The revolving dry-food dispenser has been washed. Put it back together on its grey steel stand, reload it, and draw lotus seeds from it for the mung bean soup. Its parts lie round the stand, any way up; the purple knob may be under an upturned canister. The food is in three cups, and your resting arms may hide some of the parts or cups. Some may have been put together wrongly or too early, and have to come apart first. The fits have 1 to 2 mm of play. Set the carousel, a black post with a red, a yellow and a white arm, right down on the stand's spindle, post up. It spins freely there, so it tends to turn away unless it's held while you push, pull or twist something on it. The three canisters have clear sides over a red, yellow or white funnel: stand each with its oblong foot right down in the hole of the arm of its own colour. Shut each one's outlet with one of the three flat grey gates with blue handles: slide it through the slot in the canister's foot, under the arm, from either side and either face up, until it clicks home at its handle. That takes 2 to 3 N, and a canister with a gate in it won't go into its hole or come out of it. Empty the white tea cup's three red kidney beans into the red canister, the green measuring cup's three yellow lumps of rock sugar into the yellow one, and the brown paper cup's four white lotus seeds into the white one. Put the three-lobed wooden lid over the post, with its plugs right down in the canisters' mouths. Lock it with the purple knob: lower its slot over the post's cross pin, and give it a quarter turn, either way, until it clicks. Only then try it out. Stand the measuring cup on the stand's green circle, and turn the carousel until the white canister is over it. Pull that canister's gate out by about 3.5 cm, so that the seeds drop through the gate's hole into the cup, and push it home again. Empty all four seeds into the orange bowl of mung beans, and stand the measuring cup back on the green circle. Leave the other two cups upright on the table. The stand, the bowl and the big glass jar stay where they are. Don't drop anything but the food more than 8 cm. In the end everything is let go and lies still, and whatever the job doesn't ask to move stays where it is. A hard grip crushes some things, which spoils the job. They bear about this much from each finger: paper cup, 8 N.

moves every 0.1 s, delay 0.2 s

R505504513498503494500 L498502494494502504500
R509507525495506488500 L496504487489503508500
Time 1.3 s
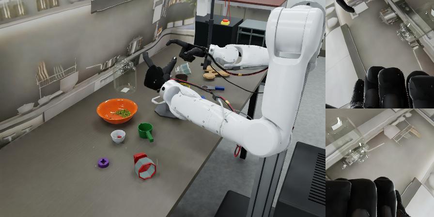C531 R515629577429515431570506429093e650623564 L497619532534479592406494533094e570624421

R515509540493509483495 L492506478483504513500
R518510547491511479495 L492508475479506515500
R519510552491512478500 L491508473478506516500
R518508552492512478500 L492507473478506517500
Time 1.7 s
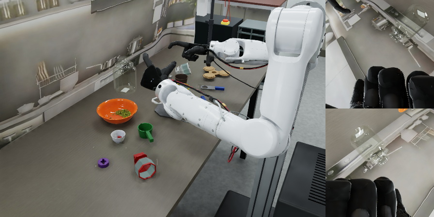C531 R519634589427524436562485423090e652622567 L495622526540501591409489540094e566620414

R517508553492512478495 L492507473478507516500
R517508552491512479495 L492507473478507516500
R517509554491512479495 L492507473478507517500
R516509554492512478500 L492507474478507517500
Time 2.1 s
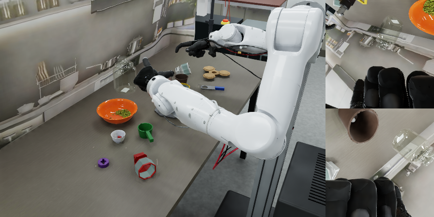C531 R527641609428541445538456418085e650617577 L492626515544540581417484553094e558610403

R516510554492512477500 L493508474478506516500
R516511554492512477500 L493507474478506516500
R516517555492512478500 L493507474478507516500
R515522554491512478500 L493507475478507516500
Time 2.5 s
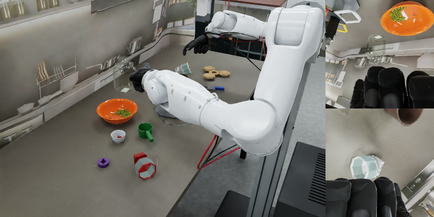C531 R535647630435557450505437422080e641608589 L489629504537572558426485566094e552598395

R510530536494508485500 L493508475478507516500
R503535519498504493500 L494508475478507515500
R501533504499502497500 L496508478481506513500
R500522501 L497506482484505512500
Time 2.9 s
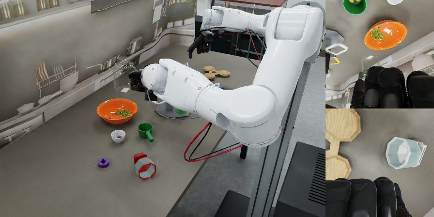C531 R541657647444568452479432429080e627599597 L485633493521594528436492576094e548587390

R499510500 L498505487489504508500
R500503499 L499503492493503504500
R499500500 L500502496496501502500
Re498504496
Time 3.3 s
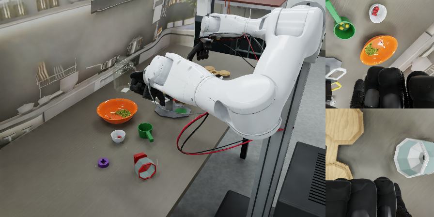C531 R541665648445568452477432430080e623600594 L483635486508599507441499581094e546581388

Re498504496
R499500498
hold
hold
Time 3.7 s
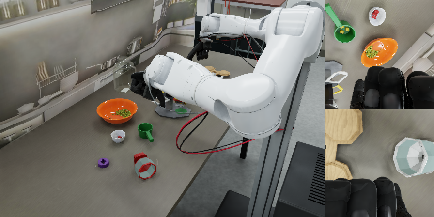C531 R541665648445568452477432430080e623601594 L484635486507600505442500581094e546580388

hold
hold
hold
hold
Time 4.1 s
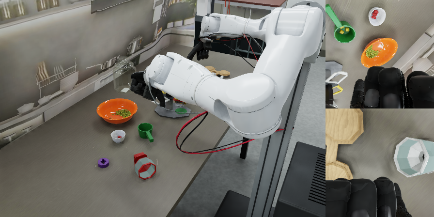C531 R541665648445568452477432430080e623601594 L484635486507600505442500581094e546580388

hold
hold
R496509498501501501500
R493515496
R494518494501502500500
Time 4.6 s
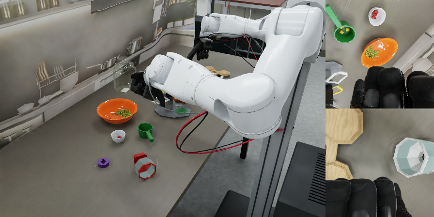C531 R540665648445568453477433430080e623601593 L484635486507600505442500581094e546580388

R496513497
R497510497
R498508498
R497507498
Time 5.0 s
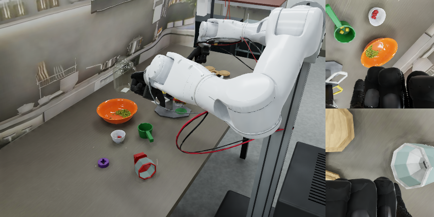C531 R538671646443569454476433429080e620604591 L484635486507600505442500581094e546580388

R497506499
R497506499
R497506500
R498504500
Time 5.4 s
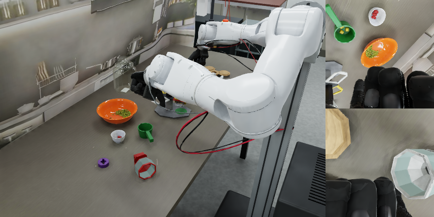C531 R537674645444569454476433429080e618604589 L484635486507600505442500581094e546580388

R499501500500501500462
R500501500500500500462
R500500501500500500485
R501500501500500500486
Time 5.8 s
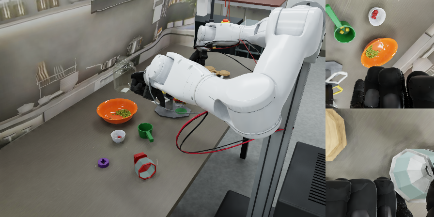C531 R536675645443569454476433429059e617604589 L484635486507600505442500581094e546580388

R501501501500501500486
R500500501500501500487
hold
hold
hold
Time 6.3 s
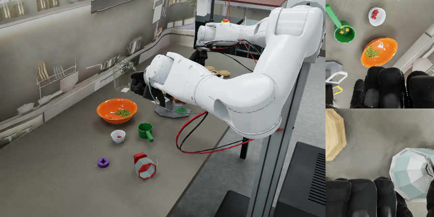C531 R536675645443569455476433430058e618604589 L484635486507600505442500581094e546580388

hold
R500492500
R500483500
R491473489505492499490
R482467478510486496490
R473470464513480495490
R469472459515477494490
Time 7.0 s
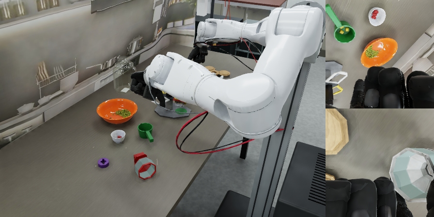C531 R535668642447572455478437426058e619603591 L484635486507600505442500581094e546580388

R469474457515476493490
R469473457516476494490e487495499
R469473456516476494490e484495497
R468474450514476494490
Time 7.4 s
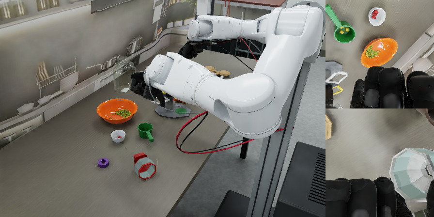C531 R523656626472587461501459409058e617601592 L484635486507600505442500581094e546580388

R469473448515476493490
R471472446515476493490
R473473442514477494490e475493491
R475474441513478495490e474495487
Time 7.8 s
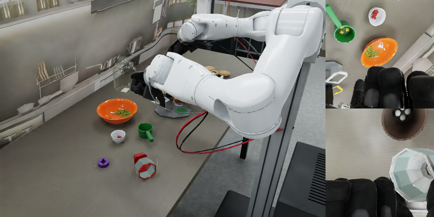C531 R513648608490595472524475406058e610598591 L484635486507600505442500581094e546580388

R477476437511479495490
R478475439512480495490
R479475439512480496490
R479476439512480496490
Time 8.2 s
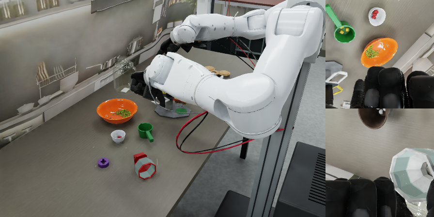C531 R504639585505599489550488414058e599594586 L484635486507600505442500581094e546580388

R481479441513480495490
R482481443515479494490
R487491454516478493490
R492499464516477493490
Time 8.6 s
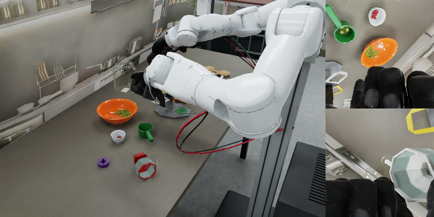C531 R496630561512599509571498430058e588589578 L484635486507600505442500581094e546580388

R497509478516477493490
R500513484516477493490
R503518490516478493490
R504521494516478493490
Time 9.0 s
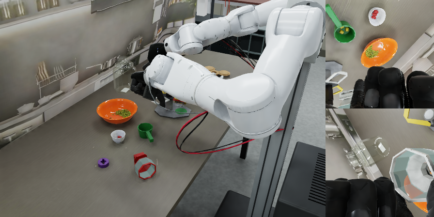C531 R494631548515592536590502457058e582587573 L484635486507600505442500581094e546580388

R505520497514481494490
R505517498512484495490
R503511498509488496490
R503507499506492497490
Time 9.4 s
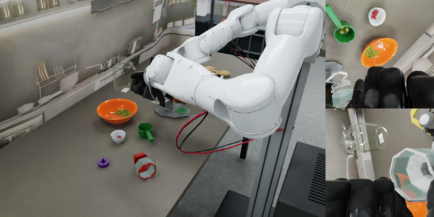C531 R495640546509581557599499485058e583587574 L484635486507600505442500581094e546580388

R501502499503496499490
hold
R499498499
R499498499
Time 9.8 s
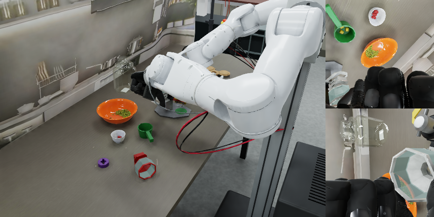C531 R496643545506577564600497494058e584587575 L484635486507600505442500581094e546580388

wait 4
R501501499
R501502498501499501490
R501505499
R501509499
R501511500
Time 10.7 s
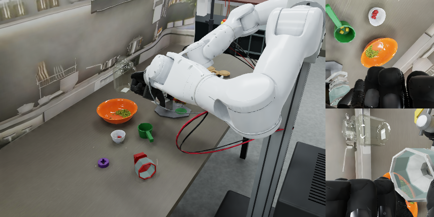C531 R496642545505576565600498495058e584587575 L484635486507600505442500581094e546580388

R501512500
R501511501
R501510500
R501508501
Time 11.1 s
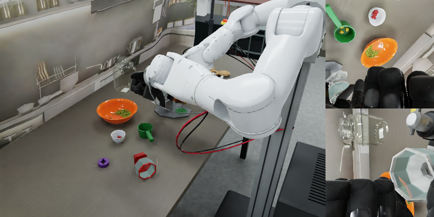C531 R496646545504576565600498496058e584589574 L484635486507600505442500581094e546580388

R501508500
R500508501
R500508500
R501505500
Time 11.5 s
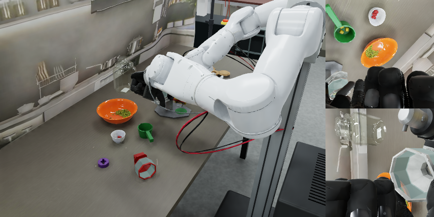C531 R496648545504576565600498496058e584589573 L484635486507600505442500581094e546580388

R501503500
hold
hold
hold
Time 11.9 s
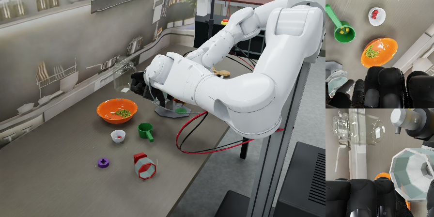C531 R496650545504576565600498496058e584590573 L484635486507600505442500581094e546580388

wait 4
R500500500500500500523
R500499500500500500523
R500499500500500500514
R500499499
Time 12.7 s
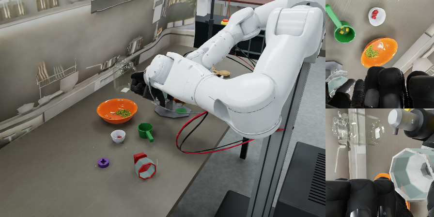C531 R496650545505576565600498495068e584590573 L484635486507600505442500581094e546580388

R500490492
R499481484
R506472489489500503500 L505501509500507501500
R514468500480500505500 L509501518501514502500
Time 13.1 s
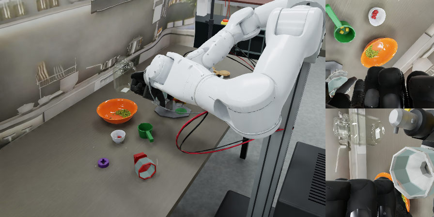C531 R496648543505576565600498495075e585590574 L484635486507600505442500581094e546581389

R520472519475501507480 L514502529502521503500
R523478524472501508480 L516502535502524504500
R527483529471502507472 L518502538502526504495
R527484530471502507481 L518502538502526504495
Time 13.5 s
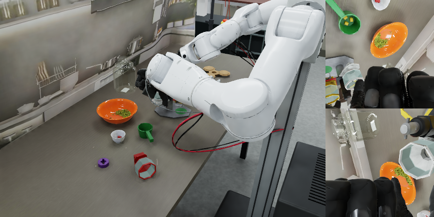C531 R502637544499592540600503495062e594588586 L488636494504600504463498593094e544586393

R526486530472503507487 L518502538502526504500
R525489530472503507493 L518501539502526504500
R522501525472503506500 L518501539502526503500
R520513523472504504500 L518501539502527503500e472497534
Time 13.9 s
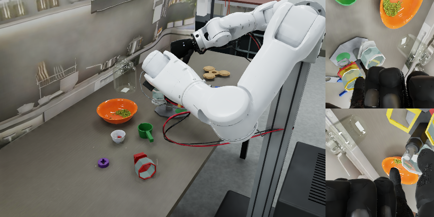C531 R512631554489599498599510490032e619589600 L496638509498600505501495600090e538594403

R517529517472505501500 L518502538501527504495e470489535
R514539516472505500500 L516503536500526505495
R514544513472505500500 L518502538501527504500
R514545515472505500500e516521487 L518502538501527504500
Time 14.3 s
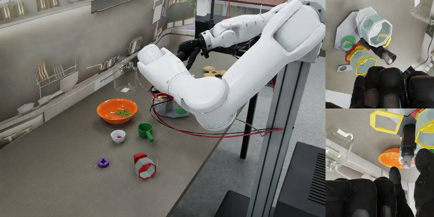C531 R518637561482589458598511482030e637591602 L504639524495600508540494592085e528595418

R512540513475504500500e510521486 L518502538501526504500e477480550
R510536511478505500500 L518502538501526504500e480477554
R506524507485503500500 L513503532500523505500
R505517505491502500500 L512503528500520504500
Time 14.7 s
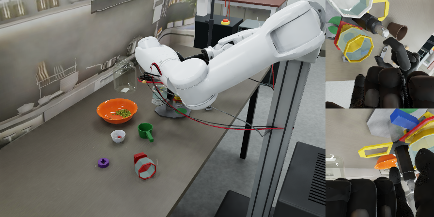C531 R523652565478566428596503474030e642598598 L512640539493599513572496569084e519590436

R501506503496501500500 L507502519500513503495
R501503501 L505501513499508502495
L501501505499504501500
L501500502
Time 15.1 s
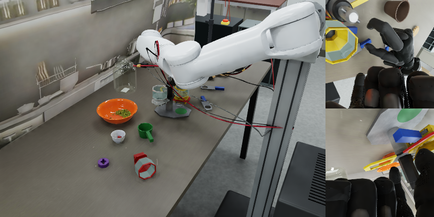C531 R525658567477558422596500471030e642601596 L516640549492598515587500549080e516585452

hold
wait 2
R497506495498499502500 L498511502
R495512491496499503500 L497521504
R497515492496499502500 L499521503500499499500
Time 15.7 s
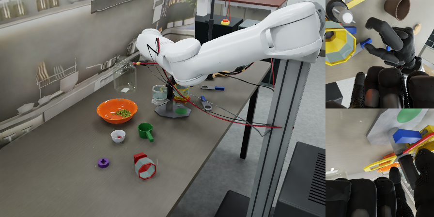C531 R524658566477557421596500472030e642602595 L516641550491598515588500547079e516584455

R499514493 L500517501
R499512495 L500515501
R499510494 L501514501
R500508495499500500500 L501511501
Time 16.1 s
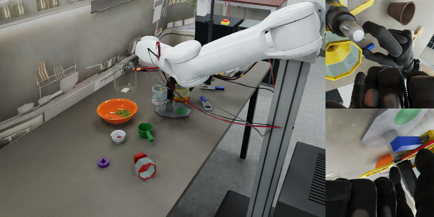C531 R522663563476553419596502473030e638605592 L515649551491598516588500548079e518587458

R500507495 L501506500500500500476e499496503
R500508495 L501502500500500500476e498494501
R500508495 L498501499499500501493
R500508495
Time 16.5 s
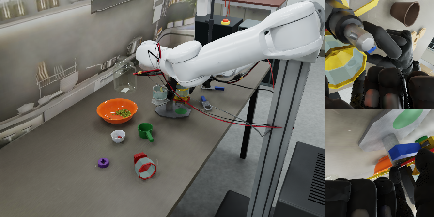C531 R522665561476552418596502473030e637607591 L516652552492598516588499548062e518587459

R500507496
R500505498500500500471
R501503500500500500471 L499500500500500500507
R501502501500500499491
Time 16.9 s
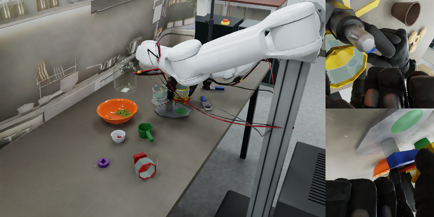C531 R521667559476552418596502473021e636608590 L516652551492598516588500547061e518586459

R501502501501500499491
R501502500501500500491
R502503500
R501502501
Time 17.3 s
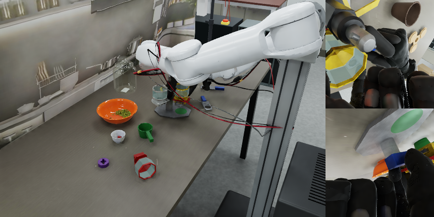C531 R521667559476552418596502473012e636608590 L516652551492598516588500547061e518586459

R501502501
R501502500
R501502500
R501502500
R501502500
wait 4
R502499505502500499491
R503497510504501499491
R505497516503501499491
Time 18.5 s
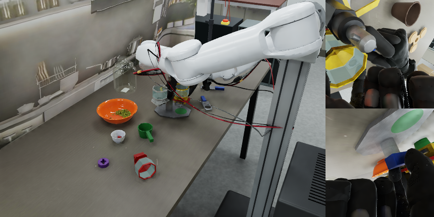C531 R522667559476553418596502473012e636608590 L516652551492598516588500547061e518586460

R506498520
R505498522
R505498524
R505498528
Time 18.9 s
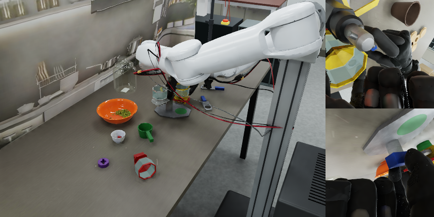C531 R524667564477554419596502474012e638606592 L516652552492598516588499547060e518586460

R505498529
R505498528
R504497528
R507496525
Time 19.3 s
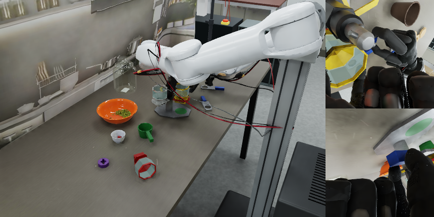C531 R527667571478554419597501474011e639604593 L516652552492598516588500547060e518586460

R507492515
R504491508
R504492503
R505492501
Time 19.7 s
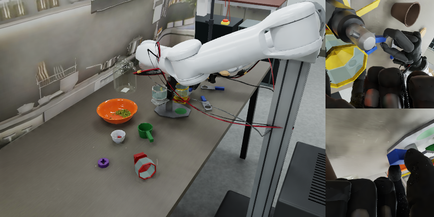C531 R531668580477557421596500472010e642602595 L515652551492598516588500547060e518586459

R505492500
R504492499
R503492499
R503492499
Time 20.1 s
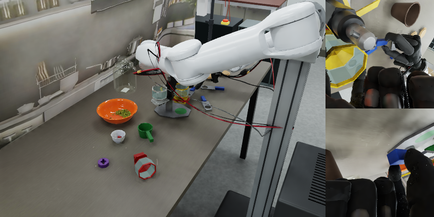C531 R534668580477556421596500472010e644601596 L515652551492598516588500547060e518586459

R503492499
R500492499
R497492499
R495492499
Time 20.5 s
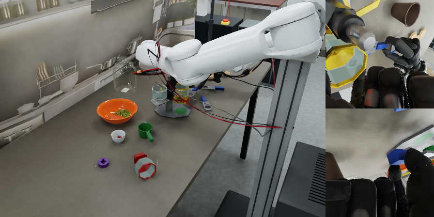C531 R537668581477556421596500472010e646600596 L515652551492598516588500547060e518586459

R495492499
R496494499
R497495499
R498497500
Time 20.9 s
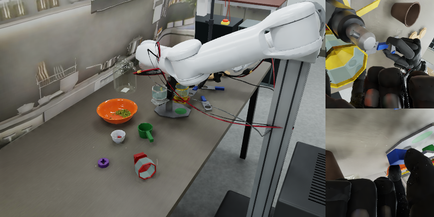C531 R537667581476556420596501472010e646600596 L515652551492598516588500547060e518586459

hold
hold
hold
hold
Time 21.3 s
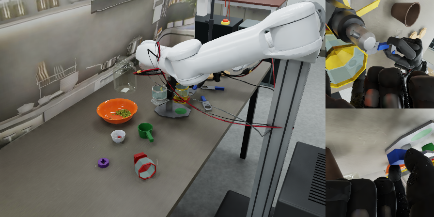C531 R536666580476555420596502472010e647600596 L515652551492598516588500547060e518586459

R515503502501505499493 L500497500
R530505504502511498493 L500494500
R527507501501507497493 L500495500
R527507498500507498493 L500492502
R531506502501511498493 L500490502
R527508500501508497493 L500491502
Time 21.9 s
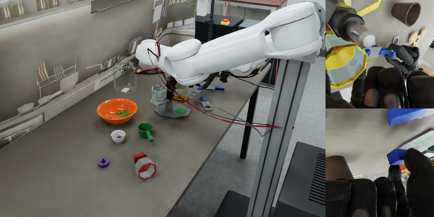C531 R545667582466557425592502460010e655596597 L515651551492599515588500547060e517586459

R527507499501508497493 L500490501
R532506501501511498493 L500487501
R527507500501507497493 L500489502
R527507499501507497493 L500489502
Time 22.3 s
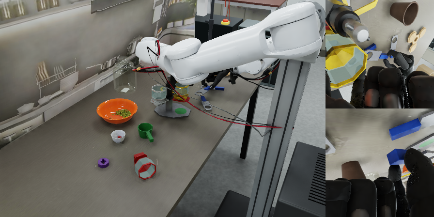C531 R554669584458559431585500448010e662592597 L515648551491599515588501547060e517585458

R532506502501511498493 L501487501e495489497
R527508500500508497493 L502489501e496490498
R525508498500507497493 L502495501
R525505501501508498493 L503498501
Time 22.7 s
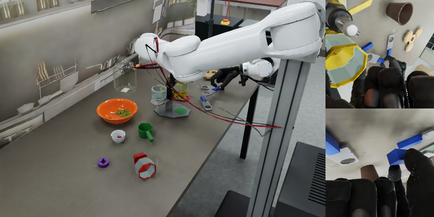C531 R565671586451561438578499437010e668587597 L515644551492599515588500548060e516582458

R527507500501507497493 L503497501
R516505498501504498493 L503497501
R511507498500503498493 L502497501
R510509500500503499493 L502498501
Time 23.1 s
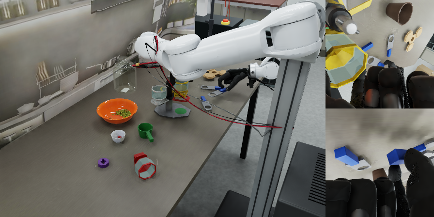C531 R574673586446563445571499430010e671585597 L515644551491598515588501548060e516581457

R511511499500503499493 L502499501
R510510499500503499493
R507507499
R504507500
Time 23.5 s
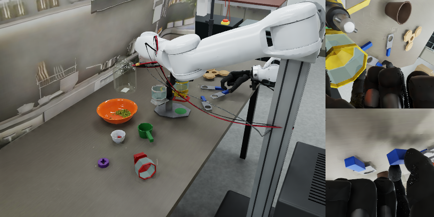C531 R577675587444564447568498427010e671586596 L515644551491598515588500548060e516581457

R502508500
R502509499 Le498495500
R501509498 Le498494500
R501505499 L498501499
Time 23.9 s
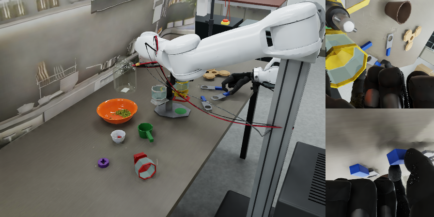C531 R578678587444564448567498426010e671587595 L516643552493598516588499547060e515581457

R501502499
hold
hold
hold
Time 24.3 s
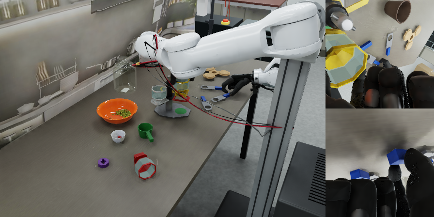C531 R578680587444564448567498426010e671589595 L515644551492598516588500547060e515580458

hold
hold
hold
hold
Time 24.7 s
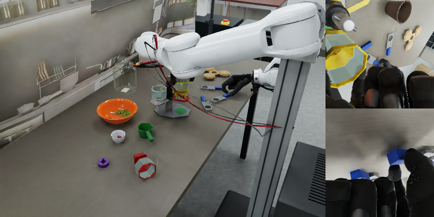C531 R579680587444564448567498426010e671589595 L515644551492598515588500547060e515580458

R500500500500500499522
R500500500500500499522
R500499500500500500514
hold
R505490505 L501497503500493498500
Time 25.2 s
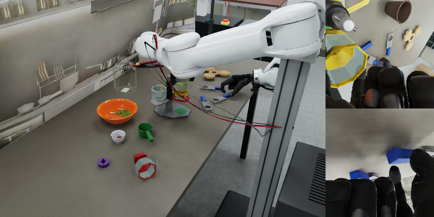C531 R579680586444564447567497426025e671588595 L515644551492598516588500547060e515580457

R509481509 L502493506501486497500
R511477511 L504490507501480495500
R511477509 L506488508501476493500
R507487505 L507488509501474493500
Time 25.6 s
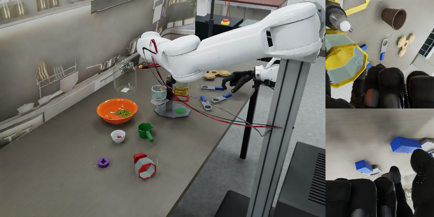C531 R581674590444565448567498426026e672583597 L515641554492599515577497564060e516583452

R502496501 L508488509501474493500
L509487509502475493500e509518482
L508487509502475493500e509515486
L506488509501475494500
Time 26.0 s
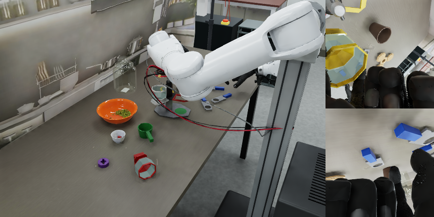C531 R583670591444565448567498426026e673578598 L517637558496599514550490586060e519591444

L507489510501475494500
L506490510501474495500
L506490510501474495500
L504493508500474495500
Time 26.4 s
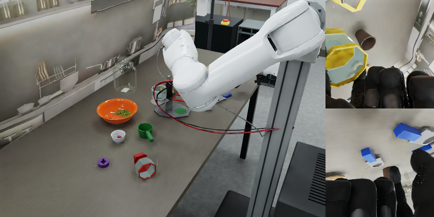C531 R583670591444565448567498426026e673578598 L517632561499599514512486598060e523597441

L503495508500474496500
L499499507499475497500
L496502506497475498500
L490508503495474500500
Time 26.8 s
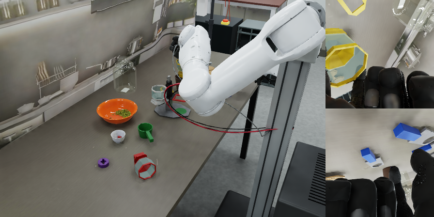C531 R583670591444564448567498426026e673578598 L516630564498599513472487595060e527604446

L487513501494475502500
L481520498491475503500
L477524497489476504500
L477522497490479504500
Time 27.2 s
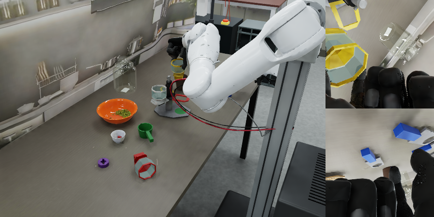C531 R583670591444564448567498426026e673578598 L511634564494600503438493578060e531607457

L480520497491482504500
L486514498494488503500
L491509499496492501500
L495503500498496501500
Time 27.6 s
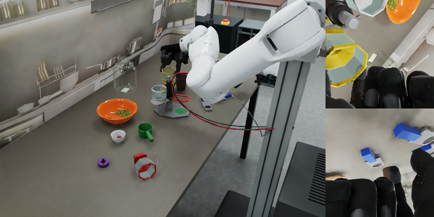C531 R583670591444564448567498426026e673578598 L502643562490599487417499556060e534606468

hold
hold
hold
hold
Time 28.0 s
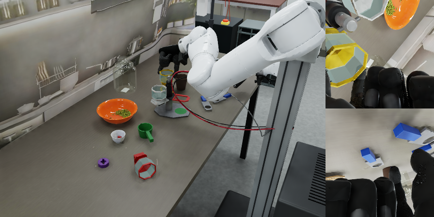C531 R583670591444564448567498426026e673578598 L501643562490598485415499553060e535606471

L501501500
L501502500
L501506500
L501510500
L501511500
L501511500
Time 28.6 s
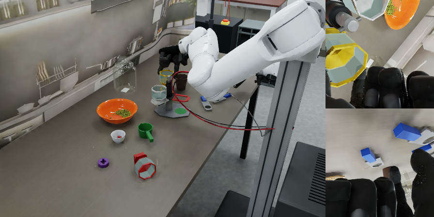C531 R583670591444564448567498426026e673578598 L501644562489598485415499553060e535606471

L501510500
L501509499
L501507500
L500507500
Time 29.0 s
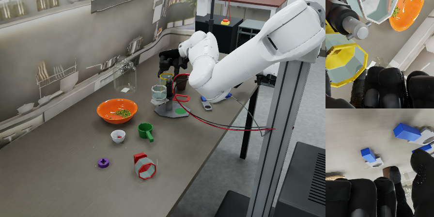C531 R583670591444564448567498426026e673578598 L501649562489598485415499553060e536607471

L500508500
L501507500
L501504500
L501502500
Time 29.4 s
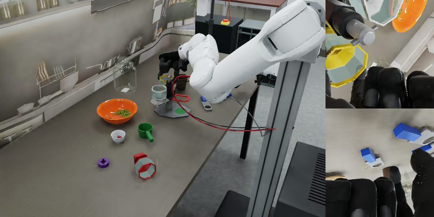C531 R583670591444564448567498426026e673578598 L501651562489598485415499553060e537608471

hold
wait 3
L500500500501501500522
L500499500501501500522
L500499499500500499510
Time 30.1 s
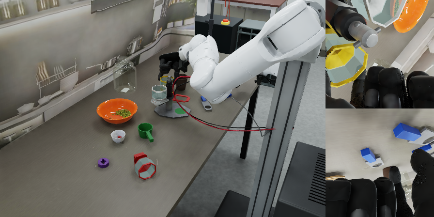C531 R583670591444564448567498426026e673578598 L501651562489598485416499553063e537608470

hold
L501487501
L502476503
L501472484505497500500
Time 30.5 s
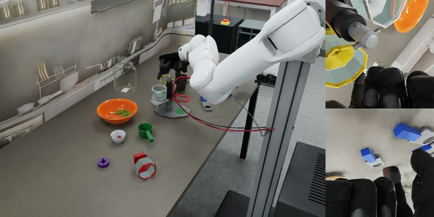C531 R583670591444564448567498426026e673578598 L501651562490598485416499553076e536608469

L501475463509494500500
L500490443512491499500
L501500436514491499500
L502506431513490499500
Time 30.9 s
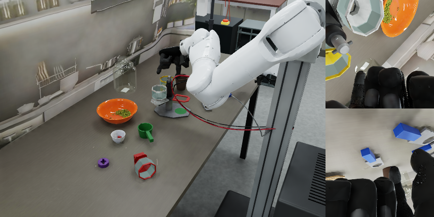C531 R583670591444564448567498426026e673578598 L501641552490599493412495548076e534608459

L502505432513490499500
L503505432514491499500e524501424
L502505431513490499500e530494424
L502507430513489498500
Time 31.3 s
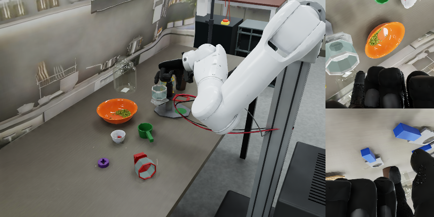C531 R583670591444564448567498426026e673578598 L501643526491599512406487532076e537611430

L501508431514489498500
L498512430515488499500e541469434
L496516430515487499500e555473444
L494523429516485498500
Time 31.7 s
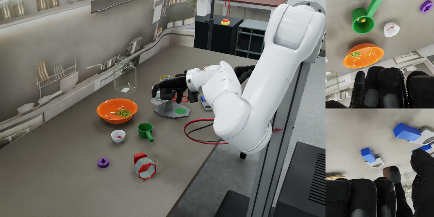C531 R583670591444564448567498426026e673578598 L501645499489594532402484514076e550603402

L491525428517484499500
L488530426519482499500e591502488
L488533425519481498500e585508503
L488533427519481497500
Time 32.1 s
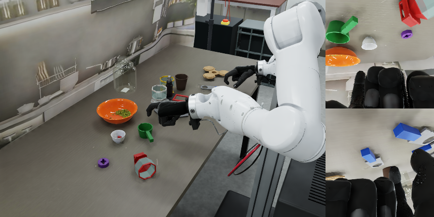C531 R583670591444564448567498426026e673578598 L498652475483583554401485492076e574597387

L487531431519482498500
L489527440516484499500
L490523449514486499500
L493515466510491500500
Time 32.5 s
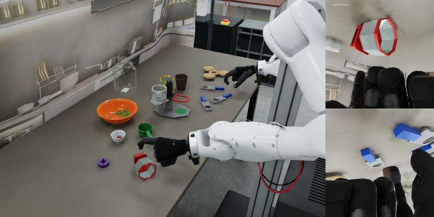C531 R583670591444564448567498426026e673578598 L494665449470565570406494465076e598601390

L494509477506494500500
L496503490503497500500
L498500496
hold
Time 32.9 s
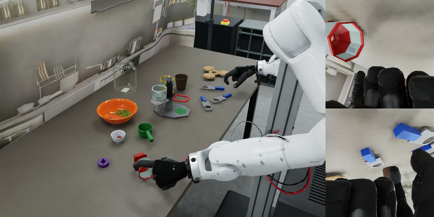C531 R583670591444564448567498426026e673578598 L492671436463556574411501454076e602603394

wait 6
L496507506
L494513510501500501500
L495512508
L497511507
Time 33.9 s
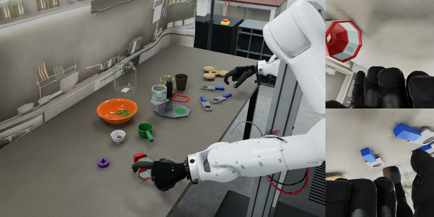C531 R583670591444564448567498426026e673578598 L490672437461555574411500454076e602605395

L496510507
L497509507
L498506504
L499505504
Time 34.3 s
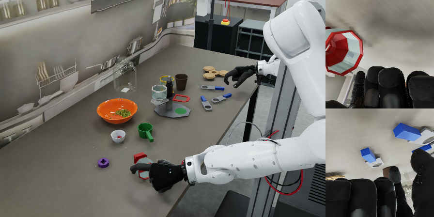C531 R583670591444564448567498426026e673578598 L488676439461555574411500454076e599608397

L498506504
L498507505
L498507505
L499505504
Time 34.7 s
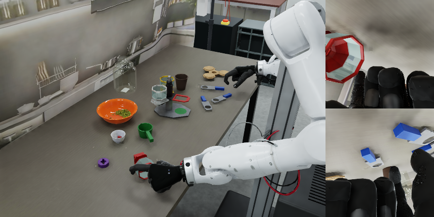C531 R583670591444564448567498426026e673578598 L488678441461555574411500453076e598610399

L499503502500500500464
L500501501500500500464
L501501501500501500486
L501502501500501500486
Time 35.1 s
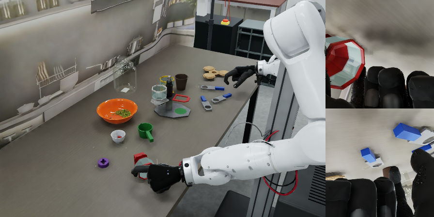C531 R583670591444564448567498426026e673578598 L487680442461554574412500453060e597611400

L501501501500500499486
hold
hold
hold
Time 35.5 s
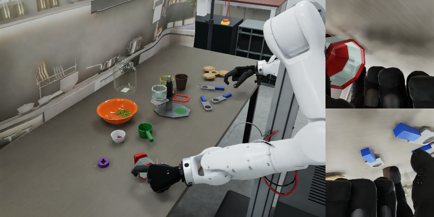C531 R583670591444564448567498426026e673578598 L487680442461554574411500454059e597611400

hold
L500493500
L500484500
L502473510495506505490
L505467521491512509490
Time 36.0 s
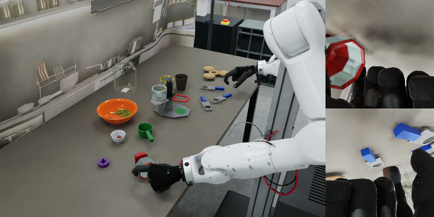C531 R583670591444564448567498426026e673578598 L488679442462555574411502454059e597610399

L510471531489517511490
L512477536487520512490
L513480538486521512490
L513479537486521513490
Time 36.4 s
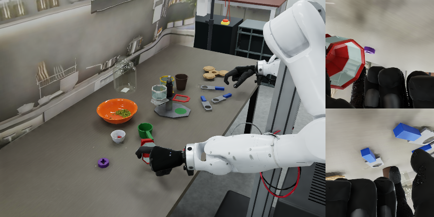C531 R583670591444564448567498426026e673578598 L491668451469561572405485472059e596605393

L513478538486521513490
L513479538486521512490
L514479538486521512490
L513478538486521513490
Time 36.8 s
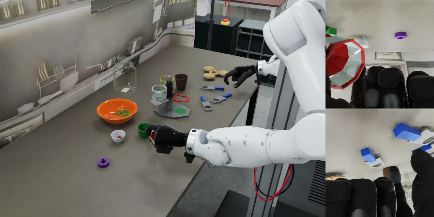C531 R583670591444564448567498426026e673578598 L496661466479572566406466507059e588600388

L513477539486521513490
L512477539487521512490
L513477540487521512490
L513476540487521513490
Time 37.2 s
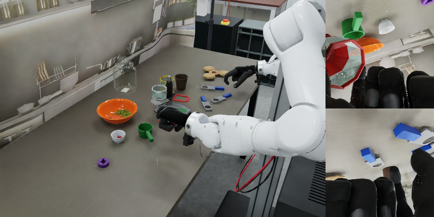C531 R583670591444564448567498426026e673578598 L502654481484583554420457542059e577594384

L513476540487522513490
L513476540487522513490
L512477541487521513490
L512477542487521513490
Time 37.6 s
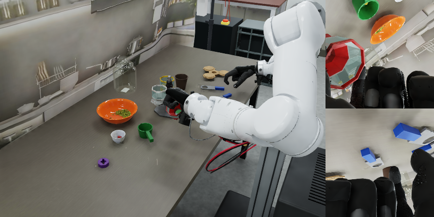C531 R583670591444564448567498426026e673578598 L507647496483590540445458572059e563590385

L510479543488521514490
L509480545489521514490
L508485549489520514490
L505488551489520515490
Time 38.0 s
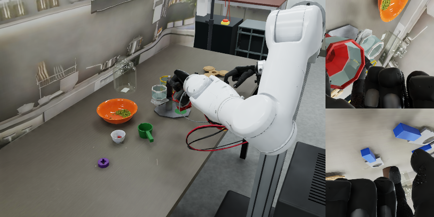C531 R583670591444564448567498426026e673578598 L513641511477594526478469592059e553595392

L503496554490521516490
L501500556491521516490
L501503551492518514490
L500503545493515512490
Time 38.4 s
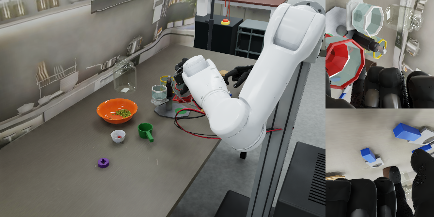C531 R583670591444564448567498426026e673578598 L515640531463591518512485598059e544605409

L500503532495511508490
L500500521497507505490
L499499510499503503490
L500498504
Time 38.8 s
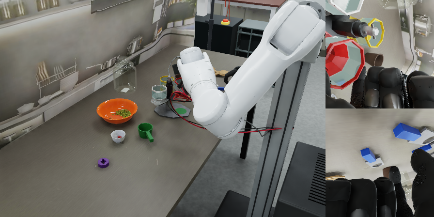C531 R583670591444564448567498426026e673578598 L515643546453587517531498595059e536609425

L500498501
L500498501
L500498501
L500498501
L500498501
hold
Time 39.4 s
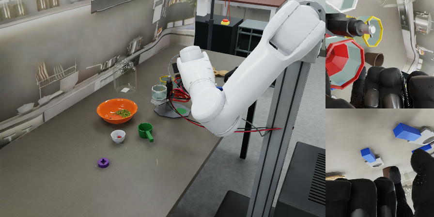C531 R583670591444564448567498426026e673578598 L515643548452586517533499594059e535609427

hold
L499500501
L499501501
L499505500
L500508500
L501510500
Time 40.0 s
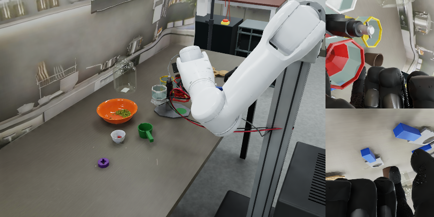C531 R583670591444564448567498426026e673578598 L515643548452586518533499594059e535608427

L501511500
L501511500
L501510500
L501512498
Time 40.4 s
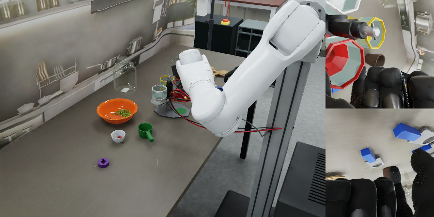C531 R583670591444564448567498426026e673578598 L515645548452586519533498594059e535609427

L500514496
L500517495497499498490
L500518494496499498490
L499518493496499499490
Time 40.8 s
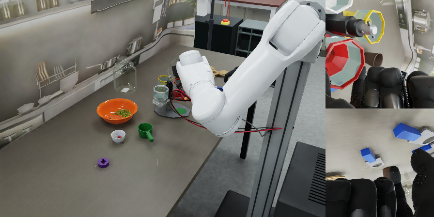C531 R583670591444564448567498426026e673578598 L515645550452585521534496594059e535609428

L498517492496499499490
L498517492496499499490
L498516492496499499490
L498516492496498500490
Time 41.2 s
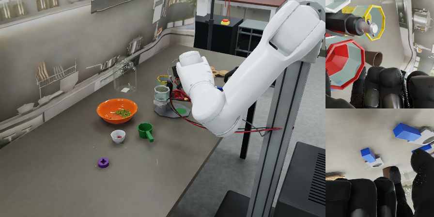C531 R583670591444564448567498426026e673578598 L516646550452585522534495594059e536609428

L497516492495498500490
L497516491495499500490
L497515491495499500490
L497515491495499499490
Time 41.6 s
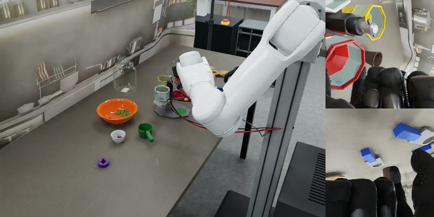C531 R583670591444564448567498426026e673578598 L516646550452585522534495594059e536610428

L497515491495498499490
L497515491496498500490
L497515491496499500490
L497515491496499500490
L497508491495499500490
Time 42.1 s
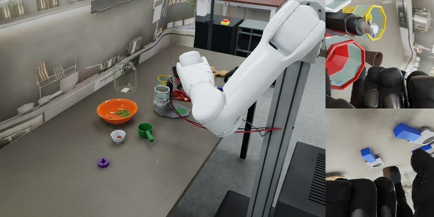C531 R583670591444564448567498426026e673578598 L516646550452585522534495594059e536609428

L497501491495498499490
L497494493496499499490
L499488497
L499488500
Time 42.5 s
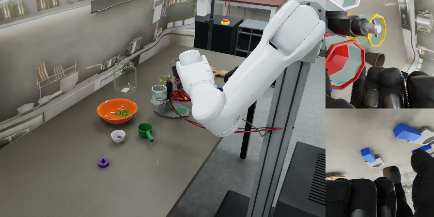C531 R583670591444564448567498426026e673578598 L515646548453586518533498594059e535609428

L500495500
hold
hold
hold
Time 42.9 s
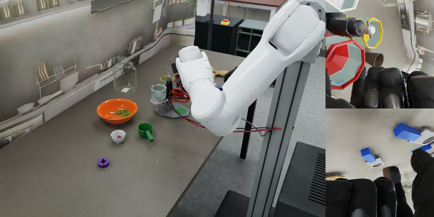C531 R583670591444564448567498426026e673578598 L515643548453586518533499594059e535608427

L499503499501502498490
L498506498502505496490
L496507498502504496490
L497505499
L499502500
hold
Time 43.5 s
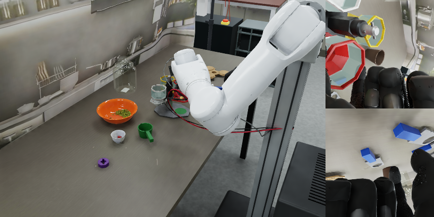C531 R583670591444564448567498426026e673578598 L514644548458588522538495593059e534607426

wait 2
L500501499
L500503499
L500506499
L501509500
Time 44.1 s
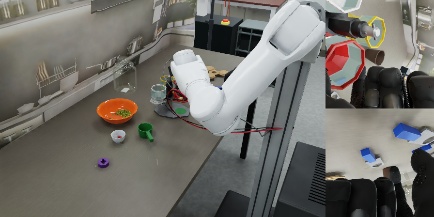C531 R583670591444564448567498426026e673578598 L514645547458588522538495592059e534607426

L501509500
L501509500
L501508500
L501508500
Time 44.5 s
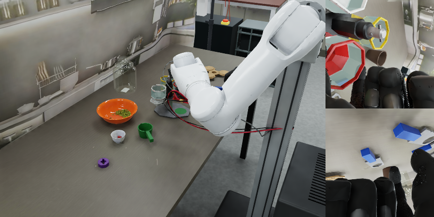C531 R583670591444564448567498426026e673578598 L514647547458588522538495592059e534608426

L501508500
L501506500
L501503500
hold
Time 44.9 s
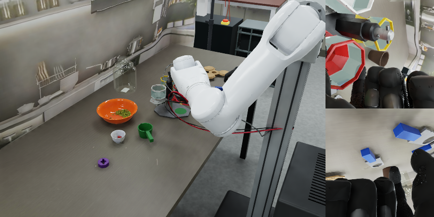C531 R583670591444564448567498426026e673578598 L514650547458588522538495593059e535608426

hold
hold
L500501500500501500523
L500500500500501500523
L500500499499500500514
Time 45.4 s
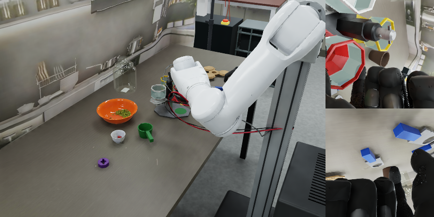C531 R583670591444564448567498426026e673578598 L514651547458588523538495592063e535608426

hold
L505489498
L509480496
L504471493501494495500
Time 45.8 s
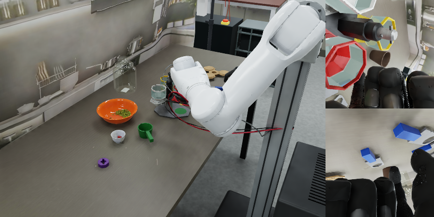C531 R583670591444564448567498426026e673578598 L515650547458588522538495592076e535608426

L498468491501489489500
L487473493501485486500
L480480495501482484500
L477486496501480483500
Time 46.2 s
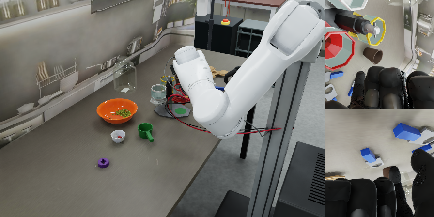C531 R583670591444564448567498426026e673578598 L515640544466592518527491596077e536609424

L476489495501480483500
L476495495501481483500
L476499495502481483500e504506509
L476505495501480483500e504506509
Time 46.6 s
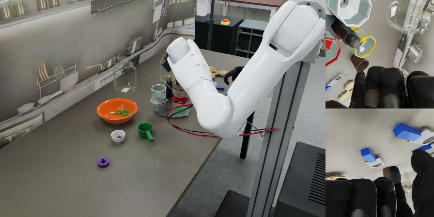C531 R583670591444564448567498426026e673578598 L507634543486598513496487599077e540613428

L475510495500480483500
L477514496501481482500
L477517495501481482500
L479517495501483484500
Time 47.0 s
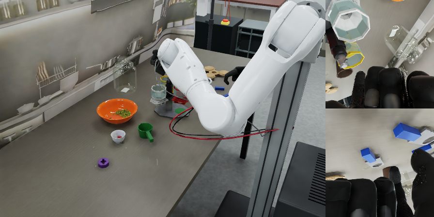C531 R583670591444564448567498426026e673578598 L497636541508599514466490593077e542616433

L482515496501485486500
L488510497501490491500
L492506499500494494500
L497503500500497497500
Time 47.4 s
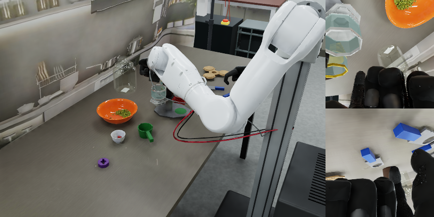C531 R583670591444564448567498426026e673578598 L489642539525595519444498583077e543618437

hold
hold
hold
R499508496499505503500 L502512500500498500500
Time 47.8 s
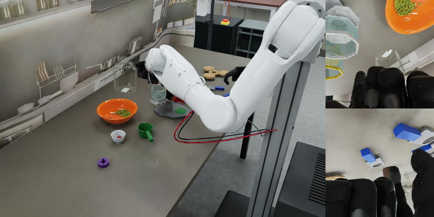C531 R583670591444564448567498426026e673578598 L488643539528594520441500581077e544618438

R498514493498508506500 L504521501
R500515492497507505500 L507521501500499499500
R499514495498505503500 L505517501
R498513496499503502500 L504515501
R497511495499502502500 L504515501
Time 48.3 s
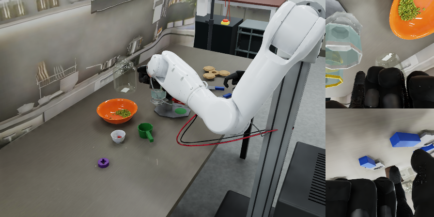C531 R582675589436559451560500420026e673585595 L489649539527594521439499579077e546619438

R498508496 L503511501
R497506497 L502506501500500500476
R497506498 L501502501500500500476
R496506498 L500501500500500500492
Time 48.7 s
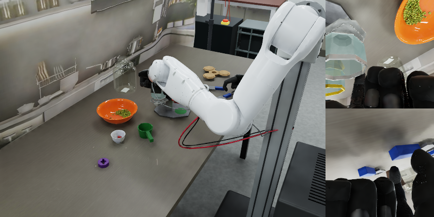C531 R581678587433557452558500419026e672591593 L490654540527594521439499579071e547620438

R496506497
R496506497
R498504498500501500472
R499502500500501500472
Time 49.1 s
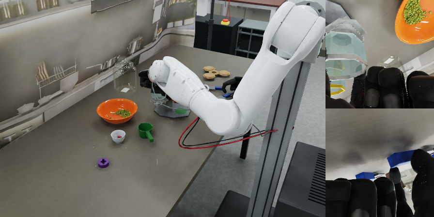C531 R580681586433557452558501419026e672593592 L490654540527594522439499579060e547620438

R500501501500500500489
R500500501500500500490
R500501501500500500490
hold
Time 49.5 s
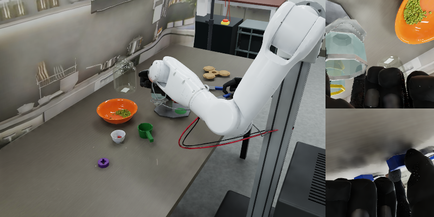C531 R579681586433557453558501419013e671594591 L490654540527594522439499579060e547620438

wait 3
R500492500
R500483500
R482477497500494500490
R464476493500488500490
R444476494500483502490
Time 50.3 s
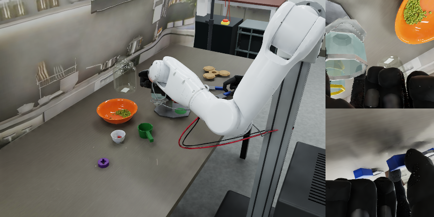C531 R578678585436558450561499421013e670592593 L490654540527594522439499579060e547620438

R436481493500480502490
R432484495501480502490
R431484496501481502490
R439485497500483503490
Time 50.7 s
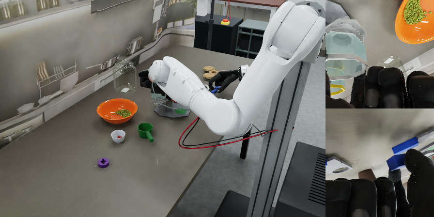C531 R558672582450558436578498437013e664593595 L490654540527594522439499579060e547620438

R447486497500485503490
R463492499501490501490
R475493500501494501490
R489496499500497501490
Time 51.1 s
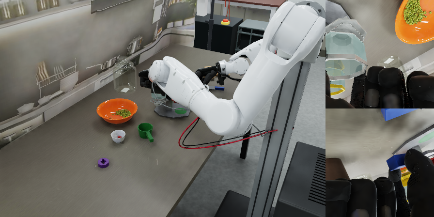C531 R535668579466557425591499459013e650600596 L490654540527594522439499579060e547620438

R496497499
hold
R499498499
R499498498
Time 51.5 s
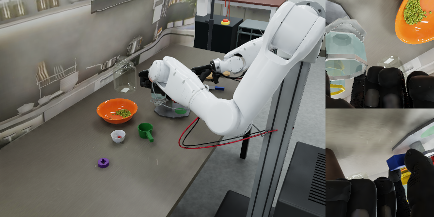C531 R532667579468557424592500461013e646601595 L490654540527594522439499579060e547620438

R499498498
R499498499
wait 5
R498499498500499499490
R497499496
R496498495499498499490
R497499495
R498500498
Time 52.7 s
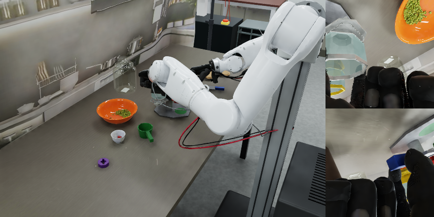C531 R531667578469557424593499462013e646601596 L490654540527594522439499579060e547620438

hold
hold
hold
hold
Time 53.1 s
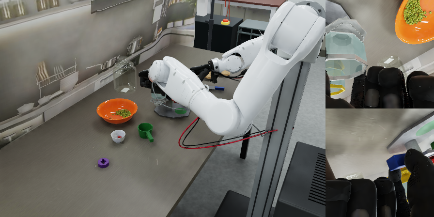C531 R531666577470557423593499463013e645601595 L490654540527594522439499579060e547620438

R500501500
R499501499
R498501496
R497500494
R498500495
R498500494
R498500493
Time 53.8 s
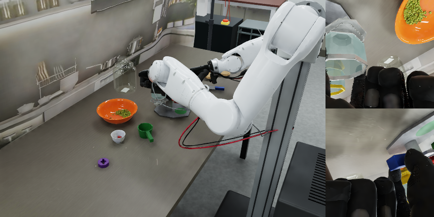C531 R530667576470557423593498463013e644602595 L490654540527594522439499579060e547620438

R498500494
R499500497
hold
hold
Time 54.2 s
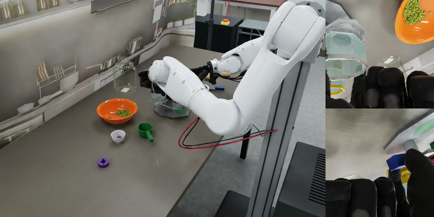C531 R529666574470557423593498463013e644602595 L490654540527594522439499579060e547620438

hold
R498500494
R496500490
R496499487
R497500489
R498500490
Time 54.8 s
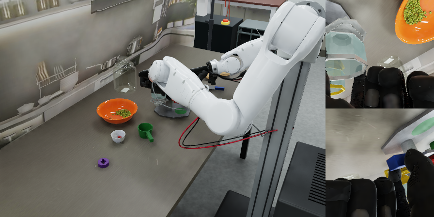C531 R528666572470557424593499463013e643603594 L490654540527594522439499579060e547620438

R498500491
R498499492
R498499491
R498499491
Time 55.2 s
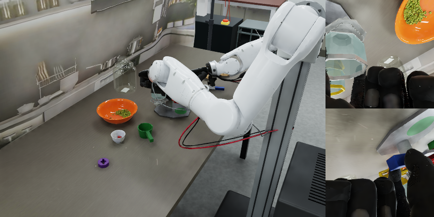C531 R527666569470557424593499463013e643604594 L490654540527594522439499579060e547620438

R499500494
R500500498
hold
hold
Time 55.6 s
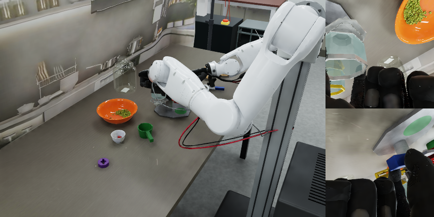C531 R526666566470557424593498463013e642604593 L490654540527594522439499579060e547620438

R498499494
R497499489
R496499485
R496499486
R496498487
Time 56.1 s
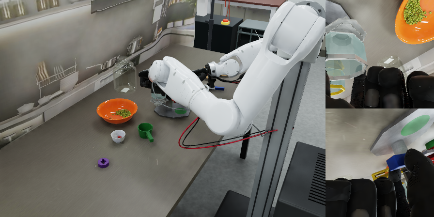C531 R525666564470557424593499463013e642605593 L490654540527594522439499579060e547620438

R497498488
R497499490
R498499490
R498499490
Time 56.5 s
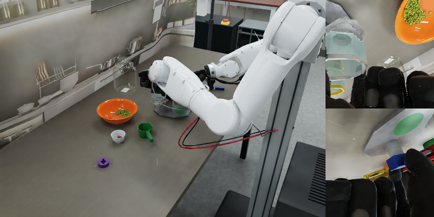C531 R524666560470557424593499462013e641606592 L490654540527594522439499579060e547620438

R498499490
R498499491
R499499494
R500499495
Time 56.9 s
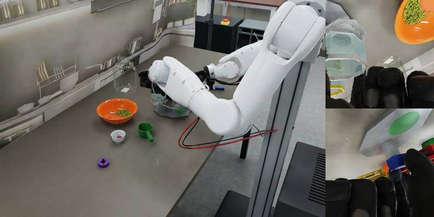C531 R523666558470557424593499462013e640607591 L490654540527594522439499579060e547620438

R500499495
R500499495
R500499496
R500499496
R500499496
R500499496
R500499497
R500499498
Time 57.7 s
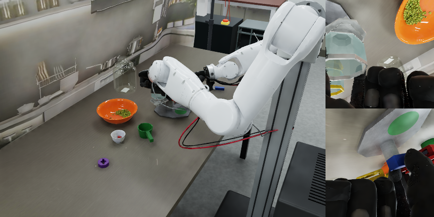C531 R523666557470557424593498462013e640607591 L490654540527594522439499579060e547620438

R500499498
R500499498
R500499498
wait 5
R500499498500499500514 L501500500500500500522
R500499499500499500514 L501499500500500500522
R500499500500499500511 L501497502501500500510
R500501507 L499494503
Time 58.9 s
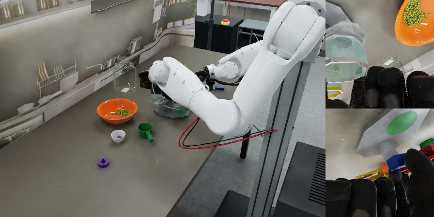C531 R523665556471557423593498464017e640607591 L490655539527594521439500579071e547620438

R503492513 L497484501
R505483518 L496473500
R516484527502493501500 L497467507500511505500
R528492532503485501500 L501466516500520509500
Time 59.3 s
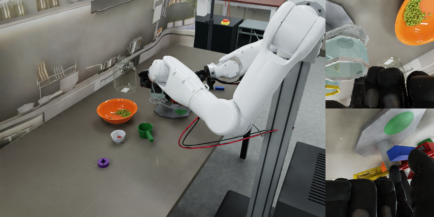C531 R524664557472557423593498464021e641605592 L490652539527594521439500579076e546620438

R537510539506479499500 L502471521501524511500
R539522537506475499500 L504477522501525512500
R534524533505479500505 L504480522500525512500
R528521529504483500505 L504480523500525511500
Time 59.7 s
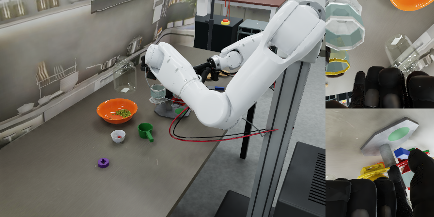C531 R536663568492560420600500490021e644598597 L491640546521597515464493593076e538614441

R519513519503488499500 L504483523500525511500e469469515
R510508514502493499500 L504486524500526511500e468463515
R504503507501496500500 L501497521499526513500
R500501503 L502504521499525512500
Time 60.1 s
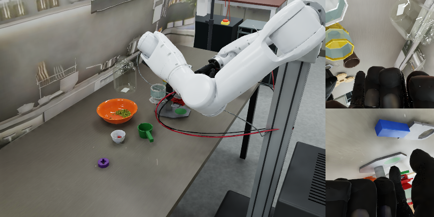C531 R547670577511564424599500514025e639598598 L494633555510599510502489599076e528605447

L504512522499525511500
L502517523499525511500e486460538
L500518519498522510500e492464540
Re496493504 L497518514497519511500
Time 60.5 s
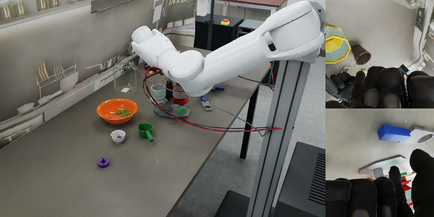C531 R548670578513565425599499516025e638598598 L496636564496599510540492591076e521592458

Re495493505 L498512511499512507500
R501501502 L499507507499507504500
L498503503500503502500
hold
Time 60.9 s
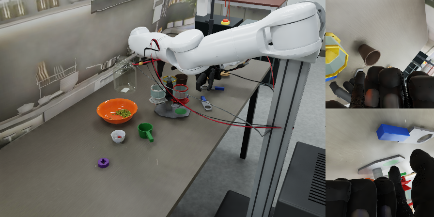C531 R547670578513565425599500516025e637597599 L496642570487599511562500579076e520582472

hold
hold
hold
hold
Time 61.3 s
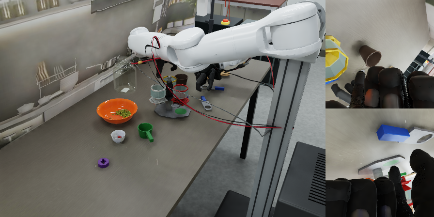C531 R548670577513565425599499516025e637597599 L495642570486598511562500578076e520582473

hold
R498508505500501501500 L507506500500506500500
R497515509 L512512499500510500500
R499514507 L509512499499507500500
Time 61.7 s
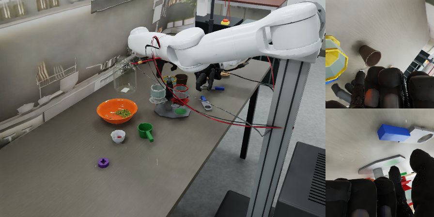C531 R547671578512565425599500516025e636597599 L496642571487598512564500577076e521582474

R500512501 L504511497499503500500
R499511498 L504510497
R500511496 L505511497499502500500
R501508497e492499500 L503508498
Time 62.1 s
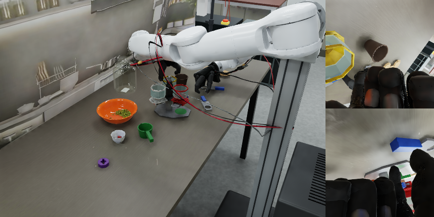C531 R547676581511565425599501515025e632599597 L499646570488598513570500571076e523582478

R502507496e493498501 L502506498
R502507496 L502507497
R501507495 L502508497
R500507494 L502508497
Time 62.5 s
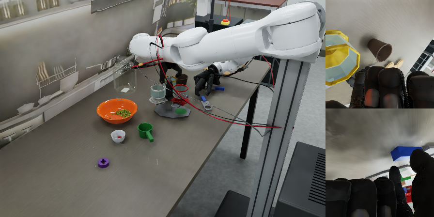C531 R547679580511565425599500515025e630600596 L501649570488599512571500570076e523583478

R501507494 L502506497
R501504496500500500473 L501504498500500500476
R501502498500500500473 L500502499500500500476
R501501498500499500490 L500501500500500500492
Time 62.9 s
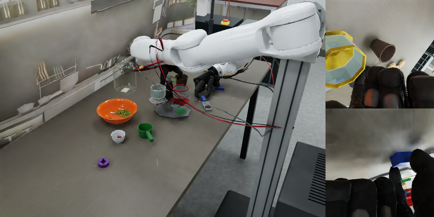C531 R547681578511565425599501515013e629601595 L501651569488599512571500570065e523584477

R502501498500499500490
R501501499500500500490
R501501499
R501501499
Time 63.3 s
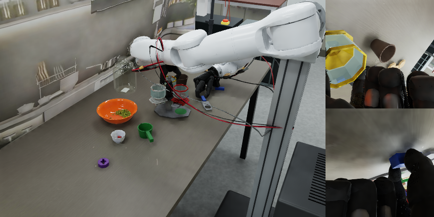C531 R547681578511565425599501515013e629601595 L501651569488599512571500570060e523584476

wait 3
L496501499500493500500
L493501497500486500500
L490500494501480500500
L489500493500476500500
L489500491500475500500
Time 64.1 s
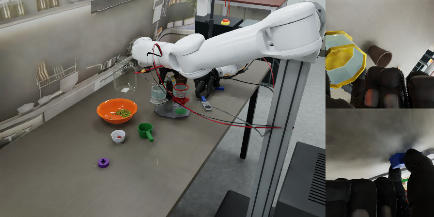C531 R547681578510565425599501515013e629601595 L499652568486598510560500580060e522587470

L489500490501475500500
Re496496503 L491500489501474499500
Re495495503 L491500488501474499500
L493500487501474499500
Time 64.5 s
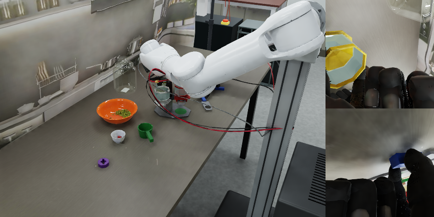C531 R547681578510565424599502515013e629601595 L493652565482598504527501596060e523597457

L494500486500474499500
L496500486500475499500
L497500485501475500500
L498501485501474500500
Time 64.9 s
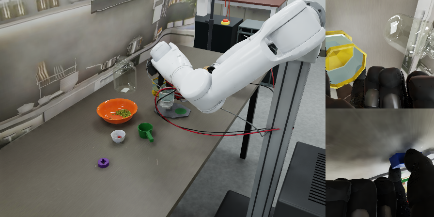C531 R547681578510565425599501515013e628600596 L489652560482598497488501599060e529606451

L499501484500474499500
R500492500 L501501484500474499500e513511502
R500484500e505484512 L502501484500475499500
R493475499499509501490e519479516 L504501485500475500500
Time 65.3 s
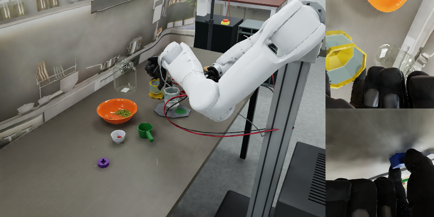C531 R547681578511565425599501515013e629599596 L487652553484598491451500587060e536613450

R488472498500516501490 L505501485500475499500
R488477492499522501490 L507501486501475499500
R487482490498526501490 L508501486500474499500
R488486487497526501490 L508501489500478499500
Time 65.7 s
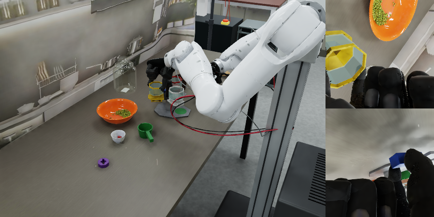C531 R544674578499566425600500498013e637593601 L488652546488598486422500563060e541616454

R488487488497526501490 L507501492500481499500
R489489489498523501490 L506501494500487499500
R491490489498520501490 L504501497500493500500
R493492493498514501490 L501501498500497500500
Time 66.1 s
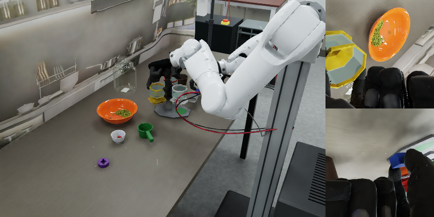C531 R539669575471566431592500461013e646592601 L491652542494598484407500536060e546618460

R495494494498509501490
R497496498499505501490 Le505503502
R499498497 Le505503502
R499499500
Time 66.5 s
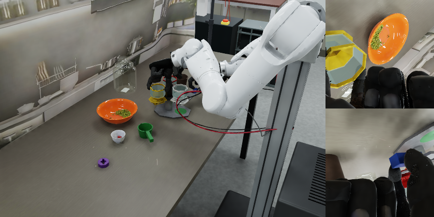C531 R537667573458565436584500445013e647594600 L492652541494598483405499532060e547619461

R499498500
R499498500
R499498501
hold
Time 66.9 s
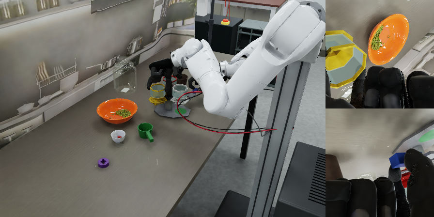C531 R537667573458565436583500445013e647594600 L492652541494598484405500532060e548619461

hold
hold
hold
R498499500500500499490
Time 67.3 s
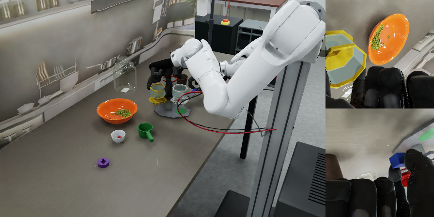C531 R537667573457564436583500444013e647594600 L492652541495598484405500532060e548619461

R496498500500500498490
R496496501500500497490
R495496501
R496497501
hold
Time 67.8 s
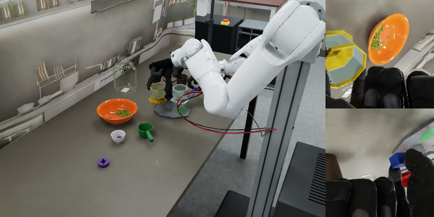C531 R535666573459566436583497444013e646593601 L492652541494598484405500532060e548619461

hold
hold
R499500500501500500490
R498500499
R497500496
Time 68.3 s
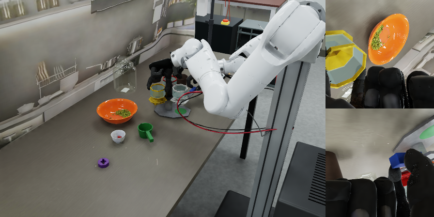C531 R535666573459566437583498444013e646593601 L492652541494598484405500532060e548619461

R497500494
R497500495
R497500494
R496500493
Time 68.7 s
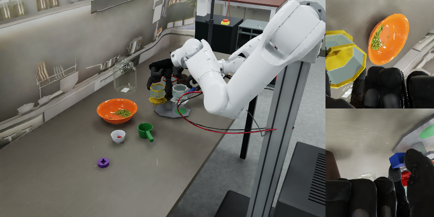C531 R534666572459566437583498444013e645594600 L492652541494598484405500532060e548619461

R497500494
R499500496
hold
hold
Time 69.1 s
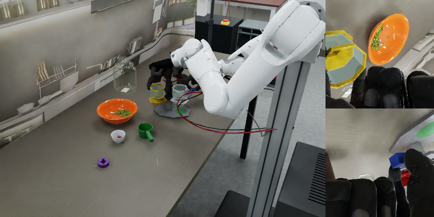C531 R532666570459566437583498444013e644595600 L492652541494598484405500532060e548619461

hold
R497500494
R494500490
R494499489
R495499491
R495499492
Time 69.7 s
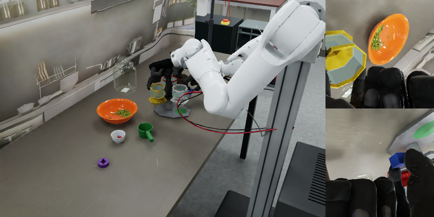C531 R531666568459566437583498444013e643596599 L492652541494598483405500532060e548619461

R495499492
R496499493
R496499493
R496499494
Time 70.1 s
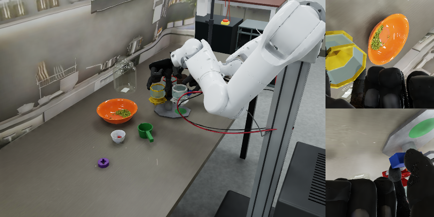C531 R529666565459566437583498444013e641597599 L491652541494598483405500532060e548619461

R498499496
hold
hold
hold
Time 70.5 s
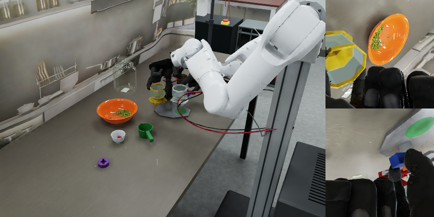C531 R528665563459566437583498444013e640598598 L491652541494598483405500532060e548619461

R497499495
R494499490
R493499487
R493499488
R494499489
R495499491
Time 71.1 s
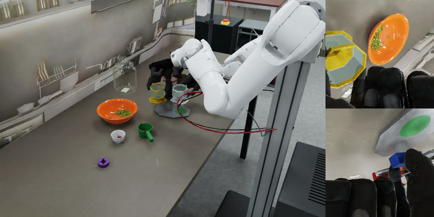C531 R526665560459566437583498444013e638599597 L491652541494598483405500532060e548619461

R496500492
R496500493
R496500493
R496500493
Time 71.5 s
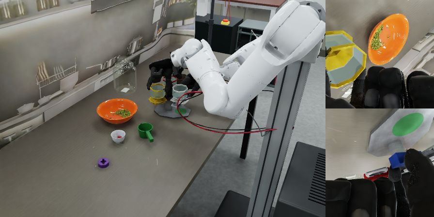C531 R524665556459566437583498444013e636600596 L491652541494598483405500532060e548619461

R497500495
R498499496
R498499496
R498499497
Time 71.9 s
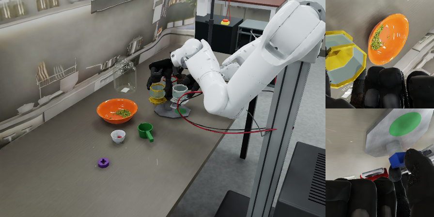C531 R523665555459567438583498444012e635601596 L491652541494598483405500532060e548619461

R499499497
R499498497
R499498497
R499499497
R499499497
R499499497
R500499497
R500499497
R500499497
R500499498
R500499499500499500508 L501500501500500500522
R500500500 L501500500500500500522
R500500501500500500514 L500498501500500500510
R500500502500500500514 L499495502
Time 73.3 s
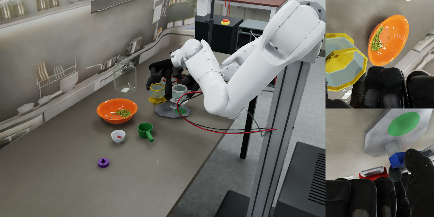C531 R523665554460567437583498444012e635601595 L492653541495598483405501531070e548619461

R501500503500500500507 L499496502
R501501506 L499497501e506503502
R506494514 L495495490501501501500e505505491
R511486519 L493495479501502500500
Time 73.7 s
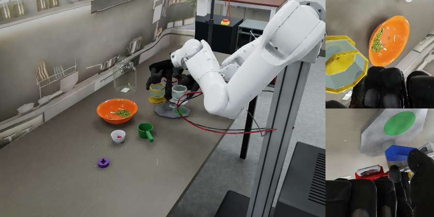C531 R523665553460566436584498445021e635601596 L492652541495598482405501531076e548619461

R522485530501509501500 L491491485500512500500
R532488537500516502500 L493487500500523500500
R541501538499522501500 L495484510501527501500
R543510537499527501500 L496484514501528501500
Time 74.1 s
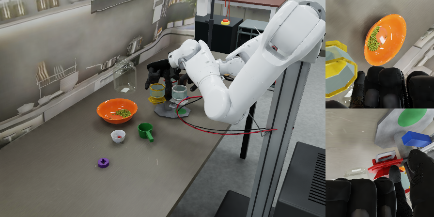C531 R529659563454566441579500438021e642597598 L490650537494598484410501544076e547620454

R545515534498528501500 L496484517500529501500
R545515534498528502500 L494484517500528502500
R544515535499528502500 L494484517501528502500
R544515534499528501500 L495486516500528501500
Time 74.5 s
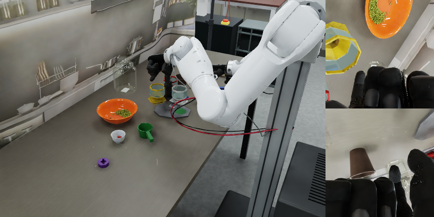C531 R545661578432562462550501413021e654598596 L490644544488599489437501577076e540616446

R544515535499528501505e525516475 L496488515500528501500
R544514536499528502505e525517471 L496488516500528501500
R540514532499526501500 L498490515499528501500
R535512528499522501500 L499491516499528501500
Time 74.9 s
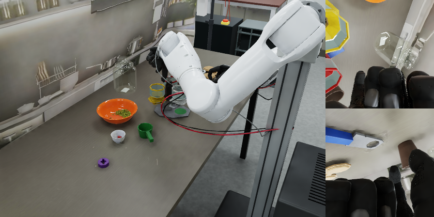C531 R561666593420559491512501401024e663603588 L490639552484599497475499597076e532609445

R524508520499515501500 L501493515499528501500
R516506513500510500500e511509480 L502495515499528501500
R508503506500505500500e509508481 L506497514499528501500e478460520
R506505503 L510499514499528501500e481458525
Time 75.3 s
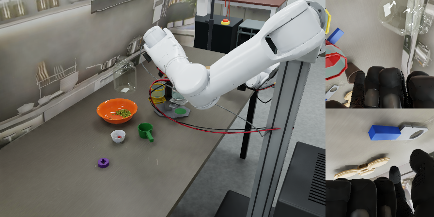C531 R572669603419557513485500401025e668608580 L492635559484599504518499598076e523598449

R503503502 L511503513498528502500
R502502501 L515505513498528501500
R502501501e506503491 L513508512499525501500
R502501501e507503489 L510510510499521502500
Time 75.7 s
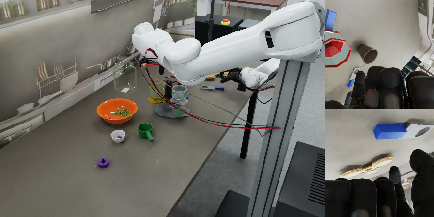C531 R574669604419557515482500402025e670610576 L498635565487599511557498582076e517584460

R503502501 L504514505498511502500
L501516502498503501500
L499511499
L501505499
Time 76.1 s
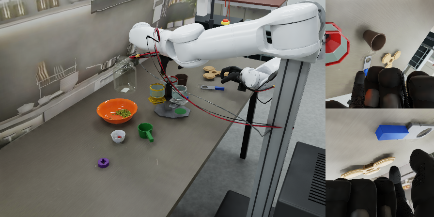C531 R574670604419557515481500402025e671611574 L502639569488598514575500566076e520578474

hold
hold
hold
hold
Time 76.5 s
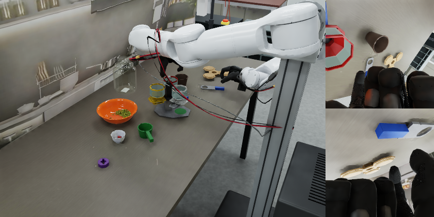C531 R574670604419557515482500402025e672611573 L502641568488598513575501566076e520579475

hold
R504509500500498500500 L502512500500503500500
R508517500500497500500 L503521500500505499500
R509517500 L502520500500503499500
R503513501501498499500 L499517499
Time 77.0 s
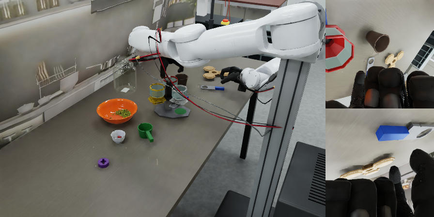C531 R575672604419557514483500401025e672611573 L503643569489598514577500563076e522580477

R499511501e499506491 L499515499
R498511501e499507489 L500514499
R500509501 L500510500
R498507502 L499506499499500501477
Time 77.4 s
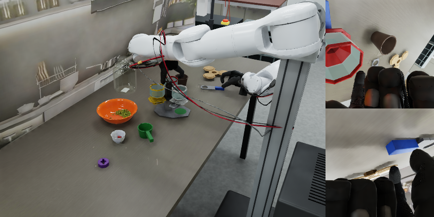C531 R575677604419557512486501401025e671612572 L503650569490598514578499562076e526582483

R495505501 L499502499499500501477
R495505501 L499500500500500500492
R495506501
R495505501 Le498499498
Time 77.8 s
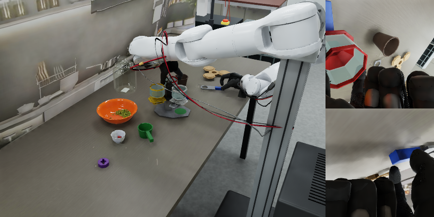C531 R575680604419558512485501401025e670614570 L503652569490598514579500562060e528582485

R496503500500499501473e499504494 Le497499496
R498500500500499501473e501502495 L499500499500500501507e497499496
R502501501499501500490 Le497500496
R501501500500500500490
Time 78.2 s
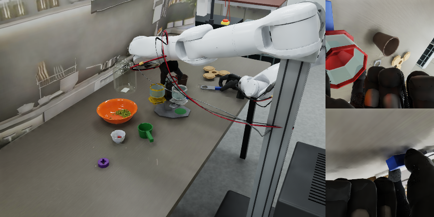C531 R573681604419557512486501401013e669615569 L503652569489598514578500562060e528582486

R500501500500500500490
hold
hold
hold
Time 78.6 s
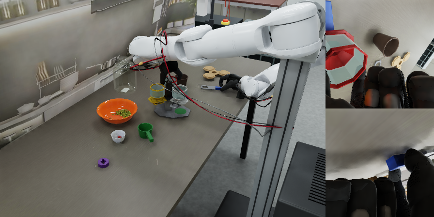C531 R573681605419557512486501401013e669615568 L503652568489598514578500562060e527582485

hold
hold
hold
L496500500500493500500
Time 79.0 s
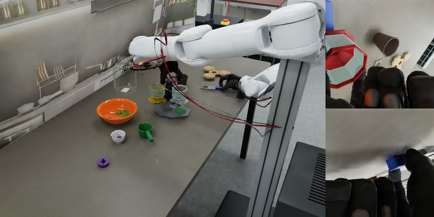C531 R573681605419557512486501401013e669615568 L503652568489598514578500562060e526583483

L492500499500485500500
L489500495500479500500
L488499494501475500500
L488499493501473500500
L489500491501473499500
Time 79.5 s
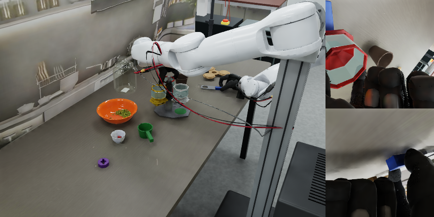C531 R573681605419557512486501401013e669615568 L498652568486598510560501580060e521586470

L490499490501473499500
L490500488501472500500
R500492500 L492500487501472500500
R500483500 L493500487501472500500
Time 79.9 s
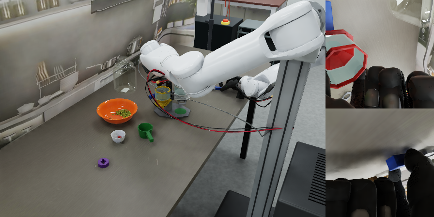C531 R573681605419557512486501401013e669615569 L492652564483598503523501597060e522595456

R495476484503492498490 L494500486501472499500
R490475468506485497490 L496500485501472499500
R486484450507479495490e507491508 L497500484501472500500
R484490442508475494490e502493509 L499500485501473500500
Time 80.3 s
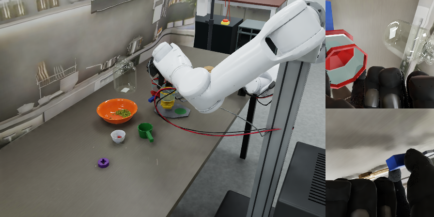C531 R572676600420559508493503400013e671612571 L489652558483598496481500598060e528605449

R482493439506474494490 L501500485501473499500
R477491441505474496490 L502500485500472499500
R464485449496477502490 L503500487500475500500
R454482458488480505490 L504500489501479500500
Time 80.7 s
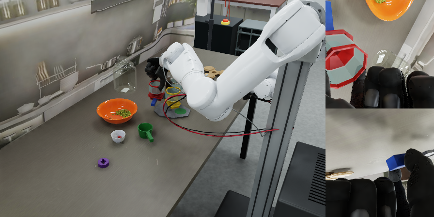C531 R566673577427567486528511405013e671610575 L487652551486598490443500582060e534611448

R450480474490484506490 L503500493501486500500
R452483486492487506490 L503500496500491500500
R464488495496491504490 L502500499500496500500
R475492501500494502490
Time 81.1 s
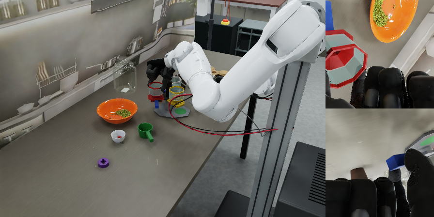C531 R548669560432559456554499416013e662610581 L488652546489598486423500563060e538614452

R487494501501497502490
R494494501e500502498
R498496500
R499497501
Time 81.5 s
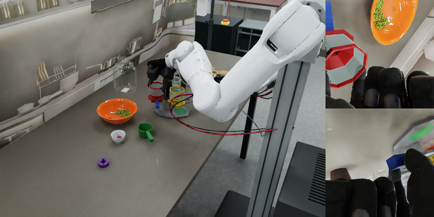C531 R542667560434558452558499419013e658610583 L489652546489598486422500563060e538614452

R499496501
R498496501
R498496500
R499498500
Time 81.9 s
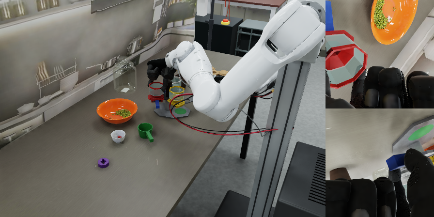C531 R542667560434558452558499419013e658611582 L489652546489598486422500563060e539615452

hold
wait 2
R497499499500499500490
R494499498499498500490
R494500499
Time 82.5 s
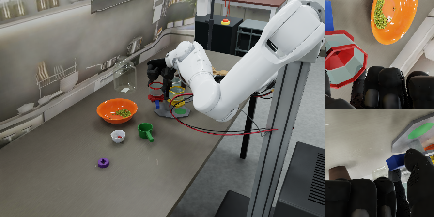C531 R541667561434557452559500419013e658611582 L489652546489598486422500563060e539615452

R497501500
hold
hold
hold
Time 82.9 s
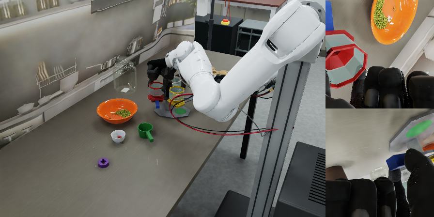C531 R540666560434557451560500420013e657611583 L489652546489598486422500563060e539615452

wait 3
R499501500500499500490
R499502499
R497501498
R495500496
R495499496
R495500497
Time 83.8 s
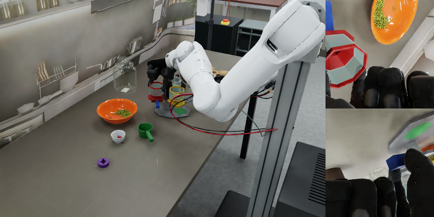C531 R539667559435557450560499420013e656611582 L489652547489598486422500563060e539615452

R494500496
R494500497
R497500498
hold
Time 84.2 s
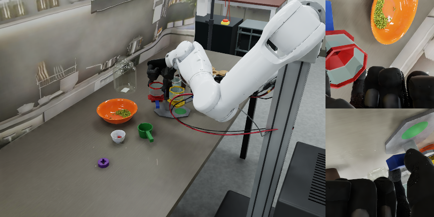C531 R537667558435557450560499420013e655613582 L489652547489598486422500563060e539615452

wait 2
R496500497
R491499494
R490499492
R492499494
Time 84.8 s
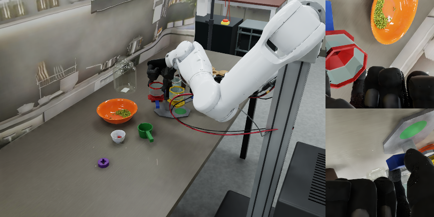C531 R535667557435557450560499420013e653614581 L489652547489598486422500563060e539615452

R493499495
R493499495
R494499495
R494499495
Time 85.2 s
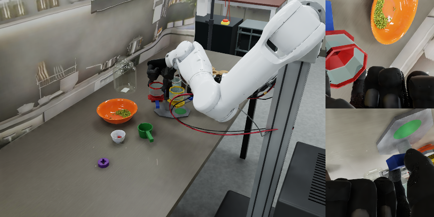C531 R532667554435557450560499420013e651615579 L489652547489598486422500563060e539615452

R495499496
R497499498
R498499499
hold
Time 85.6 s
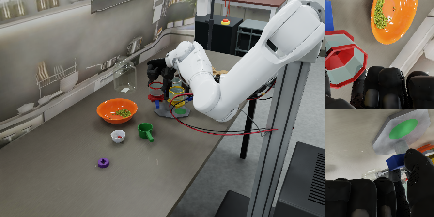C531 R530666553435557450560499420013e649616578 L489652547489598486422500563060e539615452

hold
R496499496
R492499493
R490498491
R489498491
R490498492
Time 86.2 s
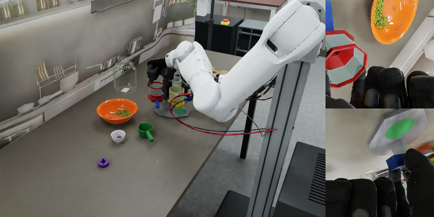C531 R528666551435557450560499420013e647617577 L489652547489598486422500563060e539615452

R492498493
R493499494
R493499494
R494498494
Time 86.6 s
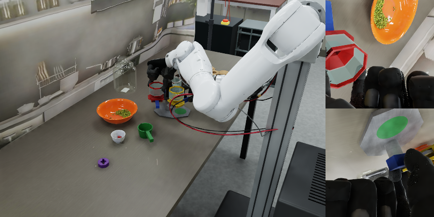C531 R525666549435557450560499420013e644619576 L489652547489598486422500563060e539615452

R494498494
R495498494
R497499496
R498498497
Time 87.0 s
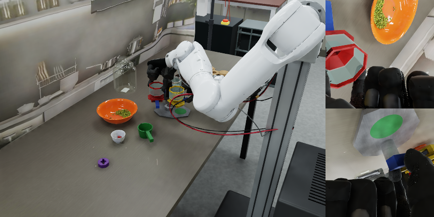C531 R523666547435557450560499420013e642620574 L489652547489598486422500563060e539615452

R498498497
R498498498
R499498498
R499498498
R499498498
R499498498
R499498498
R499498498
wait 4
R500499500500500501514 L500500499500500499522
R500499500500500501514 L500500499500500499522
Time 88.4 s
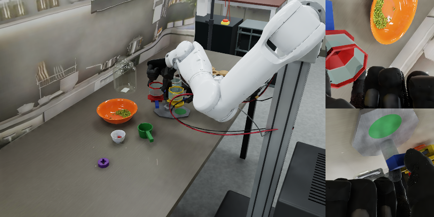C531 R522666546435557450560499420013e641620574 L489652546488598486422500563060e539614452

R501500501500500500511 L499499499500500501510
R503504505 L498498499
R508495509 L496489496
R513484512 L493479492
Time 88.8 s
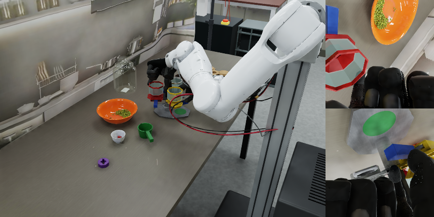C531 R521664545434556449561500421021e642619575 L489652546489598486422500563076e538614452

R523477522507499495500 L483480478507497497500
R531475531513498491500 L476487465513495494500
R533478538519496488500 L469506451518492491500
R532484539522495486500e515461536 L470519448521491489500
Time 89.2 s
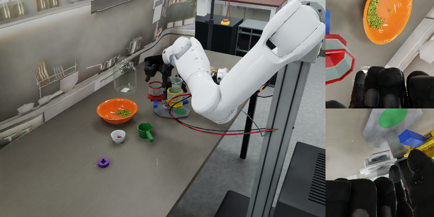C531 R529659552438563453561501421021e646614582 L485646541493599493421499562076e538614446

R527489540524495485500e508462531 L469528443521489488500
R522492539523495484500 L469528444521489488500
R511493539523495485500 L469529442521489489500
R503494539524495485500 L469530442521490489500
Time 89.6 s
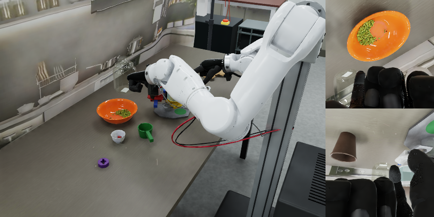C531 R541653568457586473568512428021e650599596 L474652522508597524414495551076e543614426

R493498537524495485500e481487510 L469531441520490488496
R486500538524496485500e479497504 L468531441520489487500
R479504536523497484500 L472527448518490489500
R474505535523496484500 L476524455515492491500
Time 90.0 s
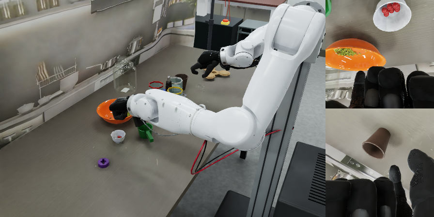C531 R541652583479598504577519439021e643590603 L462663501519581556408495538075e550614415

R472505533524495485500 L484516471511495494500
R473505532524496485500 L488510480507495496500
R477505526524496484500e466506491 L494503492504498498500
R479504523524496485500e468506489 L497501497
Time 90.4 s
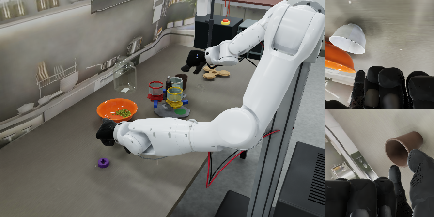C531 R532655596500593536585519451021e630590602 L455671486521566572404500529074e550614416

R485506517523496484500 L498499501
R489504514524496484500
R494503508524495484523
R498503504523495484523
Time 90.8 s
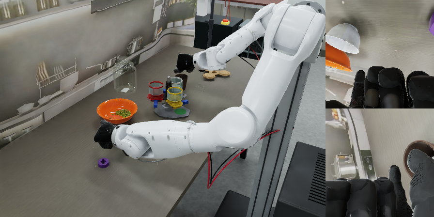C531 R524656604516573566592513463021e616592598 L453672484521564574404500528074e549614417

R500503502520496486536
R500502501518497488527
R500502501513498492520
R500501501508499495511
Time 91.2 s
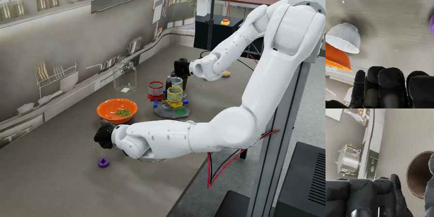C531 R523657605523545586596504472061e608593593 L453672485521564574404500528074e549614417

R501500502504500497505
hold
hold
hold
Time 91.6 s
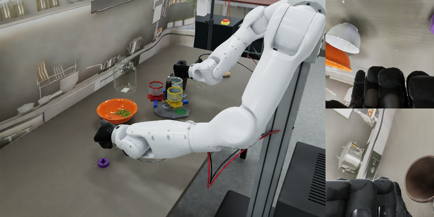C531 R523658605524535591597500474077e605594591 L453672485521564574404500528074e549614417

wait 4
R500508501
R500515501
R500518499
R500514498
R500511499
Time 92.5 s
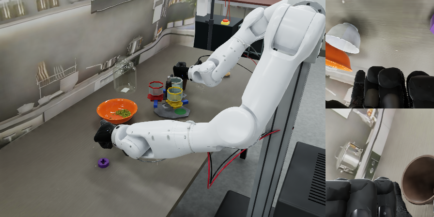C531 R523661606525534591596500473077e604595590 L453672485521564574404500528074e549614417

R501510499
R501509499
R500509498
R500509498
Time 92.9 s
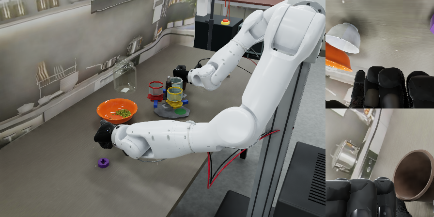C531 R523664606525534591596500473077e603597588 L453672485521564574404500528074e549614417

R500508498
R501505499499500500484
R500503499499499500484
R500502499500499500494
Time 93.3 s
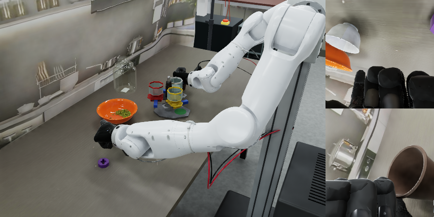C531 R523667606525534591596500473074e603598586 L453672485521564574404500528074e549614417

R501502499
R501502499
hold
hold
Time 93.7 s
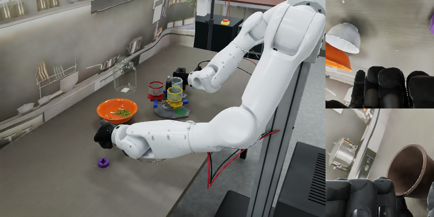C531 R523667606524534591597500474063e603598586 L453672485521564574404500528074e549614417

hold
hold
hold
R500500500500500500495
R500500500500500500495
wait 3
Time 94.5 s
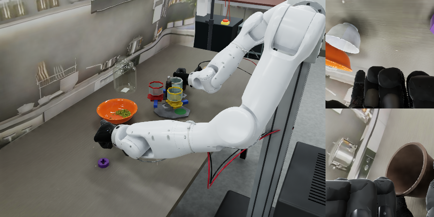C531 R523668606524534591597500474060e603598586 L453672485521564574404500528074e549614417

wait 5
R500494500
R500488500
R499485501
R499485501
R499490501
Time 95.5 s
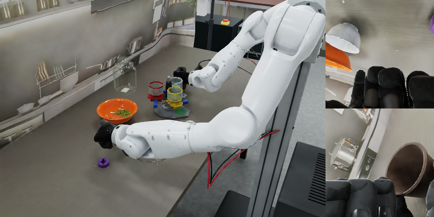C531 R523665605524534591597500474060e604597587 L453672485521564574404500528074e549614417

R499495501
R500499501
hold
hold
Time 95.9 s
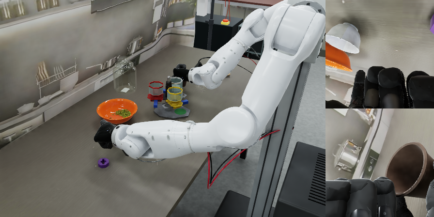C531 R523662605524534591597500474060e605595590 L453672485521564574404500528074e549614417

R502488499493499502500
R503477496487497504500
R498464490486491504500
R496458482486486504500
R495454478486484504500
R495455478487484504500
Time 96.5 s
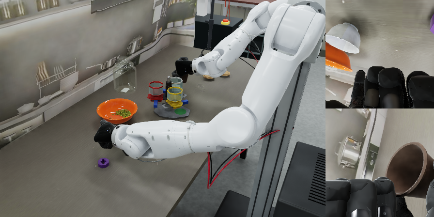C531 R523651601513552585599500485060e613587599 L453672485521564574404500528074e549614417

R493456476488484504500
R493458474488483504500
R492463469487481504500
R492469466486481504500
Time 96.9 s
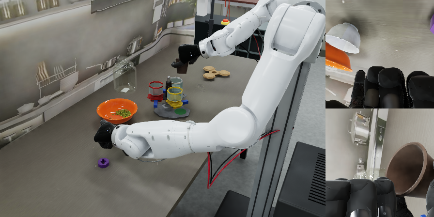C531 R521637592494566575600502506060e623578606 L453672485521564574404500528074e549614417

R491481461486481504500e514498502
R490491458486481504500e507505500
R491506456486483503500
R491513459487485502500
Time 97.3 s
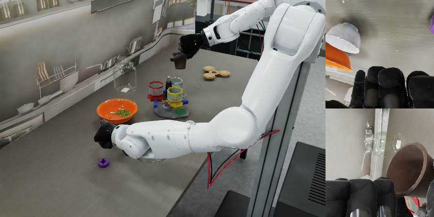C531 R517626577471578555594512533060e629573608 L453672485521564574404500528074e549614417

R492515463488487501500
R493514469490489501500
R495510478494492501500
R497508486496495501500
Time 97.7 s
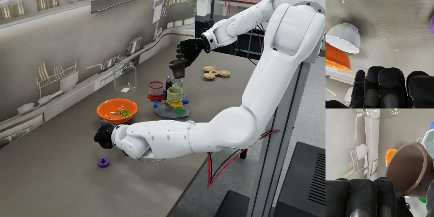C531 R514630560459585533584522549060e628577607 L453672485521564574404500528074e549614417

R499504494498498501500
R500503498
hold
hold
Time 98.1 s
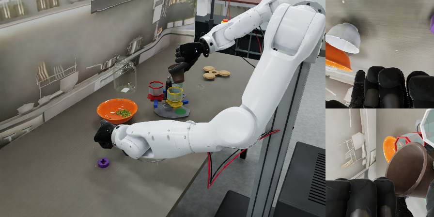C531 R513632555456586526581526553060e626579606 L453672485521564574404500528074e549614417

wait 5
R502504500492499498500
R503508500485499497500
R502510505483500497500
R501510506483500497500
R500508507484500496500
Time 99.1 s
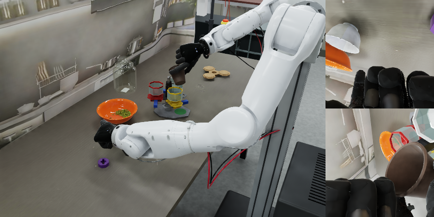C531 R514634554458590512581531550060e627580606 L453672485521564574404500528074e549614417

R499508506485500495500
R498506506486501496500
R498505504487501497500
R499504504488500497500
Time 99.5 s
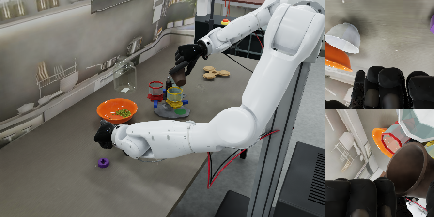C531 R514637556463593491583537542060e628582606 L453672485521564574404500528074e549614417

R499505504488500496500
R499505504487500496500
R499503504487500497500
R499503505488500497500
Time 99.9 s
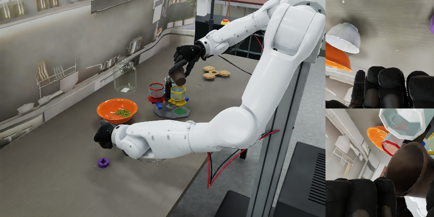C531 R513639557469591471585540534060e627584605 L453672485521564574404500528074e549614417

R499502504488500497500
R498501504487500497500
R498501504487500496500
R498502505488501496500
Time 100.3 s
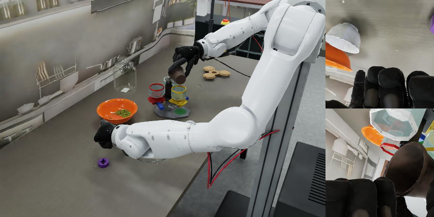C531 R513640559472586457587542528060e626586603 L453672485521564574404500528074e549614417

R498501504488501497500
R499501504487500497500
R499502504487500497500
R499501504493500498500
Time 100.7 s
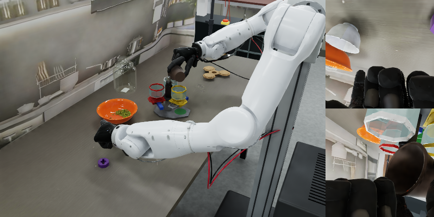C531 R513641560477578442589541520060e624589602 L453672485521564574404500528074e549614417

hold
R499498500
R499498500
R499498500
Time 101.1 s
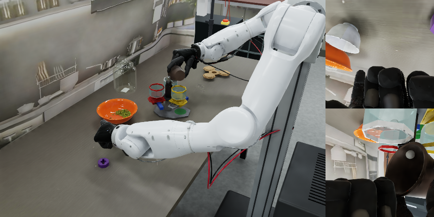C531 R513642561479574436590540516060e623590601 L453672485521564574404500528074e549614417

hold
hold
hold
hold
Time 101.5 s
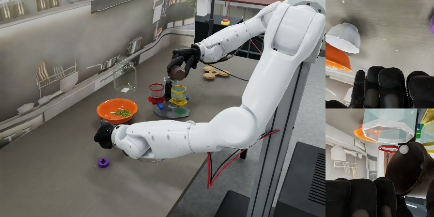C531 R512641561479574436590540516060e623590601 L453672485521564574404500528074e549614417

hold
hold
hold
hold
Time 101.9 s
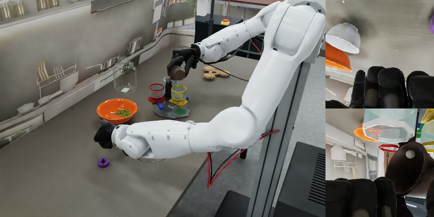C531 R512641561479574436590540516060e623590601 L453672485521564574404500528074e549614417

hold
hold
hold
hold
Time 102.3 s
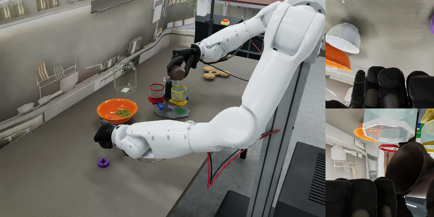C531 R512641561479574436590540516060e623590601 L453672485521564574404500528074e549614417

hold
R500491500
R501482500
R513487512510504499500
R525498523521507497500
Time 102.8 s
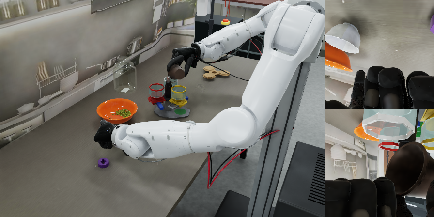C531 R512638561479573435590540516060e626588602 L453672485521564574404500528074e549614417

R531507529525508495500
R531511527525509495500
R524514525526509494500
R517514522526509494500
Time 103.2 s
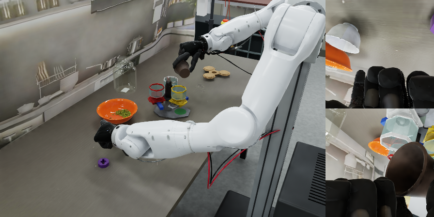C531 R521639571477590462594531517060e635581606 L453672485521564574404500528074e549614417

R509511519526508495500
R507512518525508495500
R503512518525509495500
R500513517525509495500
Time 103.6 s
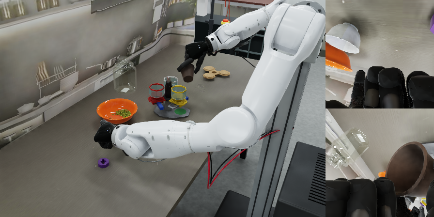C531 R527645582483598503598517513060e640578608 L453672485521564574404500528074e549614417

R497512515525508495500
R496513514526508494500e476516494
R495513515526509494500e472519491
R495516514525509495500
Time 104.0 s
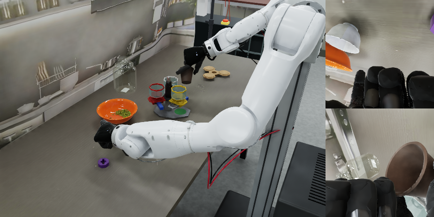C531 R527650591493590542600506504060e634580607 L453672485521564574404500528074e549614417

R495516515525509495500
R496517516525509494500
R495517517525509494500
R496517517525509494500
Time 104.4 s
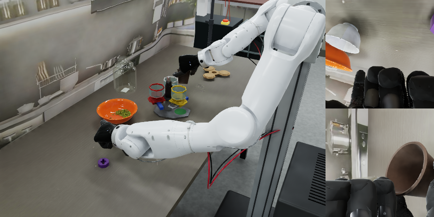C531 R524655598507568573600500491060e621587602 L453672485521564574404500528074e549614417

R497521513521507495500
R498525511517506495500
R500522507509504497500
R501516502503501499500
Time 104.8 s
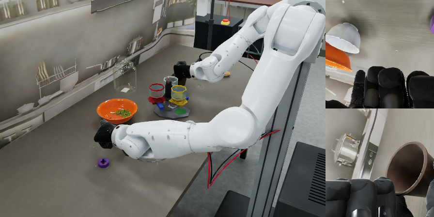C531 R522661605520541589598498479060e608594593 L453672485521564574404500528074e549614417

R502509500
R502506499
R501503499
R501502500
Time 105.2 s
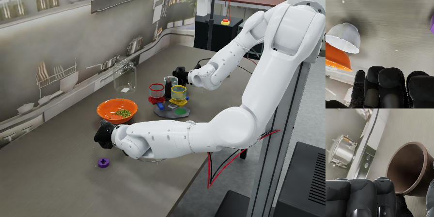C531 R522667606522535591597498477060e605598588 L453672485521564574404500528074e549614417

hold
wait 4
R500500499500500500522
R500500499500500500522
R500500499500500500510
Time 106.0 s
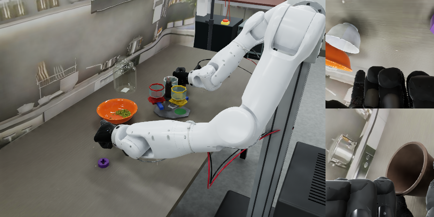C531 R522667606522535591597498477063e605598588 L453672485521564574404500528074e549614417

hold
hold
hold
hold
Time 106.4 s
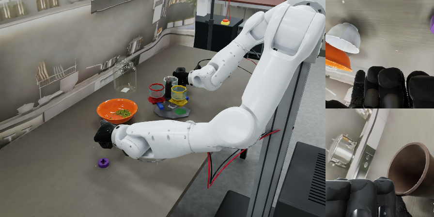C531 R522667606522535591597498477077e605598588 L453672485521564574404500528074e549615418

R503497492 L501507505
R504495486 L501514509
R504496485 L502515511
R503497491 L501510507
R503498492 L500507506
R503497493 L501506505
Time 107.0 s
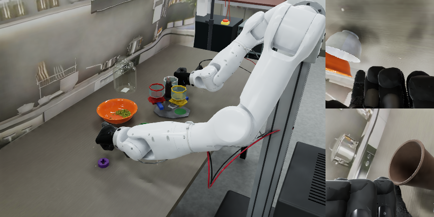C531 R523666601522535591597498477077e605598588 L454676488521564574404500528074e548616420

R503498493 L501506505
R502498494 L501506503
R502498494 L501505503
R502497493 L501505504
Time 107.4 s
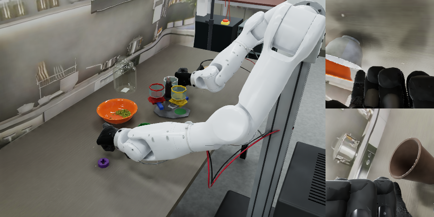C531 R524665598522535591597498477077e605598588 L454679489521564574404500528074e547616422

R502498493 L501505504
R501499496 L501503502499500500460
L500501501499500500460
L500500500499500500484
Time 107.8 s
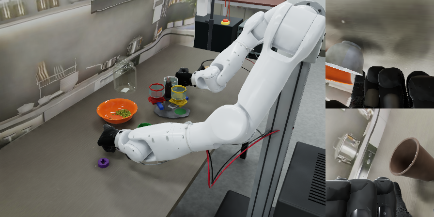C531 R525664596522535591597498477077e605598588 L454681491521564574404500528062e547617424

L500501499500500500485
L500500499500500500485
hold
hold
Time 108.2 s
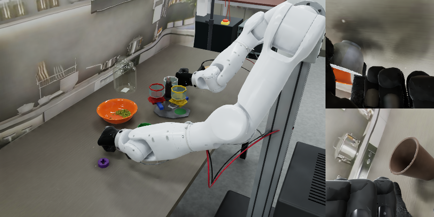C531 R525664596522535591597498477077e606598589 L454681491521564574404500528049e547617424

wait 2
R504489500494501503500 L500492500
R508478501488502506500 L500483500
R516470506489511511500 L504470509496502503490
R524469509491520514500 L508464517492505505490
R528479511492524514500 L515462529488509508490
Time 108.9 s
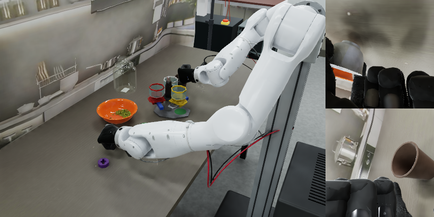C531 R528658596524545586596501473077e609596592 L455677491521566572404501528049e548616421

R531486515493524514500 L518465533485510510490
R534496521492524514500e523511502 L520465536485510509490
R536502526491523514500e538524496 L519465536485510509490
R540511532490524514500 L519463537486510510490
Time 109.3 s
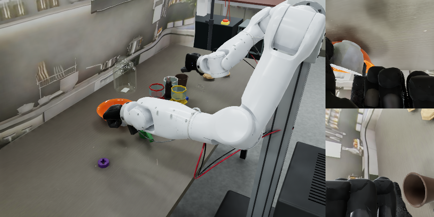C531 R541650603540562568578516439077e617597594 L461663502521583552408498539049e547614417

R544517535489524515500 L520464538486510510490
R543517538489523516500 L522468538486510509490
R543517539490523515500 L523470539487510508490
R542516540490523515500 L526475542489509507490
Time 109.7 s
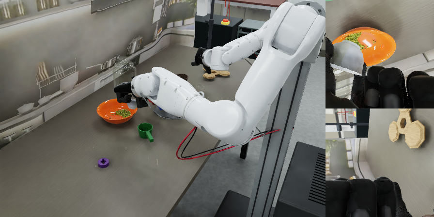C531 R558655616542580542549519415077e631602595 L469650515514595529414498551049e542611420

R542516540490522515500e536501499 L527479543490508507490
R542514542491522515500e537503495 L526486538492506505490
R545518540490524516500 L523490533494505504490
R540514537492521513500 L516494523496504503490
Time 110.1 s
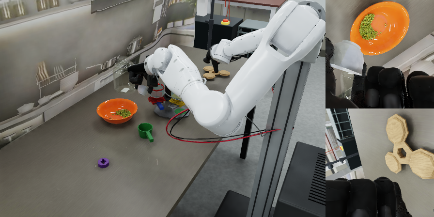C531 R572661630534592520521513403077e643600596 L478644528509599513419499559049e537611429

R534511533494517511500 L511495516498503502490
R523507523496512508500e516508490 L504496507
R517504516498508504500e511513487 L502497504
R508505505498505503500 L500498502
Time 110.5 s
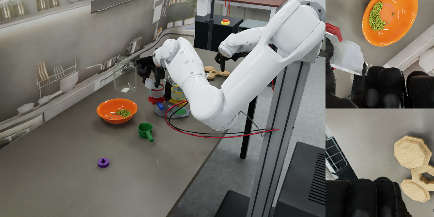C531 R585666643520598501493503400077e653599596 L484642536506600507422500563049e535611436

R504502502 L500498502
L500498502
L500498502
hold
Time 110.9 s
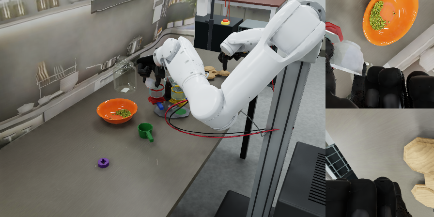C531 R589667646517599499487501401077e655602593 L484642536506600507422500563049e535611436

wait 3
L501500501494500505490
L501499502487500511490
L504499505485501512490
L504499505485501512490
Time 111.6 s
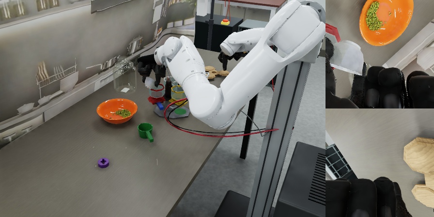C531 R589667646516599499487501401077e655602593 L484641537498600498422499562049e534610439

L504499504485500512490
L505499505486500512490
L505499505487501510490
L504499504487501509490
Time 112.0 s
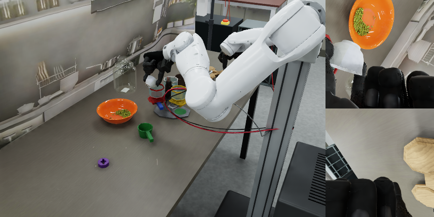C531 R589667646516599499487501401077e655602593 L485640538482596480422498562049e532609446

L502498504488500509490
L503498504489500509490
L504498504489500509490
L504499504488500509490
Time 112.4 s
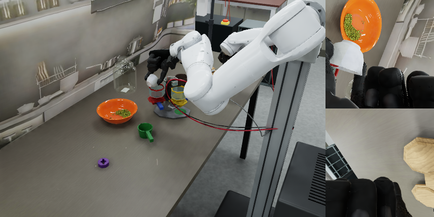C531 R589667646516599499487501401078e655602593 L486639539469588464422499563049e531608454

L503499504488501509490
L503499503488500509490
L503499503489500509490e511505517
L504500504489500509490e513506516
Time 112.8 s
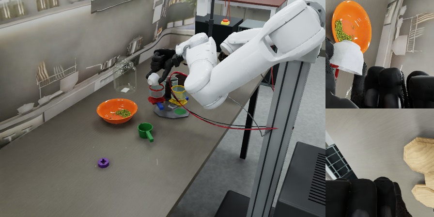C531 R589667646516599499487501401078e655602593 L487638541458576450423499563049e532607461

L505504503489499507490
L504502503488500508490
L503500503488500509490
L503500503488500510490e514505514
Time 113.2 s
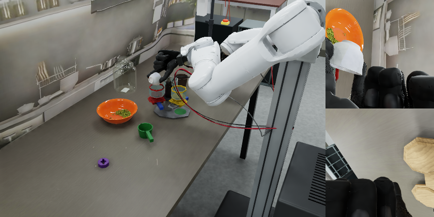C531 R589667646516599499487501401078e655602593 L489637543448559438423499564049e537608469

L503501504488500509490e517507514
L505506503489499507490
L502504501493499505490
L501502499497500501490
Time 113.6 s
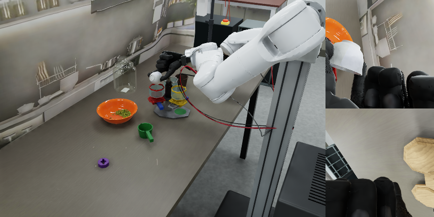C531 R589667646516599499487501401078e655602593 L490637545441541430423498564049e540609474

hold
hold
hold
L499501498
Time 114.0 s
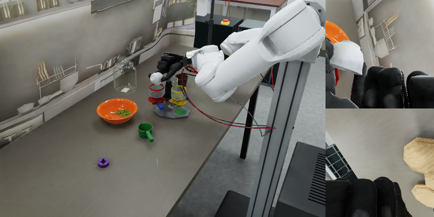C531 R589667646516599499487501401078e655602593 L491637545440538430423499564049e542609476

hold
hold
hold
hold
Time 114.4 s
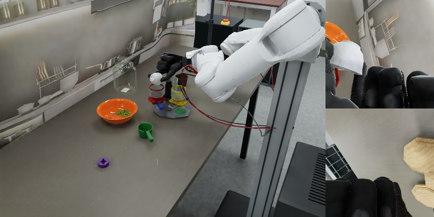C531 R589667646516599499487501401078e655602593 L490637545441538429423499564049e541609475

L500491500
L500483500
L493486491510499496490
L487495480518497491490e498513469
L483505471522496488490e502518459
L485513469525496486490
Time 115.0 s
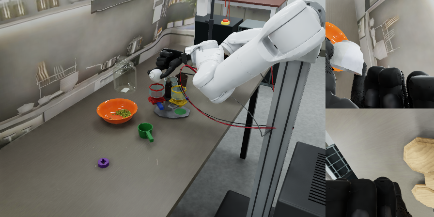C531 R589667646516599499487501401078e655602593 L489633542443546432422497563049e539609471

L483515468525496487490
L483514469524497488490
L483515470524497488490
L483515470524496487490e512508456
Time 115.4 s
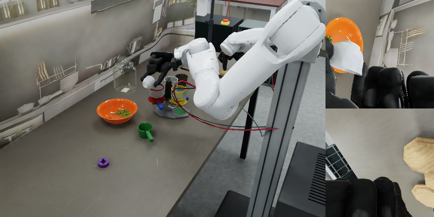C531 R589667646516599499487501401078e655602593 L482638530458576451418491557049e540615454

L482516470524495487490e515507459
L482518470524495488490
L481520470524495488490
L481522471523496488490
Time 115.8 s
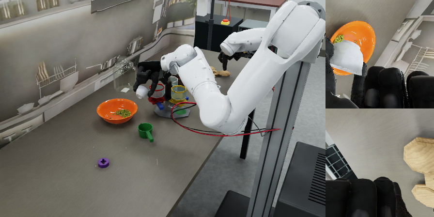C531 R589667646516599499487501401078e655602593 L475644520476595481414488549048e543617436

L480523471523495488490
L480525470523495488490
L480527470522495487490
L480529471522495487490
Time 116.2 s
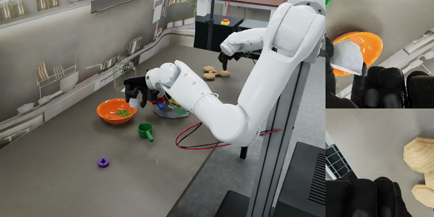C531 R589667646516599499487501401078e655602593 L469653510494599516410488541048e549618423

L480529472523494487490
L481530472523494487490
L481531473522495487490
L481531473522495487490
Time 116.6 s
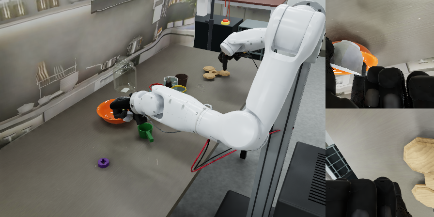C531 R589667646516599499487501401078e655602593 L462663501511587549406493533048e554618419

L484530479517496490490
L487532483512496492490
L493524493507498496490
L497516497
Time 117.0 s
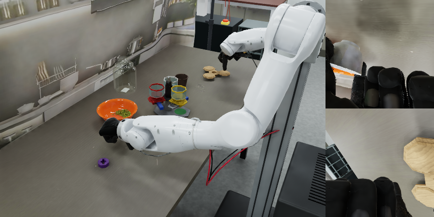C531 R589667646516599499487501401078e655602593 L455676491521565573404500528048e552619424

L500508501
L501505501
L500502501
hold
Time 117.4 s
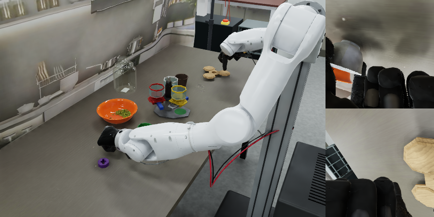C531 R589667646516599499487501401078e655602593 L454680490520564574404500526048e549619427

hold
hold
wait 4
L500500500500500500527
L500500500500500500527
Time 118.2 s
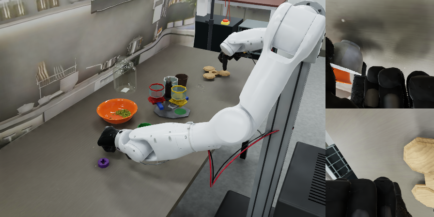C531 R589667646516599499487501401078e655602593 L454680491520564574404500526048e549619427

L500499499500500500516
hold
L499491494
L497483488
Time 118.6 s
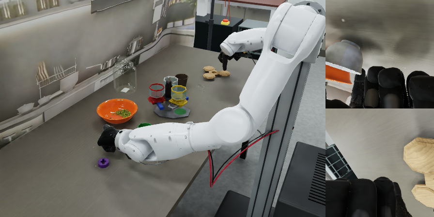C531 R589667646516599499487501401078e655602593 L454680491520564574404500526069e550619426

L506475485501493500500
L518472486503487500500
L537481496505483500488
L546489504506479501488
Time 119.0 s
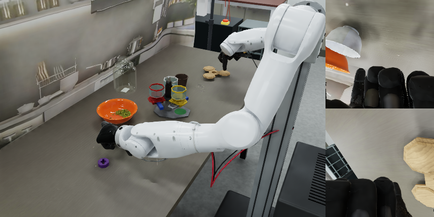C531 R589667646516599499487501401078e655602593 L455673486515563577402500520069e556620422

L553494508507477500482
L551492507507477500488
L544492506506480500487
L538493506506483500491
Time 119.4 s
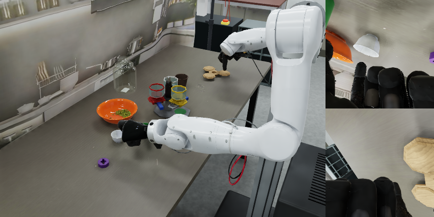C531 R589667646516599499487501401078e655602593 L472668487489556582401499488048e581625420

L527496504504488500494
L518498503503493499500e519497505
L508498501501496500500e507498500
L503499501
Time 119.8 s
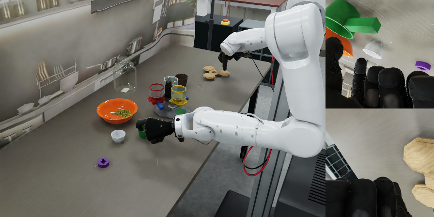C531 R589667646516599499487501401078e655602593 L485666489471551581406500467034e599625426

hold
hold
hold
L501509495
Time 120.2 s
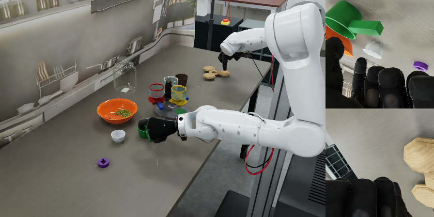C531 R589667646516599499487501401078e655602593 L486665490470550581406500465033e600625426

L502517492
L502518492
L500515498
L499513501
L499512503
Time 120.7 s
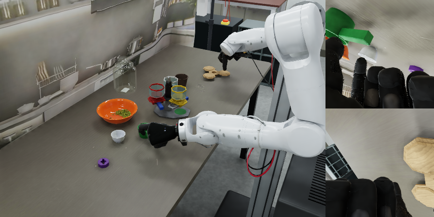C531 R589667646516599499487501401078e655602593 L487670488469550581406499465033e600625426

L499508502
L499505503
L499505504
L499506506
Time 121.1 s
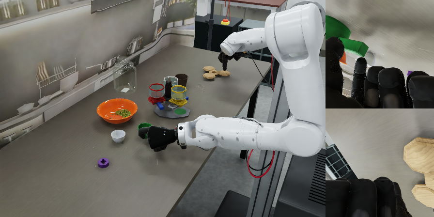C531 R589667646516599499487501401078e655602593 L486674488469550581406499465033e599626428

L498506506
L498505505
L499503503501501500468
L500502501501501500468
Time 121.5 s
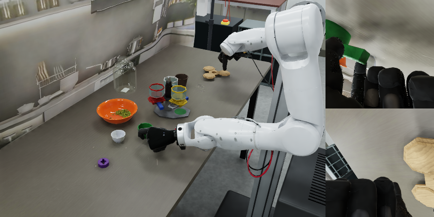C531 R589667646516599499487501401078e655602593 L485676490469550581407500464033e598626429

L500501500500500500492
L500501499500500500492
L500501499500500500492
hold
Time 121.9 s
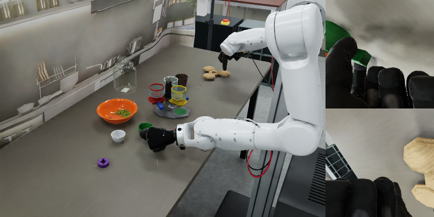C531 R589667646516599499487501401078e655602593 L486677491470549581406500465011e597626429

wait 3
L500492499
L500484500
L501468503497504502492
L503459506494508505492
L504452510490512508492
L506453512488515509492
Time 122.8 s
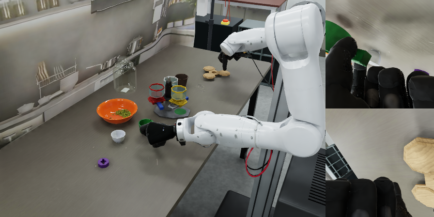C531 R589667646516599499487501401078e655602593 L486669491472552581405498469011e598625426

L508452516487517510492
L509454517486518510492
L512457523487518511492
L514460528486519511492
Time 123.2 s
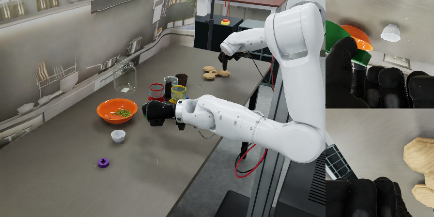C531 R589667646516599499487501401078e655602593 L488652495482564575402483491011e592622414

L517467536486519511492
L517470539486519511492
L520477542487518510492
L520479543488518510492
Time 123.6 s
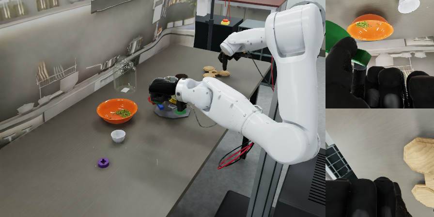C531 R589667646516599499487501401078e655602593 L495638508491579560408470526011e579619408

L519484539489516508492
L515484533491513508492
L511488523494509506492
L508491516497506504492
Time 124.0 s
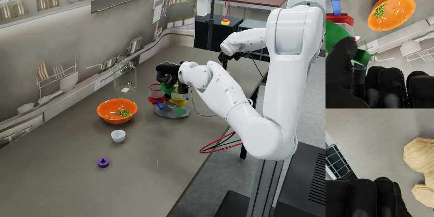C531 R589667646516599499487501401078e655602593 L501633521493587549419466548011e568619411

L504495508499503502492
L502497504
L501498501
L501498501
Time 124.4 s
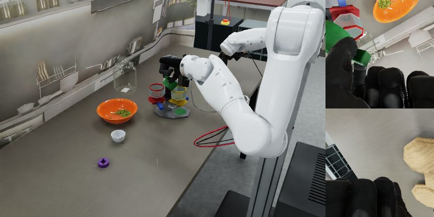C531 R589667646516599499487501401078e655602593 L503630527492589546424465555011e563619414

L501498501
L501498501
L501498501
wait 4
L504500502496500507492
L507501505491500514492
L512501507490500515492
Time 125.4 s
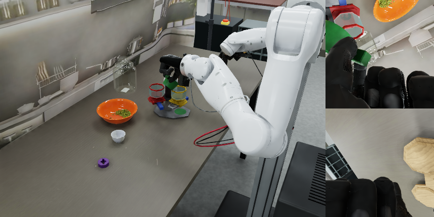C531 R589667646516599499487501401078e655602593 L503630527490589544425464556011e563619414

L512499508491500515492
L513498508492501514492
L513497508492501514492
L512499507492501514492
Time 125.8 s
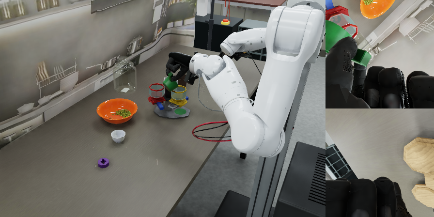C531 R589667646516599499487501401078e655602593 L506629529469590531434456561011e562620416

L512501507492501513492
L511503506492500511492
L510503506493500510492
L510503506493500511492
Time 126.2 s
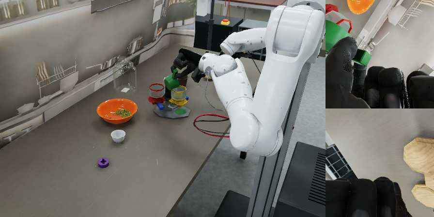C531 R589667646516599499487501401078e655602593 L511628531450584521444450567011e562621419

L510503506493500511492
L510503506493501511492
L509503506492501511492
L510503506492500511492
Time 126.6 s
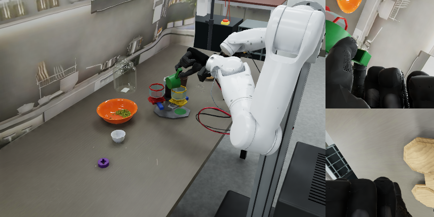C531 R589667646516599499487501401078e655602593 L515627534435575512454448572011e562623423

L510503506493500511492
L510504506493500511492
L509505505493500511492
L509505506493501511492e491499508
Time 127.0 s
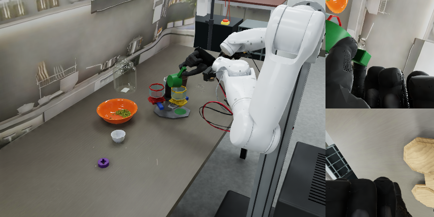C531 R589667646516599499487501401078e655602593 L518627536424565505461449577011e562624426

L509506505492500511492e486498509
L508504505493500511492
L507505505494501510492
L506505503495501507492
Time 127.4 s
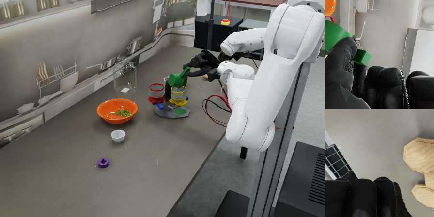C531 R589667646516599499487501401078e655602593 L521628537415552499469451582011e560624429

L505505503495500507492e481495509
L505504504495500508492e477493512
L505503505495501509492
L503503502497500505492
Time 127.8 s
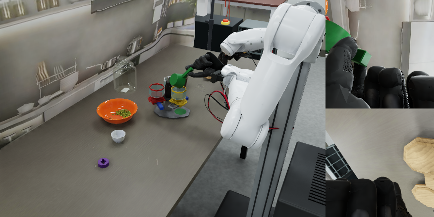C531 R589667646516599499487501401078e655602593 L524630539409542496475454585011e557624432

L501503500e495498503
Le494498501
hold
hold
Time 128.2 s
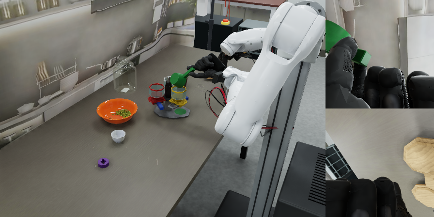C531 R589667646516599499487501401078e655602593 L525630540407536495478455587011e553623435

L499502499
hold
hold
hold
hold
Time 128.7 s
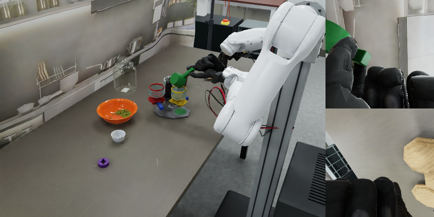C531 R589667646516599499487501401078e655602593 L525630540407536495478455587011e552622435

L500491500
L500482500
L487470491508498496492e480489496
L473464481516496491492e476485489
L464462475521494490492
L461467472523493488492
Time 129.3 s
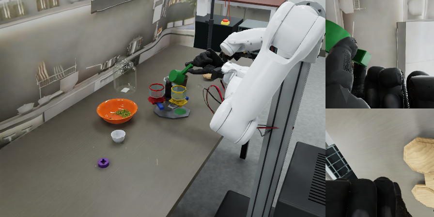C531 R589667646516599499487501401078e655602593 L521624537409542495473451583011e549620433

L468480468523492486492
L476490466523493485492
L488506465522494484492
L495515464521494484492
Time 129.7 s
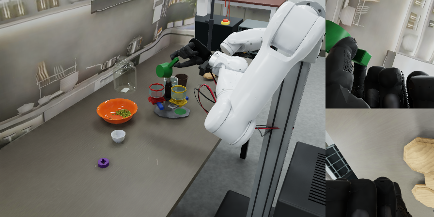C531 R589667646516599499487501401078e655602593 L507614523421561505452433557011e545615422

L504527464521495483492
L509532463521496483492
L512538462520496482492
L513537462520496482492e559498460
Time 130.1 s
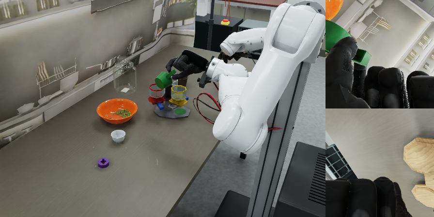C531 R589667646516599499487501401078e655602593 L506621510434573520435432533011e550612412

L513537463520497482492e597504462
L512540454523494480492e606496465
L511546447525491479492e591485470
L510548444528489478492e584480478
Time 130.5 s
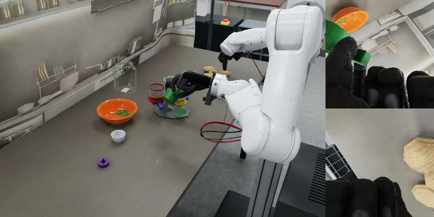C531 R589667646516599499487501401078e655602593 L511634501452579538420443516011e567610400

L508550449529486478492e584486494
L505549454530483479492e581493509
L500545469529479482492e569506528
L496539486523480487492
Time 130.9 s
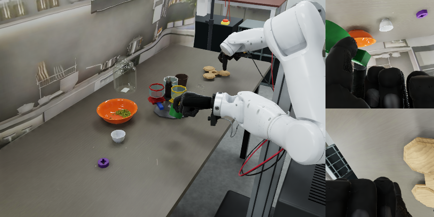C531 R589667646516599499487501401078e655602593 L515649489468574559407464494011e592608396

L494531507520482490492
L491528514518482491492
L492528516515486493492
L493529513511489495492
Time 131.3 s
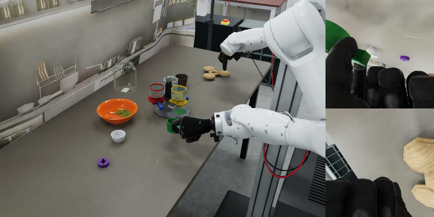C531 R589667646516599499487501401078e655602593 L514665485463558572409491460011e610613410

L496521506506494497492
L498513503
L498506500
L499503501
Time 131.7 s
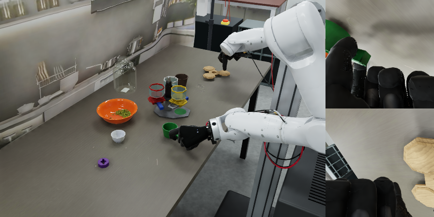C531 R589667646516599499487501401078e655602593 L512675489457551574414503449011e613619423

L499500501
hold
hold
hold
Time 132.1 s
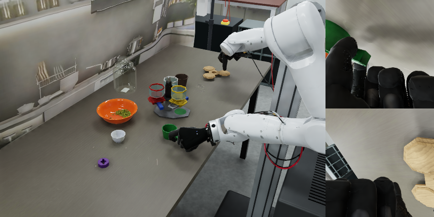C531 R589667646516599499487501401078e655602593 L512676489457551574414503449011e612619424

L500500500500500500524
L500499500500500500524
L500499500500500500516
Re501512490
R501509500501499506500e509518480 L500488500
R504520499500500512500 L500478500
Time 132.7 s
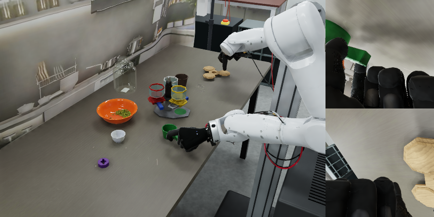C531 R588667646516599499487501401078e656602592 L512676489457551574414503449029e613619424

R507515500501501508500 L500482500
R506512501501501504500e505517479 L501486500
R502512501501500504500e502519476 L501486500
R504514499500501504500 L500485501
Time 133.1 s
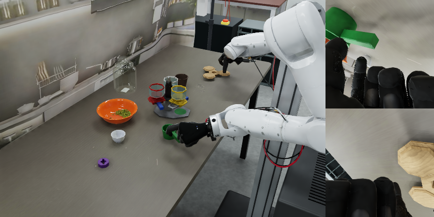C531 R589672646505600500488501401078e659608586 L512670489457551574414503448029e613618422

R504510501 L500488501
R503509501 L501494500
R502508501e497513482 L501498500
R502508501e496515480
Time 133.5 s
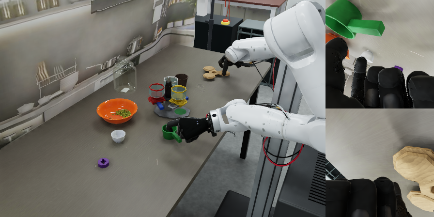C531 R589677646500600501487501401078e659613579 L511665489457551575414503448029e614618420

R503509500
R504508502
R503505501 Le505499504
R502502501500500500466e499506490 Le505499505
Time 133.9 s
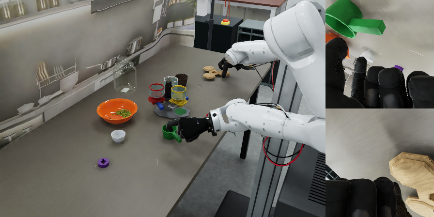C531 R589680646500600501487501401078e658616575 L512665489457551575414503448029e614617420

R501500501500499500466e499505491
R503501500500500500485
R503501500501500499486
R503501501500500499486
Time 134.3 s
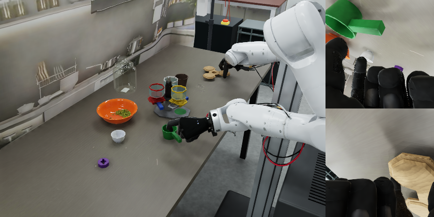C531 R589680646499600501488501401063e657618573 L512665489457551574414503449029e615617421

R502501500
R502501500
hold
hold
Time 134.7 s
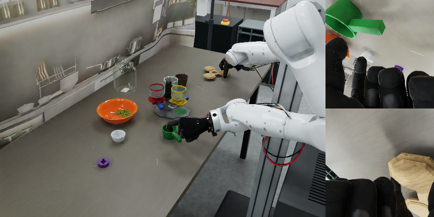C531 R589680646500600501488501401063e657618573 L512665489457551574414503449029e615617421

hold
R501495500
R500489500
R498484501
R496481503e502501497
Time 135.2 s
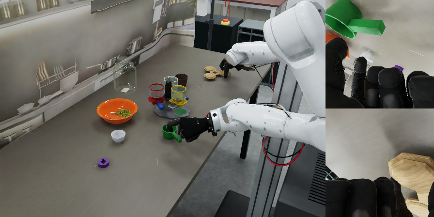C531 R590680646501600500487500401063e657618573 L512665489457551574414503449029e615617421

R497488503e500502496
R497495501
R498497500
R498497501
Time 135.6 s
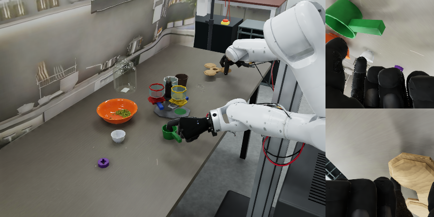C531 R590675646501600500487500401063e658618572 L512665489457551574414503449029e615617421

R498497501
R498498501
R498498501
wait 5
R495495492494499504490 L501490513500505503500
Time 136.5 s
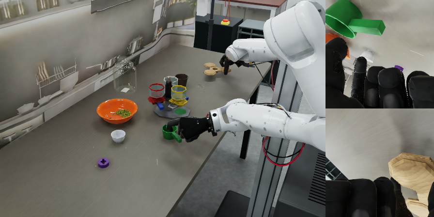C531 R589675646500600500488501401063e658618572 L512665489457551574414503449029e615617421

R489491484488499509490 L501481527500511505500
R484484478483498513490 L502469543501518508500
R481482472478497515490 L502462552501521510500
R480480471477497515490 L503459555501522511500
R480480471477498515490 L503459556502523511500
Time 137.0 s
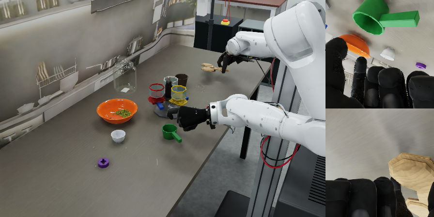C531 R582670636483595475493473404063e660617572 L513655504470548583405494469029e607619418

R479480471477498516490 L504462557502523511500
R479480472478498517490 L505464558501523511500
R479480473478498516490 L507470561501523511500
R479481471477498516490 L508475562501523512500
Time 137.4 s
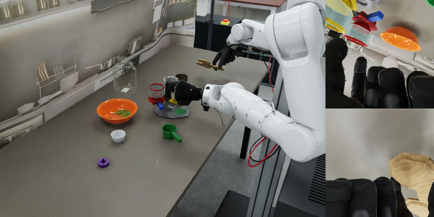C531 R574663624467578447505445416063e659619570 L514641525489543589402481497029e594623417

R479482472476498516490 L511481563501523512505
R479483471476498515490 L512484563502523511505
R479483472476498515490 L513487564502523511512
R478483470476498516490 L513488565501522511510
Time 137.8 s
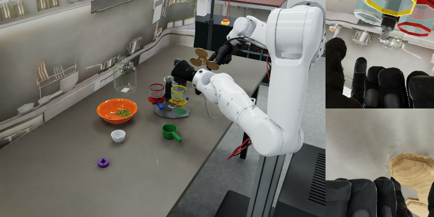C531 R565655611455546423523423440063e654622567 L519632550513541590411466528032e577627426

R478484470476498516490e490504494 L511490557501519510511
R478484469476497516490e492503495 L509491549501517509508
R480487471477497514490 L504494534500512506506
R478486468476497515490 L501495522500507504500
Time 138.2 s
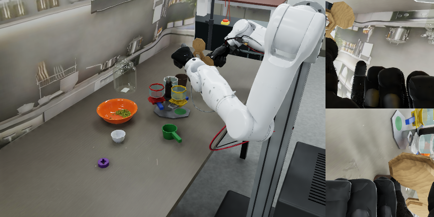C531 R556647599452505413545415471063e647624563 L525627574534543584429453553046e563627442

R480486472478498514490 L500499510500503502500
R483488476481498512490e491503492 L500500503
R489492484488499508490e499500499
R494499489493499504490
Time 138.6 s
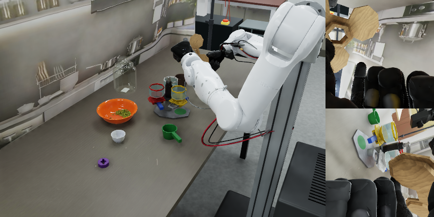C531 R547640587458467416562422500063e641626559 L526625582539545580436450559050e557625449

R498501494496499502490
R499502497
hold
hold
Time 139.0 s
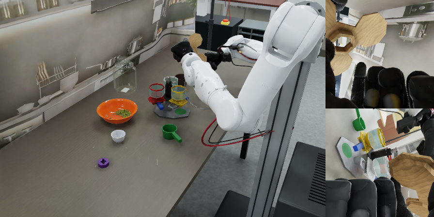C531 R545639583461456419567426507063e640626558 L526625582539545580437450559050e557625449

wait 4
L502503507
L504506512
L505506514500499499500
L503504510
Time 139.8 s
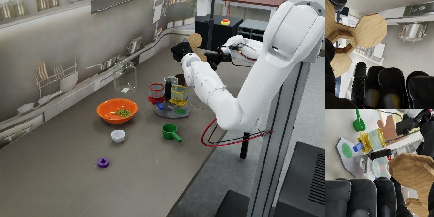C531 R545639583461456419567426508063e640626558 L526626584539545580437450559050e557625451

L503503508
L503503507
L503503507
L503502506
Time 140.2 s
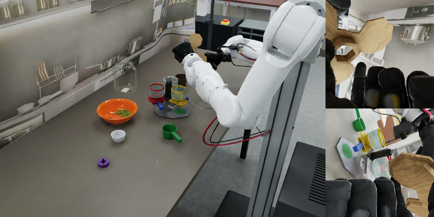C531 R545639583461456419567426508063e640626558 L528628587539544581436450558050e558625454

L503502506
L502501504
L501501503500500500488
L500500502500500500488
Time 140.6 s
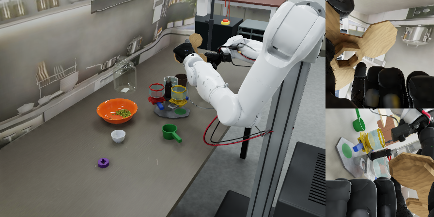C531 R545639583461456419567426508063e640626558 L529629590539544581436450558050e558625456

L501500502
L501500502
L501500502500500500479
L501500501500500500479
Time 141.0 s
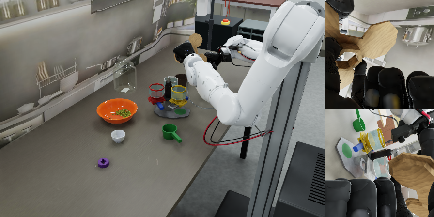C531 R545639583461456419567426508063e640626558 L529630590539544581436450558040e558625457

L501500501500500500485
L501500501500500500485
L501500500500500500485
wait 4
R500500500500500500521
R500500500500500500521
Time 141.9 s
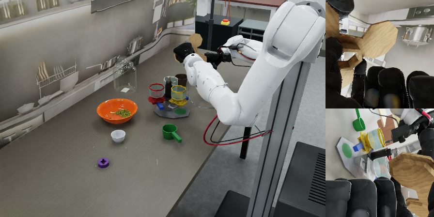C531 R545639583461456419567426508063e640626558 L529630590539544581436450558036e558625457

R501500500501500500513
R501501502e507498506
R505506511e508496513
R510513519
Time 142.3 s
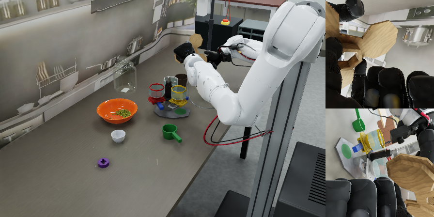C531 R545638583462456419568427508078e640626559 L529630590539544581436450558036e559625457

R511513523
R510511524
R506506516 L493498489494498502490
R501501507e507495511 L486496479487496504490
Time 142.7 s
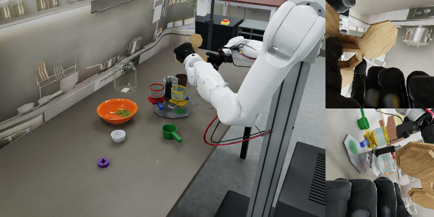C531 R548643589462457418567426508079e642625564 L529630590539544581436450558036e558625456

Re509496509 L477492466481494506490
R502503500 L474489459477493508490
R501502500 L471486456476493509490
L472485457477493509490
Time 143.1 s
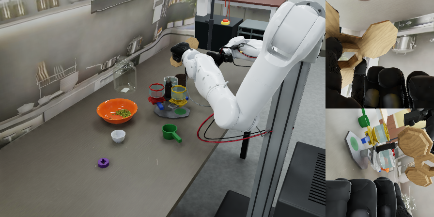C531 R549643592462457419567426508079e643623567 L523630580531564570434462565036e554624449

L473490460476493509490
L475494463475493509490
Re506497506 L479502470475493509490
Re507496507 L482509475475492509490
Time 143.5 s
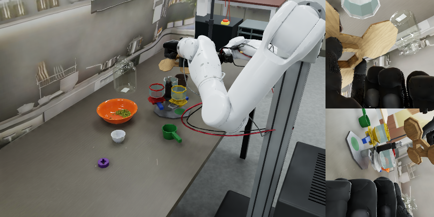C531 R549644592461457419567426507079e643623568 L512628562516589543431479569036e543618443

R501503499 L487513481477494507490
R500500500 L490513486480495506490
L492509491487496505490
L496506495492498503490
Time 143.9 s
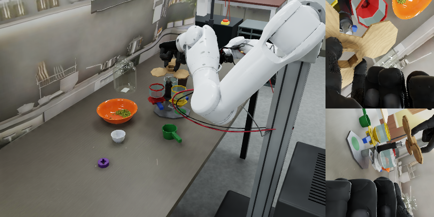C531 R549644592461457419567426507079e645622569 L504632551502600507424496565036e536613447

L498504497495499501490
L499502499
hold
hold
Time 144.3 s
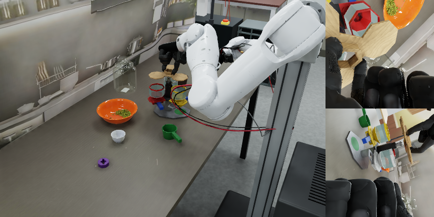C531 R549644592461457419567426507079e645622569 L503634549499600500423499564036e534611450

hold
L499502499
L500503499
L500509499
L500513499
L500514498
L500508499
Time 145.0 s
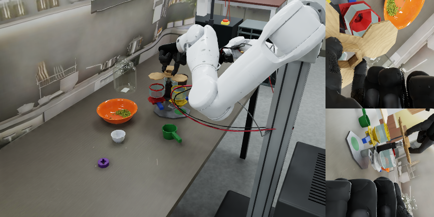C531 R549644592461457419567426507079e645622569 L503636549499600500423499564036e535612450

L500506499
L500507500
L500509500
L500509499
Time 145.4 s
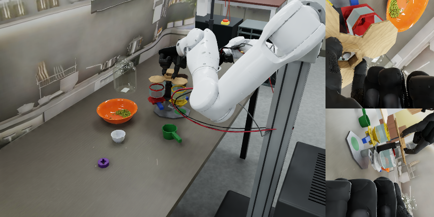C531 R549644592461457419567426507079e645622569 L503639549499600500423500564036e536612449

L500508499
L500506499
L499503499
hold
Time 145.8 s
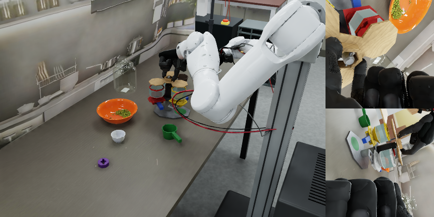C531 R549644592461457419567426507079e645622569 L504642549499600500423500564036e536613449

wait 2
L499501500
L499502500
L500505500
L500507500
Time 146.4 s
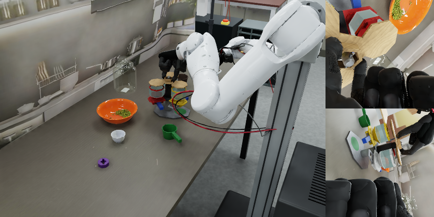C531 R549644592461457419567426507079e645622569 L503642549499600500423500564036e537613448

L500508500
L500508500
L500508500
L501508500
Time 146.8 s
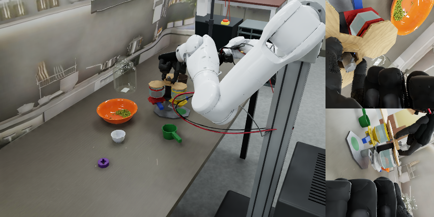C531 R549644592461457419567426507079e645622569 L503645549499600500423499564036e537614448

L501505500
L501502500
hold
hold
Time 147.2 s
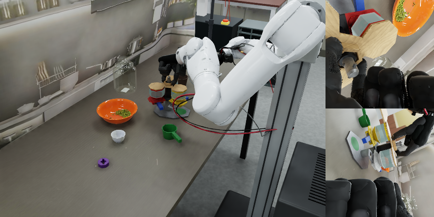C531 R549644592461457419567426507079e645622569 L503647549499600500423499564036e538614448

L500501500501500500520
L500500500501500500520
L500500499500500500512
L501500499
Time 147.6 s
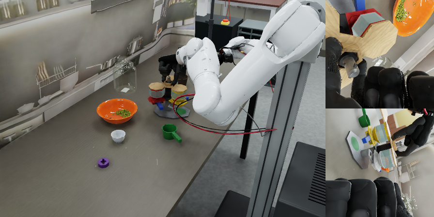C531 R549644592461457419567426507079e645622569 L503647549499600501423499564043e538614448

R493501496505499504500 L501488500
R486501493510498507500 L501477500
R476500489515497511500 L489475486503496501500
R471499488519496514500 L479481470505492500500
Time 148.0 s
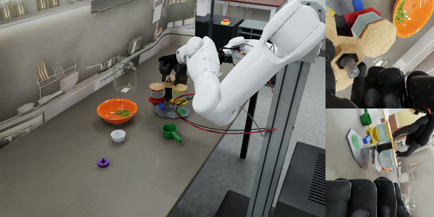C531 R547644591464461415570429503079e643622569 L504644548500600499423500564050e538614445

R469499487521495515500e482499503 L471500454505488499500
R469499487521495515500 L469512450506486499500
R470500486520495515500 L469520446506486498500
R470499486520496515500 L468519446506486499500
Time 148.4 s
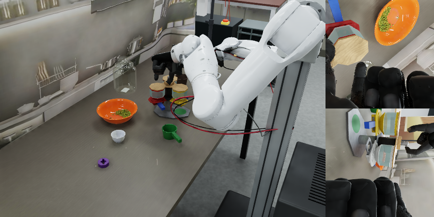C531 R537645587474479406582444490079e638622569 L495641535500600506416497553050e538613437

R469499487520496515500 L467519446505486499500
R469498486520495515500 L468519447505486499500
R469499486520496515500 L467519445505485499500
R469498486520496515500 L467520444505485499500
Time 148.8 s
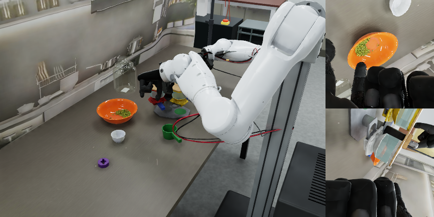C531 R525646582482504402593468482079e630622569 L483649514501599514407496536050e543612421

R473498487517496513500 L466520444505485499500
R477497489515496511500 L466520444505485499500
R484499493510498507500 L466519444505485499500
R489498495506498505500e495496506 L467519444505485499500
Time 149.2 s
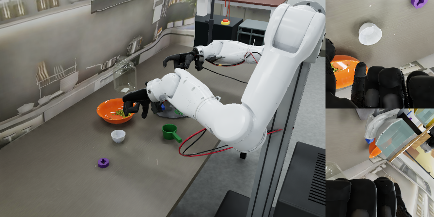C531 R513646577484530406598495482079e622621569 L468659490499597523401496513050e549610410

R495499497503499502500e500496508 L466519444505485499500
L466519444505485499500
L470516451504487499500
L475514458503489499500
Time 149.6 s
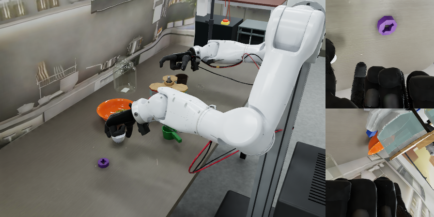C531 R510646575484534407599500483079e620620570 L457666471496595529400498495050e552610406

L482509471503493500500
Re503497507 L487505481502495500500
Re503497507 L493501492
L497499499
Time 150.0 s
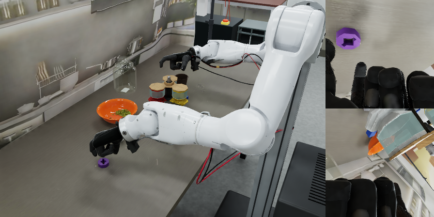C531 R510646575484534407598500483079e621619570 L449671456494594533402500482050e553611407

L498498502
L498498501
L498498501
L499498501
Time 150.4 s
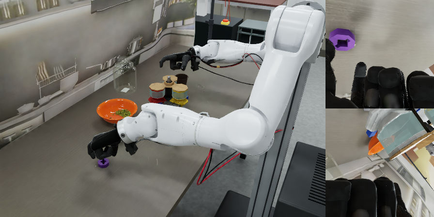C531 R510646575484534407599500483079e621619571 L448672455494594533402501480050e553611407

L499498501
hold
hold
hold
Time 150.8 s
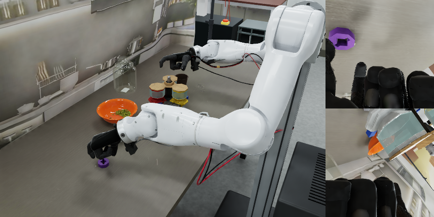C531 R510646575484534407599500483079e621619572 L448672455494594533402500480050e553611407

R496506494500497501500 L498508503
R494511490500495501500 L497515505
R493512488500495500500 L498518504
R495509491500496500500 L498514503
R497507492e495495505 L499511502
R499507493e500497505 L500510502
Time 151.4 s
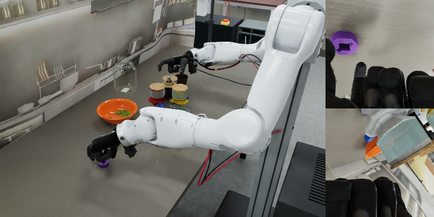C531 R508649572489535407599501488079e617617572 L447676456493594534402500480050e552613410

R501509493 L500509501
R500508493 L500509501
R500507494 L500508501
R500508493 L500508501
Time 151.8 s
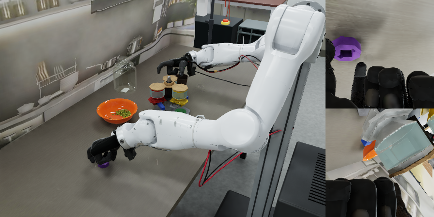C531 R507651569490535407599501490079e616616573 L446680457493594534402500480050e552614413

R501506495e501498505 L500506501
R501504496499499499477e502497506 L501504500500500500467
R502504499501499499477 L501501500500500500467
R501501500501500500492 L501501499500500500486
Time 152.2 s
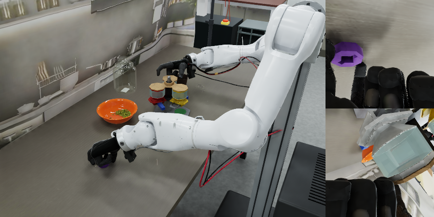C531 R507653567490534406599501489073e616617573 L446682458493594534402500480043e551615414

R502503499 L501501499500500500486
R502504499 L501501499500500500486
R501503500
R501503500
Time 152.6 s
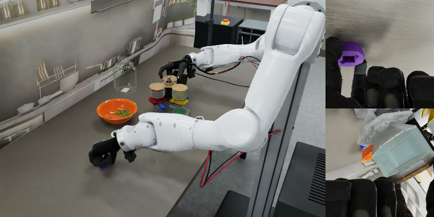C531 R507652567490534407599502490059e616616574 L446682458493594534402500480036e552615414

R501503500
R501503500
R501503500
R501503499
R501503499
R501503500
R501503500
R501503500
R501503499
R501502499
R501502500
R501503500
R501503500 L500492500
R501502499 L500483500
R501502499 L506469513500501501490
R501502500 L514461527500502501490
R501502500 L524460543500504501490
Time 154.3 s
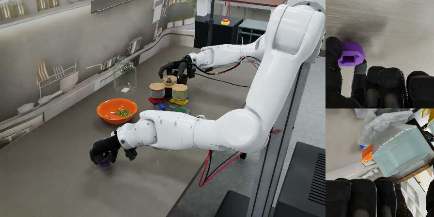C531 R507652567490534407599502490059e616616573 L447678458494594534402501480036e552614412

R501502500 L529462549500504501490
R501502500 L531464553501504501490
R501502500 L530463553501504502490
R501502500 L529462553501505502490
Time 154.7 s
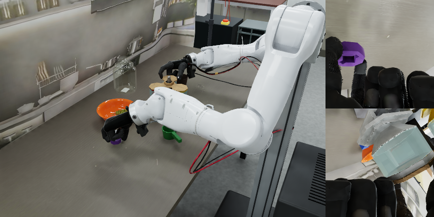C531 R507652567490534407599502490059e616616573 L458665474496594533401501484036e552612410

R501502500 L530463554501505501490
R501502500 L530462554501504501490
R501502500 L531462555502504501490
R501502500 L531462555502505502490e494512538
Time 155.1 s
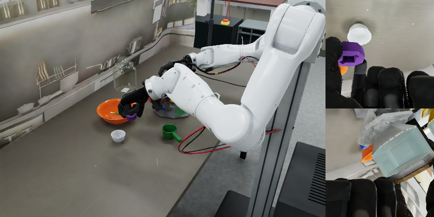C531 R507652567490534407599502490059e616616573 L471652494497595532401501489036e548613416

R501502500 L531463554502505502490e498515544
R501502499 L533469556502505500490
R501502499 L533472557501505500490
R501502500 L534482559501506501490e510512554
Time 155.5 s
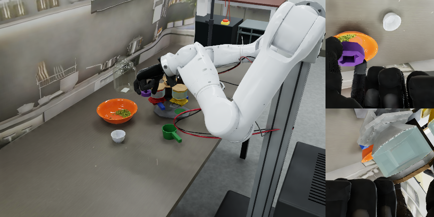C531 R507652567490534407599502490059e616616573 L484638515498594533400500494036e545617430

R501502500 L535492559501507501490e522514554
R501502500 L534503551501507499490
R501502500 L528507543501506499490
R501502500 L516504529501504501490e519505524
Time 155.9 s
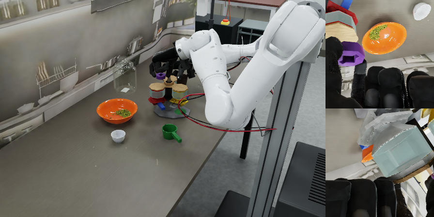C531 R507652567490534407599502490059e616616573 L498633538501594534400500503036e549621450

R501502500 L510502520e520506519
R501502500 L504502508
R501502500 L500500502
R501502500 L497498500
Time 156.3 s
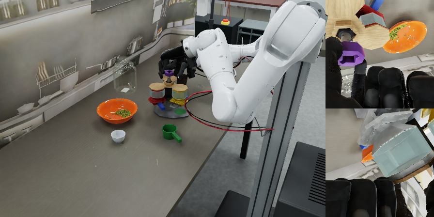C531 R507652567490534407599502490059e616616573 L505635549503594534400500508036e555623459

R501502500 L497498500
R501502500 L497498500
R501502500 L498497500
R501502500 L498498500
R501502500
R501502500
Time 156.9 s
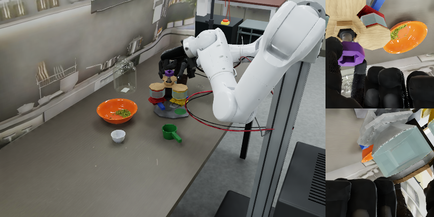C531 R507652567490534407599502490059e616616573 L505635549503594534400500508036e555623459

R501502500
R501502500
R501502500
R501502500
R501502500 L501502502
R501502500 L501505503501499500490
R501502500 L501504502
R501502500 L501503501e509503503
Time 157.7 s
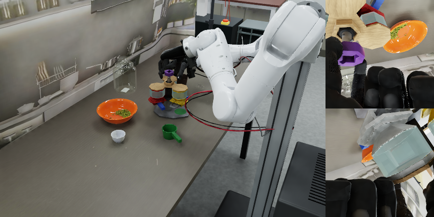C531 R507652567490534407599502490059e616616573 L504635549502594535400499507036e556623460

R501502500 Le508503503
R501502500 L502502500
R501502500
R501502499
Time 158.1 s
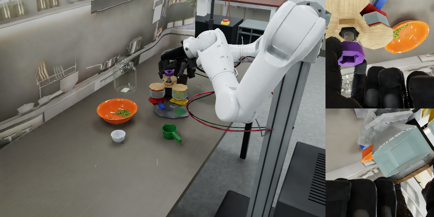C531 R507652567490534407599502490059e616616573 L505636550502593536400499507036e557624460

R501502500
R501502500
R501502500
R501502500
R501502500
R501502499
R501502500
R501502500 L500501499
R501502500 L501502499
R501502500 L501503499
R501502500 L500505500e512504502
R501502500 L499508500e514504502
R501502500 L500511500
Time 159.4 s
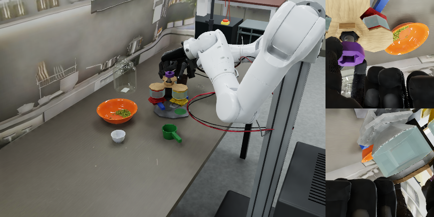C531 R507652567490534407599502490059e616616573 L505637549502594535400499507036e558624460

R501502499 L500511499
R501502500 L501511499
R501502500 L501510499
R501502500 L501509499
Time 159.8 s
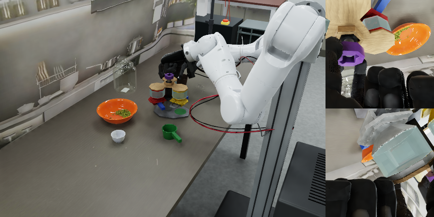C531 R507652567490534407599502490059e616616573 L505640550501593536400499507036e562625460

R501502500 L501510499e508502500
R501502500 L501510499e508502500
R501502500 L501507499
R501502500 L501504499
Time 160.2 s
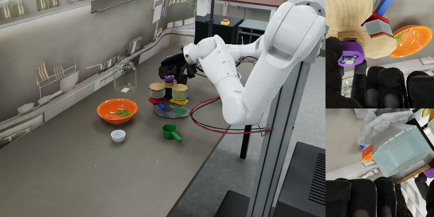C531 R507652567490534407599502490059e616616573 L505642550501593536400499507036e563626460

R501502500 L501503499
R501502500 L501503499
R501502500 L501503499
R501502500 L500502500
R501502500
R500502500
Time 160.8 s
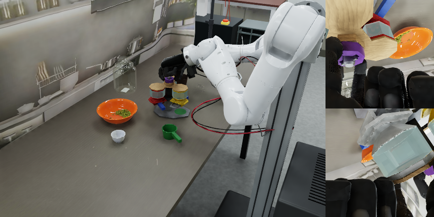C531 R507652567490534407599502490059e616616573 L505644550502593536400499507036e564626459

R500502500
R501502500
R501502500
R501502500
R501502500
R501502500 L500501500500507500490
R501502500 L500501500500514500490
R500502500 L499501498500521500490
R500502500 L499501498500526500490
R501502500 L499501498500528500490
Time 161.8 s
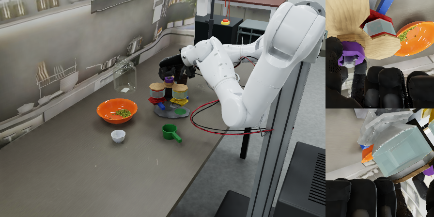C531 R507652567490534407599502490059e616616574 L504644550507593535402499521036e561626455

R501502500 L498501498500527500490
R500502499 L498501498499527501490
R500502499 L498501499499527501490
R501502500 L498501499500528500490
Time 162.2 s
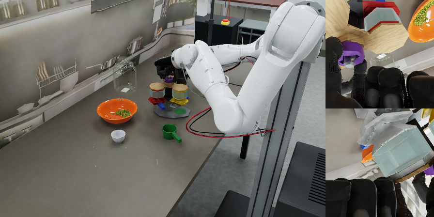C531 R507652567490534407599502490059e616616574 L504644550522593529422499562036e552623444

R501502500 L498501499500528500490
R501502500 L498501500499528501490
R501502500 L498501500499528501490
R500502500 L498501501499528501490
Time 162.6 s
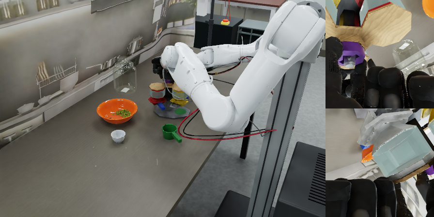C531 R507652567490534407599502490059e616616573 L504644550531593519449499586036e544618441

R500502500 L498501501499528501490
R501502500 L498501501500524501490
R501502500 L498501501499520500490e475474512
R501502501 L498501501499514500490e478476507
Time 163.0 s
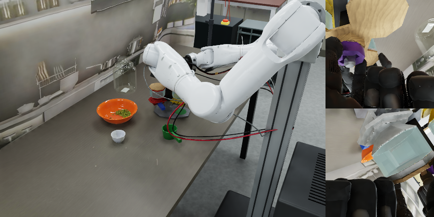C531 R507652567490534407599502490059e616616573 L503643550535593506487499599036e534611445

R501502500 L498501500499510501490
R500502500 L498501500499505502490
R500502500
R501502500
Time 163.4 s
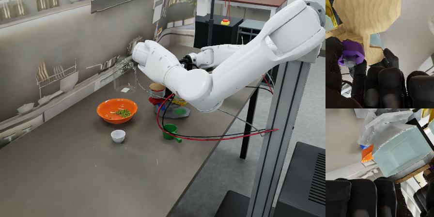C531 R507652567490534407599502490059e616616573 L503644551537593499506499600036e527604448

R501502500
R501502500
R501502500
R501502500
R501502500
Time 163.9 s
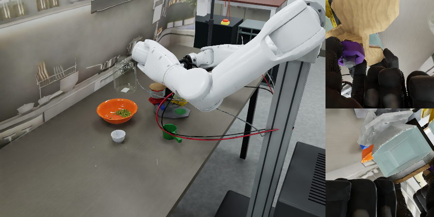C531 R507652567490534407599502490059e616616573 L503644551536593498507499600036e527603449

R501502500
R501502500
R501502500
R501502500
R501502500
R500501500 L500501499500500500523
R500500500 L500500499500500500523
R500499500500500499523 L500499500500500500513
R500499500500500499523 L500496502e490487493
R499495501499500501510 L501496502e488484492
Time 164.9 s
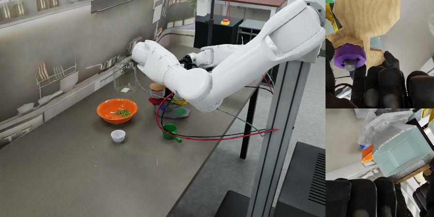C531 R507653567491535407600500490067e616616574 L503645550535594497506500600052e526602448

R497492502e500495508 L498499499
R498485510e502493513 L498487501
R499479518 L495474502
R499476521 L501473485505506506495e488481472
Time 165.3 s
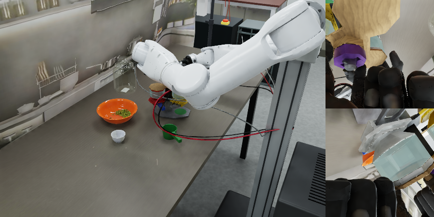C531 R508653568491534406600499490078e617615575 L503644550536593497506501600052e523599446

R499476521 L508479466509511513495e491479449
R499483513 L517497449510515517482
R498490505 L526508445511518517483
R498494500 L527516444511519517495
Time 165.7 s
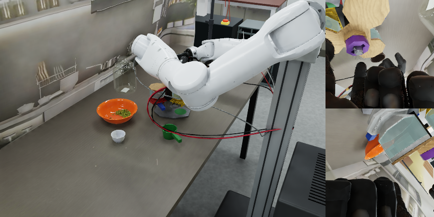C531 R508647575491535407600499490078e617613579 L503635542523597502517494598045e522594434

R498494500e501495507 L525518447511519517500e514476444
R498494500e501495507 L521523449511519516500e514475454
R499496501 L517527450510519516500
R498496500 L513531453510518516500
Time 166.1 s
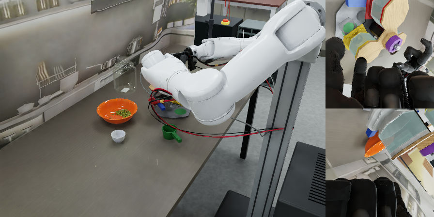C531 R508646575491535407600500490078e618612580 L510641521496599517545487588032e527588411

R499497500 L510533456511518516500
R499498500 L506536456510518516500
L503538456510517516500
L503533462509515514500
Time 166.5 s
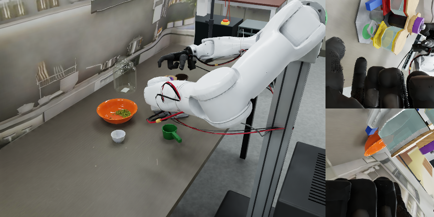C531 R508645575491534407600500490078e618612581 L513653503476590536570490571032e533582400

L503530466507513512500
Re502496506 L503520476505509508500
Re502495507 L503514483503506504500
R501502500 L504506492501504501500
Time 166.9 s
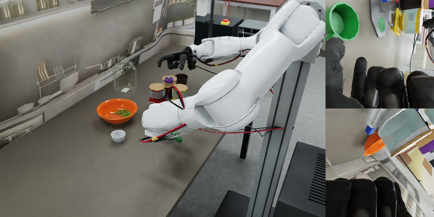C531 R508645575490534406599501490078e618611581 L513665490467578553584499554032e535583398

L504502495
L504499498
L504500498
L504500498
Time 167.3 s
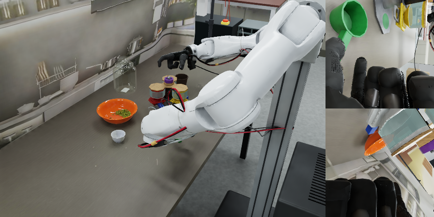C531 R508645576491534407600500490078e618610583 L513668487466576555586501551032e535583398

L503499498
L502499499
hold
hold
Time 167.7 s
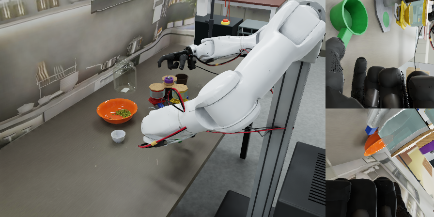C531 R508645575491534407600500490078e618610583 L514668487467577555586501550032e535583398

hold
hold
L498507504
L496513507500501500500
L496515508
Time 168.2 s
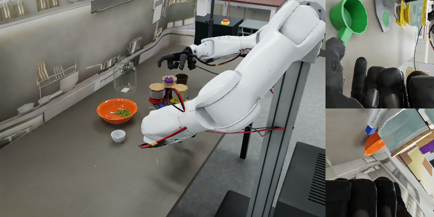C531 R508645575491534407600500490078e618610583 L514668487467577555586500550032e535584398

L496512506500501500500
L497510504
L498509503
L498509502
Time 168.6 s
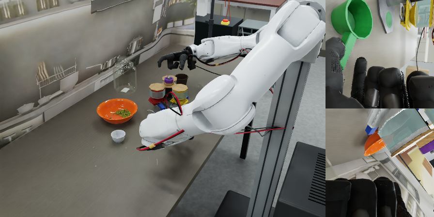C531 R508645575491534407600500490078e618610583 L513673490469577556587500549032e534588402

L498508503
L498508503
L498507503
L499505501
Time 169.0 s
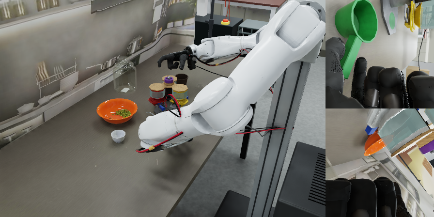C531 R508645575491534407600500490078e618610583 L512676491469577556587500549032e534590404

L499503500500500500469
L500502500500500500469
L500501500500500500492
L500501500500500500492
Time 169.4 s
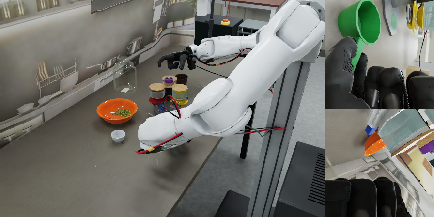C531 R508645575491534407600500490078e618610583 L511677491469576556587500549011e534592405

L500501500500500500492
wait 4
L501492500
L502483501
L516482512500493499492
L531486524501486498492
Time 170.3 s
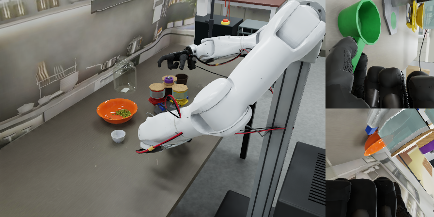C531 R508645575491534407600500490078e618610583 L512676491469577556587500549011e534591404

L546491528501485495492
L548493526501485495493
L547493527501485496493
L548494527500485495493
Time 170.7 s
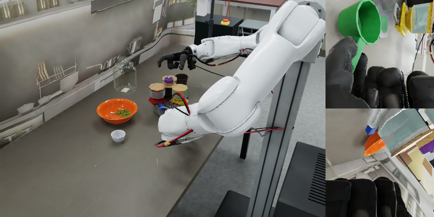C531 R508645575491534407600500490078e618610583 L524671502459578548573497568011e537588399

L547495530501485496493
L546495532501486496493
L540498536501488498493
L533501541501489501493
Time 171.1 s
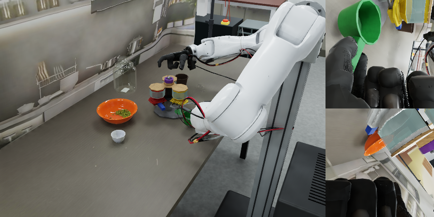C531 R508645575491534407600500490078e618610583 L539670512453579538558495582011e540593399

L520505539500493502493
L510507536500498504493
L499508524499499505493
L499505516
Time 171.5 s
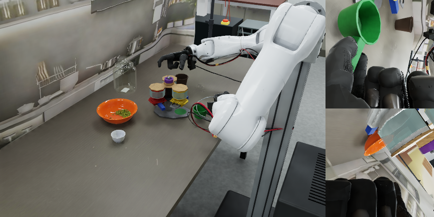C531 R508645575491534407600500490078e618610583 L550671527447578532547496588011e544606408

L498502507
L499500503
hold
hold
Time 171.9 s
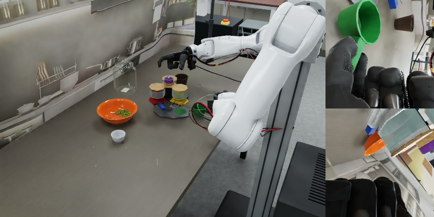C531 R508645575491534407600500490078e618610583 L550673533444577531547498588011e545610414

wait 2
L494501502
L490503505
L483502507
L479500509
L474499511
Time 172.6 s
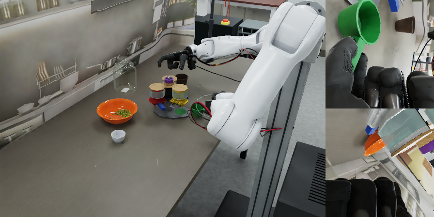C531 R508645575491534407600500490078e618610583 L547674534444577531547498588011e544610415

L475499510
L482499507
L486499506
L488499506
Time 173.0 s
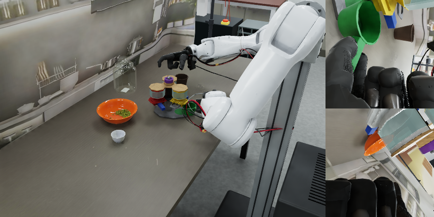C531 R508645575491534407600500490078e618610583 L538675537444577531547498589011e542610418

L487498505
L489499504
L492499504
L493500503
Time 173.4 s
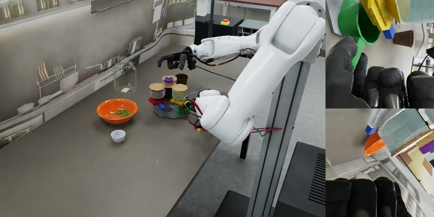C531 R508645575491534407600500490078e618610583 L533675539444577531547498589011e541610420

L494501503
L493502503
L493501504
L496501502
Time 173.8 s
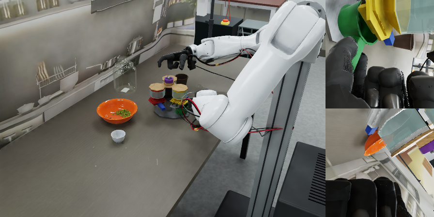C531 R508645575491534407600500490078e618610583 L531675540444577531547498588011e540610421

hold
hold
hold
L500500499501500500524
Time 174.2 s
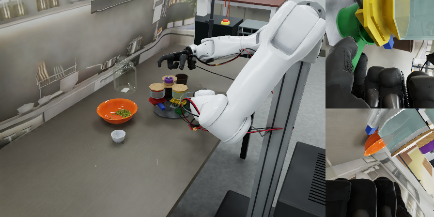C531 R508645575491534407600500490078e618610583 L529675541444577531546498589011e540610422

L500500499501500500524
L500500499500500500516
L500499499
R510492508504500500500 L504489497
R519485516509500499500 L509480495
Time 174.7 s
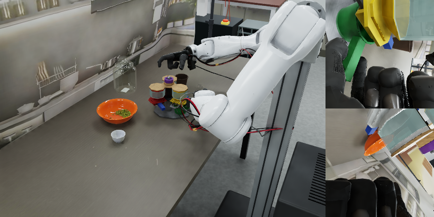C531 R508645575491534407600500490078e620610584 L529675541444576531546498589029e540610421

R531476526514500499500 L512464497501494498500
R537470529516499499500 L512454499501489496500
R540468532518499499500e546472529 L510447507502483494500
R540469532518499498500e544468526 L505449510502478493500
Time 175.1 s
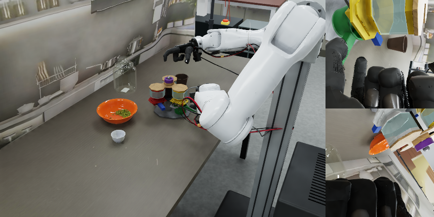C531 R517638583491547412599500490078e630607590 L532666539443578527540498591029e540609418

R536474527516499498500 L500454516502476493500
R531477523514500499500 L494461517502476492500
R521484515509500499500 L485469520502476492500
R514490510506499499500 L479476521502476492500
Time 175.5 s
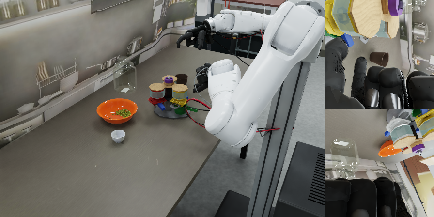C531 R531626596492566426600501490078e645596599 L532648542445583509508495600029e545615424

R506497503 L472484522502475492500
R502499501 L467488524501475492500
L464492525501475492526
L463493525501475492526
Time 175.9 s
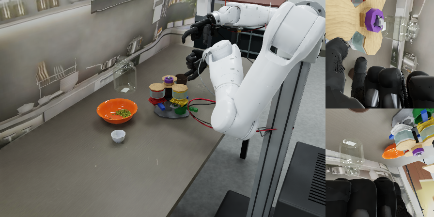C531 R536622600493572431600501491078e650592601 L523640550455589492473495596029e552622443

L467495522501478493530
L471495519501481494520
L479497513500486496515
L486497509500491498508
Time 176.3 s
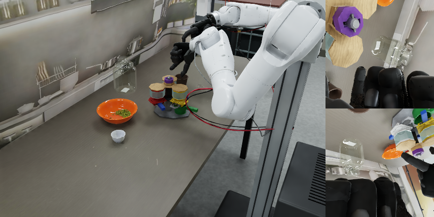C531 R536622600493572431600501491078e650592601 L509637560469593481442498582068e554622463

L493499504500496499500
L497499501
hold
hold
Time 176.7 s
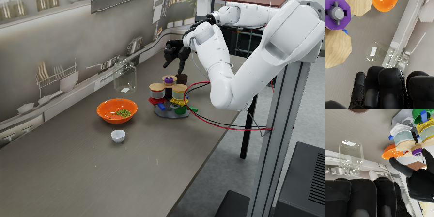C531 R536622600493572431600501491078e650592601 L504637563474594477434500575078e554619471

hold
L498508498
L497516496
L497519495
L498515496
L499511498
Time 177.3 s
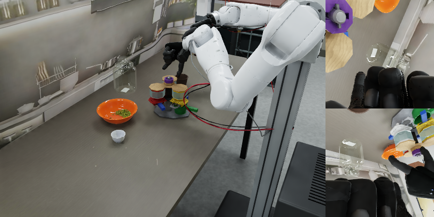C531 R536622600493572431600501491078e650592601 L503640562474594478434500575078e554620470

L499509498
L499509498
L498509498500501500500
L498509498
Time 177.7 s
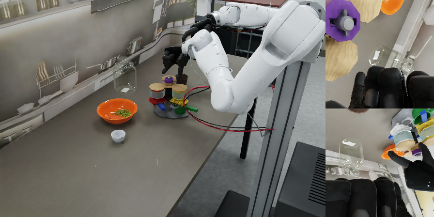C531 R536622600493572431600501491078e650592601 L503644561475594478434500575078e555620468

L499509498
L500506498
L500503499499500500478
L500501500500500500478
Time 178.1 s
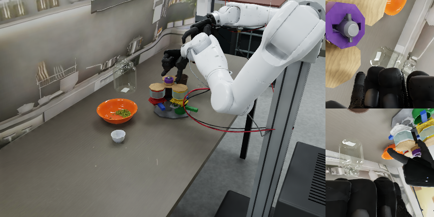C531 R536622600493572431600501491078e650592601 L502647561475594478434500575078e555621467

L500501500500500500493
L499501499
hold
hold
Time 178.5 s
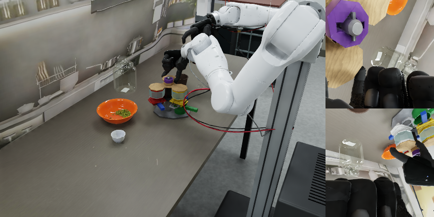C531 R536622600493572431600501491078e650592601 L502647561475594478434500575064e555621467

L499500499500500500507
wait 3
L502500499500507500500
L504500500500514500500
L507500499500521501500
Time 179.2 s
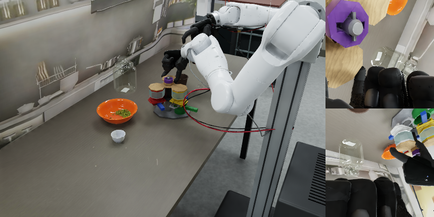C531 R536622600493572431600501491078e650592601 L503648561474594479436500577064e554621466

L509500499500526501500
L509500497500528500500
L509500497499528500500
L508500496499528501500
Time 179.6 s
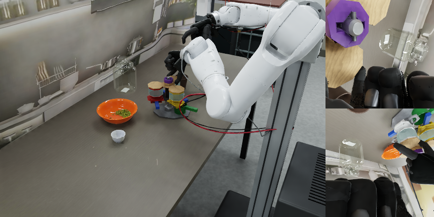C531 R536622600493572431600501491078e650592601 L506648561469594488464500593064e548620456

L508500495500528501500
L507500494500528501500
L507500493499528501500
R497510490498502500494 L506500493499527501500
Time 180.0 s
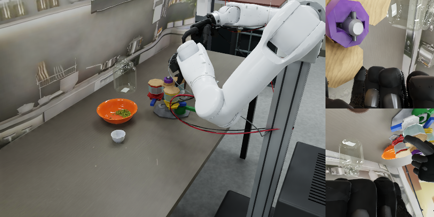C531 R536622600493572431600501491078e650592601 L510648560467594502505499600064e538615445

R493519481496503501494 L505500492499527501500
R490530468493504501485 L504500492499528500500
R488537462491505501488 L503500491499528500500
R488540458490505501484 L502500491500528501500
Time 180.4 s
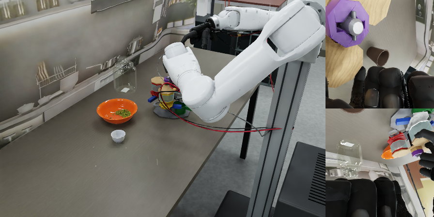C531 R534627595490570429599502488070e650595599 L513648556470594515544500590064e528605441

R488540459491505501488 L502500491500528501500
R488539459491505501484 L500500493499524500500
R488540459490505500489 L499500495499520500500
R489536465491505500488 L500500497500514501500
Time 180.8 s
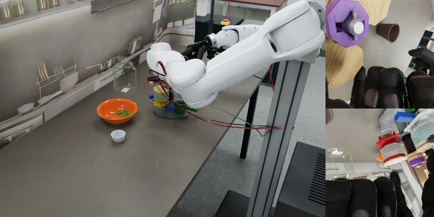C531 R528642579483561422598502480045e649605592 L514648552478594526576500565064e521594443

R490531470493505500492 L500500498500509501500
R494522480495503500495 L500500500500504500500
R497515486497502500500
R498507496
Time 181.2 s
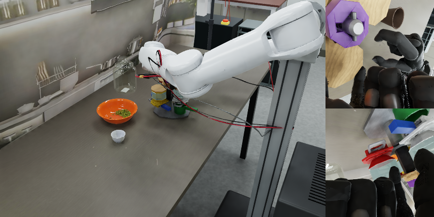C531 R524655566477552417597501474028e645613583 L514648550483594529587500550064e518590448

R500503499
R500501502
hold
hold
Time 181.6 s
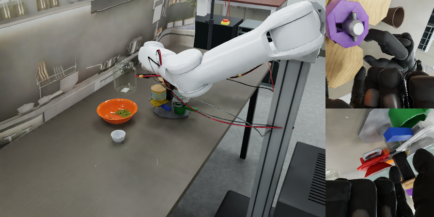C531 R523657563476550417596500473026e644615581 L514648550483594529587500549064e518590448

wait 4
R498510499497499501500
R495517498496498502500
R496516497497498500500
R496511496
R496509495499499501500
R497509493
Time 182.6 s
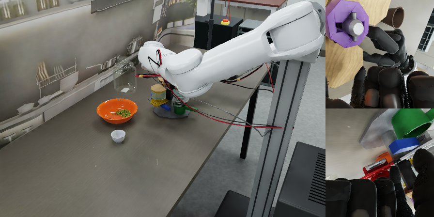C531 R522663563477547415597500474026e641617579 L514648551483594529587500550064e518590449

R498506495
R499504495
R499504495
R499505494
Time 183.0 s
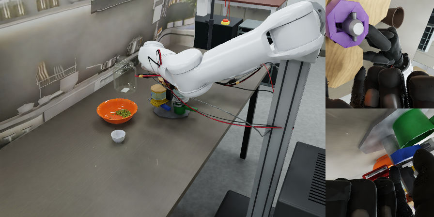C531 R521666562477546414597501474026e638618578 L514648551483594529587500550064e518590449

R498505493
R498504494
R499502497500499500495
R500500499500499500495
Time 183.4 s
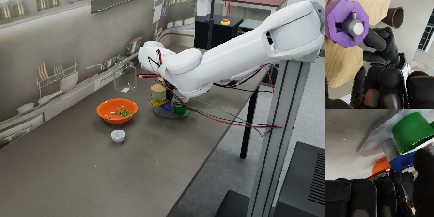C531 R521668560477546414597501475026e638618577 L514648551483594529587500550064e518590449

R500500499500499500489
R500500499500500500490
R500500499500500500494
hold
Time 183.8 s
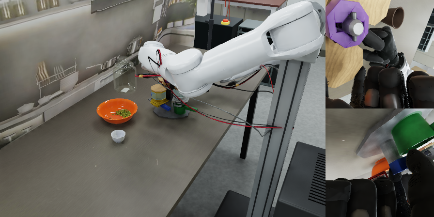C531 R520668559478546414597501475015e637618576 L514648551483594529587500550064e518590449

hold
hold
R500500499500500500505
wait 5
R502499506501501500500
R505499513503502499500
R506499516503501499500
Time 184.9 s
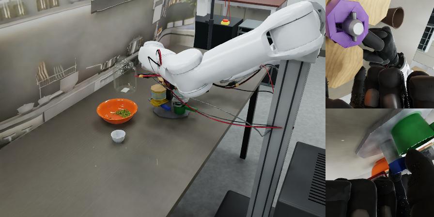C531 R520668559477546414597501475014e637618577 L514648551483594530587500550064e518590449

R505499517
R504500513
R502501510
R502501509
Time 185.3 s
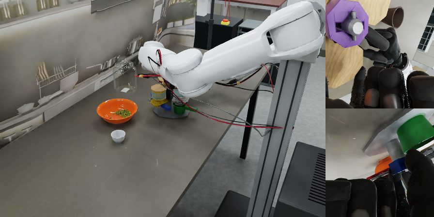C531 R522668563477548415597501474013e639617578 L514648551483594530587500549064e518590449

R502500510
R503500511
R503500511
R502500510
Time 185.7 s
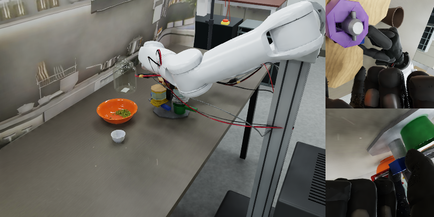C531 R523668566477548415597501474013e639617579 L514648551483594530587500549064e518590449

R501500507
R500500505
R500501505
R500501504
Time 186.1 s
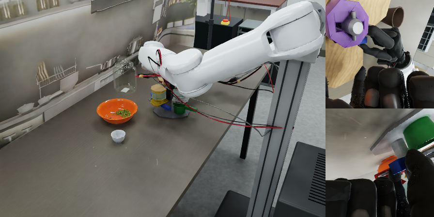C531 R524668568477548415597501474013e639616580 L514648551483594530587500549064e518590449

R500500504
R501500503
R500500503
R500500502
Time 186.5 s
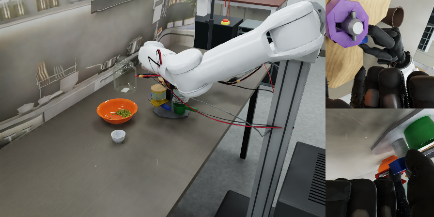C531 R524668568477548415597501474013e639616580 L514648551483594530587500549064e518590449

hold
hold
hold
hold
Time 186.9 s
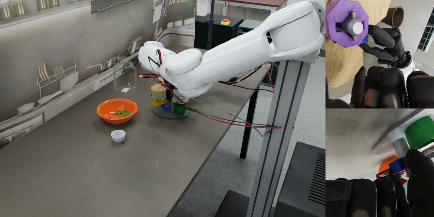C531 R524668569477548415597501474013e639616580 L514648551483594530587500549064e518590449

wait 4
R499500496
R498500491
R498499488
R498499487
R498499488
R499499488
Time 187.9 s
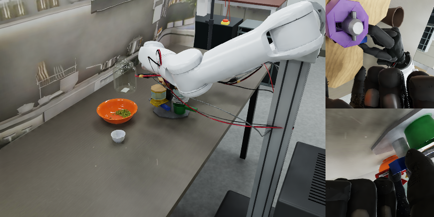C531 R523668567476549416596500473013e639617579 L514648551483594530587500549064e518590449

R499499488
R498499487
R499499490
R500499493
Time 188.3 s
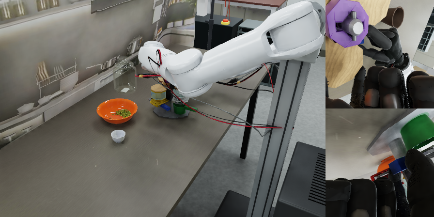C531 R522667565476549416596500473013e640617579 L514648551483594530587500549064e518590449

R500499495
R500499495
R500499495
R500499495
R500499496
R500499498
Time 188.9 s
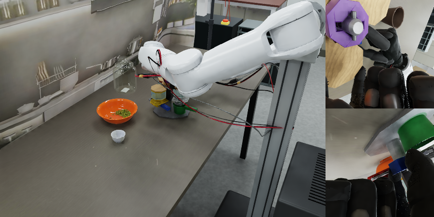C531 R522667563476549416596500473013e640617578 L514648551483594530587500549064e518590449

hold
R499500495
R498500492
R498499490
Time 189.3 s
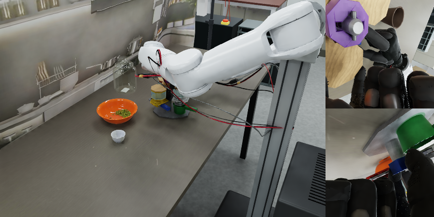C531 R522667563477549416596500473013e640617578 L514648551483594530587500549064e518590449

R499499492
R498500491
R498499489
R499499490
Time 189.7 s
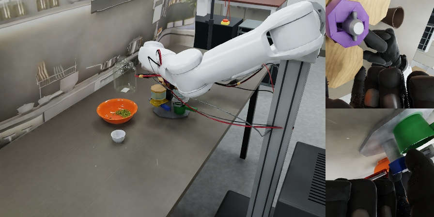C531 R521667560476549416596501473013e640618577 L514648551483594529587500549064e518590449

R500500495
R500500496
R500500496
R500500496
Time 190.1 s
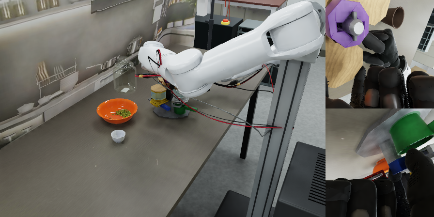C531 R521667559476549416596501473013e640618577 L514648551483594529587500549064e518590449

R500500496
R500500496
R500500496
R500500496
R500500496
R500500496
R500500496
R500500496
R500500496
R500500498499500500508 L501500501500500500520
R500500500 L501499501500500500520
R500500501500500500514 L501499500500501500510
R500500504500500500514
R500500504500500500506
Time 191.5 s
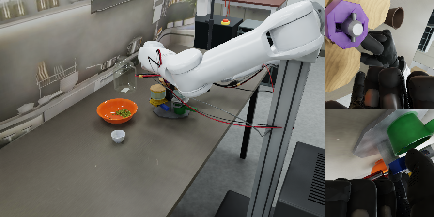C531 R521667558477548415596500474014e640618576 L514648551483594529587500550078e518590449

R500500505
R502493511 L502488498
R504486518 L503477496
R510478530506501499500 L514472488504492504488
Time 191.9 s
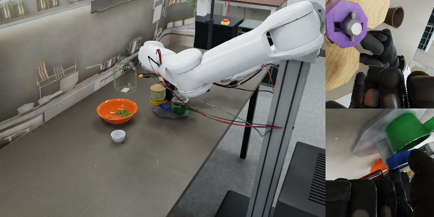C531 R521666557477547415597501475021e640618577 L515647550483594529587500549079e518589447

R515473537510500498500 L525473481508485507488
R521473542517498497500 L538493475510482508460
R526476543523497496500 L542509476511480510465
R528477542526497496500 L538536478510481508489
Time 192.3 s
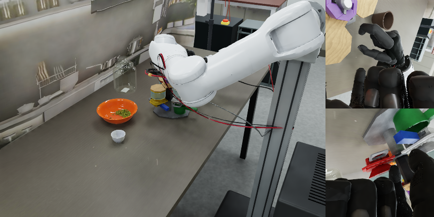C531 R526657568480556420597501476021e646612584 L520638546471590532578503563057e520591433

R527478541526496496500 L532554483509483506500
R527478541525496495500 L523559486505487504500
R527477542525497495500 L519553490504491502500
R526476542525497496500 L510537494503493502500
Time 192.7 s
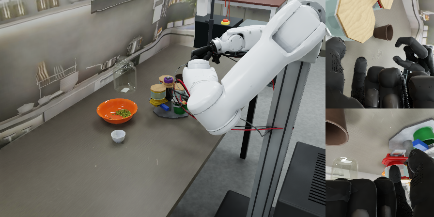C531 R538648585490584447599502484021e657597595 L532654539448579534556501583031e533601417

R527477542525497496500 L507527494500496501500
R524480537522497496500 L503512498
R521483532519498497500 L501505499
R514488523513499498500
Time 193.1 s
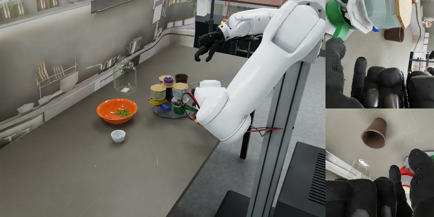C531 R547640599496596474599501490021e664585600 L535665537444576533551500586031e537605416

R509492516509499498500
R504496509505500499500
R502497505
R500498504
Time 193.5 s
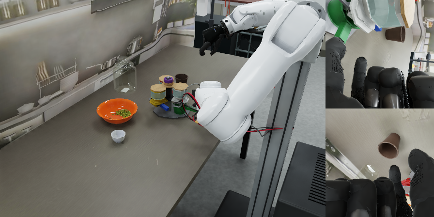C531 R553636606500600491600500493021e667576602 L535665537444576533551500586031e538606416

R500499505
R500499505
R500499505
R500499503
R500499502
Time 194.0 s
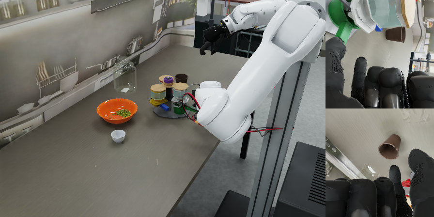C531 R553636607500600491600499492021e667575602 L535665537444576533551500586031e538606416

hold
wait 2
L496508503500499500500
L493514505500498500500
L493516504499498500500
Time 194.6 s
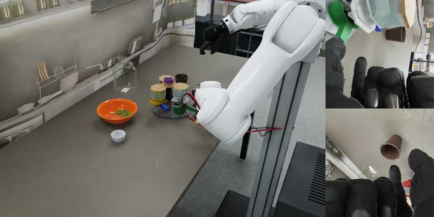C531 R553635607500600492600500492021e667575602 L535666538444576533551500586031e538606416

L495513503
L496510502
L497508502
L497507502
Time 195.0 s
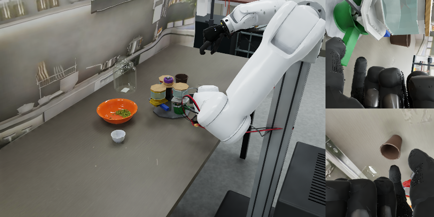C531 R553635607500600492600500492021e667575602 L532671539443576531549501587031e539608419

L497506502
L497506502
L497506502
L498504502
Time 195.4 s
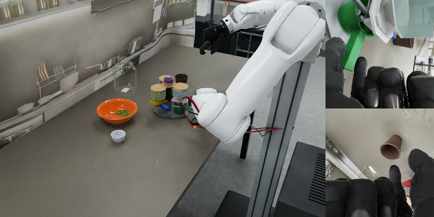C531 R553635607500600492600500492021e667575602 L531674540443577531549501587031e539609421

L498501501500499500469
L499499501500500500469
L500499500500500500492
L500499500500500500492
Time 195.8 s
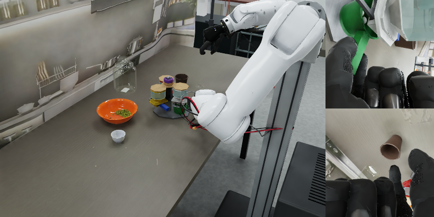C531 R553635607500600492600500492021e667575602 L530676540443576530548501588011e539610422

L500499500500500500492
hold
hold
hold
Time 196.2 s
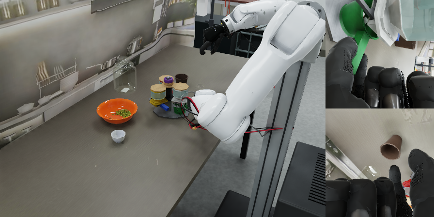C531 R553635607500600492600500492021e667575602 L530676540443576530548501588011e539610421

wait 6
L500499500
L500497500
L507498498
L515499495
L526501491
L532501488
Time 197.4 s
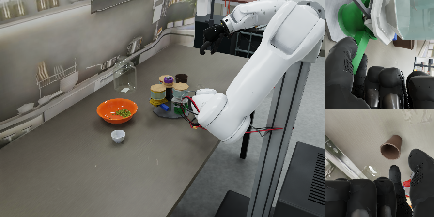C531 R553635607500600492600500492021e667575602 L532675540443576530548501588011e539610421

L535501488
L535501488
L530496483501497497492
L526492477503494494492
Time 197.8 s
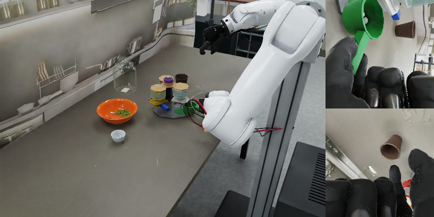C531 R553635607500600492600500492021e667575602 L543675535443576530548501588011e542610416

L510483470505488490492
L496477466507484487492
L479473471506485488492
L471474477505487489492
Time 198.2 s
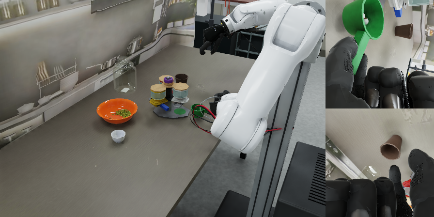C531 R553635607500600492600500492021e667575602 L549670525447580527535492593011e546606408

L463473485505489491492
L462475487503491491492
L459475489503491492492
L457474491504491493492
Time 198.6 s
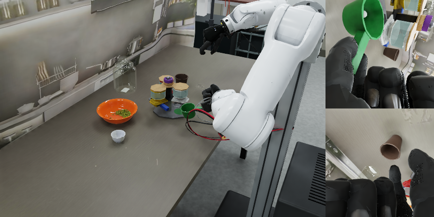C531 R553635607500600492600500492021e667575602 L536659515458588523513481597011e544594397

L457476494504491493493
L456476497504491493493
L455479502504491494493
L453482506504490495493
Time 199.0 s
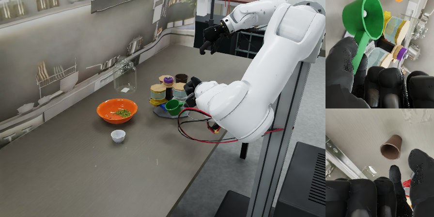C531 R553635607500600492600500492021e667575602 L521651513466591522499476597011e542588395

L454485514505490496493
L456487521505490496493
L458492525505489496493
L459494528505489497493
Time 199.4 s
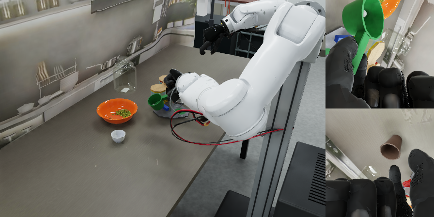C531 R553635607500600492600500492021e667575602 L501644517471593523481471594011e539590399

L461499530505490497493e496531534
L461501531505489496493e497530537
L462506529505488495493
L462509529505489494493
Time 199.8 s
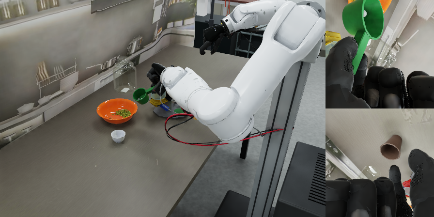C531 R553635607500600492600500492021e667575602 L487643527472593525467466588011e537599410

L463514529505489493493
L464517529505488493493
L471519524504490494493
L477520519503493495493
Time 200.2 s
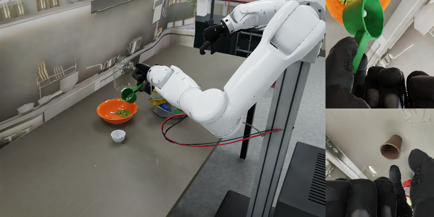C531 R553635607500600492600500492021e667575602 L471649540477593528448464578011e535608427

L487517509502496498493
L495513503
L499508500
L501504500
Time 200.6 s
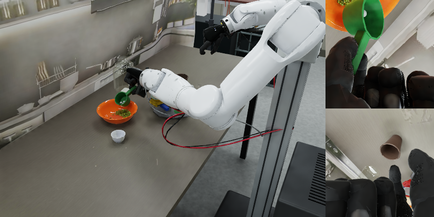C531 R553635607500600492600500492021e667575602 L465655545479593529442464573011e535611437

hold
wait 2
L499498499506498496493
L498496496513496491493
L495495492516495489493
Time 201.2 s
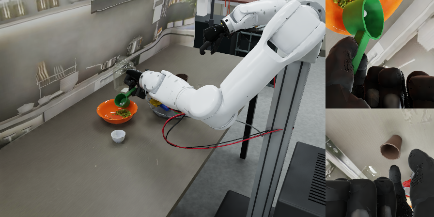C531 R553635607500600492600500492021e667575602 L465656545480593530441464572011e535612437

L494495490516496490493
L493494489515498491493
L493494488514499491493
L492495488513499492493
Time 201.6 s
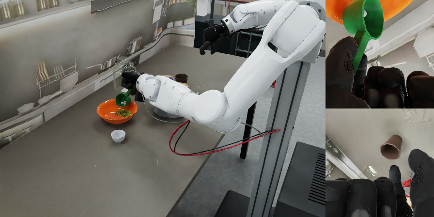C531 R553635607500600492600500492021e667575602 L464652542493585553432457559011e538614435

L493496489512500492493
L494497489512500493493
L493497489512499493493
L494499489512499493493
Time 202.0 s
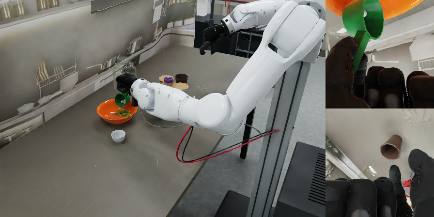C531 R553635607500600492600500492021e667575602 L462650539501575566427455552011e540615434

L494498491512500493493
L494499490511500493493
L494499490511499493493
L494500490512500492493
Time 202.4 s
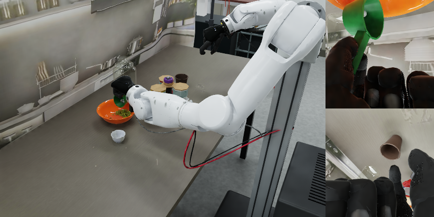C531 R553635607500600492600500492021e667575602 L460649535507562578423454544011e541615434

L494501490512500492493
L493501491511499494493
L494500493510499495493
L496500494508500495493
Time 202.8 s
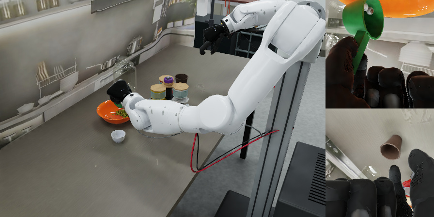C531 R553635607500600492600500492021e667575602 L458649531513547587418455536011e541616436

L495500494507500495493
L495500494508500495493
L495500494508499496493
L497500496505499498493
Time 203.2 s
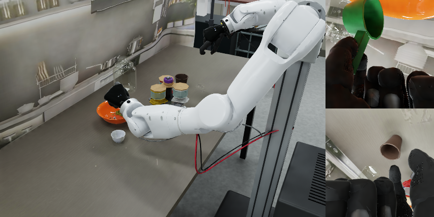C531 R553635607500600492600500492021e667575602 L456649529516535592415457531011e541616438

hold
hold
L499498501
L499498501
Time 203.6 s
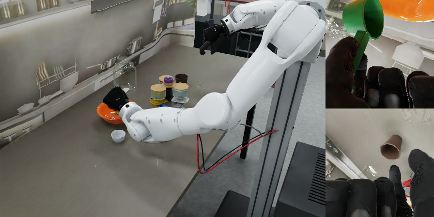C531 R553635607500600492600500492021e667575602 L455649527516529594414458528011e541616440

hold
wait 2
L500491500
L500483500
L514481496495502504493
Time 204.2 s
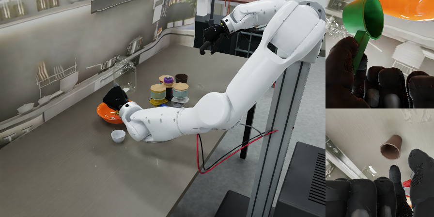C531 R553635607500600492600500492021e667575602 L455648528516529594414458528011e541616438

L528484492490504507493
L542492489486507511493
L549499488484508513493
L552503488484508512493
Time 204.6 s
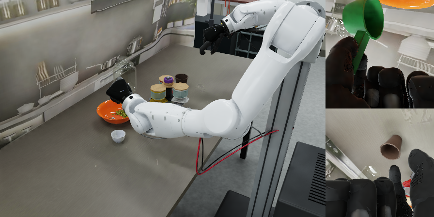C531 R553635607500600492600500492021e667575602 L462641525517539591418455535011e545616428

L553504488484508512493
L552503488484508513493
L553503488483508513493
L553503488483508512493
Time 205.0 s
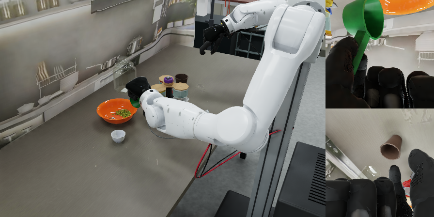C531 R553635607500600492600500492021e667575602 L481642520516561577431451553011e550611410

L553502488484508512493
L553502488484508512493
L553502488484508512493
L553503490485509513493
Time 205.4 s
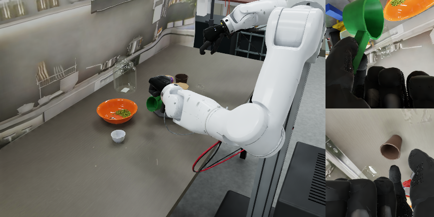C531 R553635607500600492600500492021e667575602 L503643515508582556449455573011e553600396

L554504491486509514493
L554507494489511515493
L554508497492513515493
L552512501495515516493
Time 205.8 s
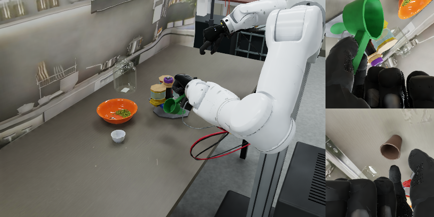C531 R553635607500600492600500492021e667575602 L521644511496592539466462586011e553592390

L551514505498517517493
L545517510501519517493
L539520513501519517493
L528526516498517518493
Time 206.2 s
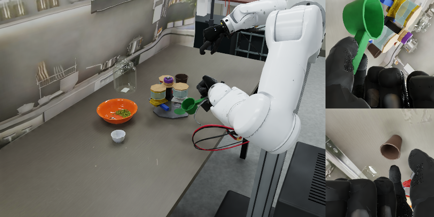C531 R553635607500600492600500492021e667575602 L541649513480591537497462592011e555593389

L522528520496516519493
L510531525493514521493
L502534528491513521493
L496530526491510518493
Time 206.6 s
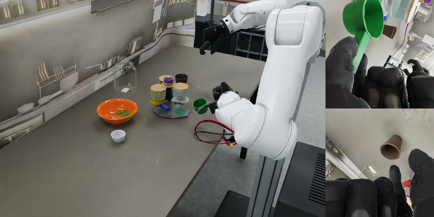C531 R553635607500600492600500492021e667575602 L552659520465585540531470590011e557602396

L495527523492508516493
L497518517495505512493
L498512511497503507493
L499506504498501503493
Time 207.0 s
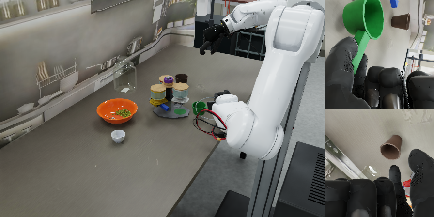C531 R553635607500600492600500492021e667575602 L551671530449578536549491587011e556612407

L500502501
hold
hold
hold
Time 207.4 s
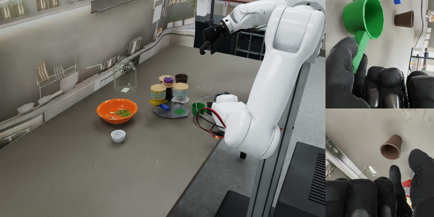C531 R553635607500600492600500492021e667575602 L551674531447577535550496586011e555614410

L495502502501500500493
L491504504502499500493
L483505507
L479503509501499499493
L474500510
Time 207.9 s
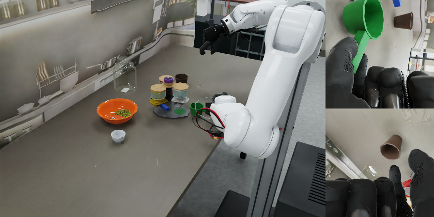C531 R553635607500600492600500492021e667575602 L548675532447577536550495587011e555614411

L475500509
L483499506
L486499505
L487500505
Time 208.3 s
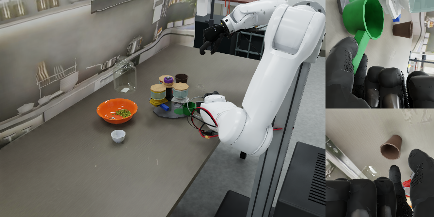C531 R553635607500600492600500492021e667575602 L540675536447577536549494587011e552615414

L486500505
L489500504
L492500503
L493501502
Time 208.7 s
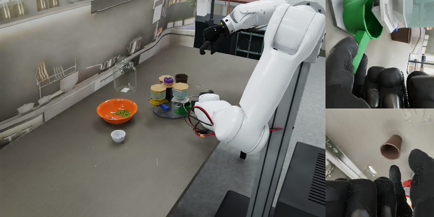C531 R553635607500600492600500492021e667575602 L535675538447577536549493587011e550615416

L493503502
L493503502
L493502503
L496501502
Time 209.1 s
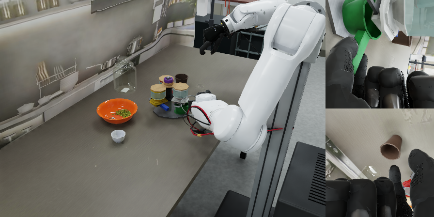C531 R553635607500600492600500492021e667575602 L532676539447577536549494587011e550615418

hold
hold
hold
L500500500500500500525
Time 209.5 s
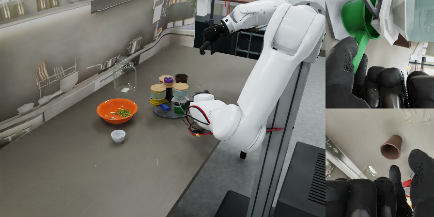C531 R553635607500600492600500492021e667575602 L531676539447577536549494587011e549616419

L500500499500500500525
L500499499500500500516
hold
L504489497
L509479494
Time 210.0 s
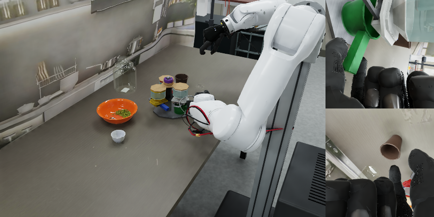C531 R553635607500600492600500492021e667575602 L531676539447577536549494587029e549615418

L500469483500495496500
L490464472500489491500
L474467464500483488500
L466473461500480485500
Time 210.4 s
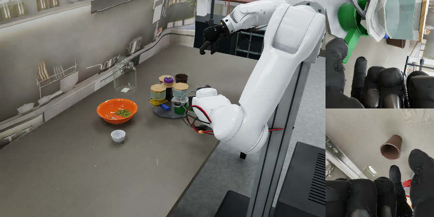C531 R553635607500600492600500492021e667575602 L531667534449580533544491589029e549612412

L459476458499479485500
L459476458499479485500
L459476458499479485500
L459476459498479485500
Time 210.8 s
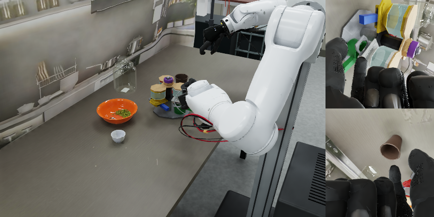C531 R553635607500600492600500492021e667575602 L518656519462590519513484598029e549602400

L459476459498479485500
L459476459499479485500
L458476458498479485500
L457476458498479485500e498474489
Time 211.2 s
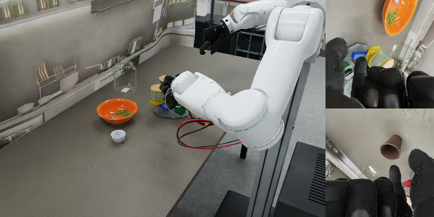C531 R553635607500600492600500492021e667575602 L502647502482598509478487597029e548590392

L462479462498481488500e499480492
L467482467499484490500
L478489477499489493500
L484493485498493496500
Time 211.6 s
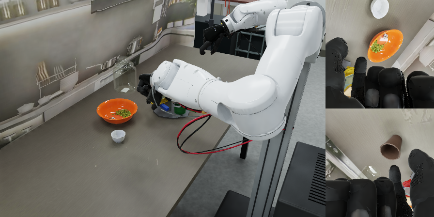C531 R553635607500600492600500492021e667575602 L485637485503600506447496585029e547580387

L494497493499497497500
L497498497
hold
hold
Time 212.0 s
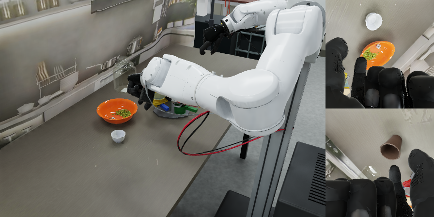C531 R553635607500600492600500492021e667575602 L481635481507600506442499581029e547577387

hold
hold
hold
hold
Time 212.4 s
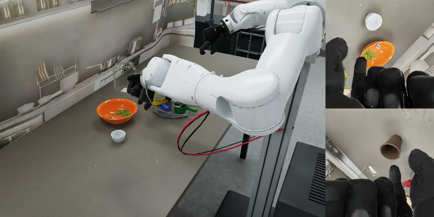C531 R553635607500600492600500492021e667575602 L481635481507600506442500581029e547577387

hold
hold
hold
hold
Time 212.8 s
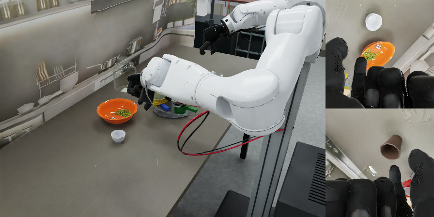C531 R553635607500600492600500492021e667575602 L481635481507600505442500581029e547577387

hold
hold
hold
hold
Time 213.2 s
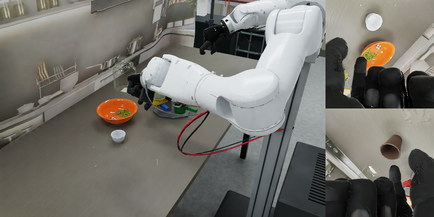C531 R553635607500600492600500492021e667575602 L481635481507600505442500581029e547577387

done
